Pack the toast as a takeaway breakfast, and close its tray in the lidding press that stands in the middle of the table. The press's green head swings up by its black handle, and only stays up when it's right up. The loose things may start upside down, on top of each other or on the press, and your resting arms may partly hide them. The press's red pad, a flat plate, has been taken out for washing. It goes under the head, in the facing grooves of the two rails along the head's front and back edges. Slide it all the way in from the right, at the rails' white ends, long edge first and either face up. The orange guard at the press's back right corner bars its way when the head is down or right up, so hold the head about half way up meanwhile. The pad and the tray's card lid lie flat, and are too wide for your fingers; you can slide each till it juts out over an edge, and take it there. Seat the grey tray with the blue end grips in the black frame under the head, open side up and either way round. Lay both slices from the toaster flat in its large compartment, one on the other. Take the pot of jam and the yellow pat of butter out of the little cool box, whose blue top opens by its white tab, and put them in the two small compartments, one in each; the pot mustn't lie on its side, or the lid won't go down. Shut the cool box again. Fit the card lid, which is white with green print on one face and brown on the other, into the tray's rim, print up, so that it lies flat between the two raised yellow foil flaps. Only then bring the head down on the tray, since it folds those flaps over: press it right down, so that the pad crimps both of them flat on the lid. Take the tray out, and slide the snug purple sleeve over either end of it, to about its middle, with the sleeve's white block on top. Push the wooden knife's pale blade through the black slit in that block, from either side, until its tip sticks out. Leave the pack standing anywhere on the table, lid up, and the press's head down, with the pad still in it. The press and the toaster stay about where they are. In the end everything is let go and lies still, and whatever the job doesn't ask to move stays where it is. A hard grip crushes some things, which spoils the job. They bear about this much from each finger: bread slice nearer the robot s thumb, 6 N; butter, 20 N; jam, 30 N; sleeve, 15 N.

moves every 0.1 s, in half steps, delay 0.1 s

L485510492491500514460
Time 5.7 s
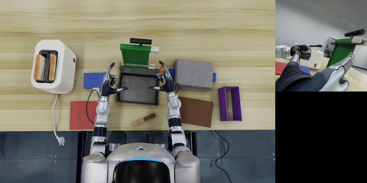C581 R513678296407470521530471591092e537686229 L480680296592484535462472588092e455686219

L471520484485502528460
L459526479479502538467
L458524481480502540486
L457524482480502540493
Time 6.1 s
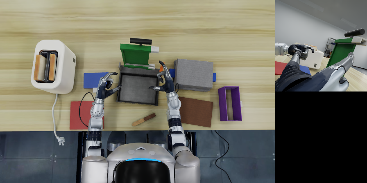C581 R513678296407470521530471591092e537686229 L475684293594502534468475591039e450685215

L456524480480502540500
L453526480479500541500
L453526480479500541500
L451526481479500541500
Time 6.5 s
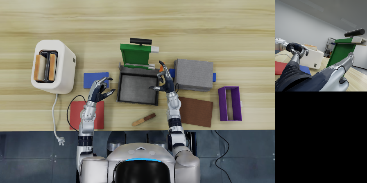C581 R513678296407470521530471591092e537686229 L467689288590532528476482595036e442681210

L451526481480500540500
L449526481480498540500
L448526482479498543500
L447524481479500543500
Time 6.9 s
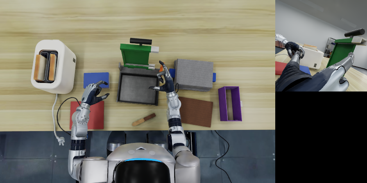C581 R513678296407470521530471591092e537686229 L460695284581555521482490598036e436677208

L447524481479500543500
L447526481479498543500
L447526481479498543500
L445526482479498543500
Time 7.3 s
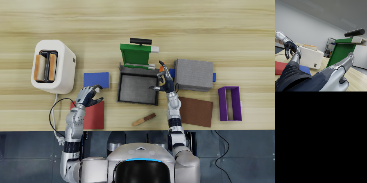C581 R513678296407470521530471591092e537686229 L453699280568573512485498599036e432673207

L446526479479500543500
L446526479479500543500
L446526479480500544500
L447526481480498544500
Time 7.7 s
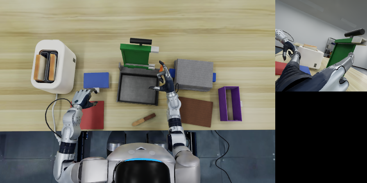C581 R513678296407470521530471591092e537686229 L445704276546589498487508599036e428669207

L444528480480498544500
L444526480480498544500
L442524481480500544500
L446522483483500541500
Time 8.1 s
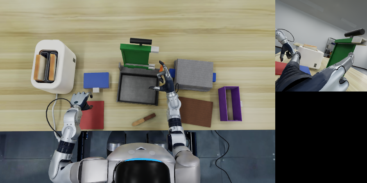C581 R513678296407470521530471591092e537686229 L438709272526596487486517598036e426666208

L450518486486500537500
L459514490488498529500
L465508494492496523500
L474502498497496515500
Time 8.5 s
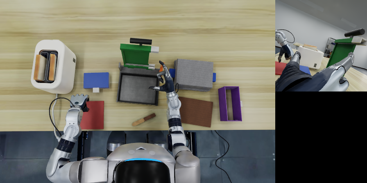C581 R513678296407470521530471591092e537686229 L433713269509597478485524596036e425665209

L478496501500496509500
L480492506501496506500
L480492506503496505500
L482492505503496505500
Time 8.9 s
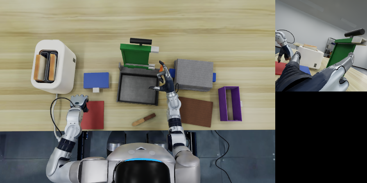C581 R513678296407470521530471591092e537686229 L432713268506597476484525596036e424665210

L482494505503496505500
L487494505
L490496503
L495496503
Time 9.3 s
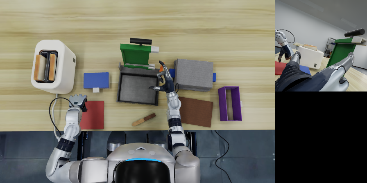C581 R513678296407470521530471591092e537686229 L431713269505597476482524595036e424665210

hold
hold
hold
L499516507
L501530515
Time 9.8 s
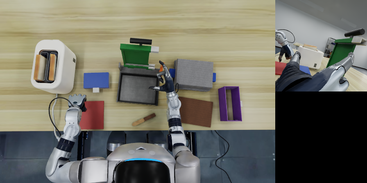C581 R513678296407470521530471591092e537686229 L430712269504597477482523596036e424665210

L502540512
L503542501
L503528496
L505514497
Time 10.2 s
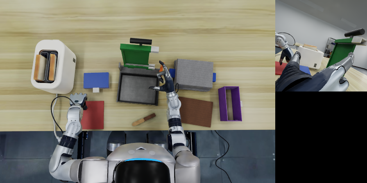C581 R513678296407470521530471591092e537686229 L429718271504597477481523595036e426667212

L505506479
L506504460
L508502451
L506502456
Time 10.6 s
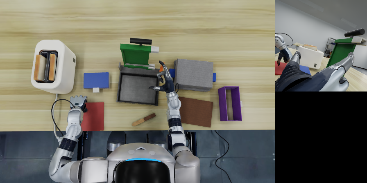C581 R513678296407470521530471591092e537686229 L429719267504598479481522596036e426667209

L505502463
L505502475
L505502479
L505502479
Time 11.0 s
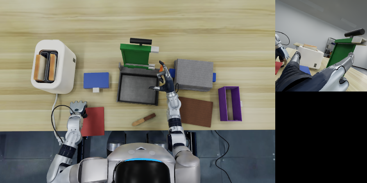C581 R513678296407470521530471591092e537686229 L430719262504597478481523596036e426665204

L504502478
L503502480
L503502480
L503502480
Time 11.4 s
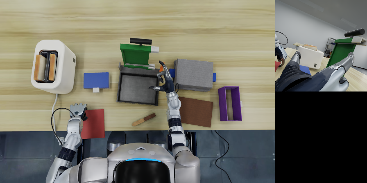C581 R513678296407470521530471591092e537686229 L430719259504597478481523596036e426664201

L503502485
L504502491
L504502495
L504502495
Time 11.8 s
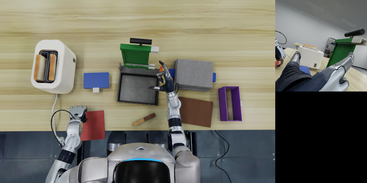C581 R513678296407470521530471591092e537686229 L430719257504597478481523596036e426663200

L504502495
L504502495
L504502498
L504502498
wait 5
L501490511
L502476521
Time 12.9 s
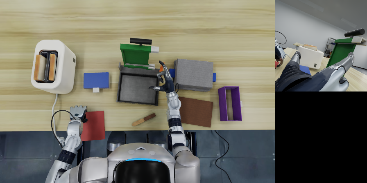C581 R513678296407470521530471591092e537686229 L430718257504597477481523595035e425662199

L511448503499496494500
L516428478497488490500
L529440456495478482500
L537460451497474477500
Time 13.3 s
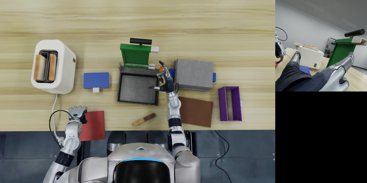C581 R513678296407470521530471591092e537686229 L433710253510596473478528593035e425660197

L532478458499476480500
L526486455493476479500
L524488451489474474500
L520490444483472468500
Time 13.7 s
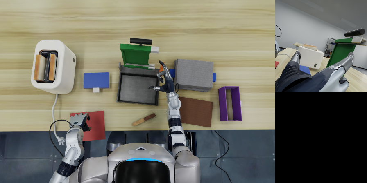C581 R513678296407470521530471591092e537686229 L439708243527592471468537588035e428658189

L516490449482472466500
L510490454480474467500
L509492457480476466500
L504494460480476466500
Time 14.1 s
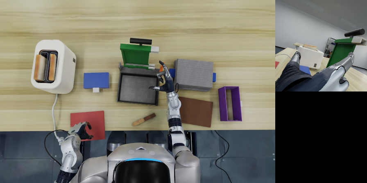C581 R513678296407470521530471591092e537686229 L441706234549581467464553577035e432656183

L498496458477476465500
L496496459477476465500
L496496459477476465500e513498486
L498498458477476465500
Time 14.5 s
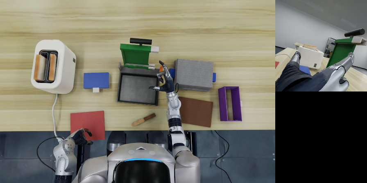C581 R513678296407470521530471591092e537686229 L441706228566566465466568565035e434655181

L495498457477476465500
L495496457475476466500
L495496457476474463500
L496496459476474463500
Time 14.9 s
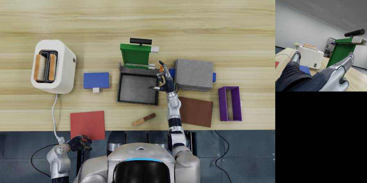C581 R513678296407470521530471591092e537686229 L441706221582546467474582550035e435655179

L496496459477472465500
L495498460477472465500
L493498461475470466500
L492500463476470467500
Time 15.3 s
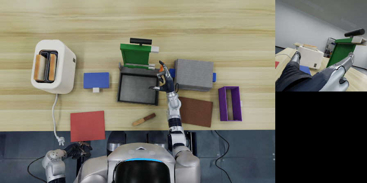C581 R513678296407470521530471591092e537686229 L441705214594524475486593535035e435655179

L494502467476468467500
L492506472479466468500
L490508476478464471500
L488512481479462473500e486498512
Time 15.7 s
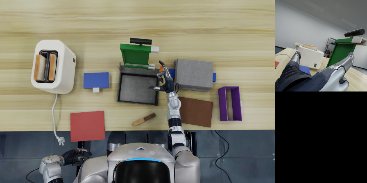C581 R513678296407470521530471591092e537686229 L440706209599504490498598520035e435656180

L485514485478460475500e483498516
L481518494481456481500
L480524504481452485500
L475528513482450491500
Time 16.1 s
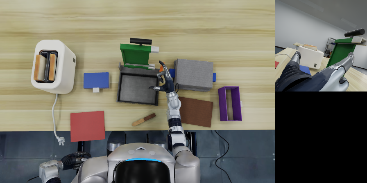C581 R513678296407470521530471591092e537686229 L438709209598490515508599510035e433659183

L475532520482450496500
L474534527485452501500
L475532529487458505500
L477528526488464507500e495506512
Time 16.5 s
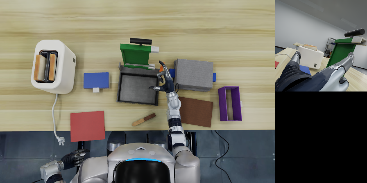C581 R513678296407470521530471591092e537686229 L434715215592492539507600504035e433663186

L479522520490470507500e495502507
L483516516492476506500
L487514514496480505500
L488512511495482503500
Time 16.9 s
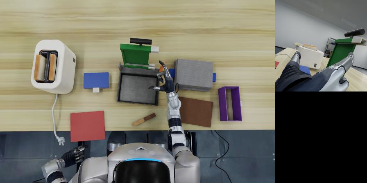C581 R513678296407470521530471591092e537686229 L432718218587497550503600501035e433664188

L488510511496484502500
L488510507495486503500
L488510507496486505500
L489508506497486504500
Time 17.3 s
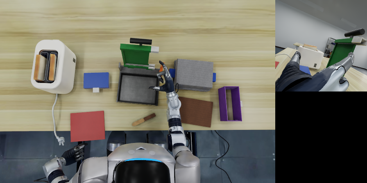C581 R513678296407470521530471591092e537686229 L431720221583499555501600500035e433665189

L492504502498490501500
L494500501498492501500
L495500498
L495498498
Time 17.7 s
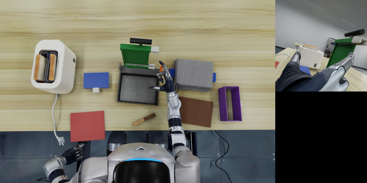C581 R513678296407470521530471591092e537686229 L430721222581501558499600499035e433666189

L495498496
L495498496
L495500496
L496500497
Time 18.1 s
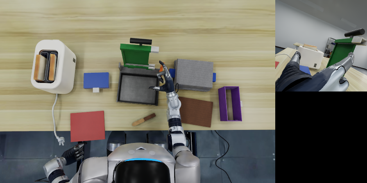C581 R513678296407470521530471591092e537686229 L430721222580501559500600499035e433666189

hold
hold
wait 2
L508500511
L515500519
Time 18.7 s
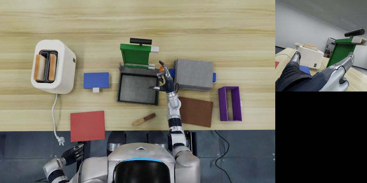C581 R513678296407470521530471591092e537686229 L430721222580502560499600498035e433666189

L518500526
L514500518
L513500516
L513500516
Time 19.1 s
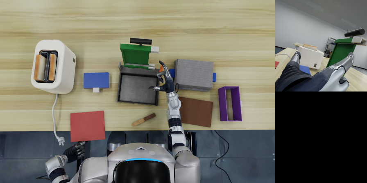C581 R513678296407470521530471591092e537686229 L432721225580502560499600498035e434666189

L515500519
L513498520
L513498520
L514498518
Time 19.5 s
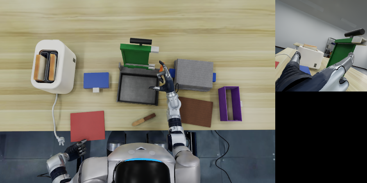C581 R513678296407470521530471591092e537686229 L433721227580502560499600497035e434667189

L511500512
L506500508
L503500505504500498465
L505500504502500499465
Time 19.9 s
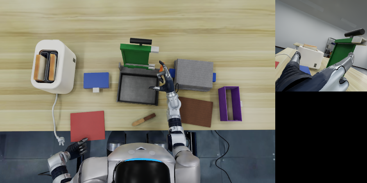C581 R513678296407470521530471591092e537686229 L434721228580502560499600497021e434667189

L505500504501500497494
L505500504
L504500503
hold
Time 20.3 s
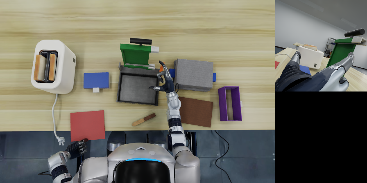C581 R513678296407470521530471591092e537686229 L435721229580502560499600498005e434667189

hold
hold
hold
hold
R506500494505508488460 L503468505505502504497
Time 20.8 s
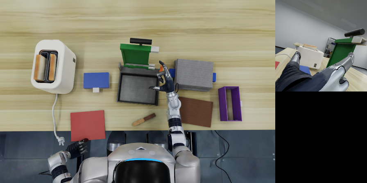C581 R513678296407470521530471591092e537686228 L435721229580501560500600498005e434667189

R511500487512514476460 L502436512510504511497
R513498482517518464467 L504424525523506522497
R513496482518518461487 L504432537532508531497
R516494483518520461494 L504446537537508535497
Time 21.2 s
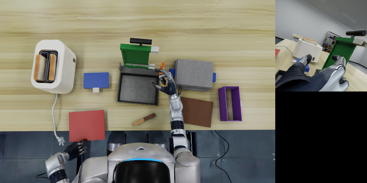C581 R515679293405484529533460586037e539687225 L436712230581504559491599506005e436664184

R517496484519522463500 L503454535536510538497
R519496485519522463500 L502460533537510539497
R519496485519522463500 L501462531538510541497
R520496483518520461500 L500464530538510541497
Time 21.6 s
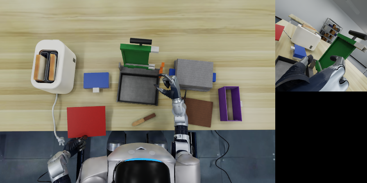C581 R518678290407499538532447578037e541687220 L438706234582507557476594524005e441663179

R518496483518522461500 L499464528536510542497
R521498484518522461500 L502464529536510542497
R521496484519522463500 L503464528534510543497
R521498484519522463500 L503464528534510543497
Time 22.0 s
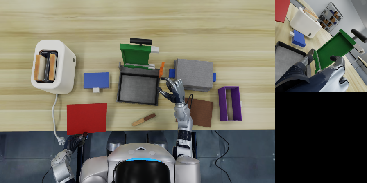C581 R521678287414515549528432568037e542688215 L439702239582513555458580543005e447664176

R521498484518522461500 L508466528534510543497
R521498484516522462500 L510468528535512540497
R520498483516522462500 L513466529536512542497
R523498483519522463500 L515468528533512541497
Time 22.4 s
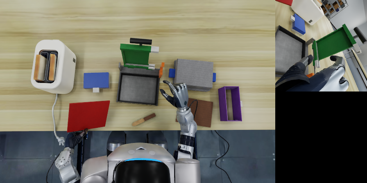C581 R523678284426528561519421558037e542688210 L440697243581520555446560559005e452665175

R523498483519522463500 L519468528535510540497
R521498484516520467500 L523468531535510540497
R518498486514520470500 L526468532536510542497
R513498491510514477500 L530468536536512542497
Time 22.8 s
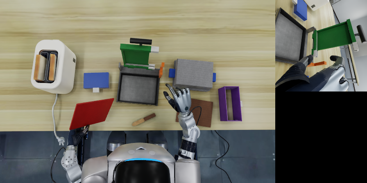C581 R526678281440535572507413549037e541687205 L443694248578527556438535570005e457667175

R511498492507512483500 L532470535536512542497
R509500495504506491500 L538472537535512540497
R507500496 L539474536535512540497
R504500500 L545478537535512540497
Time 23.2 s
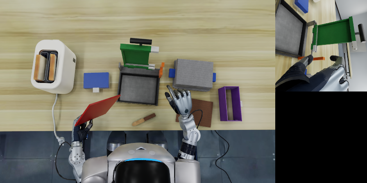C581 R527678280447537576502411545037e541687203 L448690254575533558437507577005e461670177

R504500500 L549478537535512540497
R504502500 L554480537534510539497
R504502498 L557480540536510538497
L562482540536512538497
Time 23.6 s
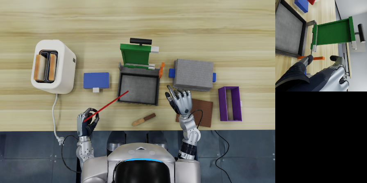C581 R527678280447537577501410544037e541687203 L454688261570538561442479579005e464674180

Re501500497 L545486526526510527497e501512515
L545486526523508526497
Re499500498 L532486517518506517497e491506509
Re500500500 L524488512513504511497e488502502
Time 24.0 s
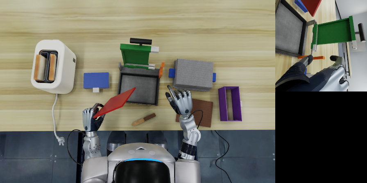C581 R528678280448537577501410544036e541687203 L462687267565541564452457576005e464677184

L532486517517508516497
Re500500500 L526486516515504512497e492508511
L541484526525508521497
Re500500500 L531486515517506516497e493508513
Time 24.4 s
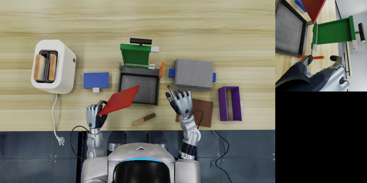C581 R528678280448537577501411545036e541687203 L465686269563542566457448574005e463678186

L543484525523508522497
Re500500500 L531484515516506514497e494508514
L543484525525508521497
Re500500500 L531486515519506515497e492510515
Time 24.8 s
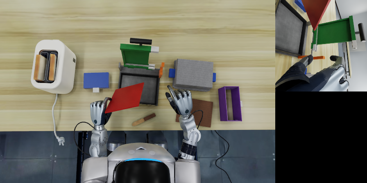C581 R528678280448537577501410545036e541687203 L469686273560542567465439570005e462680189

L543486525523508522497
Re500500500 L531486515516506514497e491508518
L543482525525506521497
Re500500500 L533486514519504515497e491508518
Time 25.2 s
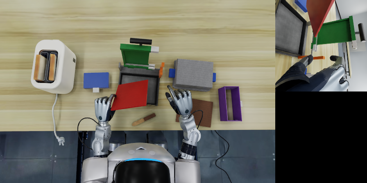C581 R528678280448537577501410545036e541687203 L474685276558542570474429565005e461682193

L544484524525508521497
L552482529527510526497
L555480532531510529497
L549484524527508526497
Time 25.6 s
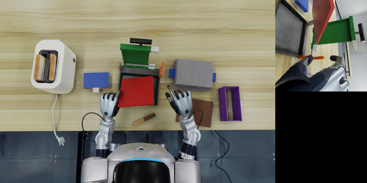C581 R528678280448537577501410545036e541687203 L480684282555541573486418556005e460684198

L538486516521506518497
L532484513518506513497
L523484508514504509497
L519482506512504505497
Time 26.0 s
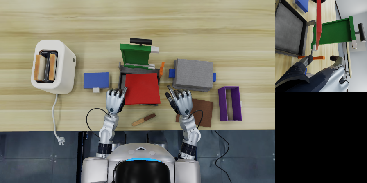C581 R528678280448537577501410545036e541687203 L484683285552541575498413549005e460686203

L514482501510504502497
L513482500509504500497
L513482500508504498497
L513482500508504498497
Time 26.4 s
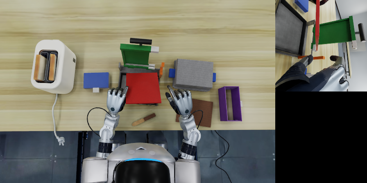C581 R528678280448537577501410545036e541687203 L485683285551541576500412548005e460686204

L512482501508504498497
L508486498506502499497
L506490499
L504494498
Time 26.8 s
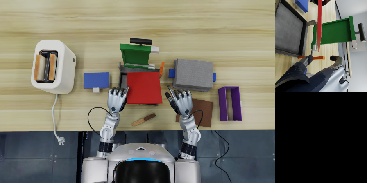C581 R528678280448537577501410545036e541687203 L486682286552538576499411545005e460686205

hold
hold
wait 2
R483504507496500502500
R471506513492500502500
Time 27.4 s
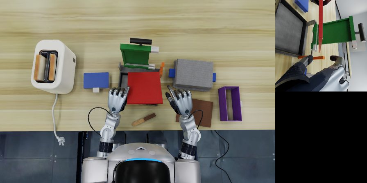C581 R528678280448537577502411545036e541687203 L487681285553538576499410545005e460686205

R471508513492500502500
R473506512
R474506511496498500500
R482504509e498502505 Le498500501
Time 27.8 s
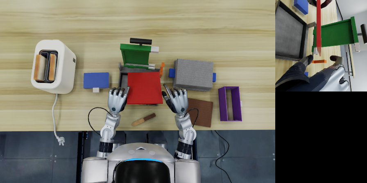C581 R523679282448539576503412548036e538688204 L486681285553538576499410545005e460686204

R484506508
R488504507
R484504508
R488504507e500500504 Le500500500
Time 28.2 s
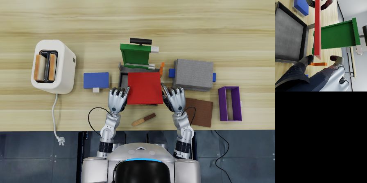C581 R521680283447540575503413549036e537688205 L487681285553538576500410545005e460686204

R488504507
R485504506
R488504507e500500504 Le500500500
R486504507
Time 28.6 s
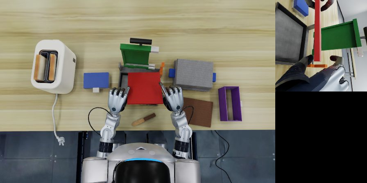C581 R519680283447540575503413549036e537688205 L487681285553538576500410545005e460686204

R488504507
R491502505
R495502503
R496500502500500500465
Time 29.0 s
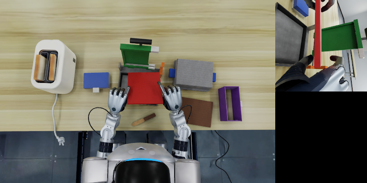C581 R518681284447540575503413549036e537688206 L487681285553538576500410545005e460686204

R496500502500500500465
R496500502500500500493
hold
hold
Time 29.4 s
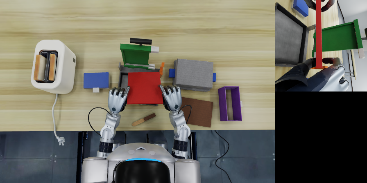C581 R518681284447540575503413549006e537688206 L487681285553538576500410544005e460686204

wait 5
L500500500500500500531
L500500500500500500531
L500500500500500500521
L500500500500500500505
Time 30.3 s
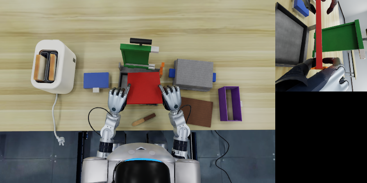C581 R518681284447541575502413549006e537688206 L487681285553538576500410544028e460686204

hold
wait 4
L472494494
L446488488
R537500489489502510498 L441456508490508498500
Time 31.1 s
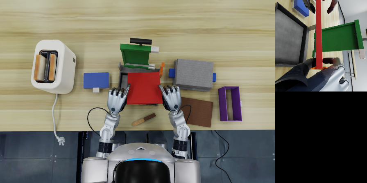C581 R518681284447541575502413549006e537688205 L485681285553538576501410544029e459686205

R573502480478504523498 L451424535484516495500
R609496479471506527498 L468396560478524493500
R620486484470506525498 L479394568473526492500
R626474499473504514498 L491404577469528492500
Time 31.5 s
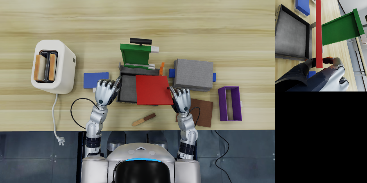C581 R532681281444546569513423562006e544686204 L478665293562545564507416553029e449683217

R625470511476502506498 L496418586464528492500
R624464529479500495498 L506444596460530492500
R624460538481498490498 L515458601460530492500
R607488543484502486498 L519480587464526492500
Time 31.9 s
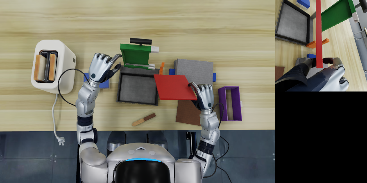C581 R550676285443554562511430571006e557682207 L481652307572553545515425564029e445676237

R592520542484506483498 L519492574469522494500
R551550527487512489498 L511498555477514494500
R521562514491514491498 L507496544482510496500
R500552504495512496498 L501494527489506497500
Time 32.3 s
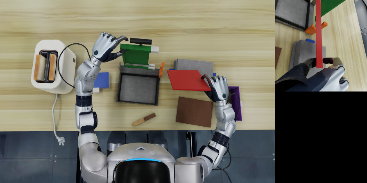C581 R561679291448562559507435576006e565677215 L485651319578557526523436573029e447665252

R505540504497510495498 L499490519494504497500
R508524503499508494498 L494488510
R510518502500508496498 L494486506
R512508501500506496498 L493484504
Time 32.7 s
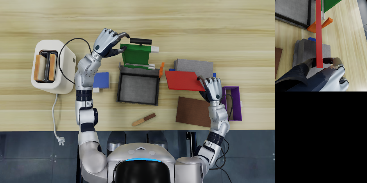C581 R559685292451564560509436576006e562679215 L486652321579558520525440576029e448661255

R512504501 L493482504
R513500500 L493482504
R513500500 L495480503
R513500500 L495484503
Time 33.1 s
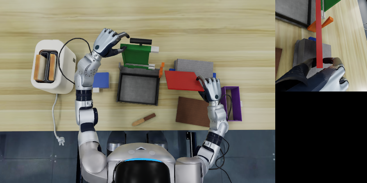C581 R559686292452564560510436576006e562679215 L486652322579558520525440576029e448661255

R513500500 L496488502
R512500501 L498492501
R509498500
R506498499
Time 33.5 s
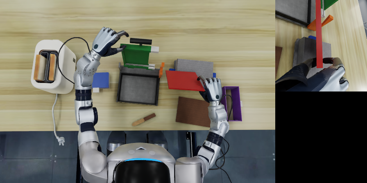C581 R560686292453564561510436576006e562679215 L485650322580557521524439575029e448660255

hold
hold
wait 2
L511508503
L522514507
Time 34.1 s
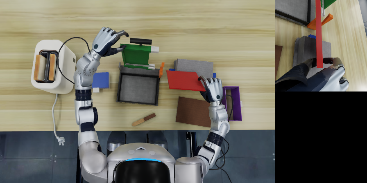C581 R561686292454565561510436576006e562679215 L486650322580557521524438575029e448660255

L527520508
L521522505
L516520505
L516518505
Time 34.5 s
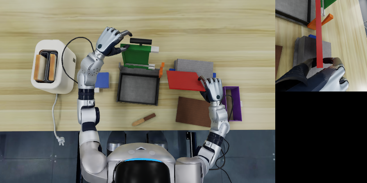C581 R561686292454565561510436576006e562679215 L489651323580556522523438575029e450661256

L519520506
L518518504
L520516503
L518516504
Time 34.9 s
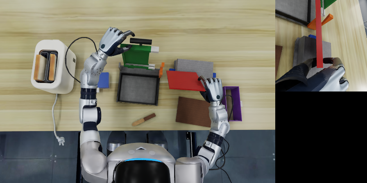C581 R561686292454565561510436576005e562679215 L491653323580555522523438575029e451661256

L513514502
L508512503
L506510499
L506508499499502503468
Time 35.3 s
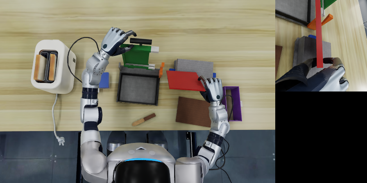C581 R561686292454565561510436576005e562679215 L492654324580555522523438575029e452661256

L506508499499502503468
L506508499499502503485
L506508499500502504485
L505508497500502504485
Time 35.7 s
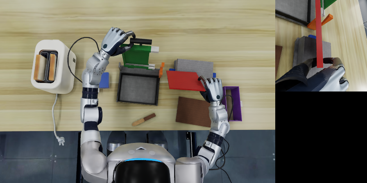C581 R561686292454565561510436576005e562679215 L492654324581555522522438575017e452661256

L505506497
L504506498
L504504498
L504504498
L502504499
L502504499
L502504499
L502504499
L502504499
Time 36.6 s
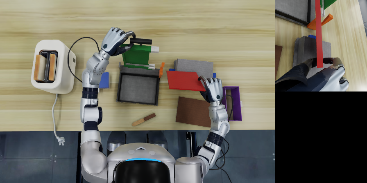C581 R561686292454565561510436576005e562679215 L492654324580555523522437574017e452662256

L502504499
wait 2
L498500474
L494496451
L493492431
L492498429
L493500427
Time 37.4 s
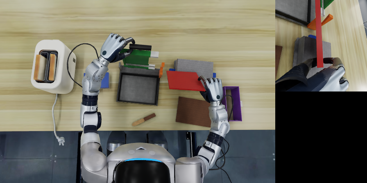C581 R561686292454565561510436576005e562679215 L492653315580556523523436574017e450669250

L493504427
L493508427
L494512429
L495516430
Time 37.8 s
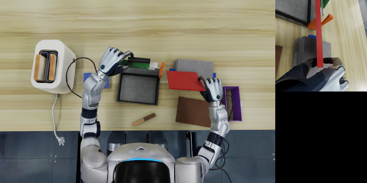C581 R561686292454565561510436576005e562679215 L490654304580556523523437574017e448675242

L495520430
L496522437
L496522446
L497518456
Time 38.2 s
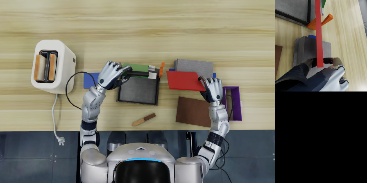C581 R561686292454565561510436576005e562679215 L489658292580556523523437575017e446680231

L500512470
L500510475
L499510478
L501512477
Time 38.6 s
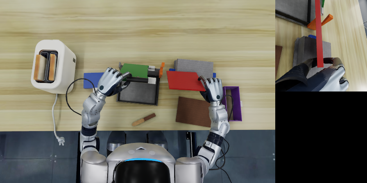C581 R561686292454565561510436576005e562679215 L489660289579556523523438575017e446682227

L500510479
L500510479
L500510479
L500510479
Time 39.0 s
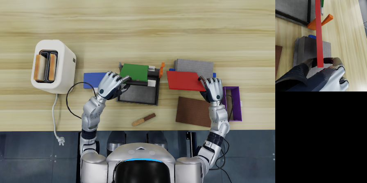C581 R561686292454565561510436576005e562679215 L488662286579556523523437575017e446683223

L501508484
L501504488
L502502490
L503502492
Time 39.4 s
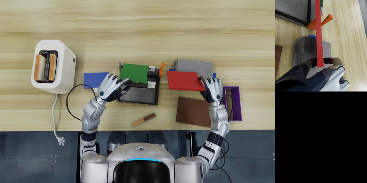C581 R561686292454565561510436576005e562679215 L488663285579556523523437575017e446683221

L503502492
L501502493
L501502493
L501502493
L501500493
R495496503498502501498 L501500493
R490494503496504502498 L501500493
R488492504497506504498 L503500492
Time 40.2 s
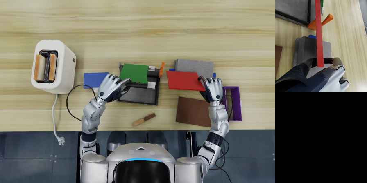C581 R560685292454565560511437577005e561679214 L488663285579556523523437575017e446683221

R488494504 L503500494
R486496503 L502502495
R486500503 L501502493
R483502502 L501502493
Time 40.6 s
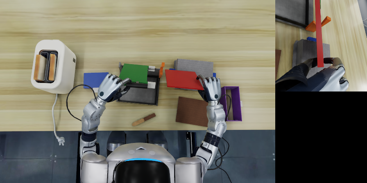C581 R558684292455565561513437576005e560681214 L488663285579556523523437575017e446683221

R483506502 L502500495
R483506502 L502500495
R483506502 L502500495
R480506501 L502500495
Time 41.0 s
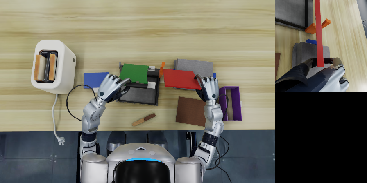C581 R556684293454564562514437576005e558681214 L488663284579556523523437575017e446683221

R480506501 L502500495
R480506501 L502502495
R481506503 L502500495
R481506503 L502500495
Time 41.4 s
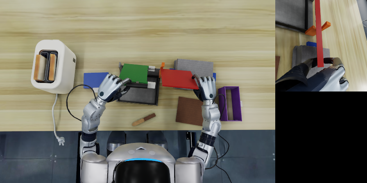C581 R554684293454564562514437576005e557682214 L488663284579556523523437575017e446683221

R480506501 L502500495
R480504501 L502500495
R480504501 L503500492
R480504501 L502500495
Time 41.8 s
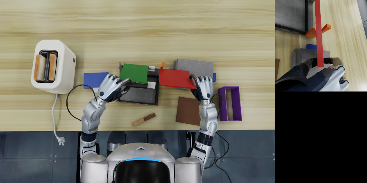C581 R551684294454564562514437576005e555683214 L488663285579556523523437575017e446683221

R479506502 L502500495
R480506501 L502500495
R480506501 L502500495
R479504502 L502500495
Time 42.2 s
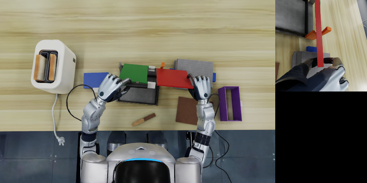C581 R548684294454564562514437576005e554684214 L488663285579556523523437575017e446683221

R480504501 L501500493
R479504502 L501500493
R478504501 L502500495
R474502502 L502500495
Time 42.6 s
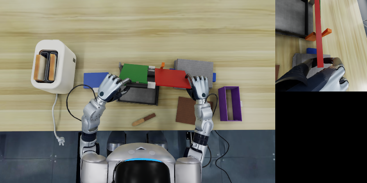C581 R547685294455565561514437577005e553685213 L488663285579556523523437575017e446683221

R474500502 L502500495
R474500502 L501500493
R476500501 L501500493
R480498501 L502500495
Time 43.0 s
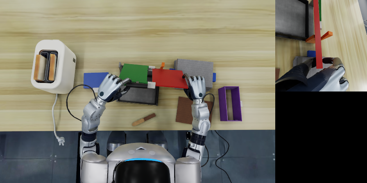C581 R544685294455565561514438577005e551685213 L488663285579556523523437575017e446683221

R485498501 L502500495
R489500501 L501502493
R489500501 L501500493
R489500501 L502500495
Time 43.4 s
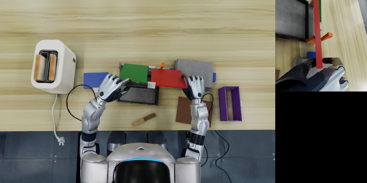C581 R543685294455565561514438577005e550686213 L488663285579556523523437575017e446683221

R492500502 L502500495
R496498500 L502500495
L502500495
L501500493
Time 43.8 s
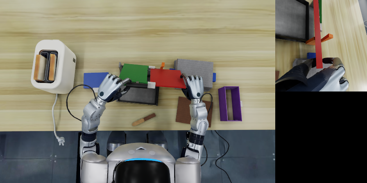C581 R542685294455565561513437577005e550686214 L488663285579556523523437575017e446683221

L502500495
L502500495
R474500502 L502500495
R448500505 L502500495
R431500507 L503500492
R429500508 L502500495
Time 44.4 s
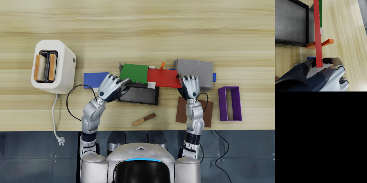C581 R536685295454565561514437577005e546687214 L488663285579556523523437575017e446683221

R427500507 L502500495
R429500506 L502502495
R453500505 L502500495
R457500505 L502500495
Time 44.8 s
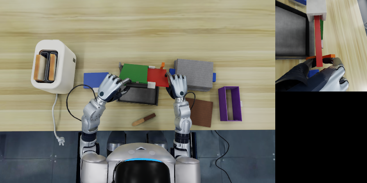C581 R524685296454565561514438577005e539688214 L488663285579556523523437575017e446683221

R458500506 L501500493
R466500504e487500505 L502500495e499500494
R472500503 L502500495
R477500503 L502500495
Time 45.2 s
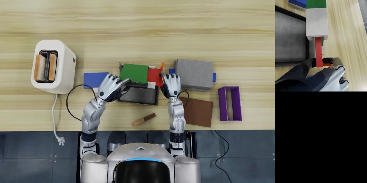C581 R519685296455565561514437577005e535688215 L488663285579556523523437575017e446683221

R481500503e500500504 L501500493e499500494
R480500501 L501500493
R474500502 L501500493
R479500502e498500505 L501500493e499500494
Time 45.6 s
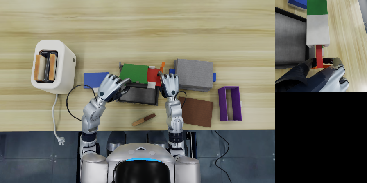C581 R516685297455565561513437577005e535688215 L488663285579556523523437575017e446683221

R481500503 L501500493
R485500501 L501502493
R481500503 L502502495
R483500502e500500504 L503500496e500500496
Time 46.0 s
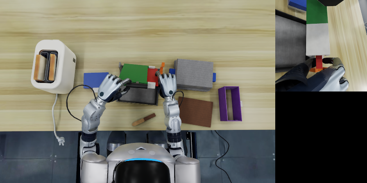C581 R515685297455566561513437577005e535688215 L488663284579556523523437575017e446683221

R481498503
R479498502
R481498503e498500505 Le501500497
R483498502
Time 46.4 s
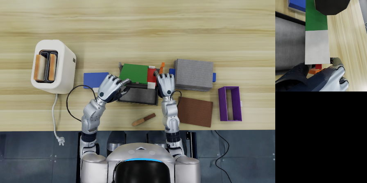C581 R513686297455566561513438577005e535688216 L488663284579556523523437575017e446683221

R488498502
R489498501
R492498502
R492498502
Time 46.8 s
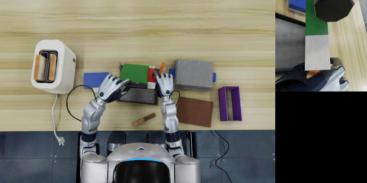C581 R512686297456566561513438577005e535688216 L488663284579556523523437575017e446683221

R492498502
R492498502
R492498502
R492498502
R492498502500498500528
R492496502500498500528
R494498501500500500518
R502506499
R504508498
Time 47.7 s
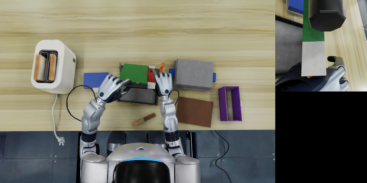C581 R511684298455565561513437576026e534688217 L488663284579556523523437575017e446683221

R504508498
R502506499
R527498490
R552490484
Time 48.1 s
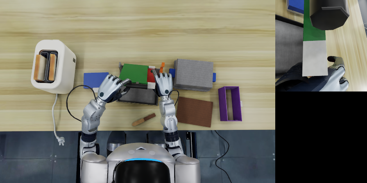C581 R511685297455566561513437577026e535688216 L488663284579556523523437575017e446683221

R573482484494502494500
R576482489488504490500
R564494500480506483500 L501488520
R549502508475508479500 L501476540
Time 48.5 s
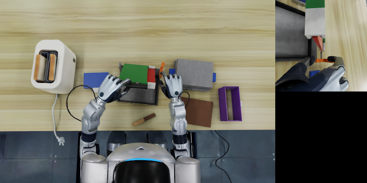C581 R524685295462574556509443582026e541688216 L488663285579556523523437575017e446682223

R538508516474512476530 L501470558
R536512517471514470530 L502470560
R533516519471514470516 L501474563
R531520520468512469500 L502478564
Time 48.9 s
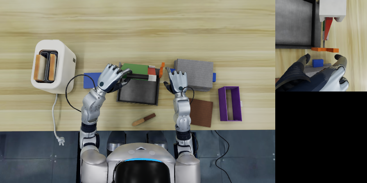C581 R528686297475585546506455589053e544687221 L489658293579556523524437574017e446680232

R531524520468514469500 L502482567
R533522519468514469500 L502484569
R532524517468514469500 L501490570
R533522519468514469500 L502492572
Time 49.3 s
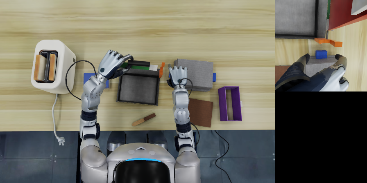C581 R532689301494596529505471596054e545684229 L490654305580556523524437574017e447675242

R533522519468514469500 L502498572
R533520519468514469500 L500502572
R530530523468512469500 L501506565
R526540524468512469500 L500510559
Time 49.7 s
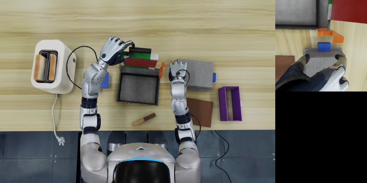C581 R536693304512599510508489599054e544680237 L492653316580556522524437574017e449667251

R516546521477510478500 L498510544
R505546518489506488500 L496510531
R501532515497504495500e502490512 L496506518
R501516515e507488512 L495506512
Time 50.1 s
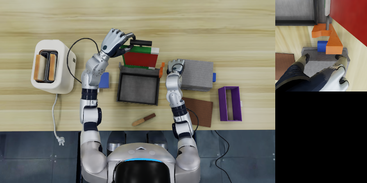C581 R537701307524597496511501599054e542678242 L492653323580555521524437573017e451662256

R498504510 L495504507
R498500505 L495504507
R502492508 L495504507
R502492508 L495504507
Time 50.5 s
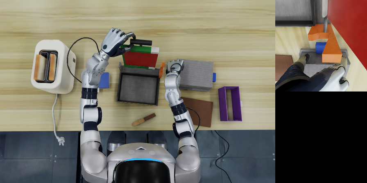C581 R537703308526596496511502599054e543677243 L492653323581555521524436573017e452661256

R502492508 L494504506
R502490508 L494504506
R503492505 L496504505
R502496504 L496504505
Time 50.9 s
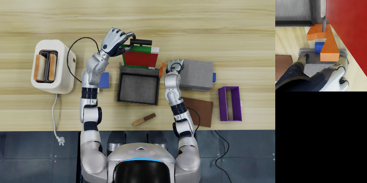C581 R537703308525597496512501599054e543676244 L492653323581555521524437573017e452661256

R501496502 L495504503
L496504502
L496504502
L496504502
R500506500 L496504502
R500512500501500497500 L496504502
R499514498 L496504502
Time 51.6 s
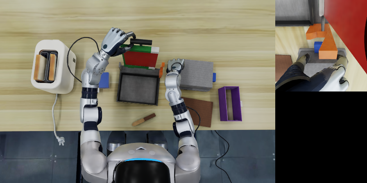C581 R537702309525597497512500599054e543676244 L492654323580556522524437574017e452661256

R498518496497500495500 L496504502
R498520496499500494500 L496504502
R501520497499500494500 L496504502
R502518499499500494500e505498502 L496504502
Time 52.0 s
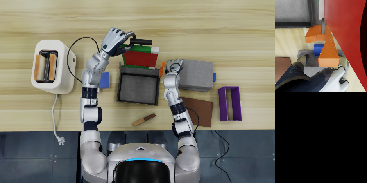C581 R537705309526597497512500599054e542677244 L492654324580556522524437574017e452661256

R503520496498500492500e505496502 L496504502
R498520496 L496504502
R496520497498498496500 L496504502
R496520497497500495500 L496504502
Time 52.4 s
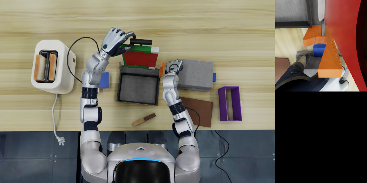C581 R537707309530595497512500599054e542676244 L492654324580556522524437574017e452661256

R496518497499500494500 L496504502
R499516498498500492500 L496504502
R503514501499498489500 L496504502
R502514499499498489500 L496504502
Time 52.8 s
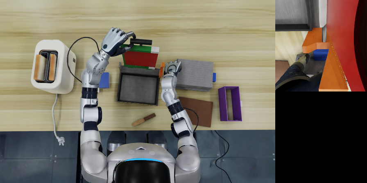C581 R537711308532595495512501599054e541676244 L492654324580556522524437574017e452661256

R500514500501500488500 L496504502
R500516500502500490500 L496504502
R503514501500500491500 L496504502
R503514501498498492500e499494507 L496504502
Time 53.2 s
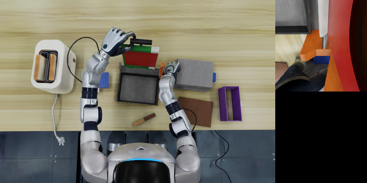C581 R536713309535594496512500599054e539676244 L492654324580556522524437574017e452661256

R503518496497498490500e497494508 L496504502
R500518496497500495500 L496504502
R499516494 L496504502
R500514491 L496504500
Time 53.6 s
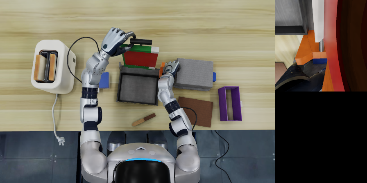C581 R537713310539592498512498599054e539675246 L492654324580556522524437574017e452661256

R500500500500500500500 L496504500
L496504500
L496504502
L496504502
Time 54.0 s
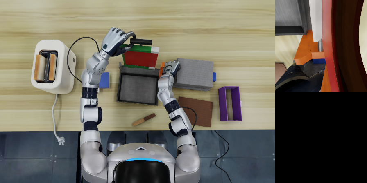C581 R537713310539592498512497599054e539675246 L492654324580556522524437574017e452661256

R502502499500500500481 L496504502
R502502499500500500481 L496504500
R502502499500500500490 L496504500
L496504500
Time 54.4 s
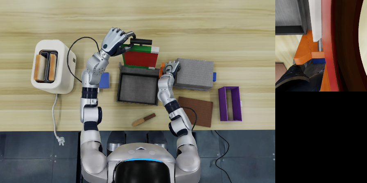C581 R537713310539592498512497599042e539675246 L493654324580556522524437574017e452661256

L496504500
L496504500
R508500494500500500507 L496504500
R515498490 L496504500
R519498488 L496504500
R515498490 L496504500
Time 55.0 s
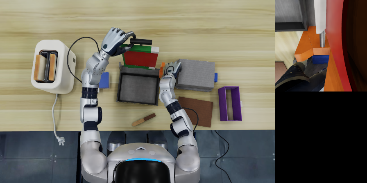C581 R539713309539592498513497599042e541676245 L493654324580556522524437574017e452661256

R514496493 L496504500
R507496496 L496504500
R507498496 L496504500
R509498495 L496504500
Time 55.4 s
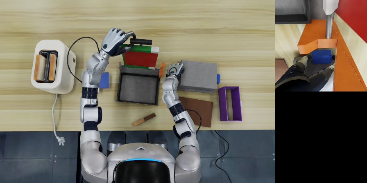C581 R541713307539592497512498599042e544677243 L493654324580556522524437574017e452661256

R513498495 L496504500
R513498495 L496504500
R508496498 L496504500
R502496499 L496504500
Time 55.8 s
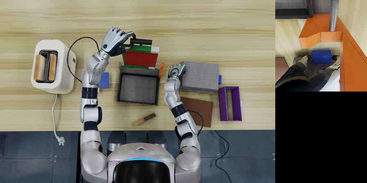C581 R543713306539592497512498599042e545677242 L492654324580556522524437574017e452661256

L496504500
L496504500
L496504500
L496504500
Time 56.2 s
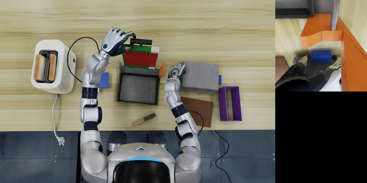C581 R543713306539592498512498599042e546677241 L492654324580556522524437574017e452661256

L496504500
L496504500
R503500501499500498519 L496504500
R503500501499500498519 L496504500
R501500502500500500511 L496504500
L496504500
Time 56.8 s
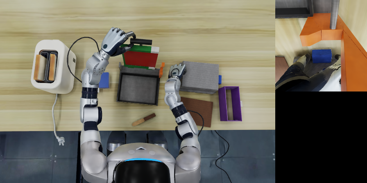C581 R544713306539592497512498599054e546677242 L492654324580556522524437574017e452661256

L496504500
L496504500
L496504500
R497500499496500484500 L496504500
R496502497492500468500 L496504500
R500506496490500460500 L496504500
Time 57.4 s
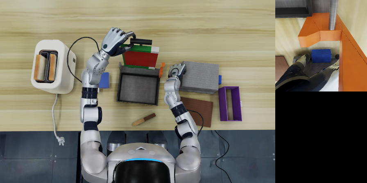C581 R543713306543590496512498599054e545677242 L492654324580556522524437574017e452661256

R503508494491500462500 L496504500
R504512495494500476500 L496504500
R503512496498500488500 L496504500
R504510498e501494506 L496504500
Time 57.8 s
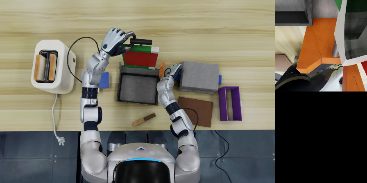C581 R543715306558581492512501599054e540676245 L492654324580556522524437574017e452661256

Re504494507 L496504500
R499504498 L496504500
R497506495 L496504500
L496504500
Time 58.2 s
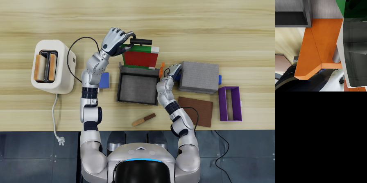C581 R543715306560580493511500599054e541675246 L492654324580556522524437574017e452661256

L496504500
L496504500
L496504500
R500500500500500500460 L496504500497498499525
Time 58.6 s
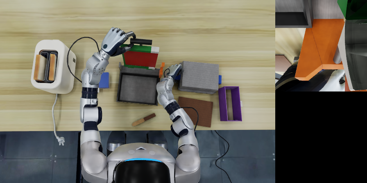C581 R543715306559580493512500599054e541675246 L492654324580556522524437574017e452661256

R500500500500500500460 L496504500497498499525
R500500500500500500460 L496504500499498498518
R500500500500500500460 L500494500
R500500500500500500460 L500496500
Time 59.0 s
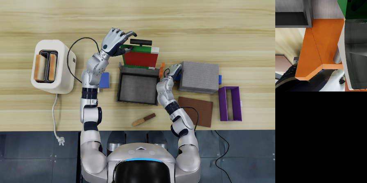C581 R543715306559580493512500599043e541675246 L492655324579557522524438575035e452661256

L500496500
L500496500
hold
hold
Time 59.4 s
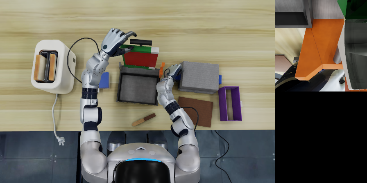C581 R543715306559580493512500599043e541675246 L492655324580556522524438575035e452661256

L478488498
L456480494
R500482500 L439474492
R502468499 L435468493
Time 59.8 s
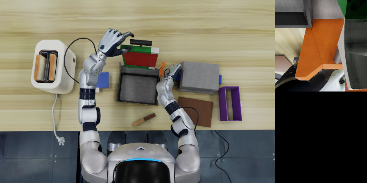C581 R543715306559580492512501599043e541675246 L488655323579558521525439576035e450661255

R500468500 L458468493
R496466500 L482470496506502494500
R498466501 L495476498506502494500
R501462502 L497478499507500496500
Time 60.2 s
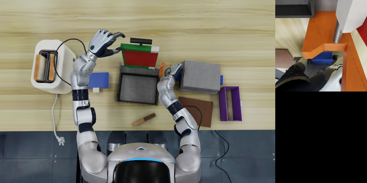C581 R544710305559581491513502599043e544674246 L481654322578559520525441577035e446660255

R499474503e516484509 L498476501507500496500
R498474505e515482510 L498474501507500496500
R499480503 L498476501507500496500
R496482502 L498482501504500495500
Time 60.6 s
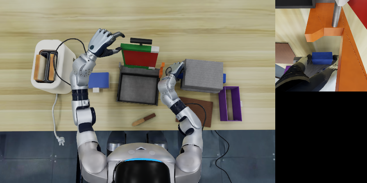C581 R544706305560580492512501599043e547672247 L481653322579558520525440576035e446660255

R499478503 L500488500
R500476504 L500492500
R500476504 L500496500
R500482504
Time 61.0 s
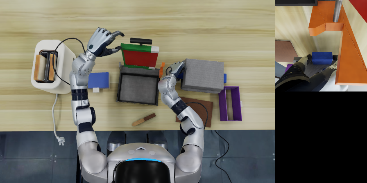C581 R544703305559580492512501599043e548671247 L481651322579557521524439575035e446659255

R500488504
R500492504
R500494504
R500494504
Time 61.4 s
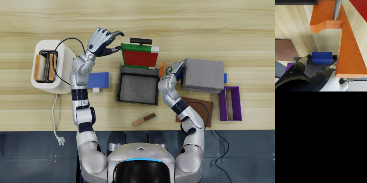C581 R544702305559580492512501599043e549671247 L481651322580557521524439575035e446659255

R501494506
R502494504
R502496504
hold
hold
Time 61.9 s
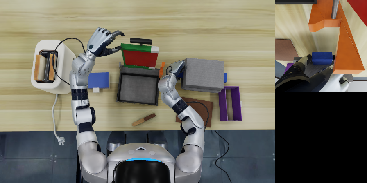C581 R544702305559580493512501599043e549670248 L481651322580557521524439575035e446659255

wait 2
R505472522504498516490
R509446543508498532490
R512430548508496545490
R512432544508494550490
R519430531508492550490
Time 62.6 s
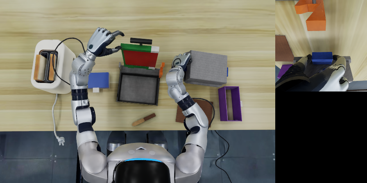C581 R546692312545589497511497599043e552666249 L481651322580557521524439575035e446659255

R519426524508490550490
R528420510507490551490
R532418501507488551490
R538418487505486552490
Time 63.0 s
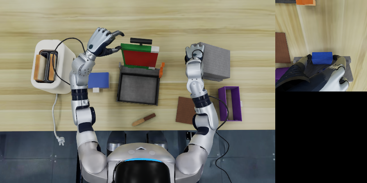C581 R553679316520598503509496600043e559659249 L481651322580557521524439575035e446659255

R540418477505484552490
R531428468503486553490
R524434465503488553490
R512446462501490554490
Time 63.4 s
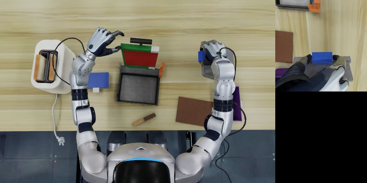C581 R561665311487599506504495600043e567654245 L481651322580557521524439575035e446659255

R508458460499492553490
R499468460496494552490
R495472460496496552490
R488476461496498552490
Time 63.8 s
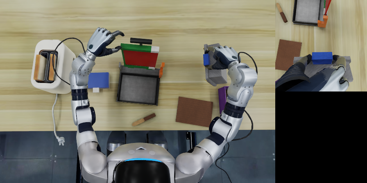C581 R563660306463593503503498600043e570653242 L481651322580557521524439575035e446659255

R487478462496498552490
R482478462498498551490
R478482462497498549490
R472486460495498550490 L486510460485496497526
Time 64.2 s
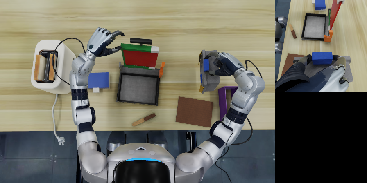C581 R561658299438578500504502600043e571656238 L481651322580557521524439575035e446660254

R472484460495498550490 L470518418469492494526
R472484460495500550490 L465518394463490490514
R472486460495500550490 L467512395462490488500
R470488460497500549490 L468530406460490489500
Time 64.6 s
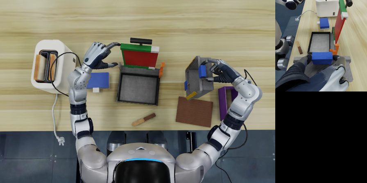C581 R557657293418557499504508600043e570663234 L476656309580558514518453586059e441670243

R470490460497498549490 L466548414458488488500
R465492460497498549490 L468566426458488488500
R462496459497500549490 L470580434458488488500
R450506456498502548490 L475598448458488488500
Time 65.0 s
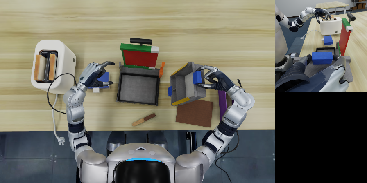C581 R552658287405531499502512599043e567671229 L470666293584555505510476597059e438677229

R441512457500502547490 L475610457457488491500
R427522464502504546490 L480604470464490492500
R414530471504504546490 L484596479469492494500
R412534488504504546490e419546457 L491574487478496496500
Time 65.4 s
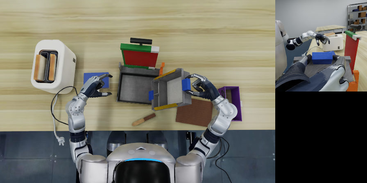C581 R542662282400501504504513599043e557681222 L466682286587550499503498600059e439680219

R415532502505502543490e422532469 L492562489481496499500
R432524513506498537490 L494546489487496500500
R443522516503496535490 L495536491488496499500
R459518513501496524490 L498524492492498502500
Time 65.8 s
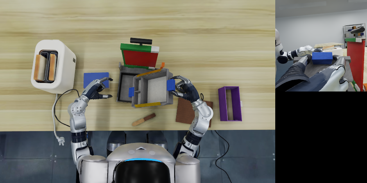C581 R530668283403477508505512599043e543687217 L466690285588547496501507600059e440681217

R466512509501496520490 L499518494494498501500
R474508502502496512490 L499516494
R479504500500496509490 L497514495
R485500497500496504490 L497514495
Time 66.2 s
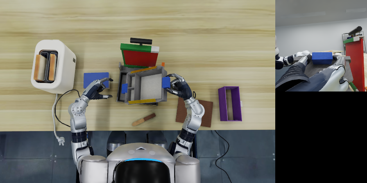C581 R527671286406467510506513599043e538688218 L466691284588547496501508600059e440681217

R486498494 L497512495
R487498493502494504490 L498508496
R487498493502494504490 L499504498
R489498492502494504490
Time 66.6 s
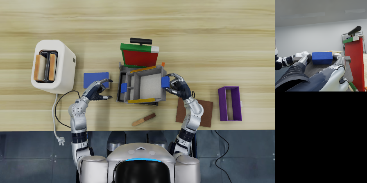C581 R526671286406467510506513599043e538688218 L465693284588547495500509600059e441681216

R489498492502494504490
R492496493
R494496494
R498498496
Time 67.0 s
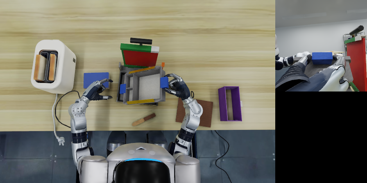C581 R525671286406466508504513599043e538688218 L465693284588547495500510600059e441681216

hold
hold
hold
hold
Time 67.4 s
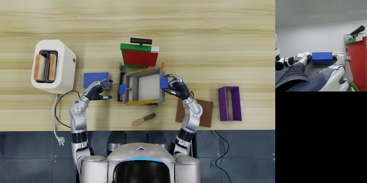C581 R525671286407465507503512599043e538688218 L465693284588547495500510600059e441681216

L518508500499500503500
L534516500498500505500
L531514499498500505500
L528512501498500505500
L527512499498500505500
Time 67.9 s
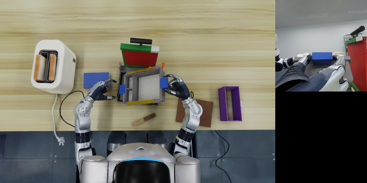C581 R525671286407465507503512599043e538688218 L469695284587549495500510599059e443682216

L527512499
L522508499
L518508500499500503500
L518506500
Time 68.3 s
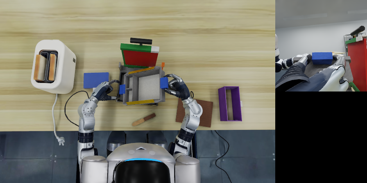C581 R525671286407465507503512599043e538688218 L473697284586551495499511599060e444683216

L518506500
L516506501
L515506499
L511504499
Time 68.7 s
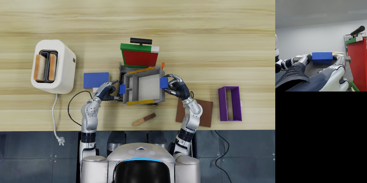C581 R525671286407465507503512599043e538688218 L476698284586551495499512599060e446683216

L506502499
L502500499501500502460
L502500499501500502460
L504500498500502500460
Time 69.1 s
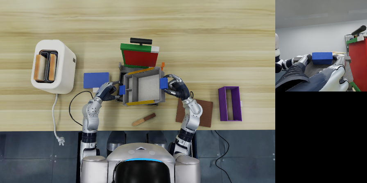C581 R525671285406465506502512599043e538688218 L476699284585552496499511599043e446684215

L504500498500502500460
L504500498500502500460
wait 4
R500500500500502500518
R500500500500502500518
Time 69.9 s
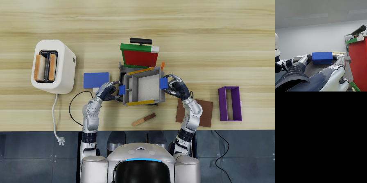C581 R525671285406465506502512599043e538688218 L477699284585552496498511599043e446684215

R500500500500502500516
R496502497499498498505
R496502497
hold
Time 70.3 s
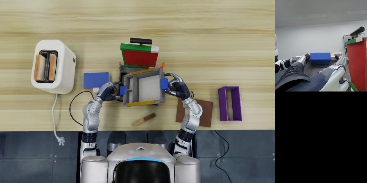C581 R525670286407465508504512599054e538688218 L477699283585552494500511599043e446684215

R500504500
R527514499
R555522498
R592528499499500498500
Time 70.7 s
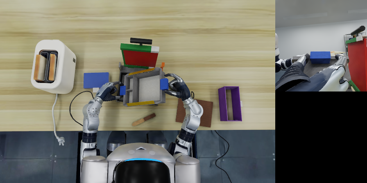C581 R527672285406467507503513599054e539688218 L477699283585552494500511599043e446684215

R611524496501500497500
R596528494498498483500
R574530490498498470500
R546530489496496459479 L487502509503502514490
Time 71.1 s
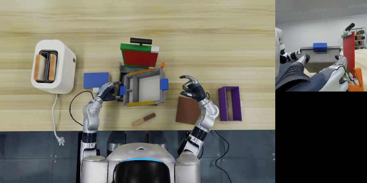C581 R544677284403476506502514599054e550685220 L477699283585552494500511599043e445683216

R534532491495496455479 L475504518507506530490
R527532490494496454490 L471510522508510541490
R526534489494496454500 L475514520507510544490
R527534488493496452500 L477516521507510544490
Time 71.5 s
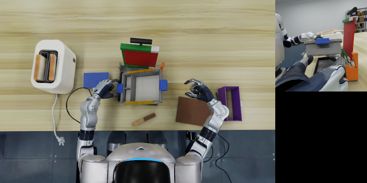C581 R548682282400500503503516599035e556683220 L473699286575566494502507600043e443682219

R528532490493496452500 L479516520507510544490
R528532490493496452500 L482516517506510537490
R528532490495498453500 L484516513505508531490
R528532490495498453500 L487512509504506525490
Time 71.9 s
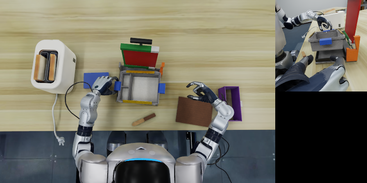C581 R552688280405531498504520598035e560680218 L469702290555583493508503600043e440679223

R528530490496496450500 L491508509503504519490
R528528490494496451500 L492506506502502512490
R531528490494496451500 L494504506502500508490
R531528490496496450500 L494502506
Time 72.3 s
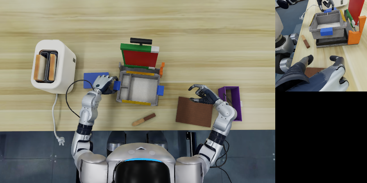C581 R555693278416553493506522597035e563678216 L469703290549587493510502599043e439679224

R531528490496496450500 L496500505
R531528490496498450500 L496500505
R532528492496498450500 L496500505
R532528492496498450500 L495500503
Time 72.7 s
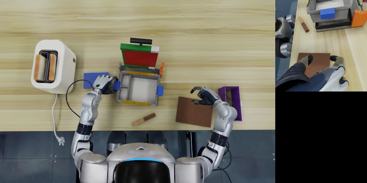C581 R559699276437577487509524597035e565676214 L468703291548588493510502599043e439679224

R534528491496498450500 L495498503
R534526491494498451500 L496498502
R536526490495498448500
R537526492495498448500
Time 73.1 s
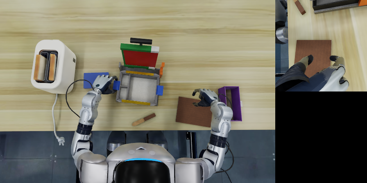C581 R562704274458589483512524596035e566675213 L468703291547588494510502599043e439679225

R537526492495498448500
R535522493496498454500
R533520494498498458500
R529514496498500467500
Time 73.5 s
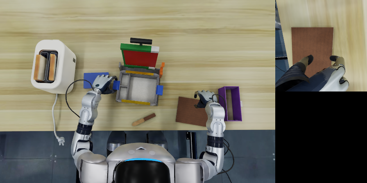C581 R565709272484596478514524596035e566675211 L468703291547588494510502600043e439679225

R526508498500502475500
R520500499501502486500
R516496501503504492500
R514494501502504495500
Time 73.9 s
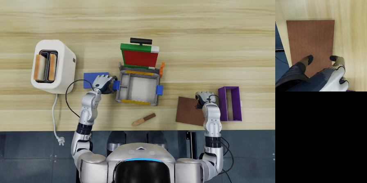C581 R567711272495597477516524596035e566675211 L468703291547588494510502600043e439679225

R514496501502504495500
R514496501
R512496501
R510496502
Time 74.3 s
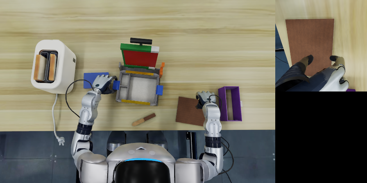C581 R568711272497597477517523596035e566675211 L468703291547588494510502600042e439679225

R507498501
hold
hold
hold
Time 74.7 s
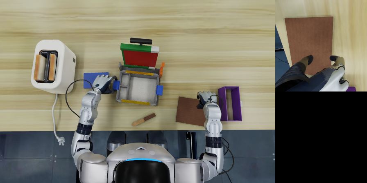C581 R568711272497597478518523596035e566675211 L468703291547588494510502600042e439679225

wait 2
R499514507 L505506504503496505490
R499530516 L508514507504492512490
R498540513 L510520506506492511490
R496540505 L508522503503496505490
R496526500 L504522500
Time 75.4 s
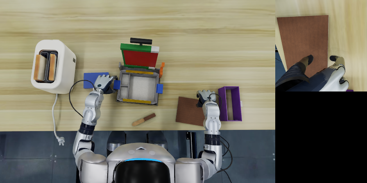C581 R569715274497598478519522596035e566676213 L468705292543590497506500600042e441680225

R494512501 L504528498
R495504482 L504520498
R495502464 L504512498
R493500449 L504506498
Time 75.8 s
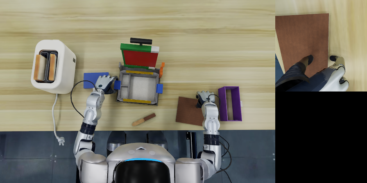C581 R569717272498598479518521596035e565676211 L468708292542591497506500600042e441680225

R493500447 L504506498
R493500449 L504506498
R494500458 L505504497
R493500465 L505504497
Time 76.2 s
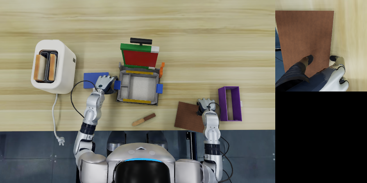C581 R569717264499598479518521596035e565675203 L468708292542591498506500600042e441680224

R493500479 L505504497
R492500481 L505504497
R492500481 L505502497
R491500480 L505502497
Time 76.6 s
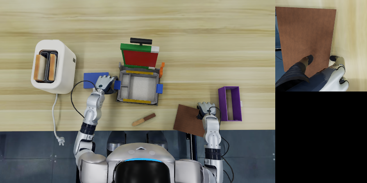C581 R570717259499598478519522596035e565674199 L468708292542591498506500600042e441680224

R492500481 L505504497
R492500481 L505504497
R491500482 L505504497
R492500489 L505502497
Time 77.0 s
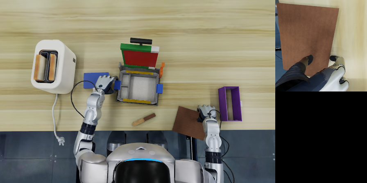C581 R570717256499597478519522596035e565673196 L468708292542591498506500600042e441680224

R491500496 L505502497
R492500497 L505502497
R492502497 L505504497
R492502497 L505504497
R492502497 L505502497
R494502497 L505502497
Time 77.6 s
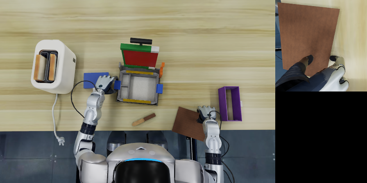C581 R569717256499598478518522596035e565673195 L468708292542591498506500600042e441680224

R496500497 L505502497
L505502497
L505504497
L505504497
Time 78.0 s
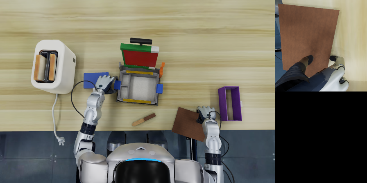C581 R569717255498597478518522596035e565673195 L468708292542591498506500600042e441680224

L505504497
R501486511 L505502497499502498520
R501474522 L505504497499500498520
R494446506496502509500 L504504498499500498517
R488430481492506515500 L499502498
R478440455487510527500 L492472497
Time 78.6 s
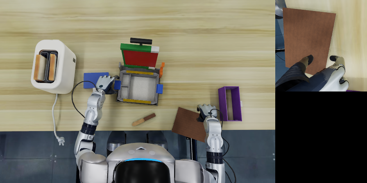C581 R568712256495597475518525595035e566672196 L469708292543590498505500600055e441680224

R472460442485514535500 L486442499
R470474434485516540500 L469414501506492499500
R470478434485518540500 L457408500510482497500
R477478440488524538500 L442420497515470494474
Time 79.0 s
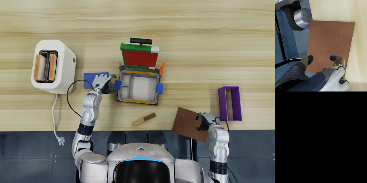C581 R563705245473590467519539590035e565668189 L466700292542591499503499600055e439679224

R484478443491530534500 L432436495518462495474
R492476450494536531500 L426446496520456494489
R497476456495538525500 L422448498523454497500
R502476461496542522500 L419450497523454497500
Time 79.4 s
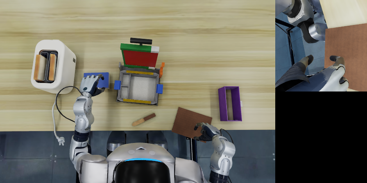C581 R561702235449580469527549583035e560666181 L455690291544588516482491598032e438679220

R505478463497544520500 L419450497524454499500
R509478466499544519500 L423452495523454497500
R510480468499544516500 L425456495521454498500
R513480468499546514500 L426464494521452498500
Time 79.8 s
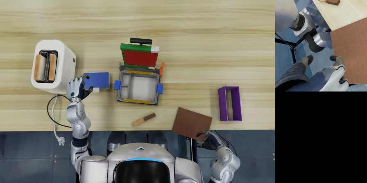C581 R562698228432572486542554572035e552664174 L442682290539583540454479586032e440680216

R513480468499546514500 L427470495521452498500
R513480468499548514500 L431476493521452498500
R513480468499548514500 L433478493520454499500
R513482468499548514500 L438480494521454500500
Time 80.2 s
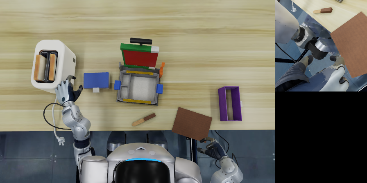C581 R563695223425566504555558560035e546663171 L432678289529577557434473570032e442682216

R513482468499546514500 L438484494521454500500
R511484469497546515500 L441492495520452499500
R511486469497546515500 L440494493517452498500
R511488469496546518500 L443496494517454498500
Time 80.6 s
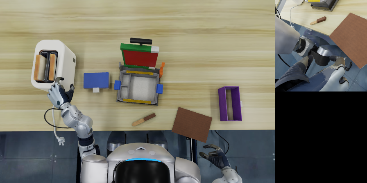C581 R565692218424560524564563544035e541662169 L423676289513568572418467546032e447684218

R511490469496546518500 L443498494518454500500
R510496472495546521500 L447502494517454498500
R508500476494546523500 L447502494517454498500
R507506478493544526500 L452502494513458500500
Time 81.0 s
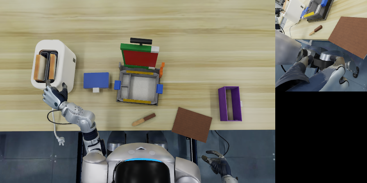C581 R567690214427552544566571527035e537661168 L414676289495559580408466519032e453685223

R505510479493544526500 L459502495512462501500
R503520485494542531500 L471502497509474500500
R502526490494542532500 L481504499506482499500
R499538498495536537500 L491502500503492501500
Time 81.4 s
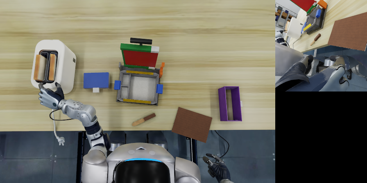C581 R567692212432542560558581510035e537662169 L407676288478553582406466496032e456684229

R496548502494532540500
R492562511494526544500 L505498504
R488572520493522547500 L506498506
R484582526494516548500 L506498506
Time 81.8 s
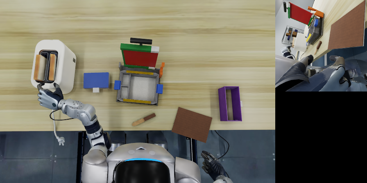C581 R567700215434526571539592502035e540667172 L406676288475553581406466493032e457684229

R483588527495514550500 L505498504
R483584523495510546500 L504498503
R483578520494508540500
R485558510494506531500
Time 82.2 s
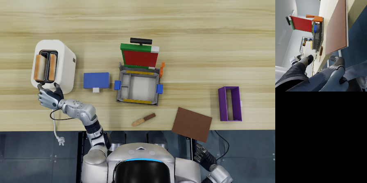C581 R565714222435508575512599501035e545674179 L406676288475553581406466493032e457684229

R488542504493504522500
R494524497495502512500
R495512496497500506500
R496506493
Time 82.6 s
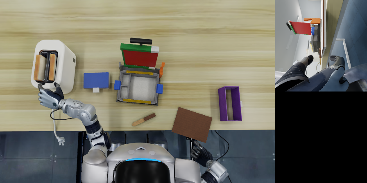C581 R563720224436502577501600499035e547677183 L406676288475553581406466493032e457684229

R497504495
R497504495
R497504495
R496502497
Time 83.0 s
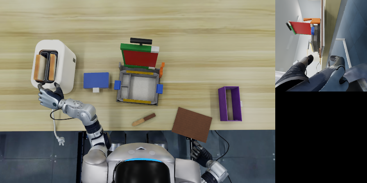C581 R563721224436501577501600499035e547677183 L407676288475553581406466493032e457684229

hold
hold
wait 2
L498506513
L494512523
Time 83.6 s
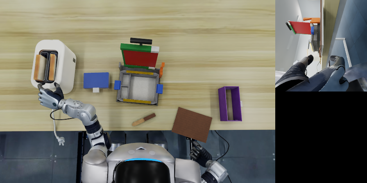C581 R563721223436502577500600498035e547677183 L406676288475552581406465493032e457684230

L497516524500502496500
L494518519
L496514518
L494512519
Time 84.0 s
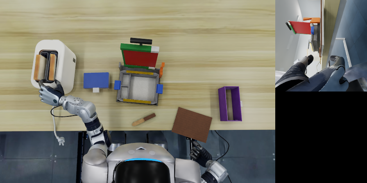C581 R563721223436502577500600498035e547677183 L406678292476553582406466494032e457684232

L496508514
L495508512
L496508514
L495508516
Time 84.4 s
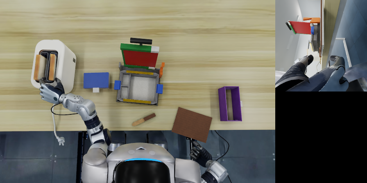C581 R563721223436502577500600498035e547677183 L406680294476553581406466494032e457683233

L496508514
L497504508
L498502505
L499502503
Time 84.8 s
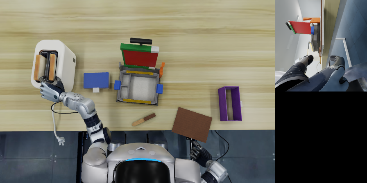C581 R563721223436502577500600498035e547677183 L405680296476553582406466494032e457682234

hold
hold
hold
hold
hold
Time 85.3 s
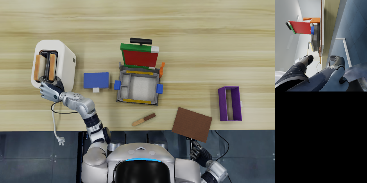C581 R563721223436502577500600498035e547677183 L405680296476553582406466494032e457682234

L501502502499500498477
L500502500500500500477
L499500498500498500492
hold
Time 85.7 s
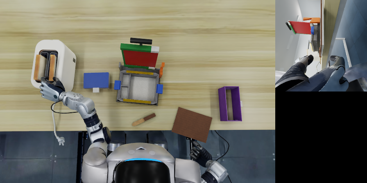C581 R563721223436502577500600498035e547677183 L405681296477553582406467494008e457682235

hold
hold
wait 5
L498484501
L499470503
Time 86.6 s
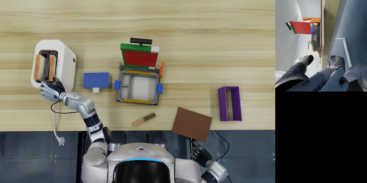C581 R563721223436502577500600498035e547677183 L405681296476553581406468493008e457682235

L499456503
L501448502
L500438500
L500430500
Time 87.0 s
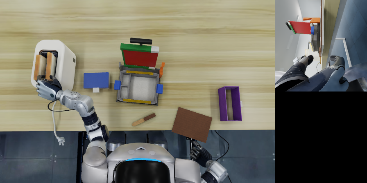C581 R563721223436502577500600498035e547677183 L405673297477553582405468493008e454680238

L500426500
L499424498
L500424496
L500424496
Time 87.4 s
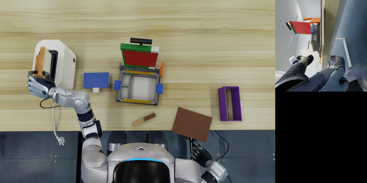C581 R563721223436502577500600498035e547677183 L405659297477552582406468494008e449675242

L501456497
L499486498
L499506498
L497502499
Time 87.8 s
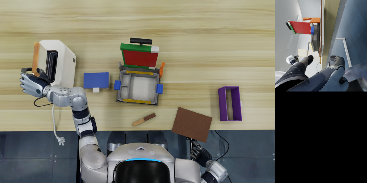C581 R563721223436502577500600498035e547677183 L405652297477552582406468494008e445671245

hold
hold
hold
hold
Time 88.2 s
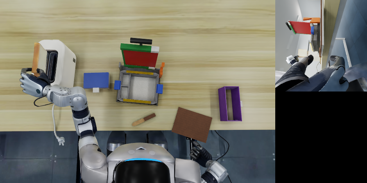C581 R563721223436502577500600498035e547677183 L405652297476553582406468493008e445671245

hold
L512500501499516498500
L525502500497532495500
L538502503496546493500
L543502504497550490500
L543502504497550490500
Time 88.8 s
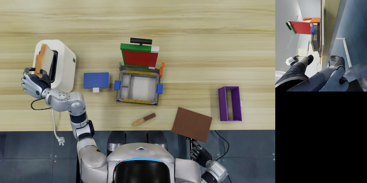C581 R563721223436502577500600498035e547677183 L410653297495555583406470514008e441672241

L543502504497548490500
L546502505495548491500
L547504503494548489500
L548506502493548490500
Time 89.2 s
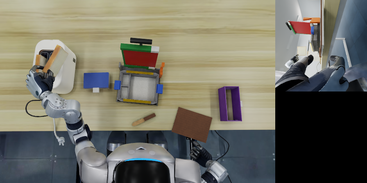C581 R563721223436502577500600498035e547677183 L417653297520558579412476540008e439673237

L550508501492548489500
L555510501492548489500
L556514500489546488500
L561518500486546487500
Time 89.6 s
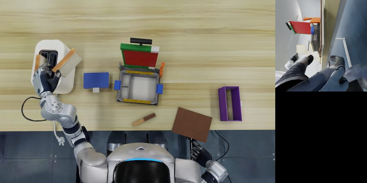C581 R563721223436502577500600498035e547677183 L426655298544560567425484564008e437673235

L564520498485544488500
L571524497480544488500
L573528497477542487500
L583536499473540487500
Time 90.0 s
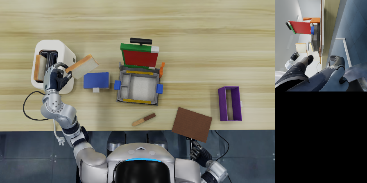C581 R563721223436502577500600498035e547677183 L435658297560563550440495580008e437673235

L590542500468536487500
L597546499467532488500
L598550498464530487500
L597552496462528488500
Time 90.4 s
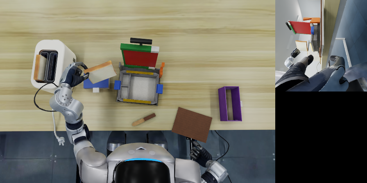C581 R563721223436502577500600498035e547677183 L451665297572565523459513590008e438672239

L597552496461528491500
L597552496461526491500e517486532
L597554496461526491500e520484533
L598556493458528488500
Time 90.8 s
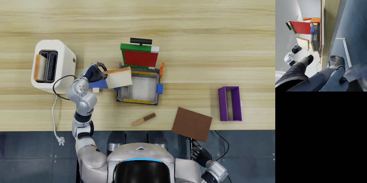C581 R563721223436502577500600498035e547677183 L470674297576565494476536590008e443670245

L601554494458528488500
L586546495465524489500
L571538494470520491500
L552526495477516492500
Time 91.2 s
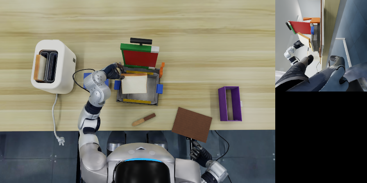C581 R563721223436502577500600498035e547677183 L483681296576558473489554584008e449668250

L542516498483512493500
L529510498490508494500e506488511
L523504497494506494500e500490509
L516500496496504493500
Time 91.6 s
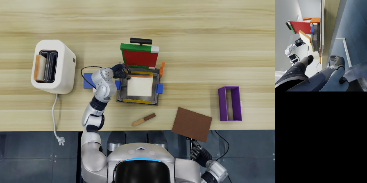C581 R563721223436502577500600498035e547677183 L489685296575555463494561579008e452667252

L514496497496504493500
L511492499499502494500
L509490500499502494500
L508492498499502494500
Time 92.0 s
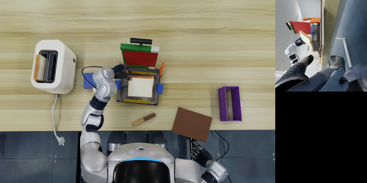C581 R563721223436502577500600498035e547677183 L489686296575554462495562578008e452666252

L508492498499502494500
L506492499
L504494500
L503496501
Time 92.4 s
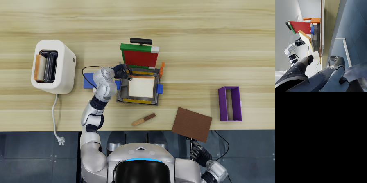C581 R563721223436502577500600498035e547677183 L490685296576553461496562578008e452666252

hold
hold
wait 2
L504518495501504497500
L510534493501508497500
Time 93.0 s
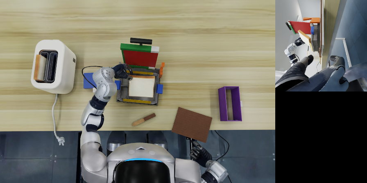C581 R563721223436502577500600498035e547677183 L490685296576552461497562578008e452667252

L508544494501506497500
L504542498
L500528500
L500524500
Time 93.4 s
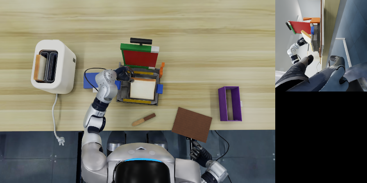C581 R563721223436502577500600498035e547677183 L492691295576551459501562578008e453670250

L497524499
L499526498
L499518498
L499516498
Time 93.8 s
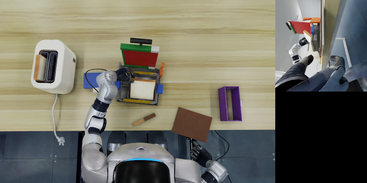C581 R563721223436502577500600498035e547677183 L492695295575551459500562578008e453671249

L499518498
L499520498
L500520500
L499518498
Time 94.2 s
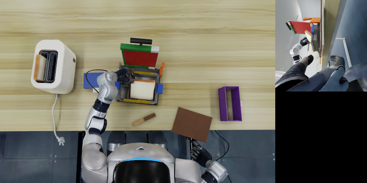C581 R563721223436502577500600498035e547677183 L491697295575551459500562578008e454672248

L501512497
L501508497
L501504497
L499504498
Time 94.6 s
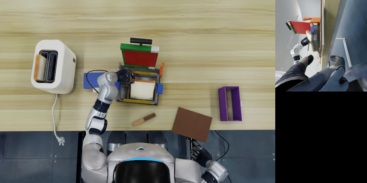C581 R563721223436502577500600498035e547677183 L491699295575551459500562578008e454673248

L499504498
L499504498
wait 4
L500500500500502500519
L500500500500502500519
L500500500500500500511
hold
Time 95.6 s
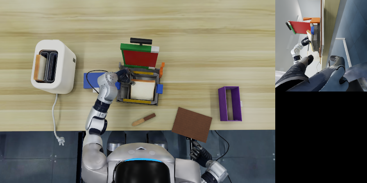C581 R563721223436502577500600498035e547677183 L491699295575551458501562578022e454673248

hold
hold
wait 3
L491474505
L482446509
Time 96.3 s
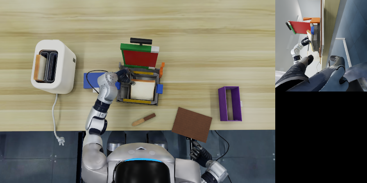C581 R563721223436502577500600498035e547677183 L491699295575551459501562578022e453672248

L467424511502498499500
L457420509503492501500
L430424505506480503507
L411428502511470503507
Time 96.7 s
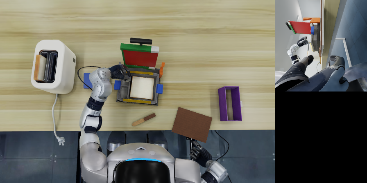C581 R563721223436502577500600498035e547677183 L485687296576552461498561579024e448667250

L393432502514462506505
L390432502516460505500
L389432500517458507500
L386432502517458507500e436456468
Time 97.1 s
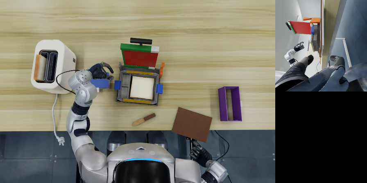C581 R563721223436502577500600498035e547677183 L465674296579559485476553581027e437662246

L383434501517458507500e441454466
L386436499518458504500
L393446498517458502500
L393452498518456504500
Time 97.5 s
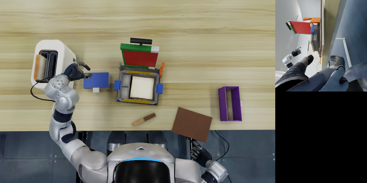C581 R563721223436502577500600498035e547677183 L447665296577564507456544578027e429656241

L393464495519456506500
L394474493520454508500
L396484492521452509500
L401488491521452509500
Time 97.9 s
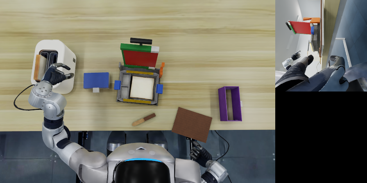C581 R563721223436502577500600498035e547677183 L431661295570565531437536569027e425655236

L406498489519452510500
L409506487519452510500
L412514483519452510500
L414516482520452512500
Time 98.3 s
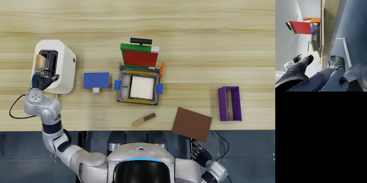C581 R563721223436502577500600498035e547677183 L417662294556564554419526553027e425659232

L415522480518452513500
L418528478518452513500
L420530477516452514500
L422534476516454514500
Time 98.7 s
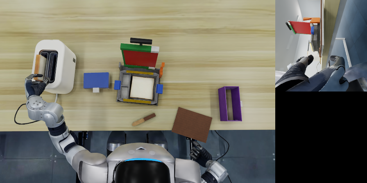C581 R563721223436502577500600498035e547677183 L405668292536559572407517533027e430668231

L427534477514458513500
L433534476511462512500
L449522480506470511500
L463514486504480507500
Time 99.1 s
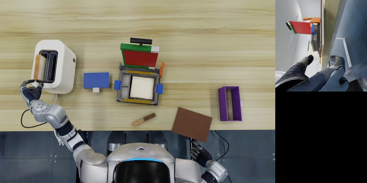C581 R563721223436502577500600498035e547677183 L394674289513553584401510509027e436674231

L477506492501488506500
L487506493498494505500
L494504497
L495502496
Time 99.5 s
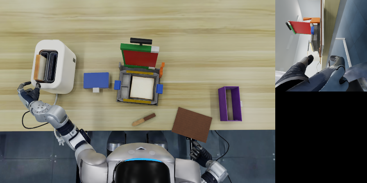C581 R563721223436502577500600498035e547677183 L391675288508551585400508505027e437675231

L495504496
L495504496
L496504497
hold
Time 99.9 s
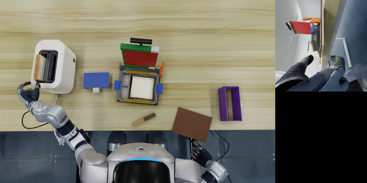C581 R563721223436502577500600498035e547677183 L391675288508552585400507505027e437675231

hold
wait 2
L501508511499500498500
L501512522
L503512523
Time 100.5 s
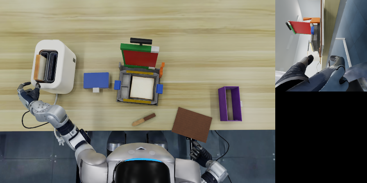C581 R563721223436502577500600498035e547677183 L391676289507553584400507504027e438675232

L505514522
L506512520
L505510522
L507508517
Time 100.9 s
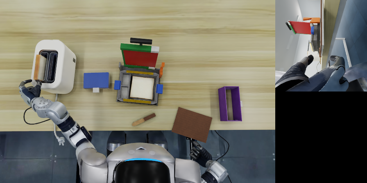C581 R563721223436502577500600498035e547677183 L390678292506554584400506503027e439675234

L507508517
L508508519503504496500
L509508520503504496500
L508508519
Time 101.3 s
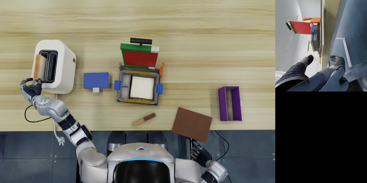C581 R563721223436502577500600498035e547677183 L390679294506554584400506503027e439675235

L507504512
L506500508
L506498506
L506498506
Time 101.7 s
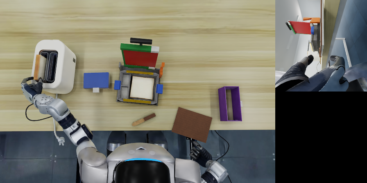C581 R563721223436502577500600498035e547677183 L390680295506554584400506504027e440674236

L506498506
L505498504
L504498503
hold
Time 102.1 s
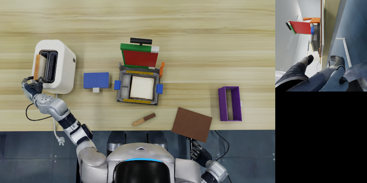C581 R563721223436502577500600498035e547677183 L391680295507554584400507504027e440674236

hold
L501498502502500499479
L501500502502500499479
L500500500500500500492
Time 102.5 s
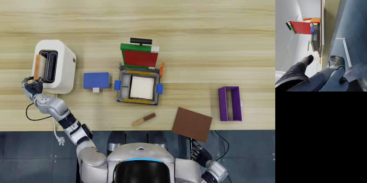C581 R563721223436502577500600498035e547677183 L391680296508553584400507504009e440674236

hold
hold
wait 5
L499490507
L500480513
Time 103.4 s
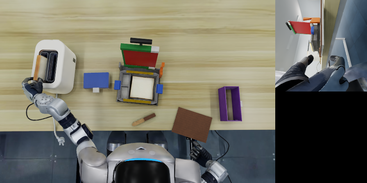C581 R563721223436502577500600498035e547677183 L391680296508553585400507504009e440674237

L501472520
L501470520
L501468522
L499464523
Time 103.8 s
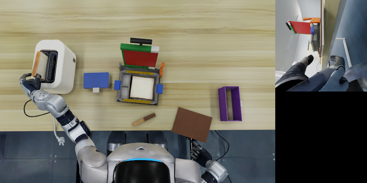C581 R563721223436502577500600498035e547677183 L392675300509552585401509505009e439670240

L499456523
L496446522
L495430516
L492414511504498507500
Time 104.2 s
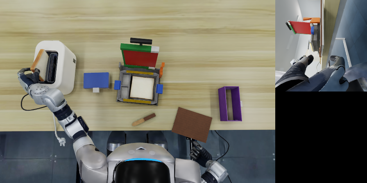C581 R563721223436502577500600498035e547677183 L393670303511554583401512506009e437666244

L490398503505496509500
L488378499507496514500
L486364496508496516500
L487366493507498514500
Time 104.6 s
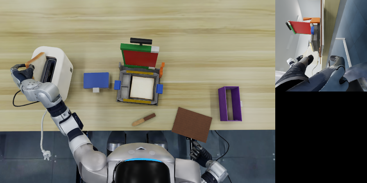C581 R563721223436502577500600498035e547677183 L393657304511555583401513505009e434657247

L494408497507500510500
L491442496506498511500
L492468497506498511500
L489464497508496511500
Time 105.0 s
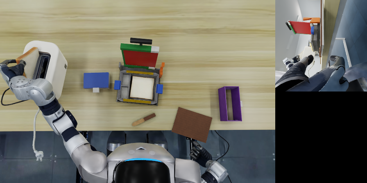C581 R563721223436502577500600498035e547677183 L393650304512555582401514506009e432650248

L489460497509496513500
L490456498511496512500
L492462497508498511500
L495474498506498508500
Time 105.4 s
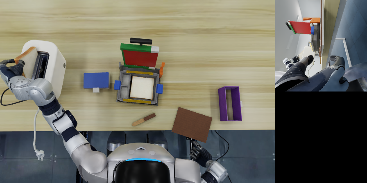C581 R563721223436502577500600498035e547677183 L392648304510554583401511505009e432650248

L496486497
L497494499
hold
hold
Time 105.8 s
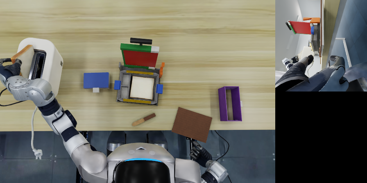C581 R563721223436502577500600498035e547677183 L392645304508553585400508504009e432650249

hold
hold
hold
hold
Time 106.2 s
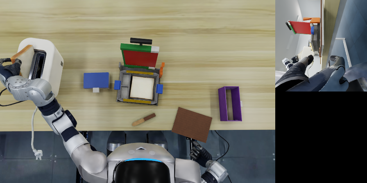C581 R563721223436502577500600498035e547677183 L392645304508553585400508504009e432650249

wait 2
L506510506
L510520515
L516530521
L519534524
L519536524
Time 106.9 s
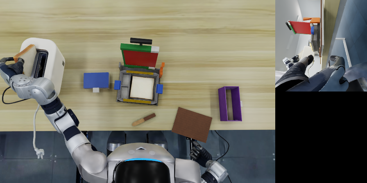C581 R563721223436502577500600498035e547677183 L393648306507552585400508504009e434651250

L516534521
L518534522
L519534524
L520532525
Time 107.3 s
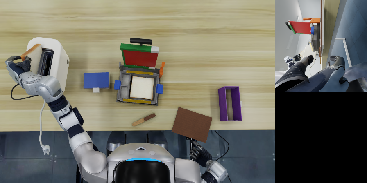C581 R563721223436502577500600498035e547677183 L395653309507553585400508503009e437654251

L520532525
L519530524
L519528524
L517526520
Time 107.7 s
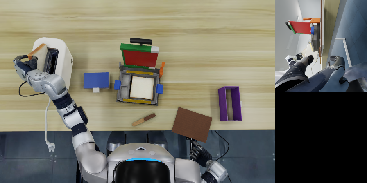C581 R563721223436502577500600498035e547677183 L397659312506553584400509502009e440657253

L515524515
L513524511
L512522510
L509520509500506500500
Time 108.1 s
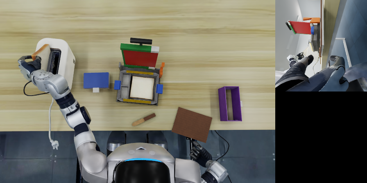C581 R563721223436502577500600498035e547677183 L398663313506553584400509502009e442658253

L507518510500506500500
L501514506501506502500
L497516504500506500500
L495516503500506500500
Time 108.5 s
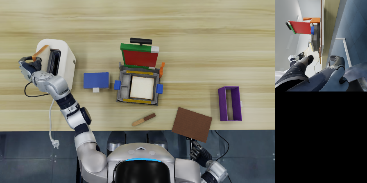C581 R563721223436502577500600498035e547677183 L396665312506553585400508502009e442660252

L494514501499506498500
L494514501499506498500
L494514501499506498500
L499512503499506498500
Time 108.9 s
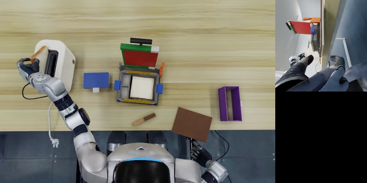C581 R563721223436502577500600498035e547677183 L394666312506553585400508502009e440660251

L499512503
L496512502
L499510503
L498512501
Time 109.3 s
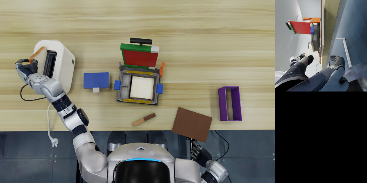C581 R563721223436502577500600498035e547677183 L392667311507553585400509503009e439660251

L496512500
L496512502
L501512502
L506510503
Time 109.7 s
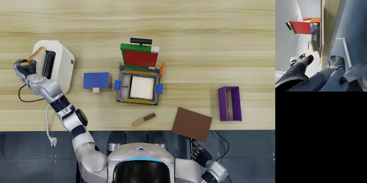C581 R563721223436502577500600498035e547677183 L390668311507553585400508503009e439659250

L509508504
L509508504
L508508503
L508508503
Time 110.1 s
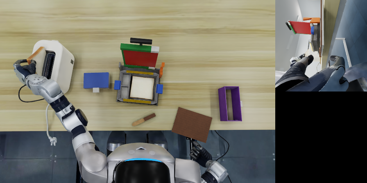C581 R563721223436502577500600498035e547677183 L390668311507552585400508503009e438659250

L508508503
L506508503
L505508502
L504510503
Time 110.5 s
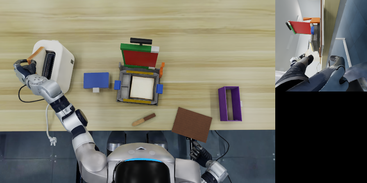C581 R563721223436502577500600498035e547677183 L390668311507553585400507504009e438660250

L503514501
L500516500
L500520500
L500520500
L501518497
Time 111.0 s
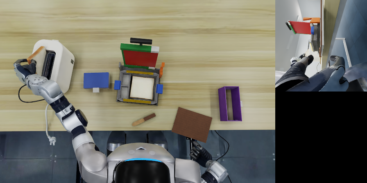C581 R563721223436502577500600498035e547677183 L390668311507552585400506505009e438660250

L501518497
L503518496
L503518496
L503518496
L503518496
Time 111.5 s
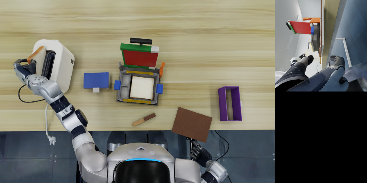C581 R563721223436502577500600498035e547677183 L390668311507552585400506505009e438660250

L503518496
L504516498
L504514498
L504514498
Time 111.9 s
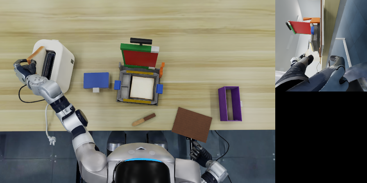C581 R563721223436502577500600498035e547677183 L390668311507552585400506504009e438660250

L502512499
L502510499
L502510499
L504506500
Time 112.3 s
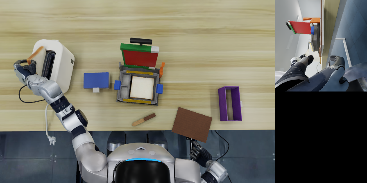C581 R563721223436502577500600498035e547677183 L389669311506552585400506503009e438660250

L503506501
L503506501
L502500499
L501494497
L501494497
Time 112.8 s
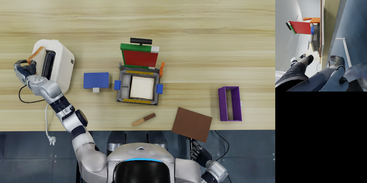C581 R563721223436502577500600498035e547677183 L389669311507553585400507503009e438660249

L501490493
L499486489
L497486490
L494482489
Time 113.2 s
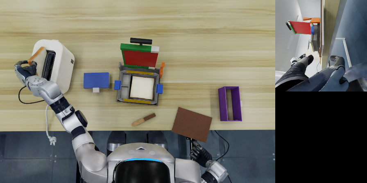C581 R563721223436502577500600498035e547677183 L390669310509553584401509505009e438661249

L493478486
L492478489
L491480491501498506500
L491480496502498508500
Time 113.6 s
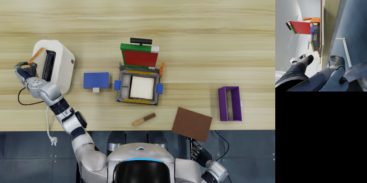C581 R563721223436502577500600498035e547677183 L391669308510553584401511505009e437661248

L491480496502496508500
L489480497504496507500
L489480497504496507500
L492484497503498505500
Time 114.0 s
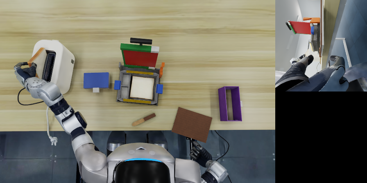C581 R563721223436502577500600498035e547677183 L391669308510553584401511505009e437661248

L493484499503498505500
L493484499503498505500
L493486499
L497490504
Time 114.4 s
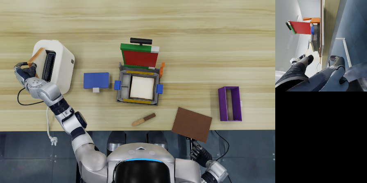C581 R563721223436502577500600498035e547677183 L391669308510554584401510505009e437661248

L499494507
L502496508
L505494513
L507492517
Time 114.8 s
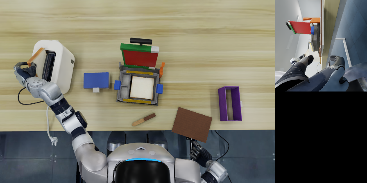C581 R563721223436502577500600498035e547677183 L390668308508554584400509504009e438661248

L506488520
L506486520
L500500500500500500500
L500500500
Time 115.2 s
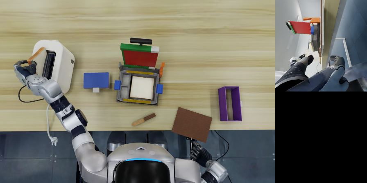C581 R563721223436502577500600498035e547677183 L390668310507554584400509502009e438659250

L500500500
L502502504
L502504504
L503506505
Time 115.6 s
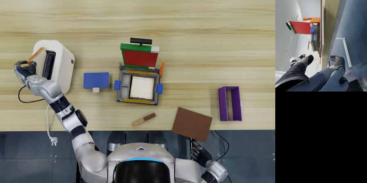C581 R563721223436502577500600498035e547677183 L390668310507554584400509502009e438660250

L503508505
L505510504
L506508503
L506508503
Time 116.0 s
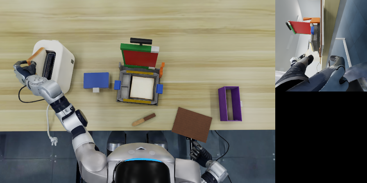C581 R563721223436502577500600498035e547677183 L390668310506554584400508502009e438660250

L506508503
L505512502
L505516497
L506518494
L504520491
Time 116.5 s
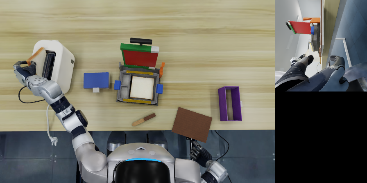C581 R563721223436502577500600498035e547677183 L390668309505553584400506502009e438661249

L505522488499502494500
L505522488498502492500
L507524487498500492500
L506526486496500493500
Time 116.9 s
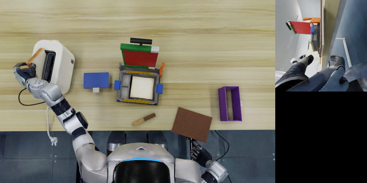C581 R563721223436502577500600498035e547677183 L389669308505553585400505503009e438663247

L504526486496500493500
L504524491495500491500
L506524494495500491500
L504524495495500491500
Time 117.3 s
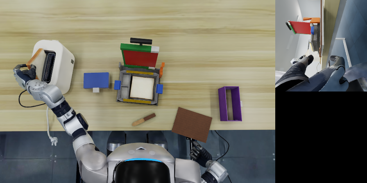C581 R563721223436502577500600498035e547677183 L389669306505552585400505503009e438664246

L505524497496500493500
L505524497496500493500
L505522497496500493500
L506518499496502493500
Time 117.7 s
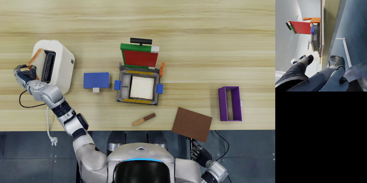C581 R563721223436502577500600498035e547677183 L389670306505553585400506502009e438664246

L504512498
L503508501
hold
hold
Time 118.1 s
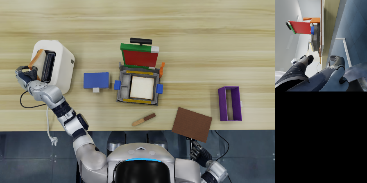C581 R563721223436502577500600498035e547677183 L390672306506554584400508502009e438664246

hold
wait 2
L500492500
L501486497
L498482496
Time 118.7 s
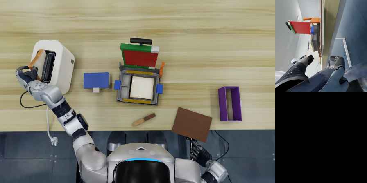C581 R563721223436502577500600498035e547677183 L390672305507554584401510502009e438664246

L498478496
L499474498
L500474500
L498472501
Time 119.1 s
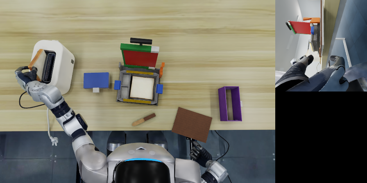C581 R563721223436502577500600498035e547677183 L390671305508554584401511502009e437664246

L498470501503500505500
L496472502501498506500
L496468500502498508500
L500500500500500500500
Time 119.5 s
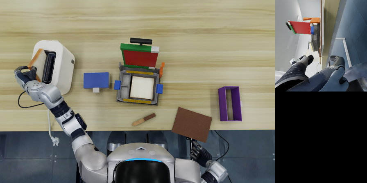C581 R563721223436502577500600498035e547677183 L391670305509555583401513502009e437663246

L500500500
hold
hold
hold
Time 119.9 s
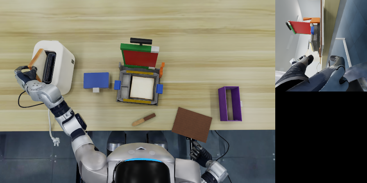C581 R563721223436502577500600498035e547677183 L391670305509555583401513503009e437663246

L496498502501502511500
L493500504502504517500
L490500503503506523500
L490500503504506525500
L492496502503504519500
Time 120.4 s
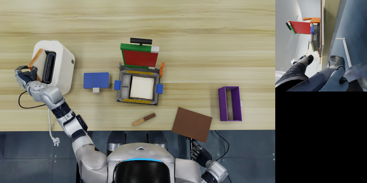C581 R563721223436502577500600498035e547677183 L390671305507556583400504505009e437665245

L495492503504502512500
L496484500
L495480498
L496480497
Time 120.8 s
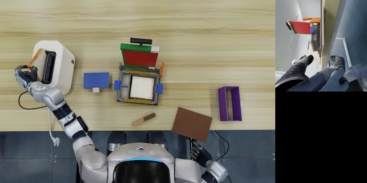C581 R563721223436502577500600498035e547677183 L389671305506555583400499507009e437666244

L495476498
L496474500
L496474500
L495476498
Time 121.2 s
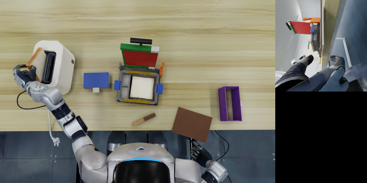C581 R563721223436502577500600498035e547677183 L390669306506554584400500508009e437665244

L494474497
L494474497
L494474497
L494472497
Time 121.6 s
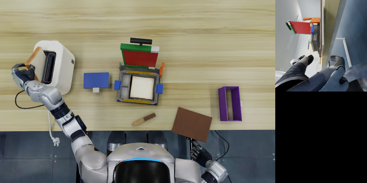C581 R563721223436502577500600498035e547677183 L390666306507554584400500508009e436664245

L494474497
L494474497
L494474497
L492474497
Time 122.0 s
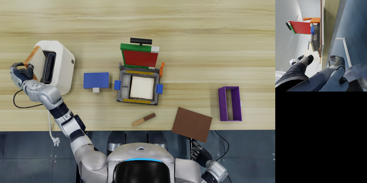C581 R563721223436502577500600498035e547677183 L390664306507554584400500508009e436663245

L492474497
L491474496
L493478495
L493480495
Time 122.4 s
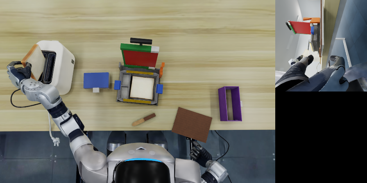C581 R563721223436502577500600498035e547677183 L390661306507554584400499508009e435661246

L494478497
L492476497
L492478497
L491478496
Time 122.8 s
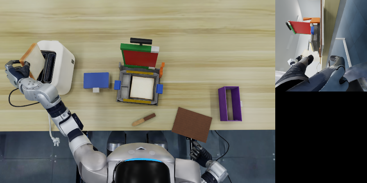C581 R563721223436502577500600498035e547677183 L390658306507554584400499508009e435659246

L491480496
L494478497
L494478497
L493478495
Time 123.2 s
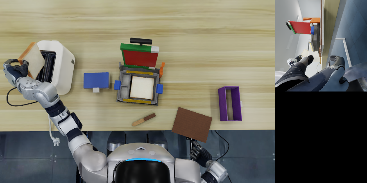C581 R563721223436502577500600498035e547677183 L390656307507554584400499508009e434658247

L491480496
L492478497
L492478497
L491480496
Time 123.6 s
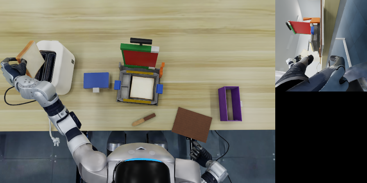C581 R563721223436502577500600498035e547677183 L390653307507554584400499509009e434656248

L491480496
L491480496
L493480495
L493478495
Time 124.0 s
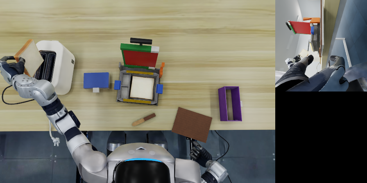C581 R563721223436502577500600498035e547677183 L390651307507554584400499509009e433654248

L493478495
L491478496
L491480496
L491480496
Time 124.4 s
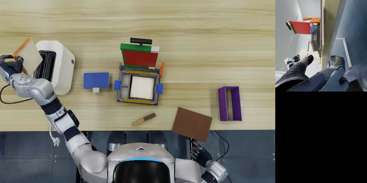C581 R563721223436502577500600498035e547677183 L390648308507554584400499509009e433652249

L490486494
L493490495
L492492493
L492492493
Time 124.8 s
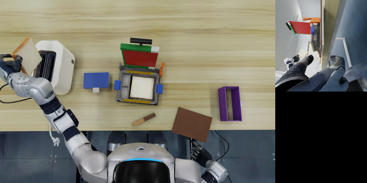C581 R563721223436502577500600498035e547677183 L390647308507554584400499509009e433651249

L491492496
L491492496
L493494495
L496496497
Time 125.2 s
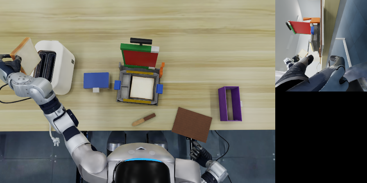C581 R563721223436502577500600498035e547677183 L390647307505554584400498507009e433651249

L497496499
hold
hold
hold
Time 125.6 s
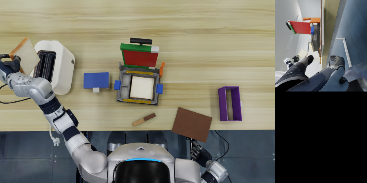C581 R563721223436502577500600498035e547677183 L389646307505554584400497507009e433650249

hold
L516494501497514495500
L533488503494526489500
L549490503493538486500
L560502507491544482500
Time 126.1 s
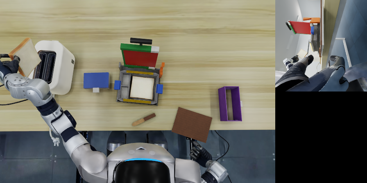C581 R563721223436502577500600498035e547677183 L391644307512556582401500515009e431649248

L563508508491546482500
L561506508491546482500
L560506507491546482500
L559506505491546482500
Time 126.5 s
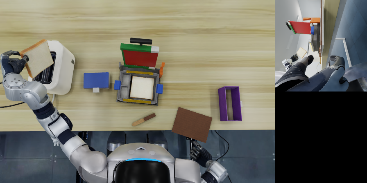C581 R563721223436502577500600498035e547677183 L401644307537558572408510539009e429648246

L561508504490544481500
L561510504491544480500
L564508502491544478500
L566510501491544478500
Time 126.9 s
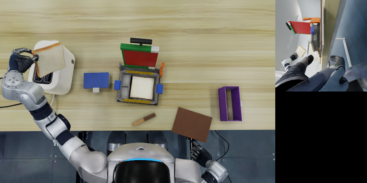C581 R563721223436502577500600498035e547677183 L411645308559558557422521559009e428646245

L572510500491544478500
L576516498491544478500
L588522496490544476500
L599528495488542473500
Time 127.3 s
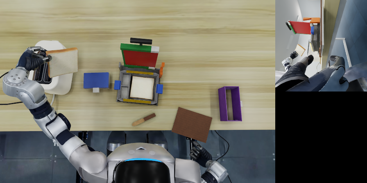C581 R563721223436502577500600498035e547677183 L422647307576553537441533574009e429647246

L612536489488536473500
L619544485487532471500
L624546482488526473500
L621544481488522473500
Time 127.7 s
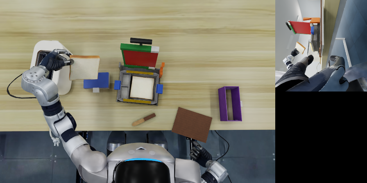C581 R563721223436502577500600498035e547677183 L440655306588544516463546580009e432653247

L622548478486520473500e525544500
L618548479486518473500e528542501
L622550478484518474500
L622552478484520474500
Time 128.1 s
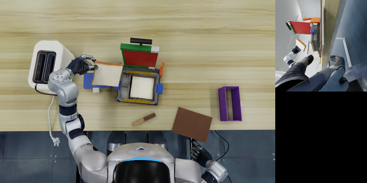C581 R563721223436502577500600498035e547677183 L461664303594533502478557580009e437661247

L618552479484518474500
L615552478484518474500
L601542481486516478500
L580534485488512481500
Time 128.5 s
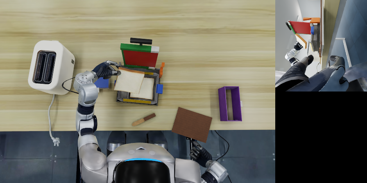C581 R563721223436502577500600498035e547677183 L481674299597520490495565576009e447669248

L560526489490510485500
L549522490492508489500
L532514492495506491500
L525508491495506491500
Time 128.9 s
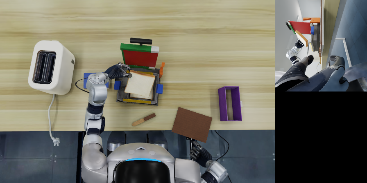C581 R563721223436502577500600498035e547677183 L491678298598514485501568573009e453672248

L517502493496504493500
L512500493496504493500
L511498494496502493500
L511498494498502492500
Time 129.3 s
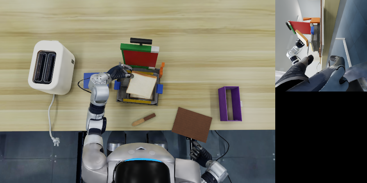C581 R563721223436502577500600498035e547677183 L492679298598514484502569572009e454673248

L509498495498502492500
L509496495498502492500
L505494497
L505498497
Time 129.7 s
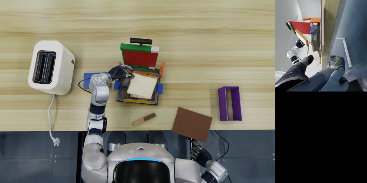C581 R563721223436502577500600498035e547677183 L493679297598511483504569572009e454673248

L504498498
hold
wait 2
L513518500506508503500
L525534500513514507500
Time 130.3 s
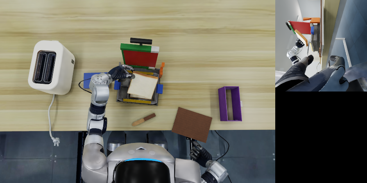C581 R563721223436502577500600498035e547677183 L494679297598510483505569572009e455673247

L527546499514514509500
L520546499511510508500
L512542498505504504500
L507540496
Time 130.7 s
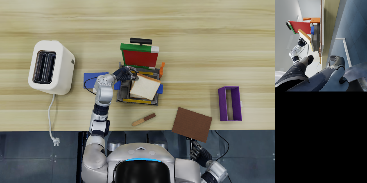C581 R563721223436502577500600498035e547677183 L497686297596514477509565575009e457676245

L499536494
L494532494
L487522493
L484514495
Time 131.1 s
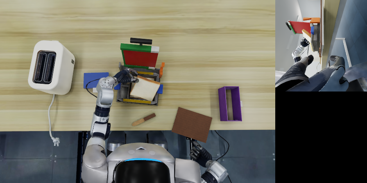C581 R563721223436502577500600498035e547677183 L497692296596515477508565576009e457678243

L484508495
L489504497
L491504496
L488506495
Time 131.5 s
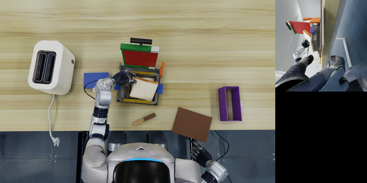C581 R563721223436502577500600498035e547677183 L495694295596515477508565576009e456678241

L486506494
L486506494
L492502497
L496500500
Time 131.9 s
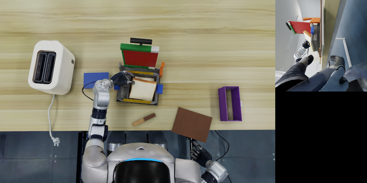C581 R563721223436502577500600498035e547677183 L493695294596515477508565575009e455679240

hold
hold
L498500501501502502520
L497500499501500502520
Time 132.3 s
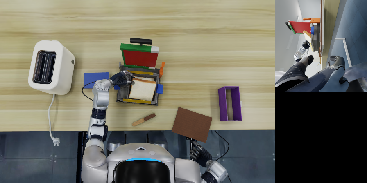C581 R563721223436502577500600498035e547677183 L492695294596515477508565576012e454679240

L500502500501500502511
hold
hold
hold
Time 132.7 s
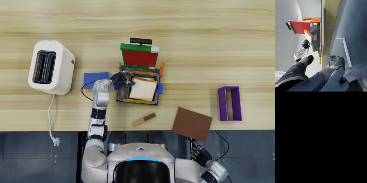C581 R563721223436502577500600498035e547677183 L492695294596516477508565576023e454679240

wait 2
L480490504
L460478510
L444452505
L438434499
L443448490512498510500
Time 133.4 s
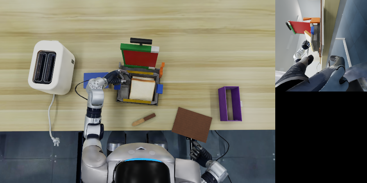C581 R563721223436502577500600498035e547677183 L485691295596517477507565576023e450677241

L450470486525496521500
L460496485531496529520
L462508488536494533520
L464514492537492535512
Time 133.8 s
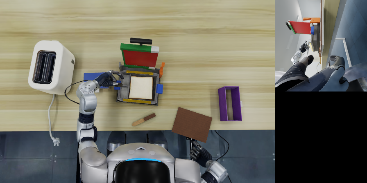C581 R563721223436502577500600498035e547677183 L478687291593530480500556583036e444677237

L464516492538492537500
L465516494538494537500
L464516492536494538500
L464516492535494536500
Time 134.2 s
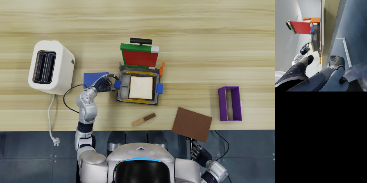C581 R563721223436502577500600498035e547677183 L472691289586551491488538592042e442679228

L464516492536494538500
L464516492536494538500
L464516492536494538500
L464516492538494537500
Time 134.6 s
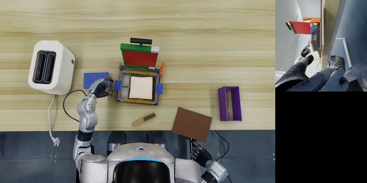C581 R563721223436502577500600498035e547677183 L466696287572569507478513597042e440680218

L464518492536494538500
L464518492536494538500
L465518489536494538500
L464520487536494538500
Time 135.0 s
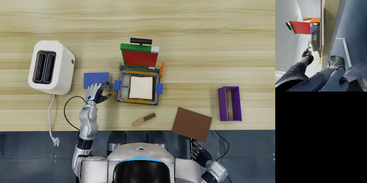C581 R563721223436502577500600498035e547677183 L461700285559578522475492596042e440680210

L462522488534494539500
L464522487534494539500
L464524487531494538500
L465526485531494538500
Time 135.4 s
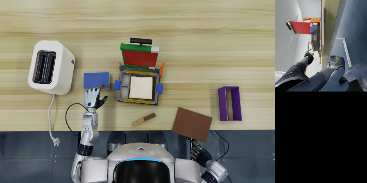C581 R563721223436502577500600498035e547677183 L455704283538582542476464590042e441679202

L465526485531494538500
L466528482531494538500
L466528482531496538500
L465530480529494539500
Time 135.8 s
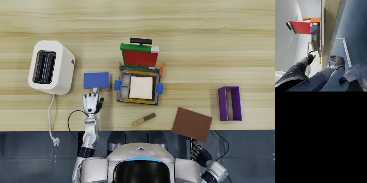C581 R563721223436502577500600498035e547677183 L450707282522579558482445582042e442679200

L464530478529494537500
L466530479525494534500
L470526482521496532500
L476522485515496524500
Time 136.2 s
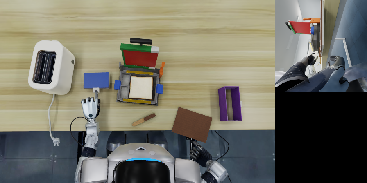C581 R563721223436502577500600498035e547677183 L445711280505568573493427568042e444680200

L481518485509496518500
L487512489504498512500
L493508490501498506500
L494506492
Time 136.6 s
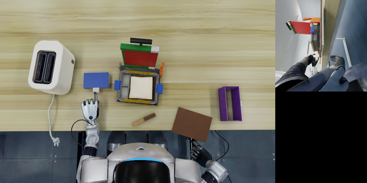C581 R563721223436502577500600498035e547677183 L443712279500565576497424565042e445681201

L494506492
L494506492
L494504494
L494504494
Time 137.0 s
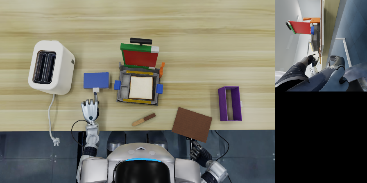C581 R563721223436502577500600498035e547677183 L443713278499564576497424564042e445681201

L495502496
L496502497
hold
hold
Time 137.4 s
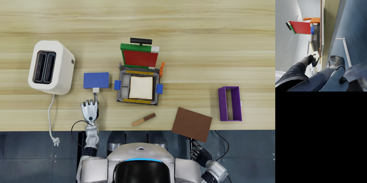C581 R563721223436502577500600498035e547677183 L442713278499565576498424565042e445681201

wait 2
L498500522
L497500542
L496502536
L497506529
L498506530
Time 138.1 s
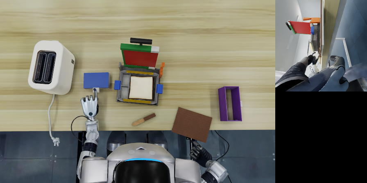C581 R563721223436502577500600498035e547677183 L442713283498564577499423564042e445682206

L499504532
L500506525
L501504522
L501502522
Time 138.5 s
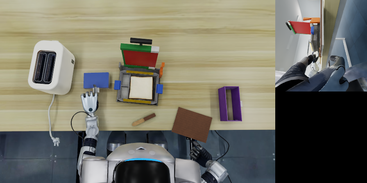C581 R563721223436502577500600498035e547677183 L442713288497565576500424565042e445683210

L501502520
L503500514
L506504506501502497488
L507506501501502497488
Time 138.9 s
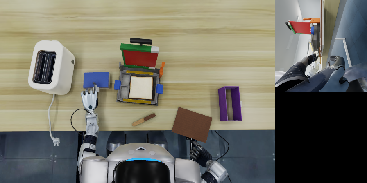C581 R563721223436502577500600498035e547677183 L441714291497565576500424565040e445683212

L508506498501500497493
L508506498
L508504498
L506502499
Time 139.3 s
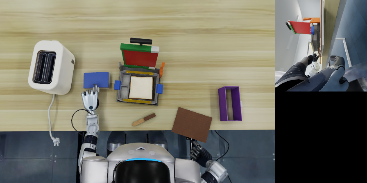C581 R563721223436502577500600498035e547677183 L442715290497565576500424565033e445683213

L505500502
L505500502
L506500503
L506500503
L504498503
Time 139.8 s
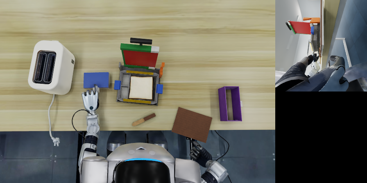C581 R563721223436502577500600498035e547677183 L442715290498565576500424565033e445683212

hold
hold
hold
L499490503497500499500
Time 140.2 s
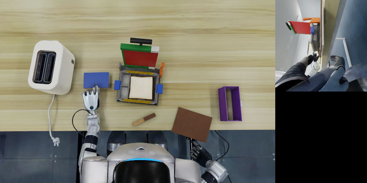C581 R563721223436502577500600498035e547677183 L442715290498565576499424565033e445683212

L500482504493498499500
L501474506491496500500
L499472507489494501500
L500470509488496502500
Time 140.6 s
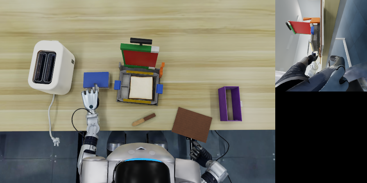C581 R563721223436502577500600498035e547677183 L442713290497569573497427569033e444683211

L498470510486496503500
L499470512484496504500
L499472512484494504500
L499472512486494503500
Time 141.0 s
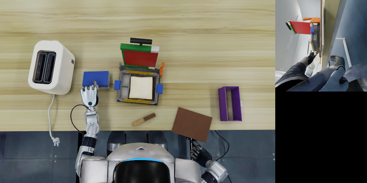C581 R563721223436502577500600498035e547677183 L442709292496576565494435575033e443682210

L498470513487494505500
L498470517485494506500
L497468520483494507500
L497466524480494506500
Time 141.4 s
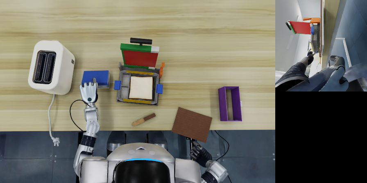C581 R563721223436502577500600498035e547677183 L442705294493582557491443582033e441681212

L496464527478492505500
L496466531476490506500
L494468532477490508500
L491474534475490509500
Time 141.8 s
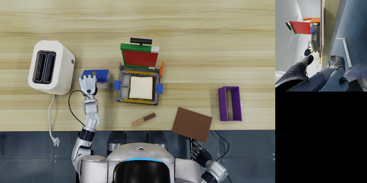C581 R563721223436502577500600498035e547677183 L443699299490589544488455589033e440680219

L489476535475490509500
L487484536473490510500
L487488536473490510500
L488492538473490510500
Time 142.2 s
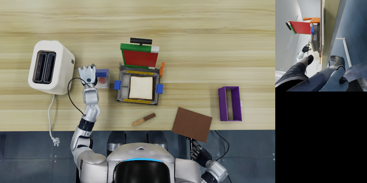C581 R563721223436502577500600498035e547677183 L443695306486595529485469594033e439677230

L487494539473490510500
L485498540473490510500
L487502541473490510500
L492508536474492507500
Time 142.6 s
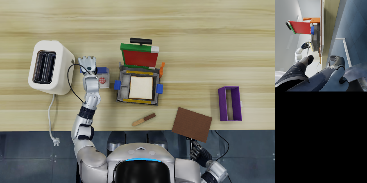C581 R563721223436502577500600498035e547677183 L442694313480597514482483597033e442672241

L493510529478492505500
L492508524482494505500
L492504515488496504500
L494502514490498503500
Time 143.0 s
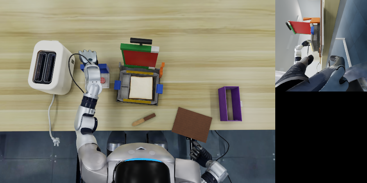C581 R563721223436502577500600498035e547677183 L441695318477597501479494598033e446667249

L497500515493498504500
L500498521493498504500
L497500520491498505500
L497500520490498503500
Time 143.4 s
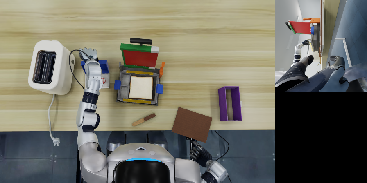C581 R563721223436502577500600498035e547677183 L441696320475597495478499597033e448664253

L497500511494498501500
L497498506
L498492505
L498490505
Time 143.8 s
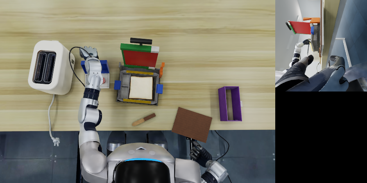C581 R563721223436502577500600498035e547677183 L441697321475596491476503597033e451662255

L501488506
L501488506
L501490506
L500492504
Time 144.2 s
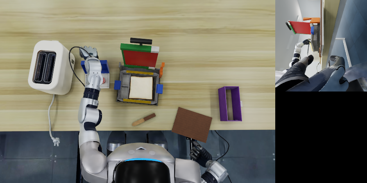C581 R563721223436502577500600498035e547677183 L441697322475596491477503597033e451661255

L499496503
hold
hold
hold
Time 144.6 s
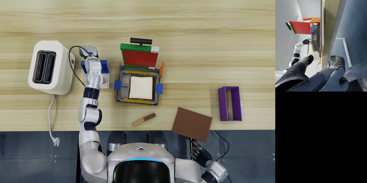C581 R563721223436502577500600498035e547677183 L441696322475596491477503597033e451661256

hold
L504470500499502498500
L510440502498504496500
L530422471497516486514
L546426437496524475514
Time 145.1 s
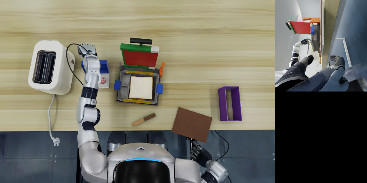C581 R563721223436502577500600498035e547677183 L441690322476597491478504597035e449660255

L556442418495534469507
L561448423497536465500
L544488434496534466500
L527522445496532466500
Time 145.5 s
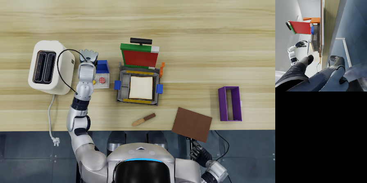C581 R563721223436502577500600498035e547677183 L449682309491599490496510599041e439663248

L507568462496530466500
L495592478497530468500
L489594488497524472500
L486584491497520477500
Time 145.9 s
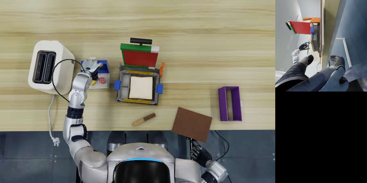C581 R563721223436502577500600498035e547677183 L450697303508599486518512598041e435668240

L489564492497514481500
L490552489495510487500
L494534492497506490500
L494522494499504494500
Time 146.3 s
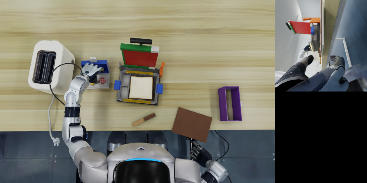C581 R563721223436502577500600498035e547677183 L449705302515598484525512596041e435668239

L497510495
L498504496
L496502497
L496502497
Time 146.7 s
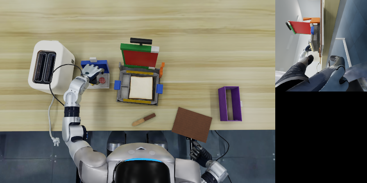C581 R563721223436502577500600498035e547677183 L449707302516597484527511596041e435668239

L496502497
hold
hold
hold
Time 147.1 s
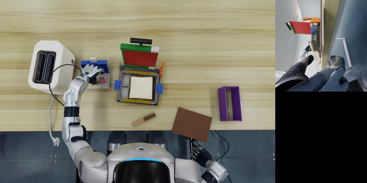C581 R563721223436502577500600498035e547677183 L448707301516597484527511596041e435668239

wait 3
L502512499
L504526498
L504534495
L506536494
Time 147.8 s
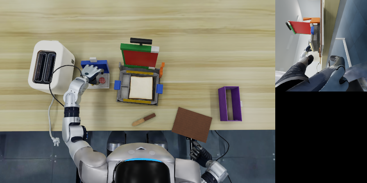C581 R563721223436502577500600498035e547677183 L448709302518597485526510596041e435668239

L504530495
L503522496
L504518498
L506518499
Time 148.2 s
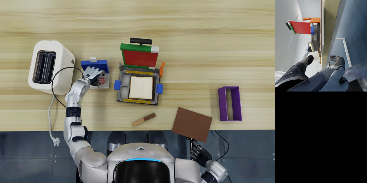C581 R563721223436502577500600498035e547677183 L448713301518597484526511596041e436669239

L508520498
L506520499
L506516499
L506510499
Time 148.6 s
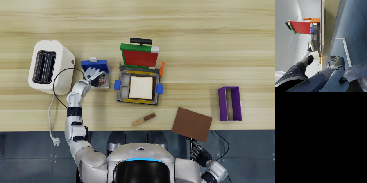C581 R563721223436502577500600498035e547677183 L449716301518597484526511596041e437670239

L506506499
L504504500499502503477
L504504500499502503477
L504504500499502503489
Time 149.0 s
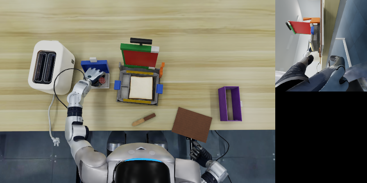C581 R563721223436502577500600498035e547677183 L449717301518597484526511596029e437670239

L504504500499502503494
L504504498498502501494
L504504498498502501494
L501504497498502501504
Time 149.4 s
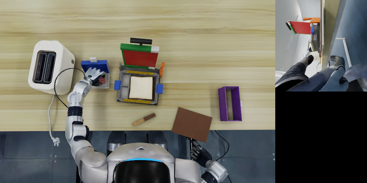C581 R563721223436502577500600498035e547677183 L449717301517597484526511596029e437670240

L501502497
L501504497
L501502497
L501502497
L501502497
L501502497
hold
L501470497
L502440495
L514406484502502499500
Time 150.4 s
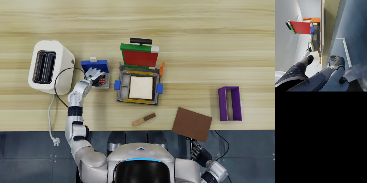C581 R563721223436502577500600498035e547677183 L449716299515597481528514595029e437670239

L525384480507502496500
L547382461509508495500
L559386449508512494500
L583418447509516495500
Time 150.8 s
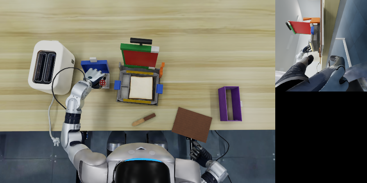C581 R563721223436502577500600498035e547677183 L454700293514597480531515594029e433670233

L600448454507518496500
L595490470505514497500
L576518485504512503500
L553524497504508503500
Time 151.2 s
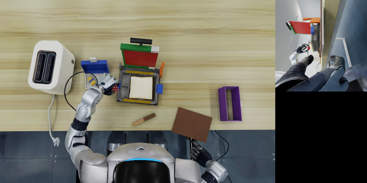C581 R563721223436502577500600498035e547677183 L471694286515597480541512590029e436674232

L541520501504506503500
L524512503
L515506503
L506500503
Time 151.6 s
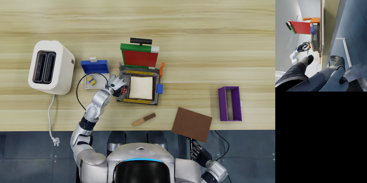C581 R563721223436502577500600498035e547677183 L478698285513597480544513589029e439676233

L503498505
L501496506
L500494504
L500494504
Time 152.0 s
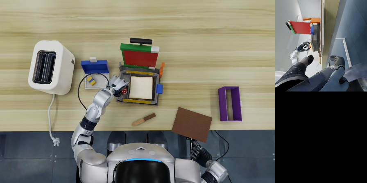C581 R563721223436502577500600498035e547677183 L478699285513597480544513589029e440676233

L498494505
L500494504
L500494504
L499496503
hold
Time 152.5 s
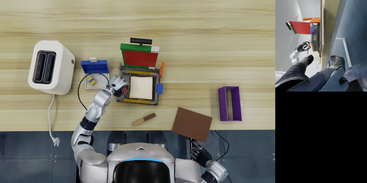C581 R563721223436502577500600498035e547677183 L479698285513597481544511589029e440676233

hold
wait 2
L497512499
L497524499
L496532497500502500500
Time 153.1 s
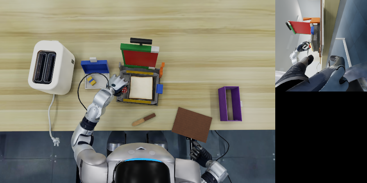C581 R563721223436502577500600498035e547677183 L478698286514597482543510589029e440676232

L498532496
L500526496
L500518496
L500516496
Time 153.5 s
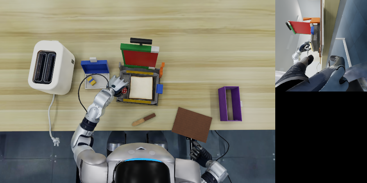C581 R563721223436502577500600498035e547677183 L478702286514597483544510589029e440677231

L500518496
L500522496
L500522496
L500516496
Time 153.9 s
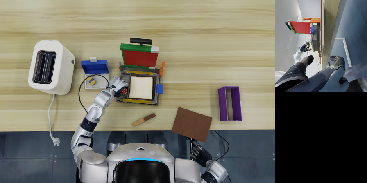C581 R563721223436502577500600498035e547677183 L478705286514598483544510589029e440677230

L503510496
L503508496
L503506496
L503504496
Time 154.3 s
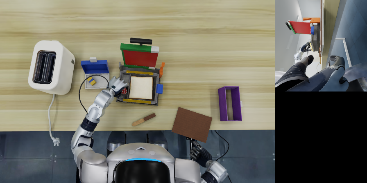C581 R563721223436502577500600498035e547677183 L477706286514598483544510589029e440677230

L503504496
L503504496
L501504497
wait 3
L502500499499500498514
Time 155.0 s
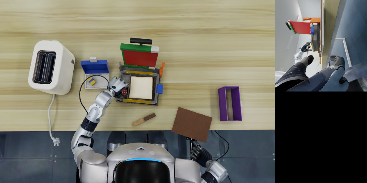C581 R563721223436502577500600498035e547677183 L478706285513597482544511589029e440677230

L500500500499500498510
hold
hold
hold
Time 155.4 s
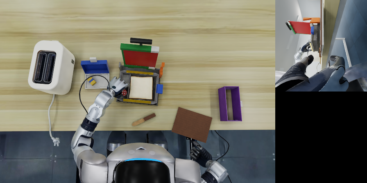C581 R563721223436502577500600498035e547677183 L478707285513597482544511589033e440677230

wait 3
L498472501
L497444504
L485428510503490501500
L472432515503480501500
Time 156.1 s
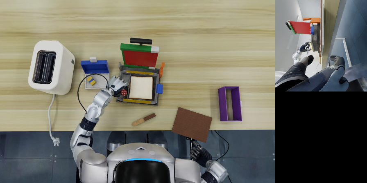C581 R563721223436502577500600498035e547677183 L477700286513597482543511589033e439676231

L457462516502468504523
L449488520503460505523
L445508520504456507511
L441512522506454508500
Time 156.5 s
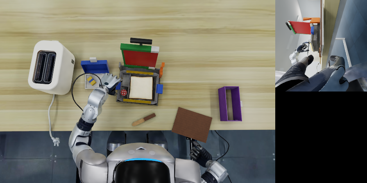C581 R563721223436502577500600498035e547677183 L470696288515598484527511596053e438676232

L441514522506454508500
L440514523506452508500
L439516521505452509500
L439516521506452511500
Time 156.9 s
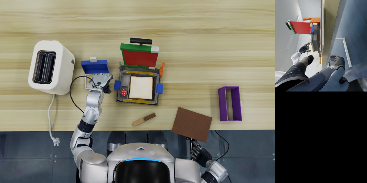C581 R563721223436502577500600498035e547677183 L461699291515598490501510600053e439677230

L439516521506452511500
L438518519506452511500
L438516519505454509500
L439516521506454511500
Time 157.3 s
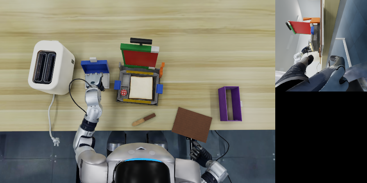C581 R563721223436502577500600498035e547677183 L452702294513599496473508596053e442678230

L439514521506454511500
L438516519506452511500
L443512516505458509500
L449512515503462510500
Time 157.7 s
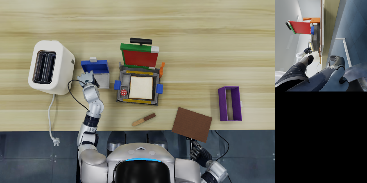C581 R563721223436502577500600498035e547677183 L442705297510599501448505585053e445679233

L461506512503472510500
L472504508502480508500
L484500504503490505500
L493496504503496505500
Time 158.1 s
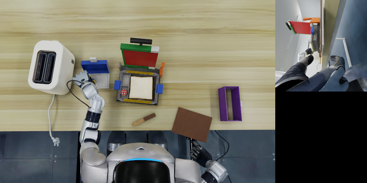C581 R563721223436502577500600498035e547677183 L437707298507600503435503576053e447679236

L497494504
L499494503
L500494504
L500494504
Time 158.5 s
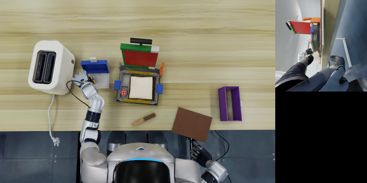C581 R563721223436502577500600498035e547677183 L436707298507600503434502575053e447679236

L500496504
L501496502
hold
hold
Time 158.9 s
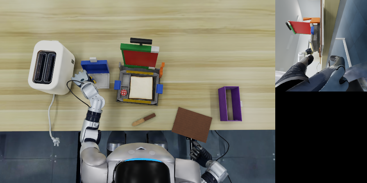C581 R563721223436502577500600498035e547677183 L436707299505600504434500575053e447679236

hold
hold
L501512502
L501526502
L500536500
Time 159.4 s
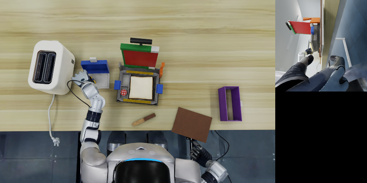C581 R563721223436502577500600498035e547677183 L436707299504600505435499576053e448679236

L501536497
L498532496
L498524496
L500522496
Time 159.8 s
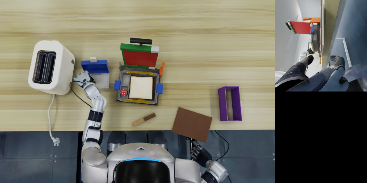C581 R563721223436502577500600498035e547677183 L436712299504600505435499576053e449680236

L500522496
L501524497
L500524496
L503522496
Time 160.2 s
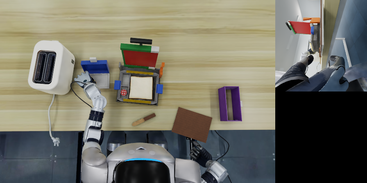C581 R563721223436502577500600498035e547677183 L436715299504600505435499576053e450680236

L501514497
L501510497
L501506497498502496477
L501506497498500496477
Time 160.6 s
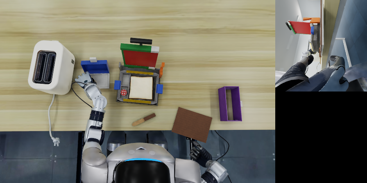C581 R563721223436502577500600498035e547677183 L436716299504600504435499576045e451680236

L501504497499500498489
L501504497499500498495
L501504497499500498495
L501504497499500498495
L499504498497500499505
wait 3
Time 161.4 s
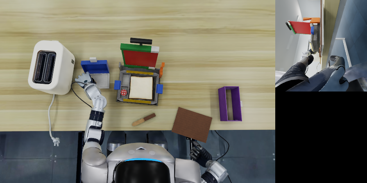C581 R563721223436502577500600498035e547677183 L436716299504600504435500576040e450680236

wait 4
L501472497
L503440496
L526414502503514501500
L544400511509526504500
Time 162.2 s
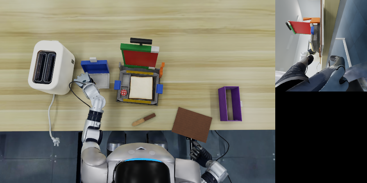C581 R563721223436502577500600498035e547677183 L437712298507600500435504576040e448679236

L567412512508540503500
L576422512508546503500
L581436512508548503500
L583446508507546501500
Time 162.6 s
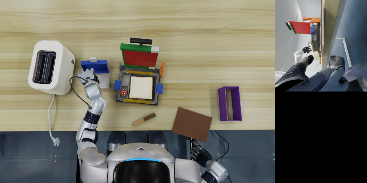C581 R563721223436502577500600498035e547677183 L446699299506600500453503588040e444677237

L589464505504546500500
L592476503504548500500
L596492501504548500500
L602504500506548499500
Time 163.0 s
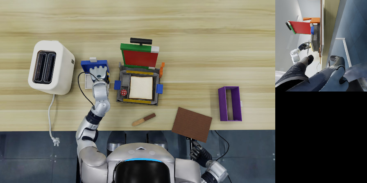C581 R563721223436502577500600498035e547677183 L463695299506600498481503598040e445676239

L591506502506540499500
L578504502506534499500
L554502503505524497500
L543500504505520497500
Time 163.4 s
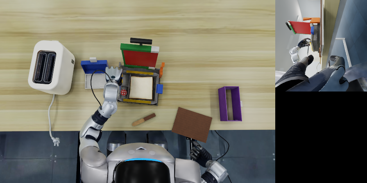C581 R563721223436502577500600498035e547677183 L474697298505600497500503600040e448677239

L530496505505514497500
L523492506505510497500
L514490506505506497500
L512488505505502497500
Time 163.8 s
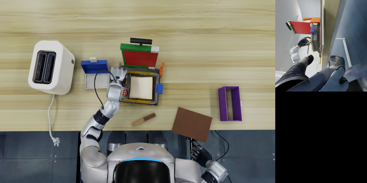C581 R563721223436502577500600498035e547677183 L478699298505600497508503600040e449677240

L508488507505502497500e511504499
L508488507505500497500
L503488510506500499500
L497488508506498499500
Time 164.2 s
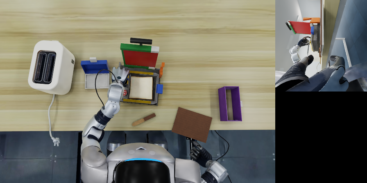C581 R563721223436502577500600498035e547677183 L480699298506600496509503600040e450678240

L501488506
L501490506
L502494504
L503496501
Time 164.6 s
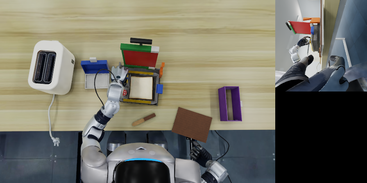C581 R563721223436502577500600498035e547677183 L479698299506600498509501600040e450678240

hold
hold
hold
hold
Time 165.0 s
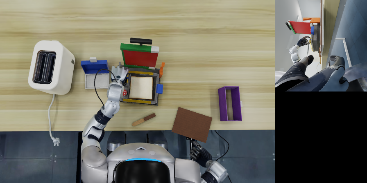C581 R563721223436502577500600498035e547677183 L480697299507600499509501600040e450678240

L499514498
L499522498
L499528498500498500500
L499520498
L501518497
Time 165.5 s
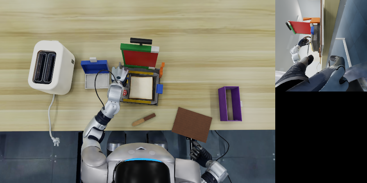C581 R563721223436502577500600498035e547677183 L480700299507600499509500600040e451678239

L498518496
L498522496498498501500
L498522496
L499522498500498500500
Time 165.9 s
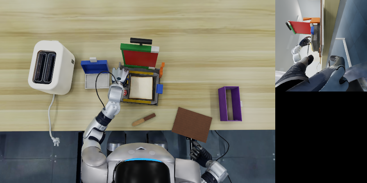C581 R563721223436502577500600498035e547677183 L480702299507600499508500600040e451679238

L498516496
L499510498
L499506498
L499506498
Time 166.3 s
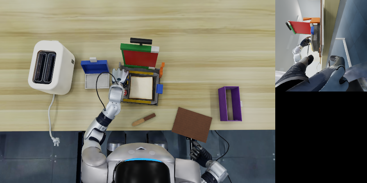C581 R563721223436502577500600498035e547677183 L479704298507600500507500600040e451680237

L499506498
L501506497
L501504497
hold
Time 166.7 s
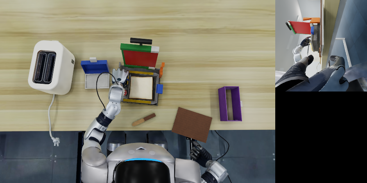C581 R563721223436502577500600498035e547677183 L480705298507600500507500600040e451680237

hold
hold
hold
L500500500500500500514
L500500500500498500508
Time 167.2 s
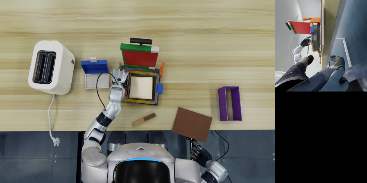C581 R563721223436502577500600498035e547677183 L480705298507600499507500600042e451680237

hold
hold
hold
hold
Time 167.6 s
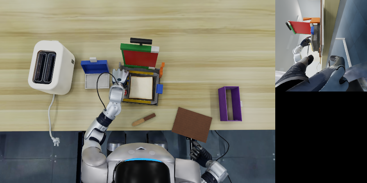C581 R563721223436502577500600498035e547677183 L480705298507600500506500600045e451679237

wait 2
L497474499
L496448497
L469434519499500503482
L440438541497496504482
L413462557492494502492
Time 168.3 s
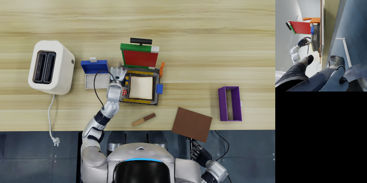C581 R563721223436502577500600498035e547677183 L476697300504600500506500600032e449677240

L400482567489494501500
L390490574489492501500
L390490574489494501500
L404494562491494500500
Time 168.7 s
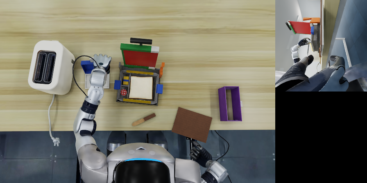C581 R563721223436502577500600498035e547677183 L456692314499600494501506600028e444667248

L418498550491494500500
L443498537495496498500
L453498527495496498500
L469500514
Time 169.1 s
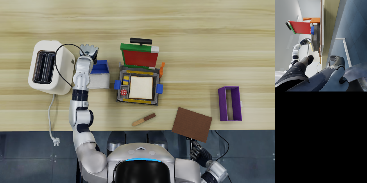C581 R563721223436502577500600498035e547677183 L445692321498599490499510600028e444658254

L479498511
L489496506
L494492506
L500490504
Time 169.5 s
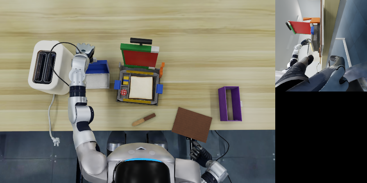C581 R563721223436502577500600498035e547677183 L442693322498599488498512599028e445654256

L498490505
L500488504
L500488504
L502490504
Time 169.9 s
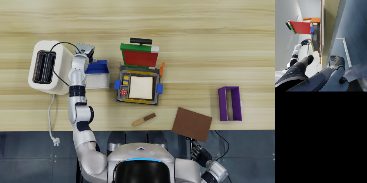C581 R563721223436502577500600498035e547677183 L442692322498599489498511599028e445654256

L501494502
L501496502
L501496502
hold
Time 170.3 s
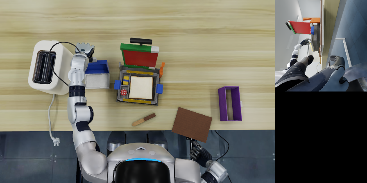C581 R563721223436502577500600498035e547677183 L442692323499599489498511599028e445654256

hold
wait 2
L499516498
L500530496
L502542495
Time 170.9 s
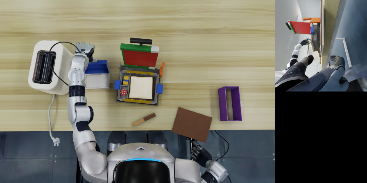C581 R563721223436502577500600498035e547677183 L442692323499599490498510599028e445654256

L503548492
L500534496
L498520496
L498510496497500504472
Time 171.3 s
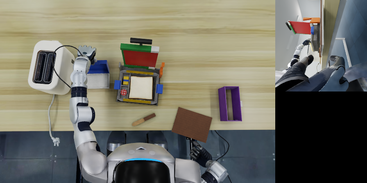C581 R563721223436502577500600498035e547677183 L442698322501599490497510599028e446656256

L502504499499502503472
L502504499499502503491
L502504499499502503491
L502504499498500501491
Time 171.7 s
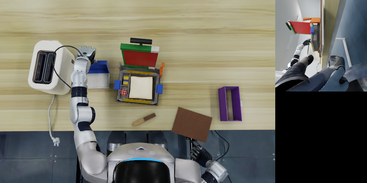C581 R563721223436502577500600498035e547677183 L442698322500599490498510599011e446657255

L500500487514500501491
L500494475530500500491
L503486467543500500491
L503488462542498498491
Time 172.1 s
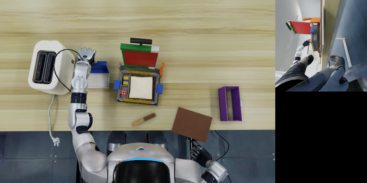C581 R563721223436502577500600498035e547677183 L442697320498600502499498600011e442663250

R497500511 L503490462542498498491
R492500523 L503494462541498496491
R488500533 L503496462539500497491
R485500535 L503498462540500499491
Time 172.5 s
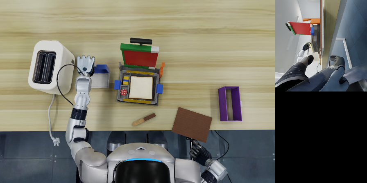C581 R562721226436501577500600498035e547678184 L442696314498596528499472596011e437672236

R485500535 L502502461542500498491
R486502533 L502504461542500498491
R491502521 L502506461540500499491
R494502510 L503508462540500499491
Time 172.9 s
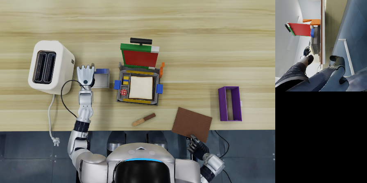C581 R560721232436501577500600499035e546680187 L443696308498585553498447585011e437677225

R497500504499498498466 L501510463540500499491
R499500503500498500466 L498512462541500501491
R499500503500498500492 L494510476527500499528
L495506487512500501528
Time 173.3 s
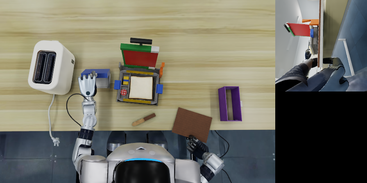C581 R560721232436501577500600498004e546680187 L444698302499570572499428570012e440681217

L494502494502498499520
L493502495500498500505
L491504496
L491502496
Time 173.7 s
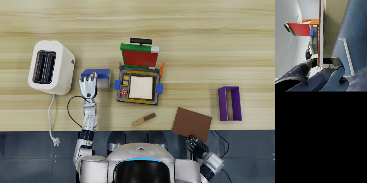C581 R560721232436501577500600498004e546680188 L444698302500567574499426567032e441681216

L491504496
L495514478
L498522462
L501530454
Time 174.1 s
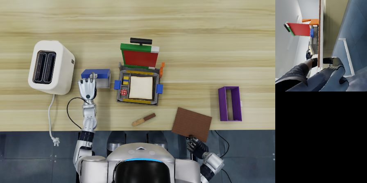C581 R560721232436501576500600498004e546680188 L443700299499568573499427568032e441681215

L505532459
L506538465
L505540470
L506538477
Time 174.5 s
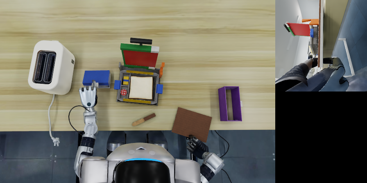C581 R560721232436501577500600498004e546680188 L443705292499567574498426567032e442681209

L505526484
L505522488
L506522490
L506524490
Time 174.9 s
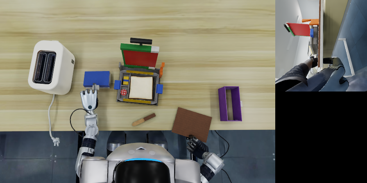C581 R560721232436501577500600498004e546680188 L442709290498567574499426567032e443682209

L506522490
L505520493
L505520493
L506520494
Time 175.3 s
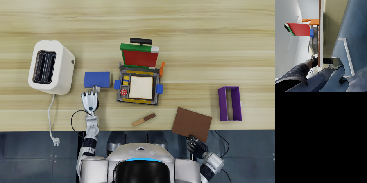C581 R560721232436501577500600498004e546680188 L442712288498567574499426567032e444682209

L506514494
L507508496
L507506496
L505506497
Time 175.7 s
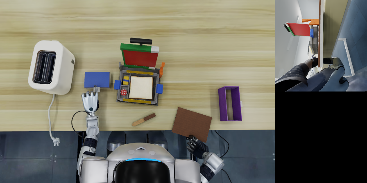C581 R560721232436501577500600498004e546680188 L443714288498567574499426567032e444683209

L505504497
L505506497
L504504498
L504504498
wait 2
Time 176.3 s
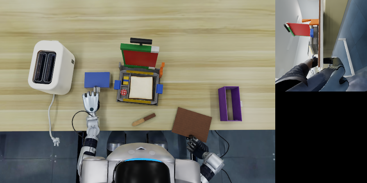C581 R560721232436501577500600498004e547680188 L443714288499567574499426567032e445683209

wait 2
R504472512503498496499 L501500484
R509444522503498492499 L499500469
R510416553508490480499 L502486461
R511408573516484471499 L502474465
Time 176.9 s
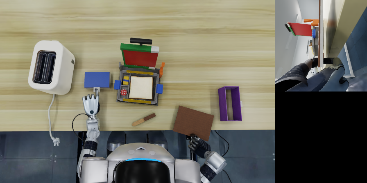C581 R561715235434503575504600499004e548679188 L443715283499568573498427568032e444682206

R505436556508488477499 L501476481
R502444551508488477499 L501458493500502500500
R500440556508486473499e571454501 L500442496497504499500
R494436562515478469499e573446497 L500442496492510493500
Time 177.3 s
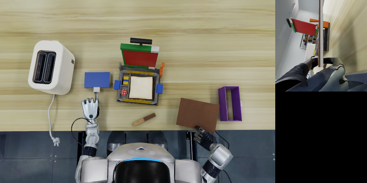C581 R565704246428513568525597507004e556677191 L443710279500570572498428570032e442679200

R482436559525476475499e558450494 L502454499487514489500
R482448552533472476499 L503474501483516484500
R483472541532474479499 L503484501482516483500
R487486532533472476499 L500490500482516483500
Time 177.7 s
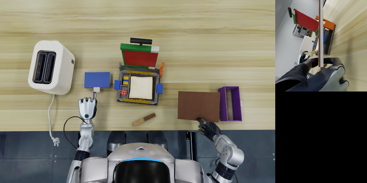C581 R563696254421516560535591522004e564670190 L444705278510575566501434575032e437675197

R493492526531472472499 L500494500480516483500
R493496522532472470499 L500494500480516483500
R492496520532472470499 L500492500482516483500
R490494519532474470499 L498492501482514483500
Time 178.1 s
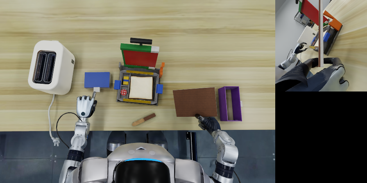C581 R561696258415519549543579543004e566668189 L445705278523581554503444583032e432671199

R488492520533474469499 L496492500480514483500
R485488519533476469499 L495492503478514484500
R483486518535478468499 L495492503478514484500
R479482516535480468499 L495492503480514483500
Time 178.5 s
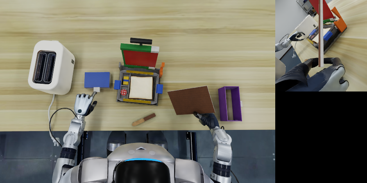C581 R559695260412527540548562562004e565667189 L445705277536584540507455589032e428668201

R479480516537482467499 L494492501479514486500
R475476518536484465499 L495492503479514486500
R473474517539486466499 L495492503479514486500
R470470516539488466499 L495492503479514486500
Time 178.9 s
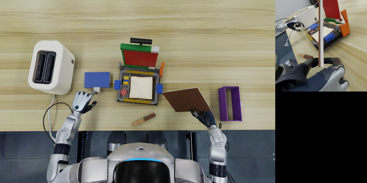C581 R554693263414536537550539577004e564668187 L445704277546585525512466593032e425665206

R469468514539490466499 L494492501477514487500
R467464515539490466499 L498490501475512486500
R466464513539490466499 L499490503475512486500
R465464514540490468499 L501486502475510486500
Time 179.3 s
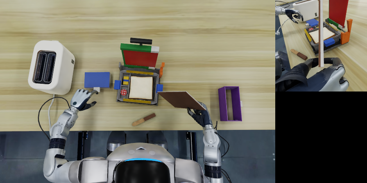C581 R549688265420545540550512586004e562669186 L446704277554584508519479596032e423663211

R464466512540490468499 L501484502476508488500
R464466512540490468499 L505482502474506489500
R464464512540490468499 L509478504474506489500
R464464512540488470499 L510476506474504489500
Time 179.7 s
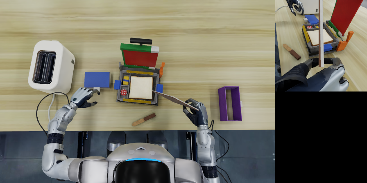C581 R544684267427551545544485588004e561670186 L448703276559580490524494597032e422661215

R462464513542488469499 L510476506474500489500
R461466512541486471499 L512474505472500490500
R463468511541486471499 L514472506472500490500
R463468511541482474499 L515470508472500490500
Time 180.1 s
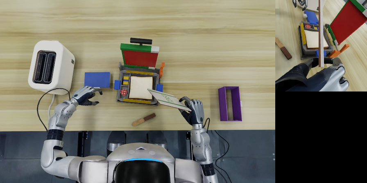C581 R538679269433553552532458585004e560672188 L451700276563573475527509596032e422660219

R463470511538482473499 L516472505472500490500
R462472509539480475499 L516472505472500490500
R463474508538478478499 L516472505472500490500
R463474508538474478499 L514472506474500489500
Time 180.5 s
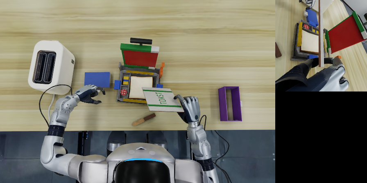C581 R532675271435551556515436576004e562674192 L455697276567564462529525592032e422659222

R463474508536474479499 L516472505474502489500
R464476505535472481499 L516472505472502490500
R464478505536472483499 L516472505471500488500
R464480505535470484499 L516474505471498488500
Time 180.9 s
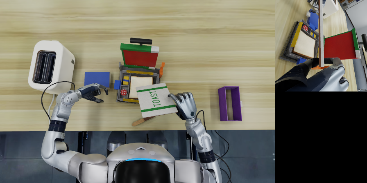C581 R526671272432548556494421561004e565674199 L459693276569553450533539586033e423659227

R464480505533468485499 L516474505471498488500
R466482504531466486499 L516474505472500490500
R469482505529464487499 L516474505472500490500
R469484505527462488499 L516472505472500490500
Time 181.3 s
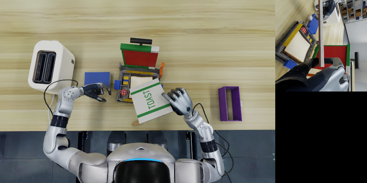C581 R520668274426544551476412541004e567674209 L462690275571539441536552578033e424659231

R471484504526462489499 L519472506471500488500
R470486502524462490499 L519472506471500488500
R471486502524460490499 L518474504471500488500
R472486503524460490499 L516474505472500490500
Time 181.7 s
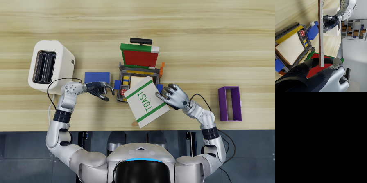C581 R513665275418544538460410516004e568672223 L466687275572522434541564565033e427659236

R472486503524460490499e482484573 L516472505472500490500
R472488503522460491499e476482574 L519470506471500488500
R472486503522458491499 L518472504471500488500
R478488505519464492499 L516474505476500488500
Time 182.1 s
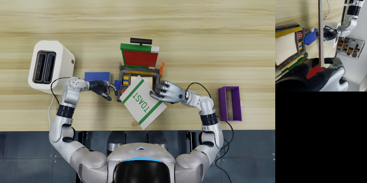C581 R509663276414545526453412495004e565669234 L470684275572508431545571554033e429658240

R481492503515470494499 L514476506478500489500
R486492503512480496499 L510476506485500492500
R488488502510484497499 L506480508490500494500e503484514
R492486502507488501499 L503482505495498496500
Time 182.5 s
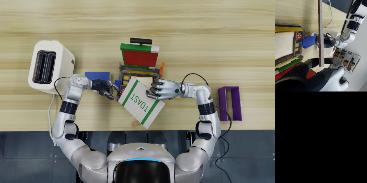C581 R506663277414548515450416481004e562665242 L472682275571496430548576544033e431658243

R494484501505492502499 L501486506
R496484502505496504499 L499488507
R496482502505498504499 L499486507
R496482502505498504499 L497486508
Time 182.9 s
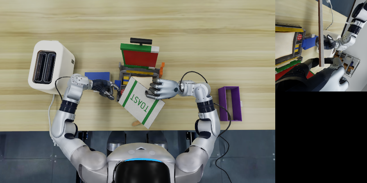C581 R505664276414549512449417478004e561664244 L473682275571494430548577542033e431657243

R496482502505498504499 L497486508
R496486502 L499488507
R498488501 L498490505
R500492500 L499494503
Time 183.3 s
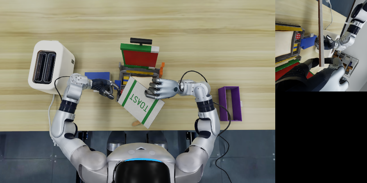C581 R505662277413548513450417476004e561664245 L472680275571494430549576543033e431657244

R500494500
hold
hold
hold
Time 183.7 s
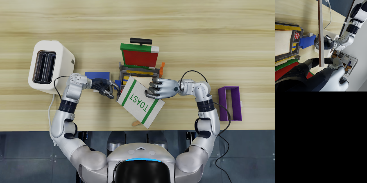C581 R505661277413547513451416476004e561664245 L472680276572494430549576544033e431657244

hold
L508500494501502497500
L519500488
L523500483
L523500483501502497500
L518500486
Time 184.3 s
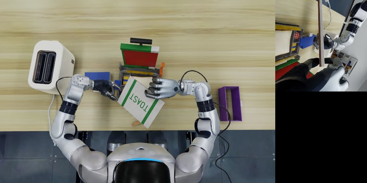C581 R505661277413547513451416476004e561664245 L475680274571493430550575543033e430657243

L511500492
L511500492501500497500
L511502492
L514502488501502497500
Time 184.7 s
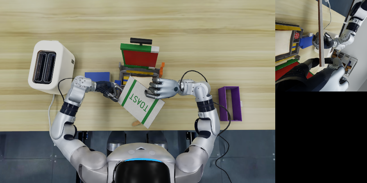C581 R505661277413547513451416476004e561664245 L477679272570493429552574544033e430658242

L512500489
L508500494
L504502495
L502502499500500500465
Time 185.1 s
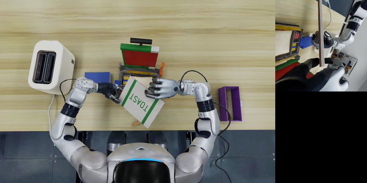C581 R505661277413547513451416476004e561664245 L479679271570493429553573544033e430658241

L502502499500500500465
L502502499500500500490
hold
hold
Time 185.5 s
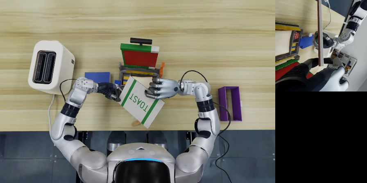C581 R505661277413547512451416476004e561664245 L479679271570493429553573544004e430658241

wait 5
R500500500500500500529
R500500500500500500529
R500500500500500500519
R500500500500500500505
hold
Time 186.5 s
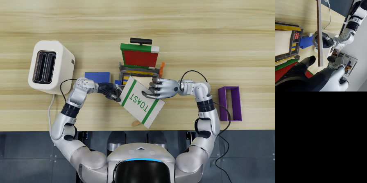C581 R505661277413547512451416476026e561663245 L479680271570492429553573544004e430658241

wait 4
R515486512
R533472523
R556462529
R570462526
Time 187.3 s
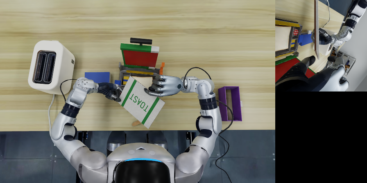C581 R508657279412546513452416474027e562660246 L479679271570492429553573544004e430658241

R584480517490512494500 L495508503494484506498
R590502511485524492500 L488516504489470508498
R579526504480534492500 L485518506483460511498
R562534501480538497500 L489514508481460512498
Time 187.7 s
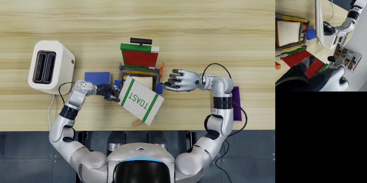C581 R523654282416551519446417484027e567653245 L478682271577493437544577546004e428658239

R551536498482540496500 L488514511479462516498
R549532499486540494500e535508434 L486516512475466518498
R546530501487542493500e531502434 L485518510473470521498
R543534500486542494500 L483520511469472523498
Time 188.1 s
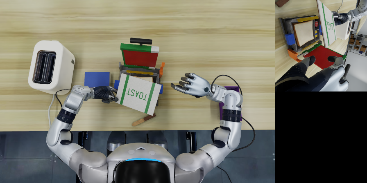C581 R534663282427559534440421511027e573656232 L475686273591495458523588542004e427658237

R536536499485542497500 L483518511466476525498
R535532502486542496500 L481522512464480526498
R530534502487542493500 L482526509459484526498
R528536501486542491500 L480528509459488529498
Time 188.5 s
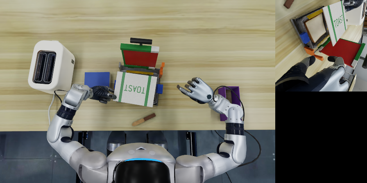C581 R540672281440567544443426535027e577657221 L473688276595502470506596526004e429655242

R525536500486544491500 L480526506462492527498
R522538499486544491500 L480526504467494524498
R518540500486544491500 L485520501475494518498
R516538501486544491500 L487518500481496515498
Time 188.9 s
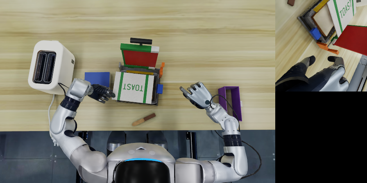C581 R543679280454574549449433554027e577658212 L471690277595508471495599509004e432653247

R514542497484544491507 L491512500487498509498
R513544495484542491507 L492508502492498506498
R513548495483542489505 L494506501496498505498
R514552493482542487500 L496504502
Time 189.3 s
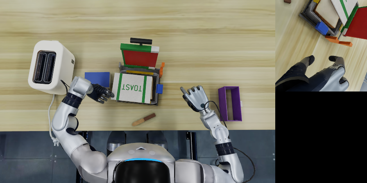C581 R545686279470581551464441572031e575662205 L470691277596510472490599502004e434651249

R511552490482538487500 Le500486504
R511546490485534488500 Le499484503
R508536489488524490500
R505528488491516491500
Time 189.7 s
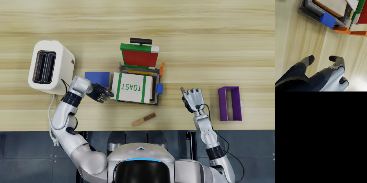C581 R547694279486587548480450585032e571668202 L470692277595512472488599502004e434650250

R503518489494508494500
R500512491495502496500
R500508491
R498506492
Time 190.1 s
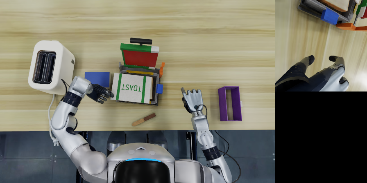C581 R547696279489588546483452586032e570669202 L470692277595512472488599501004e434650250

R498506492
R498506492
R499504494
R498502496
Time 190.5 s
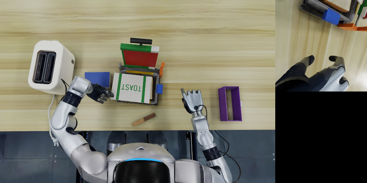C581 R547696278490588546482453587032e570669201 L470692277595512472488599502004e434650250

hold
hold
hold
hold
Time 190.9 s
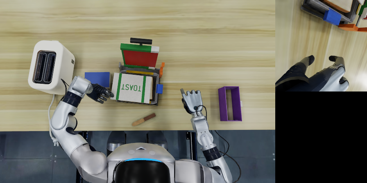C581 R547697278490588546482453587032e570669201 L470692277595512472488599502004e434650250

hold
L500512504
L502524508501500497498
L503532510
L501536511501500497498
L498534510
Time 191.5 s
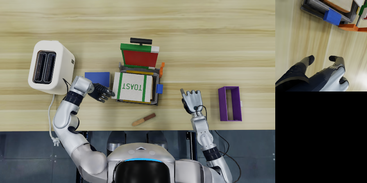C581 R547697278490589545482453587032e570669201 L471696279596509473491600502004e436652251

L498532510
L497524508
L498518505
L498514505504502500498
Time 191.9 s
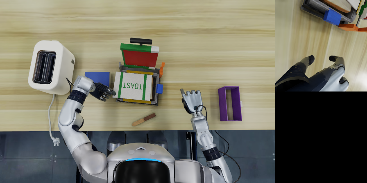C581 R547697278490589545482453587032e570669201 L471699281596508473492600502004e438654252

L500514504509502500498
L501518502513502500498
L502518499516502501498
L502512499513502500498
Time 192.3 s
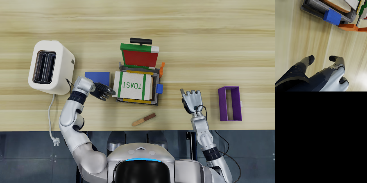C581 R547697278490589545482453587032e570669201 L470703281596510474492599509004e438655251

L503512496513502500498
L502516495514502501498
L503512496512502501498
L504506498
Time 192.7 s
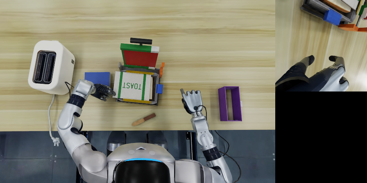C581 R547697278490589545482453587032e570669201 L470705281596512474492598516004e436657249

hold
hold
hold
L501502497
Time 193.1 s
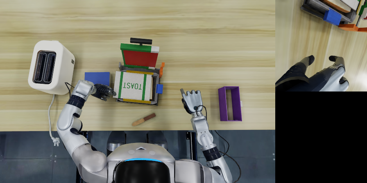C581 R547697278490589545482453587032e570669201 L470705281596512474492598517004e435657248

hold
hold
hold
hold
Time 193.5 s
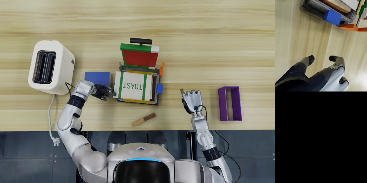C581 R547697278490589545482453587032e570669201 L471705281596512473492598518004e435657248

L499502498498500501522
L499502498500500500522
L499502498500500500515
hold
L501496502
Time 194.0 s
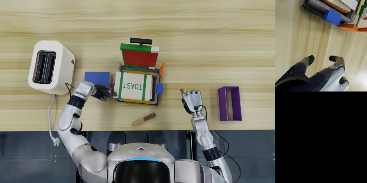C581 R547697278490589545482453587032e570669201 L470706280596513474491598517019e435657248

L501496502
hold
L492498484
L482498466
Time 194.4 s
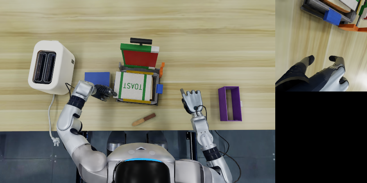C581 R547697278490589545482453587032e570669202 L470705280595514473491598517019e434657247

R459500508489498497500 L475494452
R417500519480496492500 L480490449
R388498523475494491500 L472448469504502498500
R385504518469492489500 L466408486507504496500
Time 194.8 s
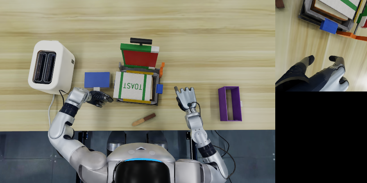C581 R538696281491591540479459589032e567673207 L464704273595515474490598518019e428655241

R384506516468492490500 L476402506520512499500
R385508518467492488500 L496420514529520498500
R389512518466494486500 L512440519536524499514
R391514517466494486500 L512450523542524503514
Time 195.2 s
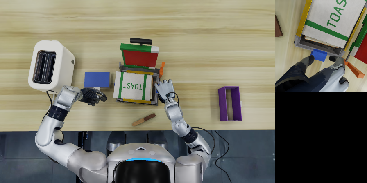C581 R516695285493597523473476593032e556681224 L461689274593517469493595530022e424647238

R391512517467494486500 L512456523543524504508
R390512519467494486500 L512456527545524503500
R424528515477494487500 L511456526545524503500
R461550507485498490500 L510456528546524505500
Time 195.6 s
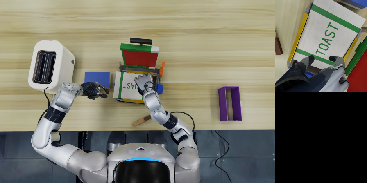C581 R497695289498600504468495595032e541681238 L463682277588527461498585553031e423644237

R490550503494500494500 L512456527546524505500
R487534500 L512456527546522505500
R491516500 L510456528545522503500
R493512495 L511454530545522503500
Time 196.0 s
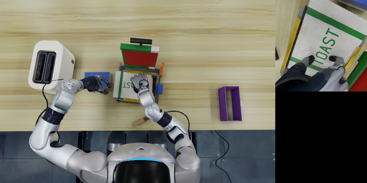C581 R495702291500600501469499595032e537680239 L465675281581539457506569572031e423642237

R507512492496496497500 L512454532548522504500
R519512492496496497500 L512456532547520503500
R527510490495498498500 L516458535547518503500
R533510489492500497500 L517458536548518502500
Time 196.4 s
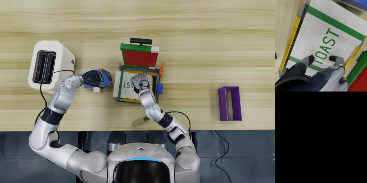C581 R496702291500600504467496594032e538681238 L468668286575551458515548586031e423641237

R535510488492500497500 L517460541548516502500
R535512488494500497500 L515460542550514501500
R533510489495500498500 L517460545549512499500
R535512488495500498500 L519460544551510498500
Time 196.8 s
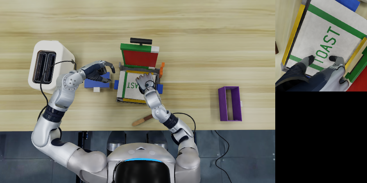C581 R502702290500600504467496594032e543681237 L472662294570563467526520594031e424643240

R524512490492500497500 L521462548550508496500
R511508494495500498500 L522464550552506495500
R506480494 L524466553552504495500
R508452494 L522466554551504493500
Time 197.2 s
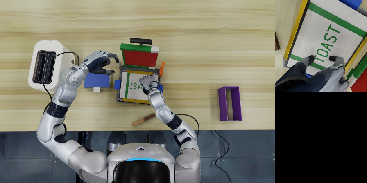C581 R505702289500600502467498595032e546681235 L476657301571568480530496595031e427645243

R540448486511502503500 L524470558550502492500
R567454481528504510500 L524474558549500490500
R594476473536506513500 L526476558551496489500
R595480475542506516500 L526480558549496490500
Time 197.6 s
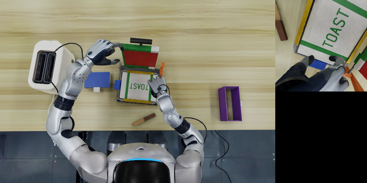C581 R516698286501600508471493596032e553680229 L481653311575566499530467589031e432649248

R601484476544506515500 L524484555545496490500
R602484480545506517500 L522486550538496491500
R588482487541504514500 L514490535528498492500
R573484493534504514500 L510494524520498494500
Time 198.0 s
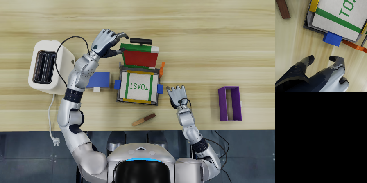C581 R535699279496595530477470593032e565676209 L485650320579559517526444579031e438651253

R555488498525504509500 L506496511511500499500
R544494497518504509500 L505498504
R529496498512502505500 L504496500
R520498499509502504500 L504496500
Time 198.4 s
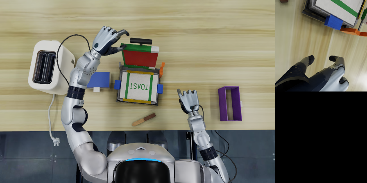C581 R544697277492590543480456587032e568671201 L486650323579558521524439576031e441651255

R512498501 L506494499
R507500501 L506494499
R504500503 L504496500
R503502501 L504498500
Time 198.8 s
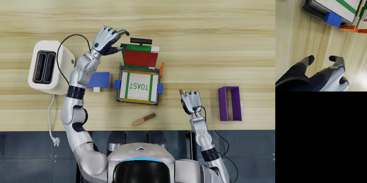C581 R546697277491588547481453586032e569670200 L486650323579557521525439575031e441651255

hold
hold
hold
hold
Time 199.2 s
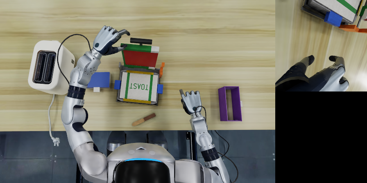C581 R546697277491588546481453586032e568670200 L486650323579557521525438575031e441651255

hold
R526494498500516504493
R551488493501530511493
R570484490502542517500
R571482494503542519500
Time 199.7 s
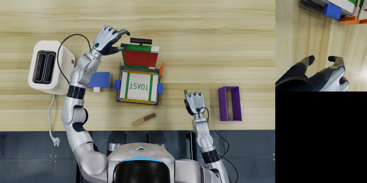C581 R552697276492588547493453588029e568670198 L486650323579557521525439575031e441651255

R571484494504544516500
R573486493504544516500
R572488491502544517500
R572488491502544517500
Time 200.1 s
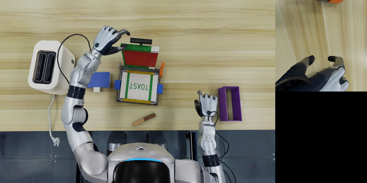C581 R564695275496586550521452585029e565671194 L486650323579557521525439575031e441651255

R572492491501544515500
R571496492501544515500
R570498495501544515500 L515512503
R569502493502544517500 L530522505
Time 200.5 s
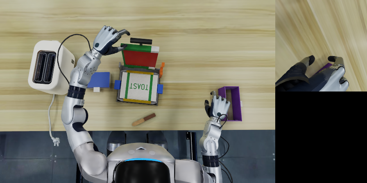C581 R576693274501585552547454575029e563673194 L487650323579557521525438575031e442651255

R567504494502544517500 L539532509
R564506493499544516500 L537534510
R564508493499544516500 L524524508
R564510493499544516500 L509512504
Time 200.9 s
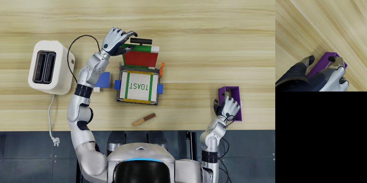C581 R587693274505585553569459559029e562677198 L493654324580557520525438575031e445653257

R562512494499546516500 L501504502500498500466
R561514495499546516500 L500502500500498500466
R560516493498546517500 L500502500500500500487
R560516493499544514500 L499500498500500500487
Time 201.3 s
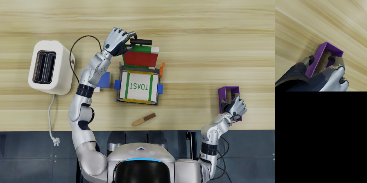C581 R598695275510585552588468535029e561679206 L494655324579557522524438575014e446653257

R541512492497530508500 L499500498500502500487
R535512493497526506500
R534508496497526506500
R534506500499526507500
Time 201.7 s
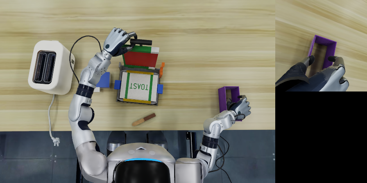C581 R604697275513585550594474520029e561680212 L494655324580557521524438575014e446653257

R523506497497518504500
R520504496498514501500
R518502500498514501500
R519500501499514503500
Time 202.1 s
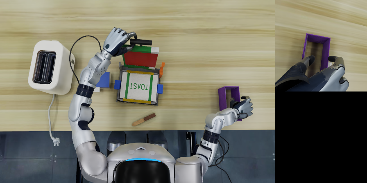C581 R608698274515586549597478509029e561680217 L494655324580557521524438575014e446653257

R519502501499514503500
R518502500498512501500
R519500501498512501500
R513500502498508501500
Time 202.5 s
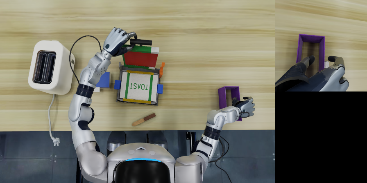C581 R611699274516587547598482500029e561679221 L494655324580557521525438575014e446653257

R508496503
R504494503
R502494504
R500492504
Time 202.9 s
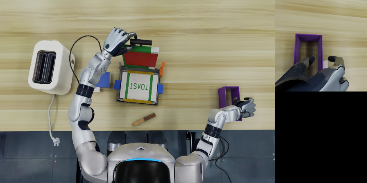C581 R612700274516587546598483498029e561679222 L494655324580557521525438575014e446653257

R500492504
R500494504
R500494504
R501496502
hold
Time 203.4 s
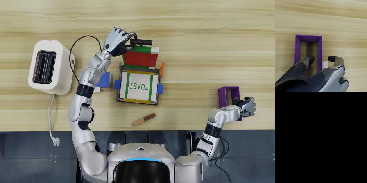C581 R612699275517587546598482498029e561678222 L494655324580557521525438575014e446653257

hold
hold
hold
L498498470
L496496441
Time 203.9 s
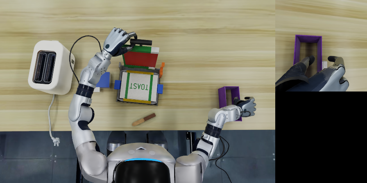C581 R612699275517587546598482498028e561678222 L494655324580557521525438574014e445654256

L497496447
L500500444
L495502435
L494502446
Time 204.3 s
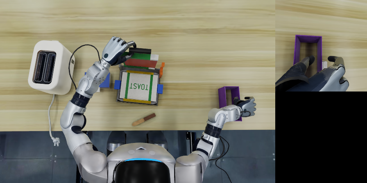C581 R612699275517587546598482498028e561678222 L493655314579557521525438574013e437656250

R499510503 L496504446
R501522506 L496508437
R501522506 L497506447
R499526507 L497510447
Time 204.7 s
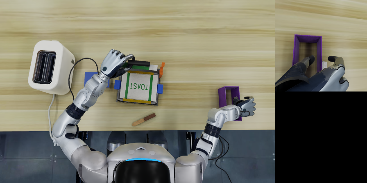C581 R612700275518587546598480498028e561679223 L492657303579558521526438574013e431658243

R498530510 L495516439
R497526508 L497512447
R497528508 L498516449
R498530510 L497522443e485514451
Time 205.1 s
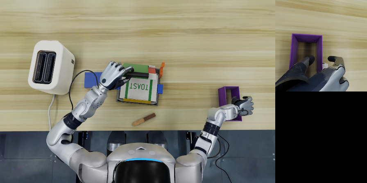C581 R613704276519587546598480498028e559679224 L491660294579558520525440576013e426659235

R496526509 L497518452e489514458
R497516506 L498522454
R493510504 L496528446
R493510504 L498524454
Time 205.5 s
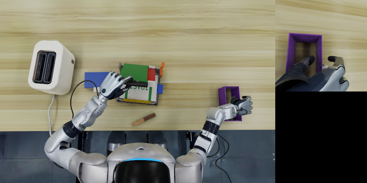C581 R613706277520587546598479498028e559679225 L490666284580557520524440576013e424660228

R493508504503500505479 L497528456506500499490
R493510504501500506479 L498534454508500498490
R493508504 L498528458
R494508501500500504505 L498532462506500499490
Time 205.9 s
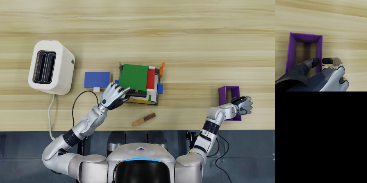C581 R613706277519586546598479498004e559679226 L489673276579558520525440576013e423661221

R494508501499500503505 L498542458505500497490
R496506500499500503505 L499536464
R496506500 L500542466
R496506500 L501552463
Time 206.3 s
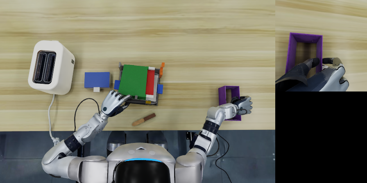C581 R613706277519586547598479497004e559679226 L488680271579558521525439576013e423662217

R496506500 L500544466
R497506499 L501552468
R497506499 L501560468
R497506499 L501552472
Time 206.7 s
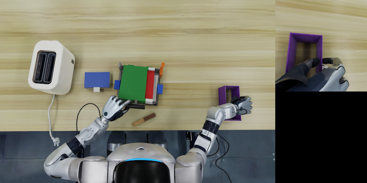C581 R613706277519586547598480497004e559679226 L488689267579557523524437574013e424664214

R496506497 L502542478
R497506499 L503540480493500499490
R497506499 L503544480491500500490
R496506497 L504548478488500499490
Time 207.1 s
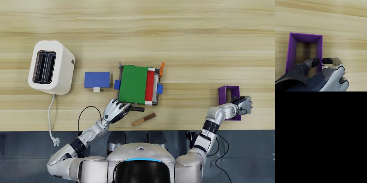C581 R613706277519586547598480497004e559679226 L487693266579556525525433570013e426667214

R496506497 L505548479487500498490
R497504499 L505550479486500496490
R497506499 L503550480485500497490
R496506497 L505546479484498495490
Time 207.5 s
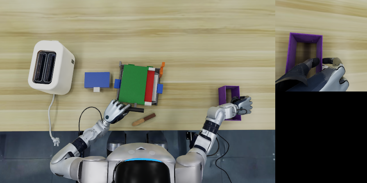C581 R613706277519586547598480497004e559679226 L487698265578557526527432569013e427669214

R496506497 L507538478485498492490
R496504497 L511516478492502493490
R497504499 L511514478494504494490
R496506497 L510514481494504494490
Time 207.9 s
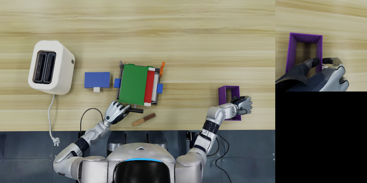C581 R613706277519586547598480497004e559679226 L486704265578558524525437573012e429671214

R496506497 L510520481494504494490
R497506499 L510518481495504496490
R497506499 L510512481497504495490
R496506497 L510510481
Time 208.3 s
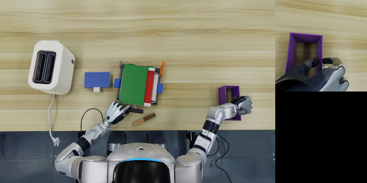C581 R613706277519586547598480497004e559679226 L486706264579557524524436573012e430672215

R496506497 L510508481495504498490
R497506499 L510508481495504498490
R497506499 L510508481495502498490
R496506497 L510508481495502498490
R496506497 L509506484
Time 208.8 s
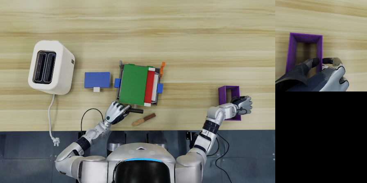C581 R613706277519586547598480497004e559679226 L486706265579556525522436573012e430672215

R496506497 L508506485496504500490
R496506497 L508506485496504500490
R496506497 L508506485496504500490
R491496500490504494500 L508506485496504500490
R483488502479510486500 L508506485496506500490
R473478501481510472500 L507510487496506500490
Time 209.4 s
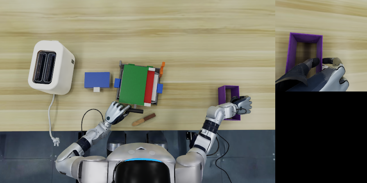C581 R612706278520587544598480496004e558679227 L486706265579556526522436573012e430672215

R470470495489506458500 L506514490496506500490
R469464496497502452500 L504516491496504500490
R466462500499500451500 L503520492496504500490
R464466501498500449500 L502524495494502501490
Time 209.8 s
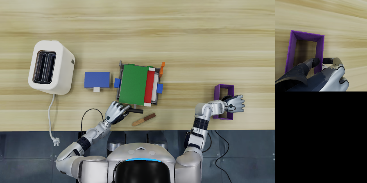C581 R605705278536585538593462496004e552682228 L486706265580555525522435572011e430673215

R463468499500500448500 L500524496495502503491
R462474500500500448500 L500524496491502505491
R459480499501500450500 L501522493492502506491
R462488500498498454500 L501520493492502506492
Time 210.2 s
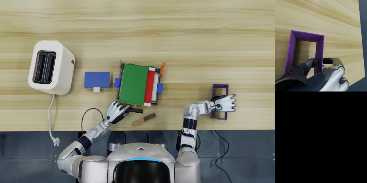C581 R597702278558572538579439496004e545685227 L486707265581553525521433571010e431673216

R466494500497498461500 L501520493492502506492
R473498501497500468500 L501520493492502506492
R482502500499500480500 L501520493492502506492
R486506499499500485500 L501520493490502507492
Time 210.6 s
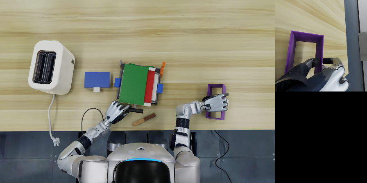C581 R591700279574556538562422497004e539686228 L486707265581552525521433571010e431673216

R486510499498498488500 L501520493492502506492
R483510498497498486500 L500520491492502506492
R481514499498500488500 L500522491490502507492
R483514498498500488500 L503520492492502506492
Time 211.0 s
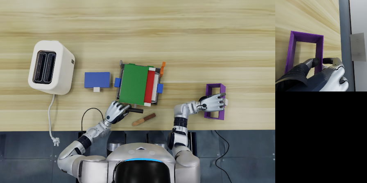C581 R589700279578550538555416497004e538686229 L486707265581552525521433571010e431673216

R485516497497500490500 L503520492492502506492
R491514496 L502520490490502507492
R495516496 L502520490490502507492
R497514495497500506500 L501520493490500507492
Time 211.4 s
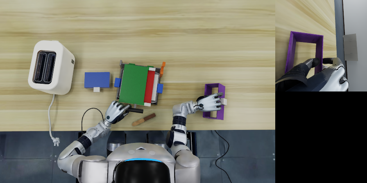C581 R587700279582543538548412497004e537685230 L486707265581552525521433571010e431673216

R497516495497500506500 L500522491490500507492
R497514495497500506500 L500522491490502507492
R496514497 L500522491492502506492
R496516497 L500522491490502507492
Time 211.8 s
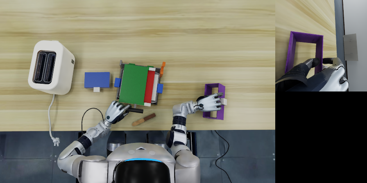C581 R587700279582543538548412496004e537685230 L486707265581553525521433571010e431673216

R496516497 L502520490492502506492
R488508499494490506518 L499504494492506506492
R483500502490482507518 L497490495490510507492
R471502504481470510509 L498464496492510506492
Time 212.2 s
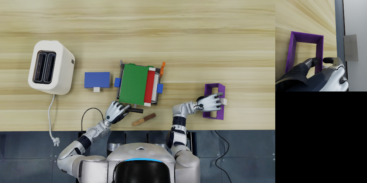C581 R586700279579546541550413500015e537686227 L486707265580555523524436573010e430672216

R463502506477464512500 L502440499496508502492
R456506507474462511500 L507416505500506496492
R455506508475460509500 L510410511501504493492
R448500509480466504500 L510406519503504492493
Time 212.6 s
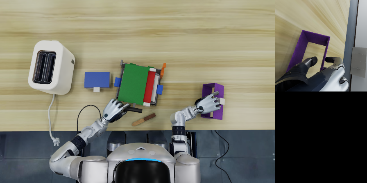C581 R581702279567557547555419521016e539688219 L485700266578560518529440575009e426667216

R443490512485472501500 L513406525503502492493
R449472511486470491500 L514406531505502493493
R464454510488464477500 L515406537505502493493
R474448507486460473500 L513412543503504494493
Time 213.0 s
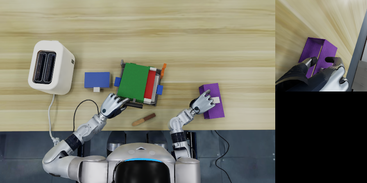C581 R573703280556566549552425541016e543687212 L486686271578560519529439574009e423662218

R479448507488458473500 L512420544501502493493
R483452507486458473500 L512422548503502492494
R487456505487458475500 L511424551503500492495
R490460503489458474500 L510428558503500492500
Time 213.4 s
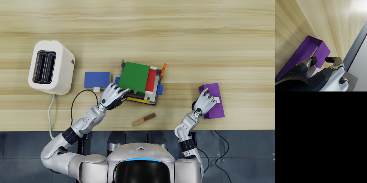C581 R572697280553565554530426560016e553684206 L488676279578560517530440574004e423660224

R493466499487458475500 L510428562504500491500
R500472500488460477500 L509430568507500492500
R504474498488460477500 L508434571507498492500
R505480497488460477500 L505440574505498493500
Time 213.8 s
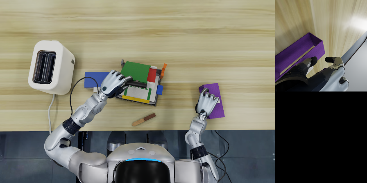C581 R571694279547565560501432573016e564675201 L491666291578560516531440574000e426659234

R507482496486460478500 L504446577503498494500
R508484498487460480500 L504452580503498494500e538500555
R510484497487460480500 L503458582503496492500e542498555
R510486497489462479500 L502466585503494494500
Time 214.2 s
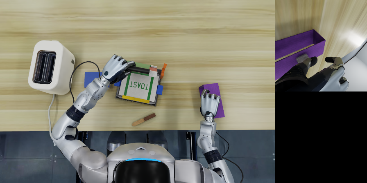C581 R573693278541567562478441578016e571666199 L493661301579559515531440574000e431659243

R513488495486462478500 L499472589504494495500
R512488496486462478500 L496478579504494495500
R512488496486460478500 L493484569504494495500
R509490495486460478500 L494488557503496496500
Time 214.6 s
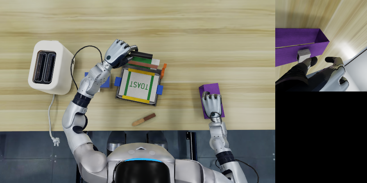C581 R574693276535569563454454576017e576656200 L495658314580558515530440574000e440657252

R510490493486460478500 L496490552
R510492493484462479540 L495492550
R510492493484462479540 L497496549
R507494492484462479523 L493492533503494496500
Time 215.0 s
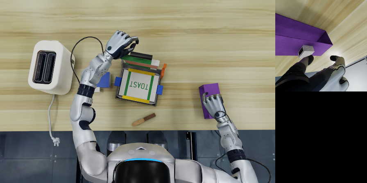C581 R576693274528573562431471566052e579647204 L496658324580558515530439574000e448654258

R508492494486460478507 L492494515
R507496492485458476500 L490488507504496495500
R508498489482458475500 L498482505504498495500
R508498489483462477500 L498482505
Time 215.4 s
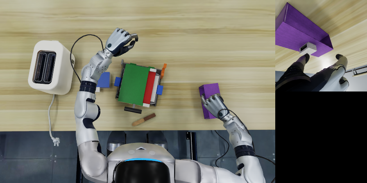C581 R576693273523576561416484552056e580643207 L495660325579559516530440575000e452652260

R508500489484468479500 L500480504504498495500
R509498491488476486500 L498484505
R508496494492482489500 L497488504
R507494496496490493500 L499490503
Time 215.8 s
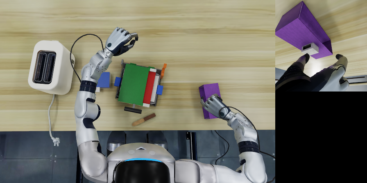C581 R576694271519579558407496537057e580641211 L495659326579558517529439574000e452651260

R507492501499494494500 L498492501
R506488503 L500496500
R506488503
R506488506
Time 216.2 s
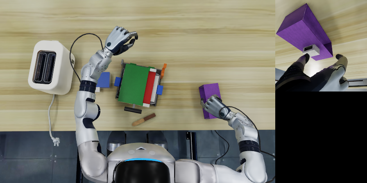C581 R577694270520580557406498535057e580641211 L495657326580557518528438573000e452651260

R504490507
R504494503
hold
hold
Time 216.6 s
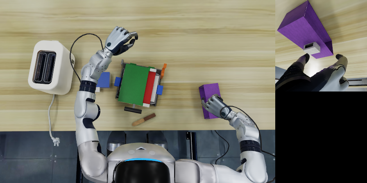C581 R577693271520579558406499534057e580640211 L495658326580557518528438574000e451651260

hold
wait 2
L492516477500502500540
L485532451500502500540
L485534433503504501525
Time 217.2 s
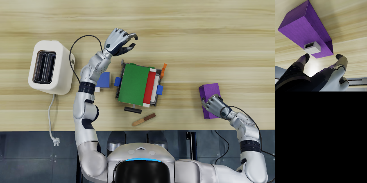C581 R577693271520579558406499534057e580640211 L493661324580558517528440575023e449653258

L504510448505504497505
L502510449505504497500
L493522445
L483532434
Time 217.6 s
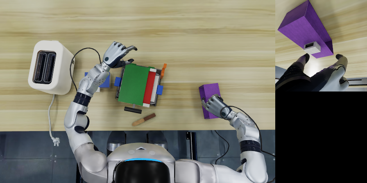C581 R577693271520579558406499534057e580640211 L491668312580558516529440575035e439660249

L493516452506504499500
L493516452506504499500
L490526447504502500500
L483538434
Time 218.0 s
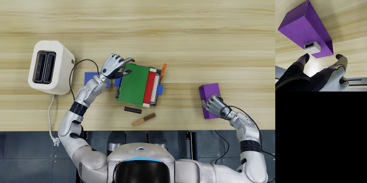C581 R577693271520579558406499534057e580640211 L488673302581557514529440575035e433663241

L491522453505502502500
R509504500503496501500 L488522452507502501500
R518508500506494499500 L487528446507502501500
R524516499505492497500 L482540432
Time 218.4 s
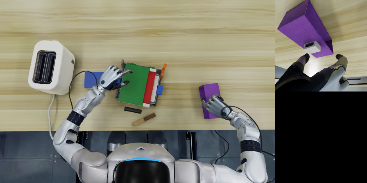C581 R578693271519578559406498533057e580641211 L486678294581557514529440574035e429664234

R518514495503492496500 L492524450505504502500
R518514495504492498500 L489526449505504502500
R518516495504492498500 L486532444
R521518498504492498500 L483544430503504501500
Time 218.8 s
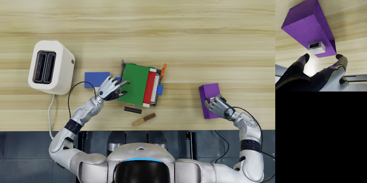C581 R582695271517576563404498528057e580644212 L484684284581556514529439573035e426665227

R516516496501494497500 L491528448
R510516497 L490530447503506501500
R504516500 L487538437
R502518504 L485546429e498504454
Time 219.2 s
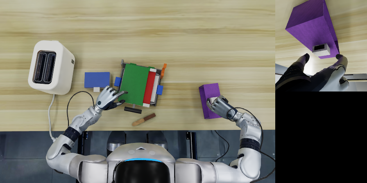C581 R584697271516574565403499526057e580648214 L481690274582556514530438572035e425665220

R502516504e499502516 L489536445e500506462
R502518504e499502516 L500534462
R501516502 L508534473
R500520500 L512538476
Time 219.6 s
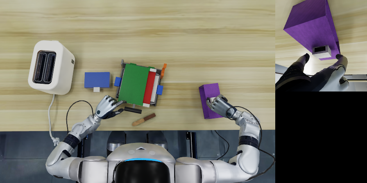C581 R585699272517574565403500525057e579649216 L480695267582555514530437572035e425665215

R498514501 L508534477
R498508501 L509530484
R497506499 L511526487
R496504502 L513526491
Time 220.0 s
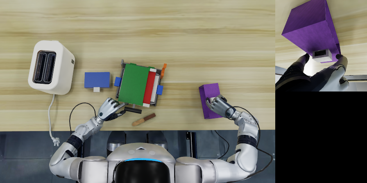C581 R585701272516575565403499526057e579650216 L482698265582556514531437571035e426668215

R496502502 L513524491
R497502499e500492509 L512522493
R497502499e500490509 L512520493
R497502499501500502477 L511516494
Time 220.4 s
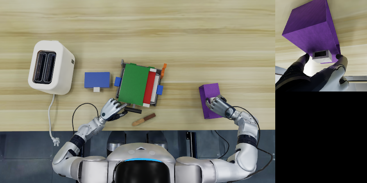C581 R585701272516575565403500525057e579650217 L484702265582556513531438572035e428670215

R497504499501500502477 L506510494
R501498502503500501490 L503506494
L503506492
L503506492
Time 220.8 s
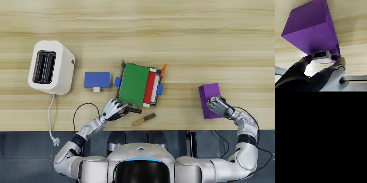C581 R585701272516575565403499525041e579650217 L484702265582556513531438572035e429671215

L503506492
L503504492498502501462
L501506493498502501462
L500502500500500500483
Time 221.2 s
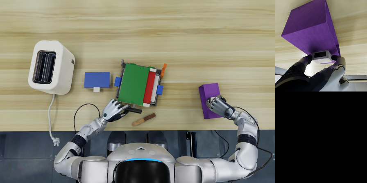C581 R585701272515574565403498525040e579650217 L485703264581557513532438571019e429671215

L500500500500500500483
L500500500500500500483
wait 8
R496482500 L499484503
R491462500 L498468505
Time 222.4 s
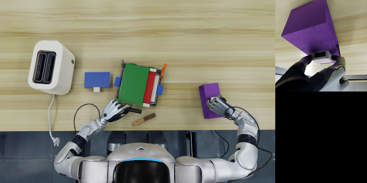C581 R585700272516574565403499525040e579647217 L485703264581557513532438571019e428670215

R473452501498504501500 L500452509
R454452504499506503500 L502442512
R430464505500512504500 L504428520
R414474509503516505500 L506420528
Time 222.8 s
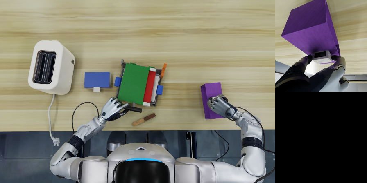C581 R582693272520575563404502528040e580640215 L485695266581557512533438571019e426667214

R403480513504520507500 L506414537
R403480513506520506500 L507414544
R404484508503520505500 L511416551
R407486504502522504500 L511422555
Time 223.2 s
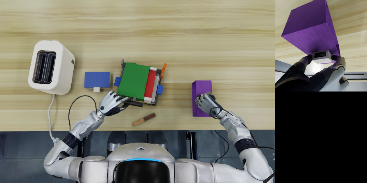C581 R567689274527574562408501539040e579632214 L486680271582557512533437570019e423663217

R407486504500520504500 L511430560
R407486504499520503500 L509438561
R413488503501514502500 L510446567
R419492497500508500500 L512450570
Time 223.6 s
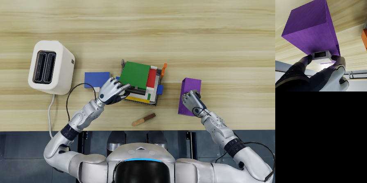C581 R552687275534575557415499552040e579633214 L489667282582556514532436570019e424661226

R436494495 L512458575
R448496496 L513464577
R463502495 L513472579
R472502494 L513476581
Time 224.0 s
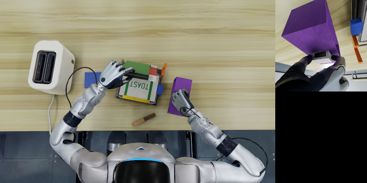C581 R542686275536575556416499555040e580642215 L492658295581556514532436570018e429661238

R484500495 L514486586
R487498498 L514492587
R489498497 L513500581
R490498498 L511506573
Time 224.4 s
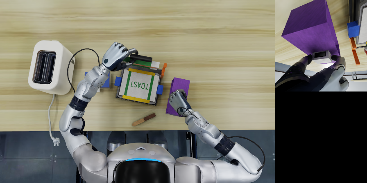C581 R541687275536575555416500555040e580645216 L495653312582555514531437571018e439657251

R490496498 L508510562
R492498497 L507514553
R493498499 L506516542
R496498500 L505516536
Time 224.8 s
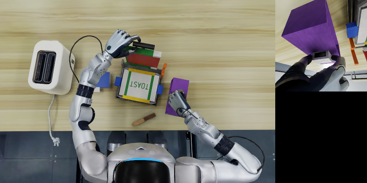C581 R540686275536574556416500554040e580645216 L497653321583555514530437571018e447653258

L502516526498502505490
L500514518
L499516507497502506490
L496514502497502506490
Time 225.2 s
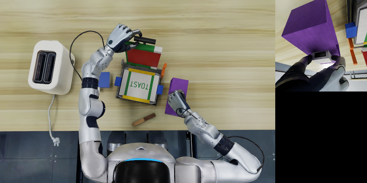C581 R540686275535574557416499554040e580645216 L498654325583554514530436571018e457647262

L498512501497502506490
L498512501497502506490
L498512501497502506490
L498512501496502505490
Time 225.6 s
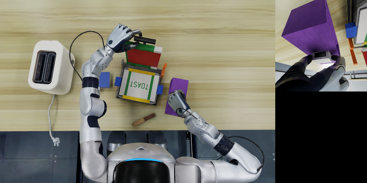C581 R540686275535574557416499554040e580645216 L498654325583554514530436571018e458646263

L498510501496502505490
L498510501
L499506498497500504524
L499500498500498500524
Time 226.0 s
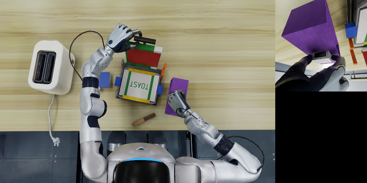C581 R540686275535574557416499553040e580645216 L498654325583554514530436571019e458646263

L499500498500498500517
L504494498
L478488493500500500500
L452480487499502503500
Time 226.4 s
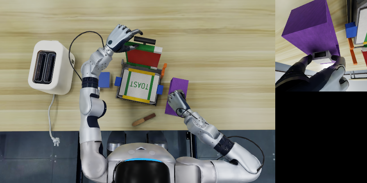C581 R539686275535574557416499553040e580645216 L497655325582556513531437571035e456647262

L430476474494498506500
L423474466488494507500e401528453
L443480448480490513524
L460484437474488516524
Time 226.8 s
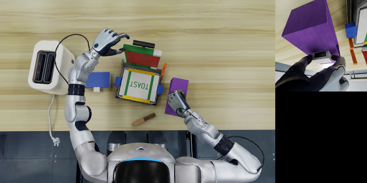C581 R539686275535574557416499553040e580645216 L483656321576564512533446577041e442651255

L476488429474486516513
L485498429474488516500
L482530440474486518500
L480552449475484518500
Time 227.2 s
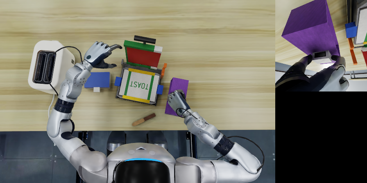C581 R539686275535574557416499553040e580645216 L474661307563577504531470590057e429652243

L483582464477486517500
L484600474481486515500
L482608483483486516500
L481612485484486517500
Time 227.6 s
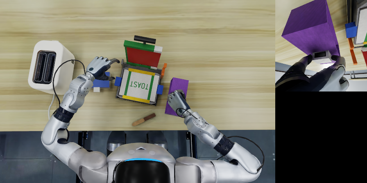C581 R539686275535574557416499553040e580645216 L471680300555584495525490596057e426654238

L483594489488490515500
L485580492491490514500
L486556499494492510500
L491540500497494506500
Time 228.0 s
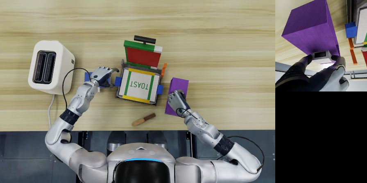C581 R539686275535574557416499553040e580645216 L469695297548587489522500598057e426657237

L494520506500494504500
L495510507
L497500508
L499494507
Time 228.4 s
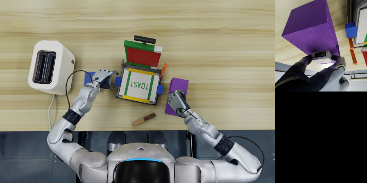C581 R539686275535574557416499553040e580645216 L468701296545588487519504598057e427659237

L502490508
L502490508
L502490508
L503488510
L502490508
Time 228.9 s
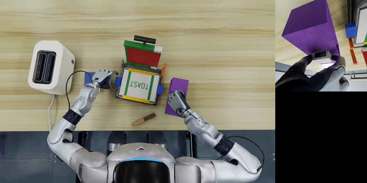C581 R539686275535574557416499553040e580645216 L467701296545588488519504598057e427659237

L501492506
L500494504
L499496503
hold
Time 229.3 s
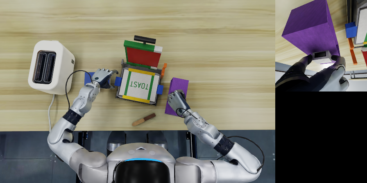C581 R539686275535574557416499553040e580645216 L468700297546588490519502598057e427659237

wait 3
L502512499
L506524499
L505524497
L505528493
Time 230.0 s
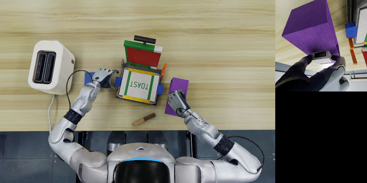C581 R539686275535574557416499553040e580645216 L468701297546588491518501598057e428660237

L503526494
L506528494
L503520494
L503520494
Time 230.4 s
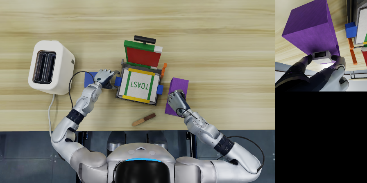C581 R539686275535574557416499553040e580645216 L469705297546588491518501598057e429662237

L503520494
L503524494
L505524493
L503520494
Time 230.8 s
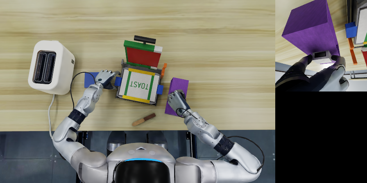C581 R539686275535574557415499553040e580645216 L470707297546588491518501598057e430663237

L503514494
L501510493
L501506493497502499460
L501506493497502499460
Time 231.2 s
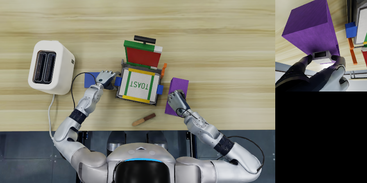C581 R539686275535574557415499553040e580645216 L470708297546588491518501598050e430664237

L502506495496502500460
L502506495496500502460
L502506495496500502460
L502506495
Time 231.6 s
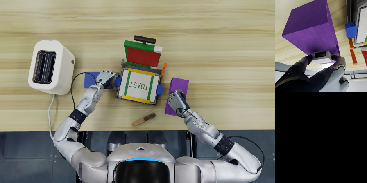C581 R539686275535574557415499553040e580645216 L470708297546588491519501598043e430664237

L500506496
L500504496
L501504497
L501504497
L501504497
L501504497
L501504497
L500488496499500498490
L499474494498500496490
L499458489
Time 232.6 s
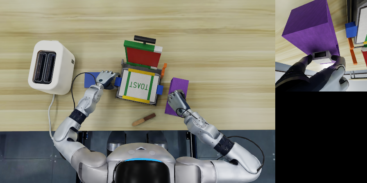C581 R539686275535574557415499553040e580645216 L469707296545589491518501598043e429663237

L500450487498500492490
L500448482501500493490
L500446479501500493490
L499442489506498494490
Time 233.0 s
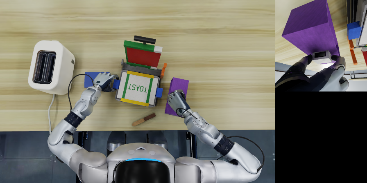C581 R539686275535574557415499553040e580645216 L468702291545588486519506598043e426660234

L500446491508498494490
L502458495509500495490
L502464499509500495490
L503472505507500496490
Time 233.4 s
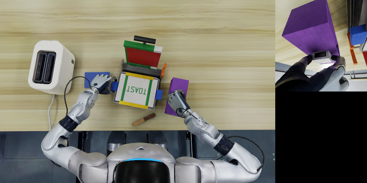C581 R539686275535574557415499553040e580645216 L468697289546588487519505598043e424657232

L502478508507498496490
L501482511507498496490
L501482511507498496490
L501482511507498496490
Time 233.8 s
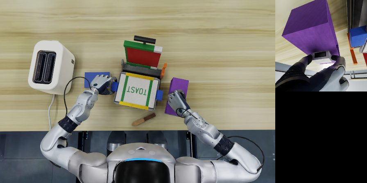C581 R539686275535574557415499553040e580645216 L468696288547587486519505598043e423656231

L499482512508498498490
L500486509506500499490
L500492504
L502494504
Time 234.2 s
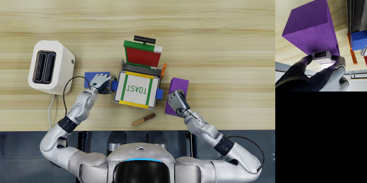C581 R539686275535574557415499553040e580645216 L468695289548587489518503598042e423656231

L501496502
hold
hold
hold
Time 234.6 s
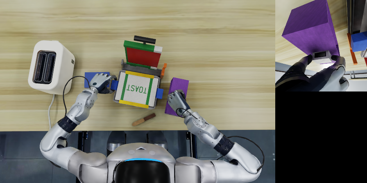C581 R539686275535574557415499553040e580645216 L468694290548587489518502598042e423656231

R499496498501496502500
R501492497502492504500
R496494500502494504500 L504500500
R488496504 L508500498
R486500503 L508502498
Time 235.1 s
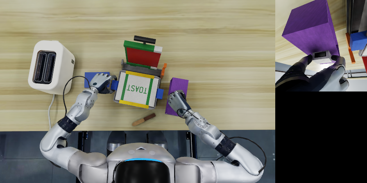C581 R539685275532574559414497550040e580644216 L468694290548587490518502598042e423656232

R488504499 L510504497
R487504500 L512504498
R485502501 L512502498
R485504501 L512504496499500498490
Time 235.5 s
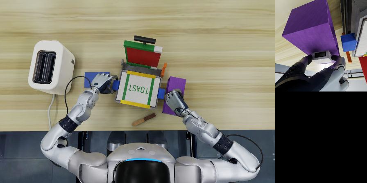C581 R536685276532574559414496551040e580647217 L470694289548587489518502598042e424656232

R485504501 L512504496
R485502501 L512504496
R484502499 L513504495
R482502500 L516502496
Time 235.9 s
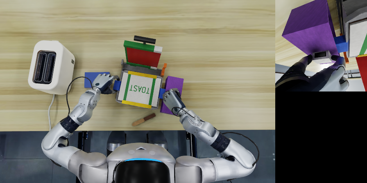C581 R533685276532575559414497551040e579651219 L472694289549586489518503598042e424657232

R488502499 L509502500
R491502500 L508502498
R489502501 L508504498
R485502501 L511502499
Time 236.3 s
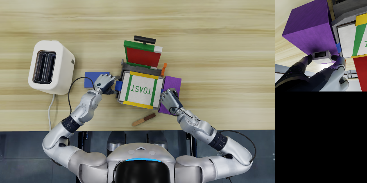C581 R531685276532575558414497551040e578653221 L473694288550586489518502598042e425657233

R485502501 L511504499
R485500501 L512502498
R485500501 L512504496
R485500501 L512504496
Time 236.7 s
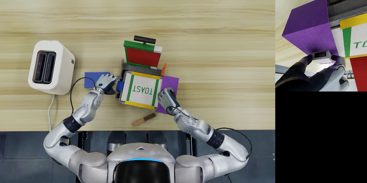C581 R529685277532575558414497551040e577656223 L475693288550586489518502598042e425658233

R483502502 L512504496
R488500502 L510502497
R490502503 L510502497
R490502503 L512504496
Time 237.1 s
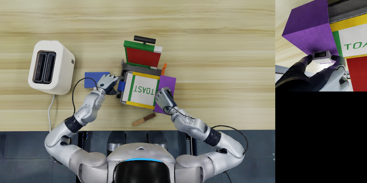C581 R526685277532575558414497551040e575658225 L476693288550586489517502598042e426659234

R486502503 L512504498
R490502503 L510504497
R488502502e488520507 L512502496
R486500503 L512502496500502500490
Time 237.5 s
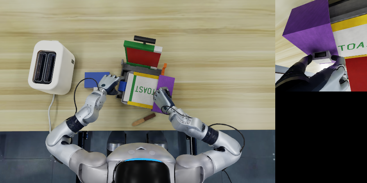C581 R524686278532575558414497551040e574660227 L477694288549586489517502598042e426659235

R484500504 L514502497
R488498504 L514502497
R484496504 L518502495
R478494505 L521500493
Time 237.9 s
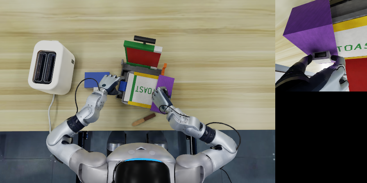C581 R523687278535574557415500552039e573663228 L477694288549587490516503599042e426659235

R500500500500500500500 L500500500500500500490
R500500500
L505500497
hold
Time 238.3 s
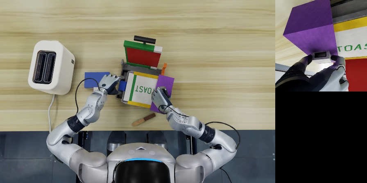C581 R523687278535574558414500552039e573663228 L477694288549587491516502599042e427659235

L504502498
L504502498
R504502503503494505500 L504502498
R508506503505486509500 L504502498
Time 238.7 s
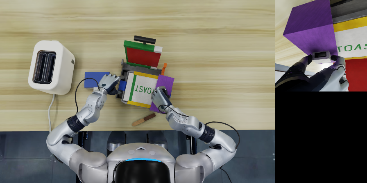C581 R523687278534574558414500551039e573663228 L477694289549587491516502599042e427659235

R511506503507484512500 L503502496
R505504504504490507500 L504502498
R496498505502496504500 L504502500
R488498504 L507500501
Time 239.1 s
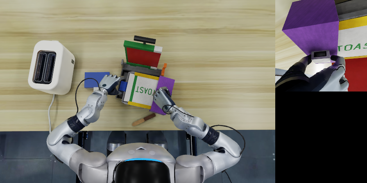C581 R524688279526575561411494545038e575661225 L478694288549587490517502599042e427660235

R483500502 L512500498
R478500501 L514500497
R472496499502492504500 L518498495502502499490
R500500500500500500500 L500500500500500500490
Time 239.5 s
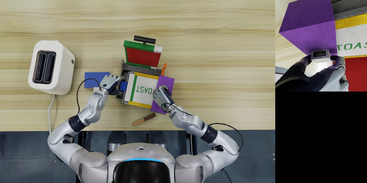C581 R524688280530575559412497548038e574662226 L478695288548587489514504599042e427660236

R500500500 L500500500
R496498500 L504498500
R496498500
R496498500 L504498500
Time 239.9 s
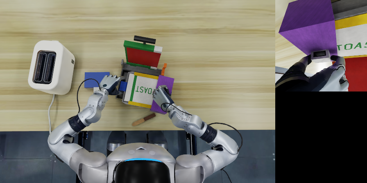C581 R524689280530575559412497548038e573662227 L478695288548587490514504599042e427660236

R496498500 L504498500
R496496500500500500518 L504498500
R496496500500500500518 L504498500
R497498495497484499510
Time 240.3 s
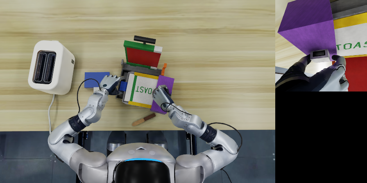C581 R524688281530574560412497548049e574661227 L478695288549587489514504599042e427660236

R500502491495470498500
R500502491495466498500
R501502493493470499500
R502502495495478498500
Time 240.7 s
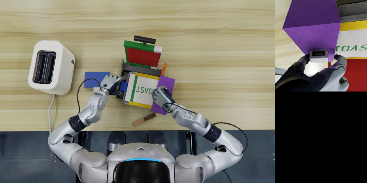C581 R523688279521575563406498534050e575658227 L478695288549587489515504599042e427660236

R502502495495484498500
R503502496496492497500
R502502499
hold
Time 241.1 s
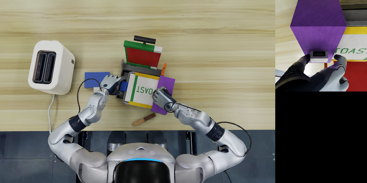C581 R523688279515576563403499525050e576655227 L478695288549587489515504599042e427660236

hold
hold
R504502500
R504502500
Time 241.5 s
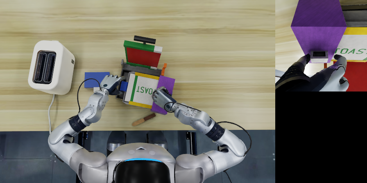C581 R523688279515577562403499524050e576655227 L478695288549587489515504599042e427660236

R503500501
hold
hold
hold
hold
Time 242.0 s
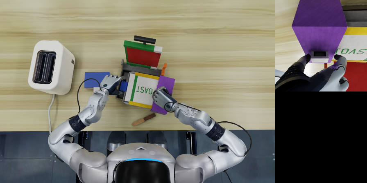C581 R523688279516577562403499525050e576655227 L478695288549587489515504599042e427660236

R506500499
R512500498
R510500497501500502493
R502498499501500502493
R498498501501500502487
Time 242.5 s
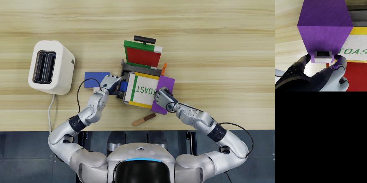C581 R525688278516577562403500525049e577654226 L478695288549587489515504599042e427660236

R498498501500500500488
R498498501500500500495
hold
hold
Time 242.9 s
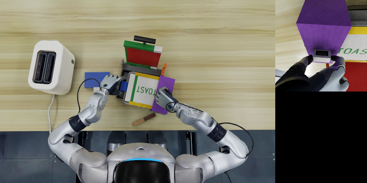C581 R525688278516577562403500525036e577654226 L478694288549587489515504599042e427660236

hold
R504500500501494506500
R511502499503490510500
R511502499503490510500
R512504501505490509500
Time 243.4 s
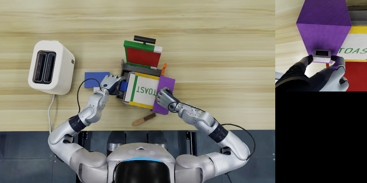C581 R526688278511577562403496522036e577653225 L478694288549587489515504599042e427660236

R513504500506488511500
R514504501506490508500
R510500502504494503500
R506500503
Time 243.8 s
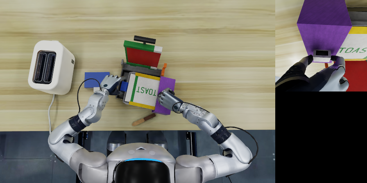C581 R528689278502577564402489516036e578652222 L479694288549587489516504599042e427660236

R505500502
hold
hold
hold
hold
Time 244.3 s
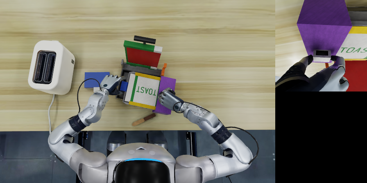C581 R528689278502576564402490516036e578652222 L479694288549587489515504599042e427660236

hold
hold
R499504503501502497500
R496508505502502495500
R493508504
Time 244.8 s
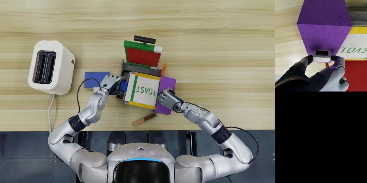C581 R528689278503576565402491516036e578652223 L478695288549587489515504599042e427660236

R494506501 L505500497
R490504498 L509500495
R487502500 L512500496
R481502499 L515500494
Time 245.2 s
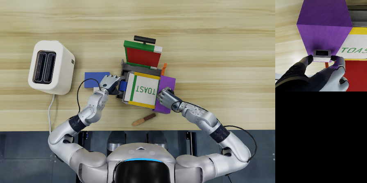C581 R527690279505575565402492517036e577653224 L478695288549587490513504599042e427660236

R479500500 L518498495
R477500499 L520498494
R483500498 L516498496
R483500498 L515498494501504497490
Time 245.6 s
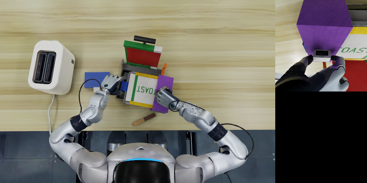C581 R525690280506575566402493517036e577655225 L479695288549587490513505599042e428661236

R481500499 L516498496
R477500499 L520498494
R481500499 L518496495
R483500498 L515496494
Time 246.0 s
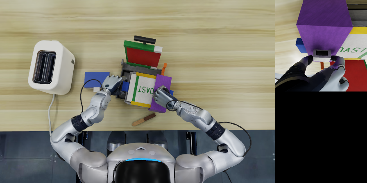C581 R523689280506575566402493517036e576656227 L480695288549587490513505599042e429662237

R481500499 L518496495
R477500499 L520498494
R480500497 L518498495
R482500496 L517498493
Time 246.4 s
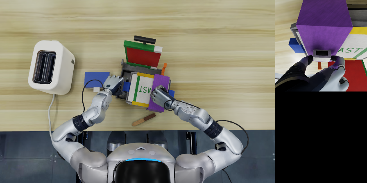C581 R520689281506575566402493517036e575658228 L481695288549587490513505599042e429662237

R480500497 L517498493
R477498499 L520498494
R479500500 L520496494
R479500500 L520496494501504497490
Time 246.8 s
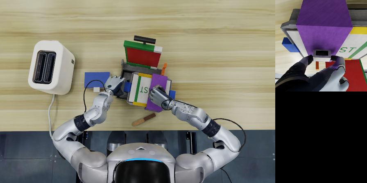C581 R518689281506575566402493517036e574659230 L483695287549587490513505599042e430663238

R478500498 L517498493
R478500498 L519498492
R481502499 L517498493
R487500498 L515496494
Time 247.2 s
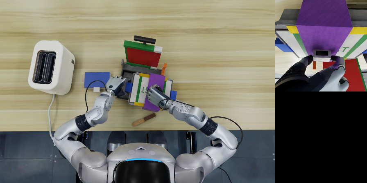C581 R515689282506575566402493517036e572660232 L484696287550586489512505599042e431663238

R492502497 L512496496
R494500497 L512496496
R494500497 L512496496
R494500497 L512496496
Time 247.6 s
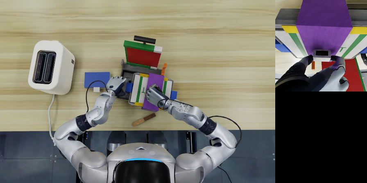C581 R515689282506575566402493517036e572661232 L484696287549586489513505599042e431663239

R494500497 L510496497
R496500497 L507496496
R496500497 L507498496
L505498497
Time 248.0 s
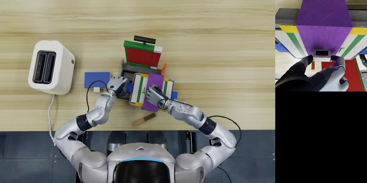C581 R514689282505575565402493517036e572661232 L485695287550586489514504599042e431664239

hold
hold
hold
R500500500500500500494
R500500500500500500494
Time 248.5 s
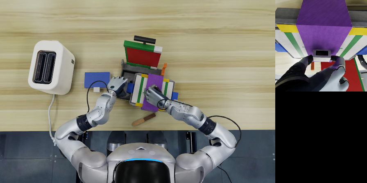C581 R514689281505576565402493516036e572661232 L486695286550586489514504599042e431664239

hold
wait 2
R500494500500500500506
R500488500
R500490500
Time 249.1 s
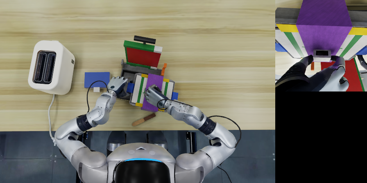C581 R514689281505576565402493516035e572661232 L486695286550586489514504599042e431664239

R501492502
R502494504 L496502502
R502494504 L496502502
R502494504 L496502502
R502494504 L496502502
R501496502 L496502502
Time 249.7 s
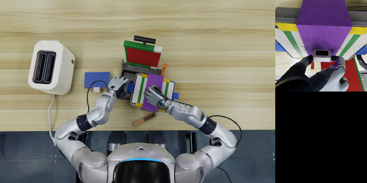C581 R514688281505576565402493516035e572660233 L486695286550586489515504599042e431664239

L496504500
L496504500
L496504500
L497504499
L497504499
L497504499
hold
L497502499500500500522
L498502501500500500522
L498502501500500500519
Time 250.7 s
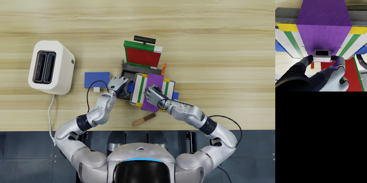C581 R514688281505576565402493516035e572660233 L486695286550586489515504599049e431664239

L503496501
L504496500
L504496500
L503496501
L503496501
hold
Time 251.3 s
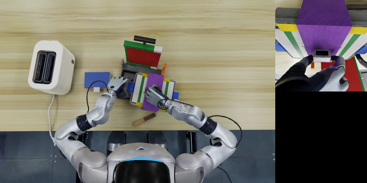C581 R514687281505576565402492516035e572660233 L486695286550586489515504599058e431663239

R500502500499500498514 L495470503
L488440504
R514500493502500495495 L491422514506500494480
R532500483503504492490 L501420520510502488480
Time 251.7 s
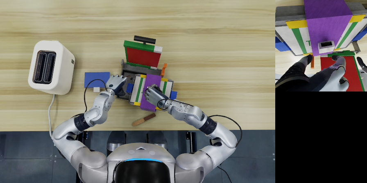C581 R514687281505575566402493516041e572660232 L485689287550586490516502599054e430661240

R541498479503504489495 L506424524511502487490
R540494481504506491500 L510422527513504486500
R545496483504508491500 L510424528513504486500
R548496484503510494500 L511424530515502485500
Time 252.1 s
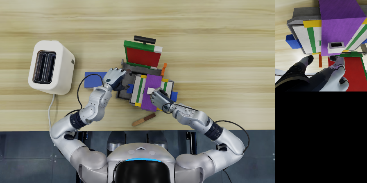C581 R521687278512574566402498520035e576656227 L487675291556583496518493598040e430657242

R534496491503508496500 L508448523511500490500
R537496494504512498500 L507448526511502487500
R550500492502518499500 L508442532513502486500
R565502490501522497500 L510426540517504482500
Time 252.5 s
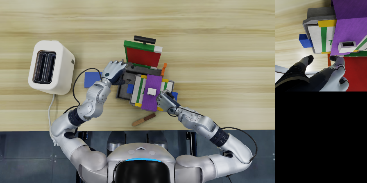C581 R528687275518573565403501526035e578651222 L489665296562579501519484597040e431655245

R543498495504516498500 L506448528511502487500
R545498499504520500500 L501458540515504485500
R557502497503528501500 L501458554521504480500
R558502499502528499500 L501460554521504480500
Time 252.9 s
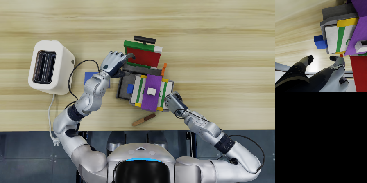C581 R537688274527573563407501538035e580645216 L491656302568573507520472594040e433655248

R548500504503532501500 L496468561525504478500
R546502505501536502500 L491476573528506476500
R538506503498530501500 L491484559523504483500
R534506505499530498500e500516491 L488492563525504482500
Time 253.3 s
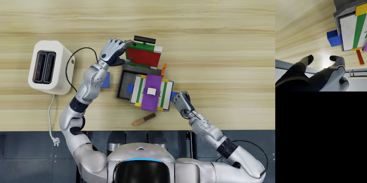C581 R546688274539572557417500556035e580643213 L491651314579560514518455588040e439656251

R534510505499534498500 L487494570529506478500
R529510503497528499500 L490498557522506482500
R531508506500530496500 L486504530511502492500
R532510510498538496500 L490502507
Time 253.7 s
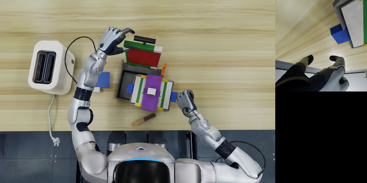C581 R549689275546573550427500568035e580646213 L490651323584550519516444581040e444656255

R535512511498544496500 L501496502
R537514510497546495500 L503494501
R533520512497546495500 L501496502
R527522513497546495500 L501494502
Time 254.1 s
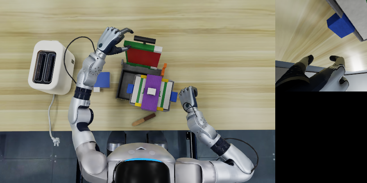C581 R553690278557573537446499584035e578654215 L489651324585550519516443580040e444656255

R518530517496546493500 L501496502
R510534519496542493500
R507528514496530493500
R506526508496522493500
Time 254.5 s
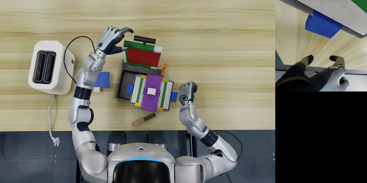C581 R554694282564574521469499595035e573665220 L490651324585550519515442580040e445656256

R504524507496518493500
R500522509497514495500
R504520507499512494500
R504514503499508494500
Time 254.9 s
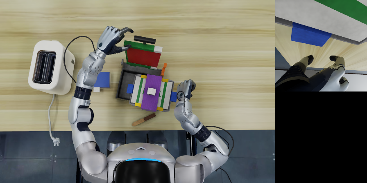C581 R553697284567573514479501598035e569670223 L490651324585550519515442580040e445656256

R503514501500506496500
R503514501
R503516501e498498510
R503514501500502496500e503492510
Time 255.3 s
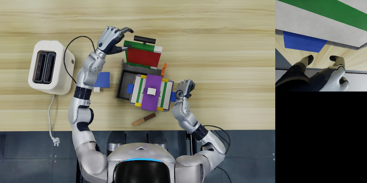C581 R553700285568573511482501598035e567672224 L490651324585550519515442580040e445656256

R504510498
R502508495
R502506495496500497523
R503504496496500497523
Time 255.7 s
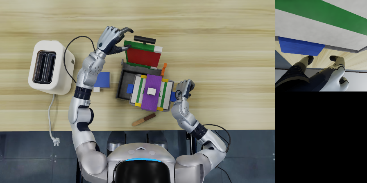C581 R553701285568572511483500599039e568671226 L490651324585550519515442580040e445656256

R503504496497500499512
R502502499
hold
hold
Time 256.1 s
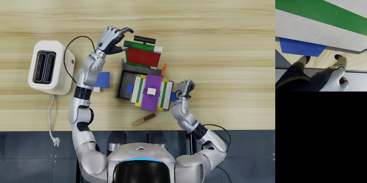C581 R553701285569572511483501599052e568671226 L490651324585550519515442580040e445656256

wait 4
R498492496501504515509
R494484492501508531509
R488478490501512545505
R486476491503512548500
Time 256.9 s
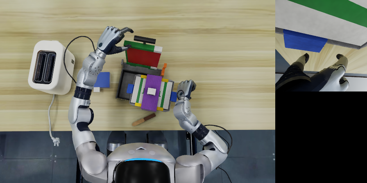C581 R553699283559580508487500599059e569670224 L490651324585550519515442580040e445656256

R486478491503512548500
R486478491503512548500
R485478492503512548500
R485478490503512548500
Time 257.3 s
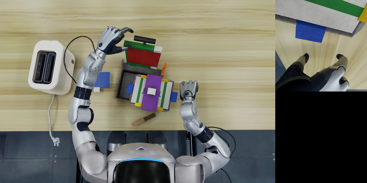C581 R551696282535594504495497600059e570669221 L490651324585550519515442580040e445656256

R485480490502512546500
R486482491502512546500
R485484492502512546500
R484486491503512548500
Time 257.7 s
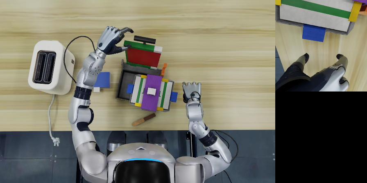C581 R549694280512599503502497600059e571669218 L490651324585550519515442580040e445656256

R482486491503512548500
R482486491503514548500
R482488491502512546500
R484490491502512546500
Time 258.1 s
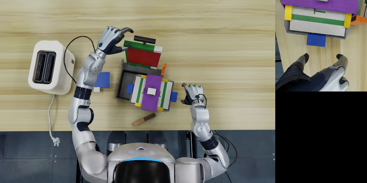C581 R546692278484599503511498599059e570672214 L490651324585550519515442580040e445656256

R484492491502512546500
R481494490502512546500
R482494491502510542500
R485494492502510538500
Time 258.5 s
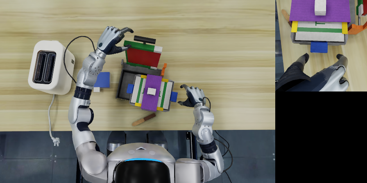C581 R543691277455589507520503598059e566675210 L490651324585550519515442580040e445656256

R489496492501506527500
R492500493500504518500
R495500496500502509500
R498502496
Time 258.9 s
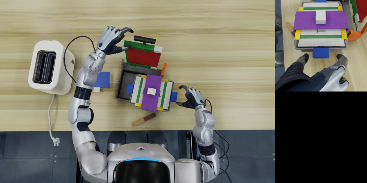C581 R542691276445583509522504597059e564677208 L490651324585550519515442580040e445656256

R500504496
R498504496
R498504496
hold
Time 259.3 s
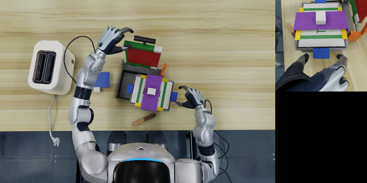C581 R542691276444582509523505597059e564677207 L490651324585550519515442580040e445656256

hold
hold
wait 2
R495510498
R490520498
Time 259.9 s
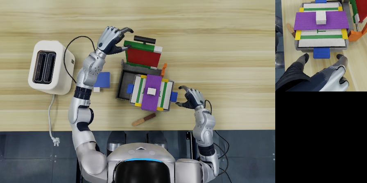C581 R542691276443582509523505597059e563678207 L490651324585550519515442580040e445656256

R488528499
R491526500
R496522500
R498514501
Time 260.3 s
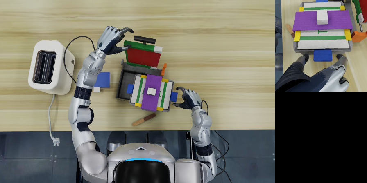C581 R539695275442581509522506597059e562678206 L490651324585550519515442580040e445656256

R498512501
R498514501
R496516502
R498518501
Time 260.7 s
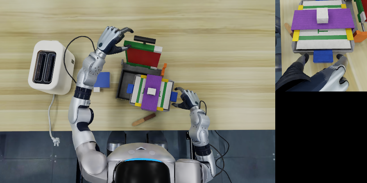C581 R539697275442581509522506597059e561679206 L490651324585550519515442580040e445656256

R498512501
R500506500
R503502501502500499460
R503502501502500499460
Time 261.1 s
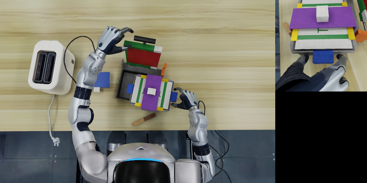C581 R538699275443581509522505597043e561679205 L490651324585550519515442580040e445656256

R502502499502500499460
R502502499499500498460
R502500499499500498460
hold
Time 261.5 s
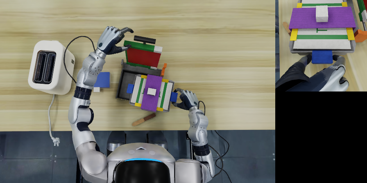C581 R538699275442581509522505597043e561679205 L490651324585550519515442580040e445656256

hold
hold
hold
R511484499506498508490
R520470496511498517490
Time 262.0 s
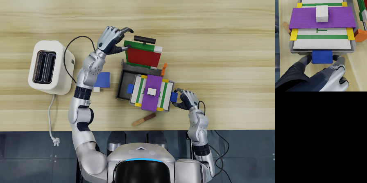C581 R539699275443582509522504597043e561679204 L490651324585550519515442580040e445656256

R539466488512498519490
R550464487513500516490
R565474482510506511490
R571478476507510510490
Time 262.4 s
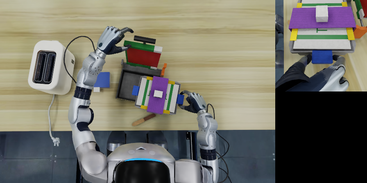C581 R548696271438578512523503597043e563676199 L490651324585550519515442580040e445656256

R548482484506508508490
R548484484508514507490
R555488476508522507490
R557490475507524505490
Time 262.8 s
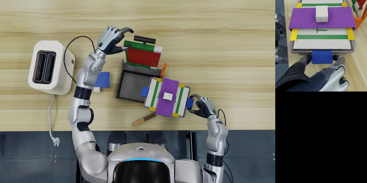C581 R556695267438577516528504596043e563674195 L490651324585550519515442580040e445656256

R560488473509530504490
R563490469509536504490
R550492478509530504490
R536492483508532503490
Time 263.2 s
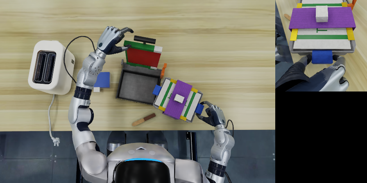C581 R566696261441576527545503589043e560672188 L490651324585550519515442580040e445656256

R526496482508538503490
R521500475507546501490
R516500478506548499490
R508502480505546497490
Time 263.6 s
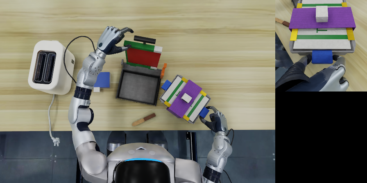C581 R570697257447574541564503577043e554674183 L490651324585550519515442580040e445656256

R501504481504546498490
R493508483504544498490
R487512484504546498490
R473520492503540496490
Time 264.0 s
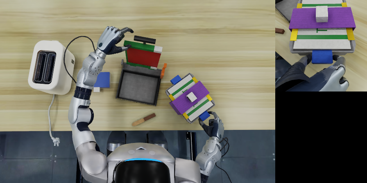C581 R570700253461574555583503555043e543676181 L490651324585550519515442580040e445656256

R467522497502534495490
R469516501502522495490
R471512504501514497490
R474510507503510496490
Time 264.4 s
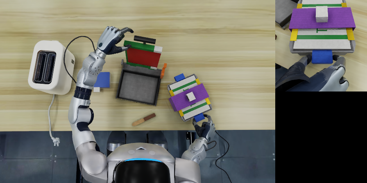C581 R564705252474575561593502537043e532678182 L490651324585550519515442580040e445656256

R476510506502508499490
R479510507502506499490
R483508507502504499490
R486508507502504499490
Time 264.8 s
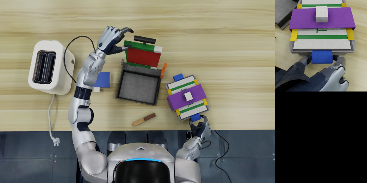C581 R562707252477576561594502533043e529678183 L490651324585550519516442580040e445656256

R488508507501504497490
R489504506e496502502 Le499500498
R491508505
R492510502
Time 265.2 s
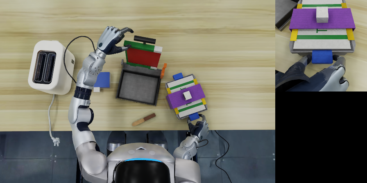C581 R561708253480576562595500531043e528679184 L490651324585550519516442580040e445656256

R493510499
R494510497
R494510497497502504522
R494508497497502504522
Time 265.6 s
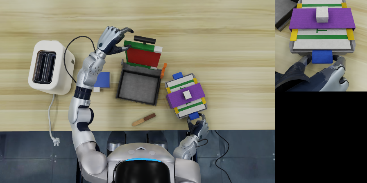C581 R560708254481576562595498532044e528679184 L490651324585550519516442580040e445656256

R494508497497502504519
R493502499499500503505
R496502500
hold
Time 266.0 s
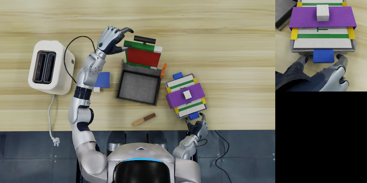C581 R560709253480576561595500531059e528679184 L490651324585550519516442580040e445656256

hold
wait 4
R503472492502498499500
R506444481502496499500
R493436504505480497500
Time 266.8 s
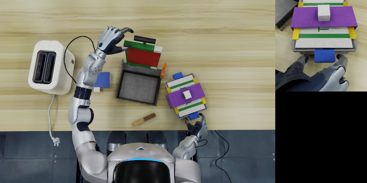C581 R560707252479577561595501531059e528679183 L490651324584550519516442580040e445656256

R478446532511466494500
R464462548512458493500
R459468551512454493500
R453472548510454493500
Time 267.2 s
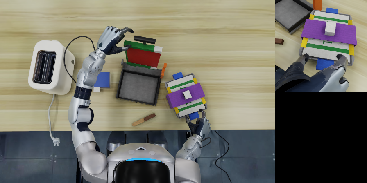C581 R557698256471575560587495549059e534678182 L490651324584550519516442580040e445656256

R449476545510454493500e527512522
R444482536507454492500e521510518
R443484530505454488500
R441484522503454485500 L512506501
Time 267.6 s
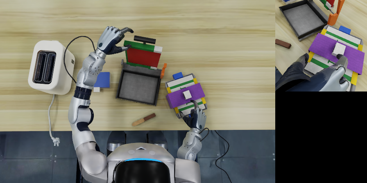C581 R547694264457574552567487573059e540680185 L490651324584550519516442580040e445656256

R437486518503454485500 L524512503
R435488514505454484500 L532514506
R432486513505454484500 L535518506
R431488511505454484500 L533520507
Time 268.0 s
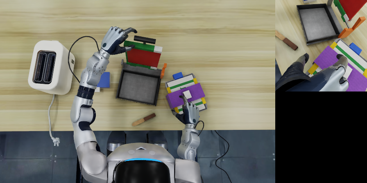C581 R537692267452577543547481586059e544681188 L493652324585549519515442580040e447656256

R433488510505456484500e512512532 L532520506
R436492507504456482500e511512533 L522516504
R438496503501456481500 L512510501
R442502497499456478500 L504504500498500501460
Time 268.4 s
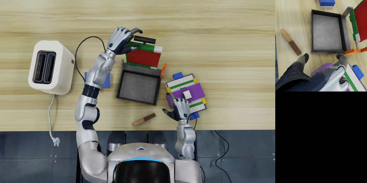C581 R526690269450580532520475595059e547682193 L498654325585549520515442580040e450657257

R446506492499458478500 L504502500498500501460
R450512486500458475500 L504502498500500500486
R452516482499458473500 L505502497500502500486
R457522478501460472500 L505502497500502500486
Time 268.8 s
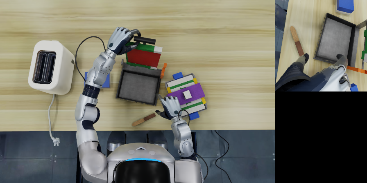C581 R517691267455587519492475596059e551683198 L498655326585549520515442580016e450657257

R460524476500462470500e505502518 L504502498
R468528474500462470500e506502515 L504502498
R474528476499462469500 L504502498
R482534474498462467500 L504502498
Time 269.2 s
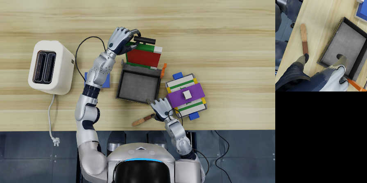C581 R510695262469595509463480591059e553683202 L498655326585549520515442580016e450657257

R486536473498464467500 L504502498
R498542474500466466474 L504502498
R502544474500466466474
R508542477499470469488
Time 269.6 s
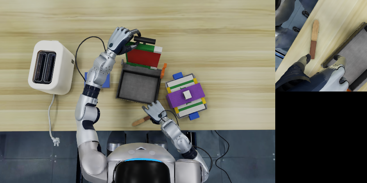C581 R509702257488599503442490581035e556682205 L498655326585549520515442580016e450657258

R508538480500474470500
R509528486500482479500
R505520493501486484500
R504510500501492493500
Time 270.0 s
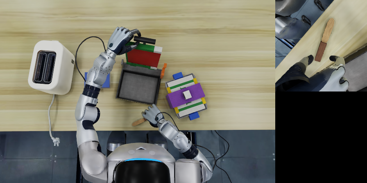C581 R509707254500600502431499573035e558681206 L498655326585549520515442580016e450657258

R502504504
R502500504
R502498504
R500498504
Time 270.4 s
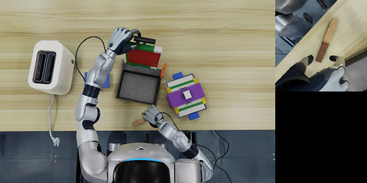C581 R510708253503600502429501571035e559681206 L498655326585549520515442580016e450657258

R500498504
R500498504
hold
hold
hold
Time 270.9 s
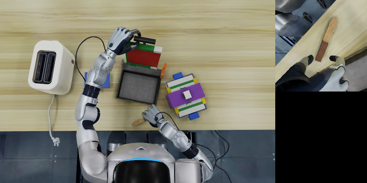C581 R510708254503600503429500571035e559681207 L498655326585549520515442580016e450657258

hold
hold
R500514500500500500507
R502526499500500500507
R502536499
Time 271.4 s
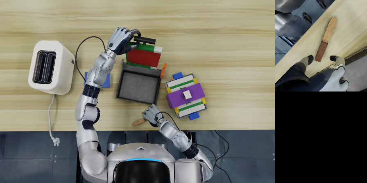C581 R510709254502600503429500571036e559681207 L498655326585549520515442580016e450657258

R504536498
R502528499
R502524499
R501520497
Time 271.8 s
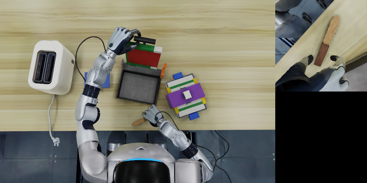C581 R510714254502600502430500571037e558681206 L498655326585549520515442580016e450657258

R501520497
R501520497
R501516497
R501512497499500498488
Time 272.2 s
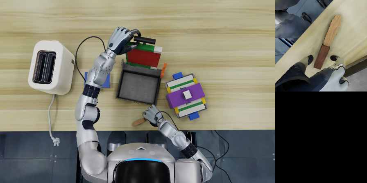C581 R510717254502600503430500571037e558681206 L498655326585549520515442580016e450657258

R499508498499500498488
R499508498499500498487
R499508498502500499494
R499506498
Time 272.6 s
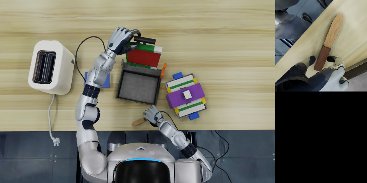C581 R510719254502600502430500571023e558681206 L498655326585549520515442580016e450657258

hold
R499502498499500498480
R499502498499500498480
R501502497499500498484
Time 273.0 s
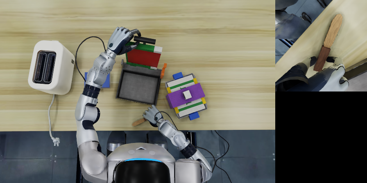C581 R510719254502600503430500571019e558681205 L498655326585549520515442580016e450657258

R501502497499500498484
R501502497499500498484
hold
hold
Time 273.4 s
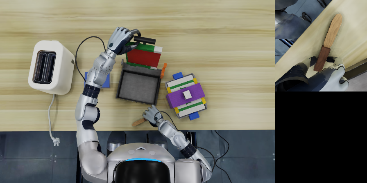C581 R510719254503600503430500571019e558681205 L498655326585549520515442580016e450657258

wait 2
R505478502
R512454505
R522432516502504504490
R529420525504508507490
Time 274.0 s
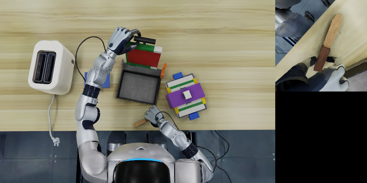C581 R513714254506600501430503571019e560680206 L498655326585549520515442580016e449657257

R547420538505516504490 L497496481
R560422545503520505490 L492492463500502500490
R568428552504524507490 L492492450
R573432552504526507490 L491494448
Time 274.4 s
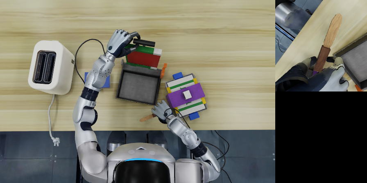C581 R523703260506600500438503578019e566675208 L497654321584550520516441579016e446659254

R574442554506526506490 L490496447
R576448555506526506490 L489498445
R579462555505526504490 L485504429
R579468555505526504490 L482510415
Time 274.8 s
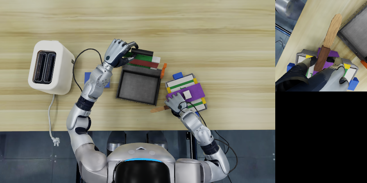C581 R535696266506600500448503585019e570671210 L495654312584550520516441579016e440663248

R577474556505526504490 L480520407
R578478554506524503490 L480526407
R569480549506522503490 L480534411
R561480542506518503490 L479540414
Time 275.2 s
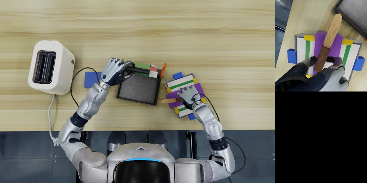C581 R547695274506600499460504591019e573667212 L492659296585549519516442580016e432667235

R544480536506514503490 L480548420
R536482529506512503490e501498511 L480552424
R524482524508508503490 L482558432
R517480520508506503490 L484564436
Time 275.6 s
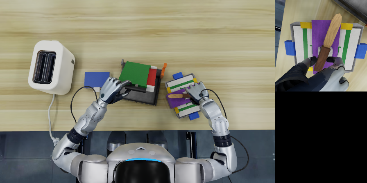C581 R554694278505600498466504594019e574666214 L489669281586549518515444581016e427668221

R514480518508504503490 L486570444506500503490
R510480515508504503490 L486576448505500502490
R507482514508504503490 L487582455e513512461
R506480515508504503490 L489590458e518518470
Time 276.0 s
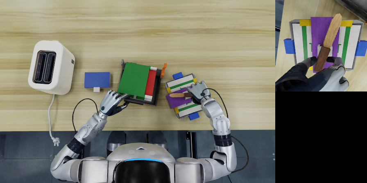C581 R555694278505600498467504594019e574666215 L487682271585549518516443581016e427669211

R505482513508504503490 L490578469
R504486512505502502490 L492566477
R504490507 L492554484
R502496504 L493548488
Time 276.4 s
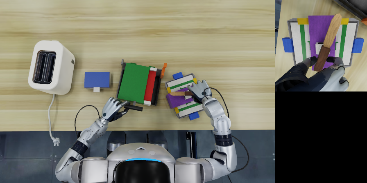C581 R556692280504600500468501595019e574666215 L486694266585549518516442580016e430672208

L495546491
L494546492
L495530496
L494514497
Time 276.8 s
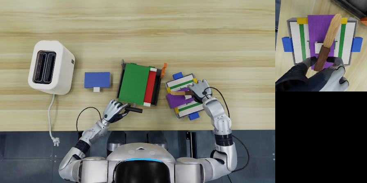C581 R556692280504600501468500595019e574666215 L486703265585550518517442580016e432674209

L495504498501498502528
L495502498501498502528
L495502498500498500521
L490504503501494502505
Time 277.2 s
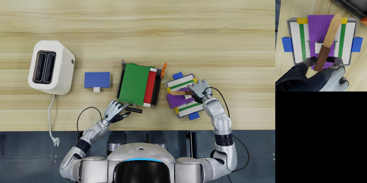C581 R556692280504600501468500595019e574666215 L486702264586549517518442579037e432674210

L489506501
L491506500
L496504500
L496502502
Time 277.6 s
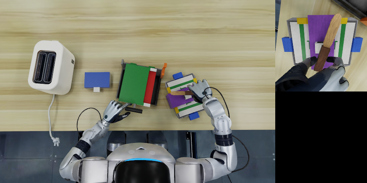C581 R556692280504600501468500595019e574666215 L486703264585549518517442580037e432674209

hold
L478490496
L459480490
L442468488
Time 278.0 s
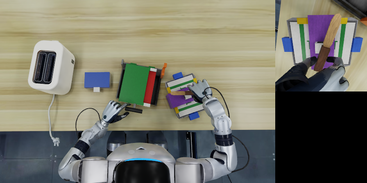C581 R556692280504600501468500595019e574666215 L482703263583552518519442580037e430672209

L436460495501500493500
L425458503501498493500
L415458511499498494500
L417464514
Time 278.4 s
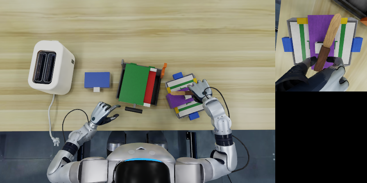C581 R556692280504600501468500595019e574666215 L471698262584552517519442579037e425665208

L424466515
L444474514502496495500
L456480512
L475488509
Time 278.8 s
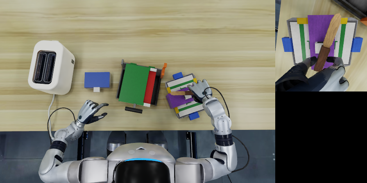C581 R556692280504600501468501595019e574666215 L460693263585551517519443580037e422660210

L485492506
L492492506
L492494506
L492494506
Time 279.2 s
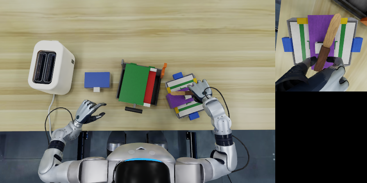C581 R556692280504600501468501595019e574666215 L458693264585550517518442580037e422659211

L494494506
L494496506
L497498504
hold
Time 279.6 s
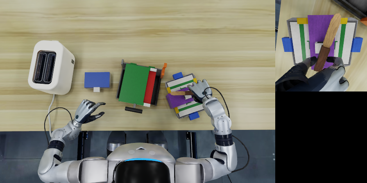C581 R556692280504600501468501595019e574666215 L458692264585550518517442580037e421659211

hold
hold
R530502505502496499490
R557506509502490499490
R577506513500486500490
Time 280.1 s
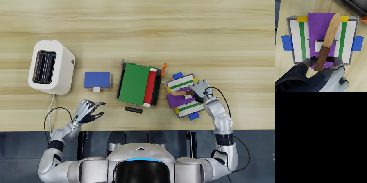C581 R558693280505600501466501594019e574664216 L458692264585550518517442580037e421659211

R577508513501484502490
R574512511498484501490
R570518508496486500490
R548518502495492498490
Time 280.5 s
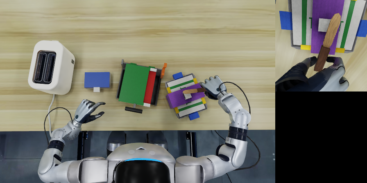C581 R571693284505600504458498591019e576659221 L458692264585550518517442580037e421659211

R544522497493492499490
R541518501497492499490
R545514503496492497490
R534520491492496497490
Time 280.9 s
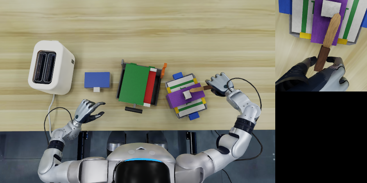C581 R579694287504600506452497588019e575654230 L458692264585550518517442580037e421659211

R523526488490498498490
R512530489493498499490
R508528494
R508520494
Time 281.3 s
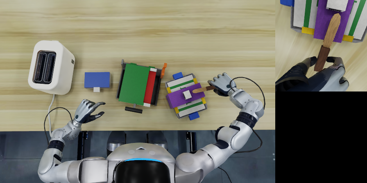C581 R581697287504600503450500587019e574652236 L458692264585550518517442580037e421659211

R505516497499498498490
R504514498
R502518499
R502514499
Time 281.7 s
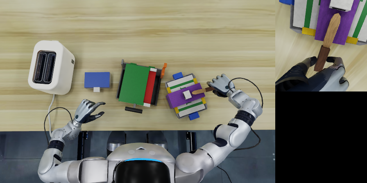C581 R581700286504600503449500586019e572652238 L458692264585550518517442580037e421659211

R504510498
R504502500
R504502498
hold
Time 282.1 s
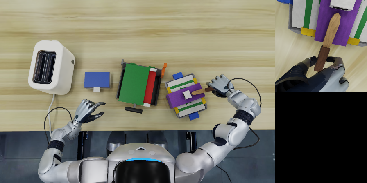C581 R581702286505600502450500586019e572652238 L458692264585550518517442580038e421659211

hold
R494500501499498498490
R488498502500496500490
R480496506503494501490
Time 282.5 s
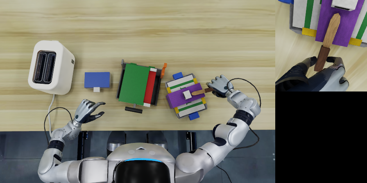C581 R581703286506600501448503586019e572653238 L458692264585550518517442580038e421659211

R480494506504494503490
R478494505504494503490
R474496502504494503490
R472496499501494502490
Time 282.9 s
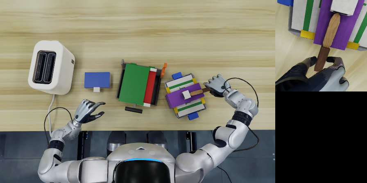C581 R578702286506600502446501584019e573655235 L458692264585550518517442580038e421659211

R470496498501494502490
R467496497501494502490
R469498496
R477496499
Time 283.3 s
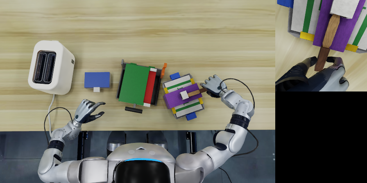C581 R574702286507600502444502583019e574657231 L458692264585550518517442580038e421659211

R477496499
R478496496500496504490
R478496496
R478498498
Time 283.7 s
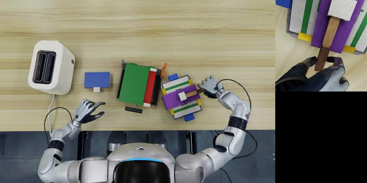C581 R571702285507600502442502582019e574659229 L458692264585550518517442580038e421659211

R478496498
R476496497
R483498498502498504490
R488498499
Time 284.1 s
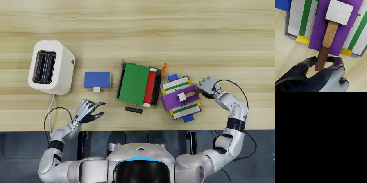C581 R569702284507600502442502582019e574660228 L458692264585550518517442580038e421659211

R494496501
R496498500
R496496500
R496496500
R496496500
R496496502
R498498501
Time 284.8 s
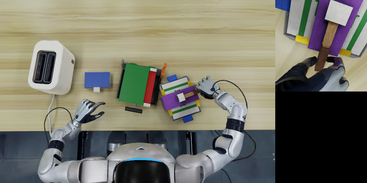C581 R568702284506600502441501581018e574660227 L458692264585550518517442580038e421659211

hold
hold
R500498500500500500518
R500500500500500500518
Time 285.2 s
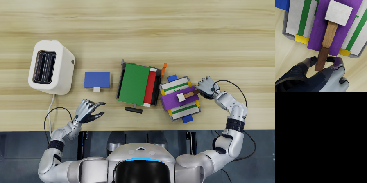C581 R567702284505600503441501581018e574660227 L458692264585550518517442580038e421659211

R500500500500500500514
hold
hold
hold
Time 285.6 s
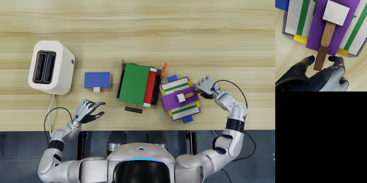C581 R567702284504600503441500581029e574660227 L458692264585550518517442580038e421659211

hold
R514502501500514500500
R526502502498526501500
R533498507501536502500
R534494514502536504500
R535496515503536505500
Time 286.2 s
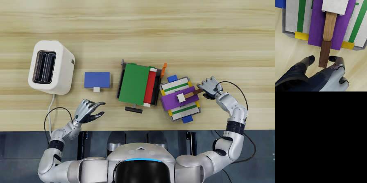C581 R572703284506600501454502589029e574661225 L458692264585550518517442580038e421659211

R538498516503534505500
R527502508500524504469
R514502504499512503469
R502500504501504502492
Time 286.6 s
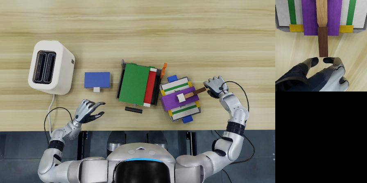C581 R577703286504600501469501595005e574662225 L458692264585550518517442580038e421659211

hold
hold
hold
R493500499
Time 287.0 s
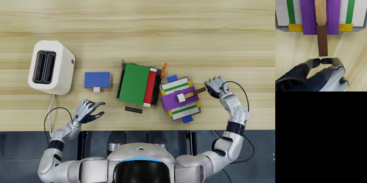C581 R577703286504600501470501595000e574662225 L458692264585550518517442580038e421659211

R486502496
R481502494
R479500495
R479498495
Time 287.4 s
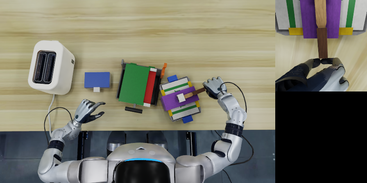C581 R575703286504600501470500595000e574663223 L458692264585550518517442580038e421659211

R479498495
R479496495
R478498493
R481498494
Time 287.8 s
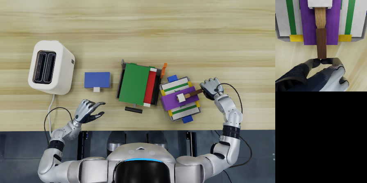C581 R572703285504600501470500595000e574664221 L458692264585550518517442580038e421659211

R483498493
R486498496
R486500496
R486500494
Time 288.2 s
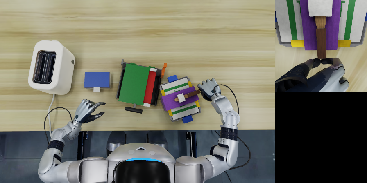C581 R569703284504600501470500595000e573665219 L458692264585550518517442580038e421659211

R487500493
R494500497
hold
hold
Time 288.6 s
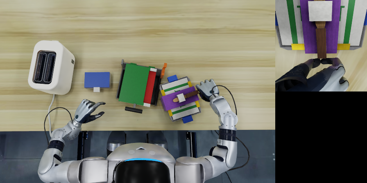C581 R567703283504600501470500595000e573666218 L458692264585550518517442580038e421659211

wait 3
R517494502
R532488506
R545472492500500500540
R549462477500500500540
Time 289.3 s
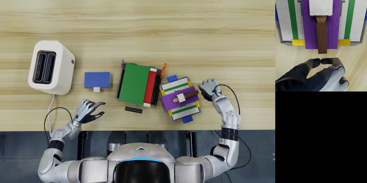C581 R571702283504600501470500595007e574664218 L458692264585550518517442580038e421659211

R550450462501500502536
R547446460501500502515
R541446462502500504507
R535450468
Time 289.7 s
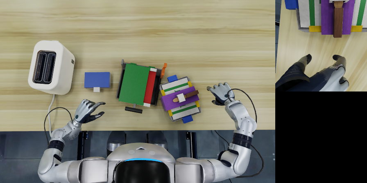C581 R579694277505600500471502596046e577657214 L458692264585550518517442580038e421659211

R525464478
R518472483
R510484493
R507490496
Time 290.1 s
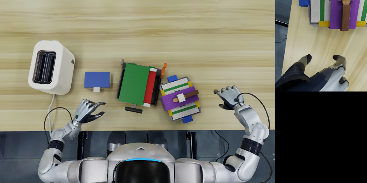C581 R583689272504600501470501595046e579653212 L458692264585550518517442580038e421659211

R504496500
R504498500
R503498501
R503496501
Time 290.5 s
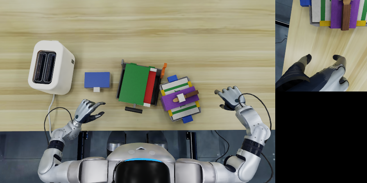C581 R584688272503600501470500595046e579653211 L458692264585550518517442580038e421659211

hold
hold
hold
hold
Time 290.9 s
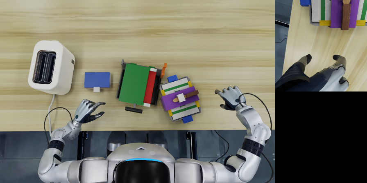C581 R584688272503600501470500596046e579652212 L458692264585550518517442580038e421659211

hold
hold
hold
hold
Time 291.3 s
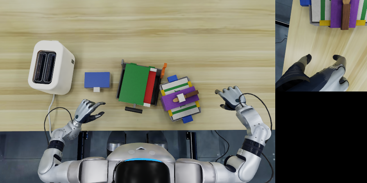C581 R584688272503600501470500596046e579652212 L458692264585550518517442580038e421659211

hold
hold
hold
hold
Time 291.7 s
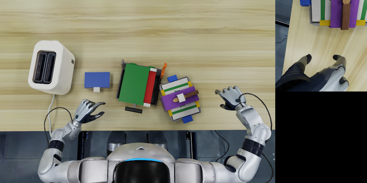C581 R584688272503600501470500596046e579652212 L458692264585550518517442580038e421659211

hold
hold
hold
hold
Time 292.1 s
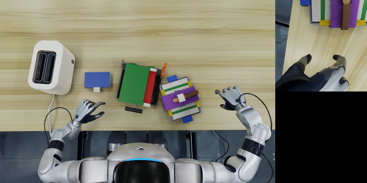C581 R584688272503600501470500596046e579652212 L458692264585550518517442580038e421659211

done
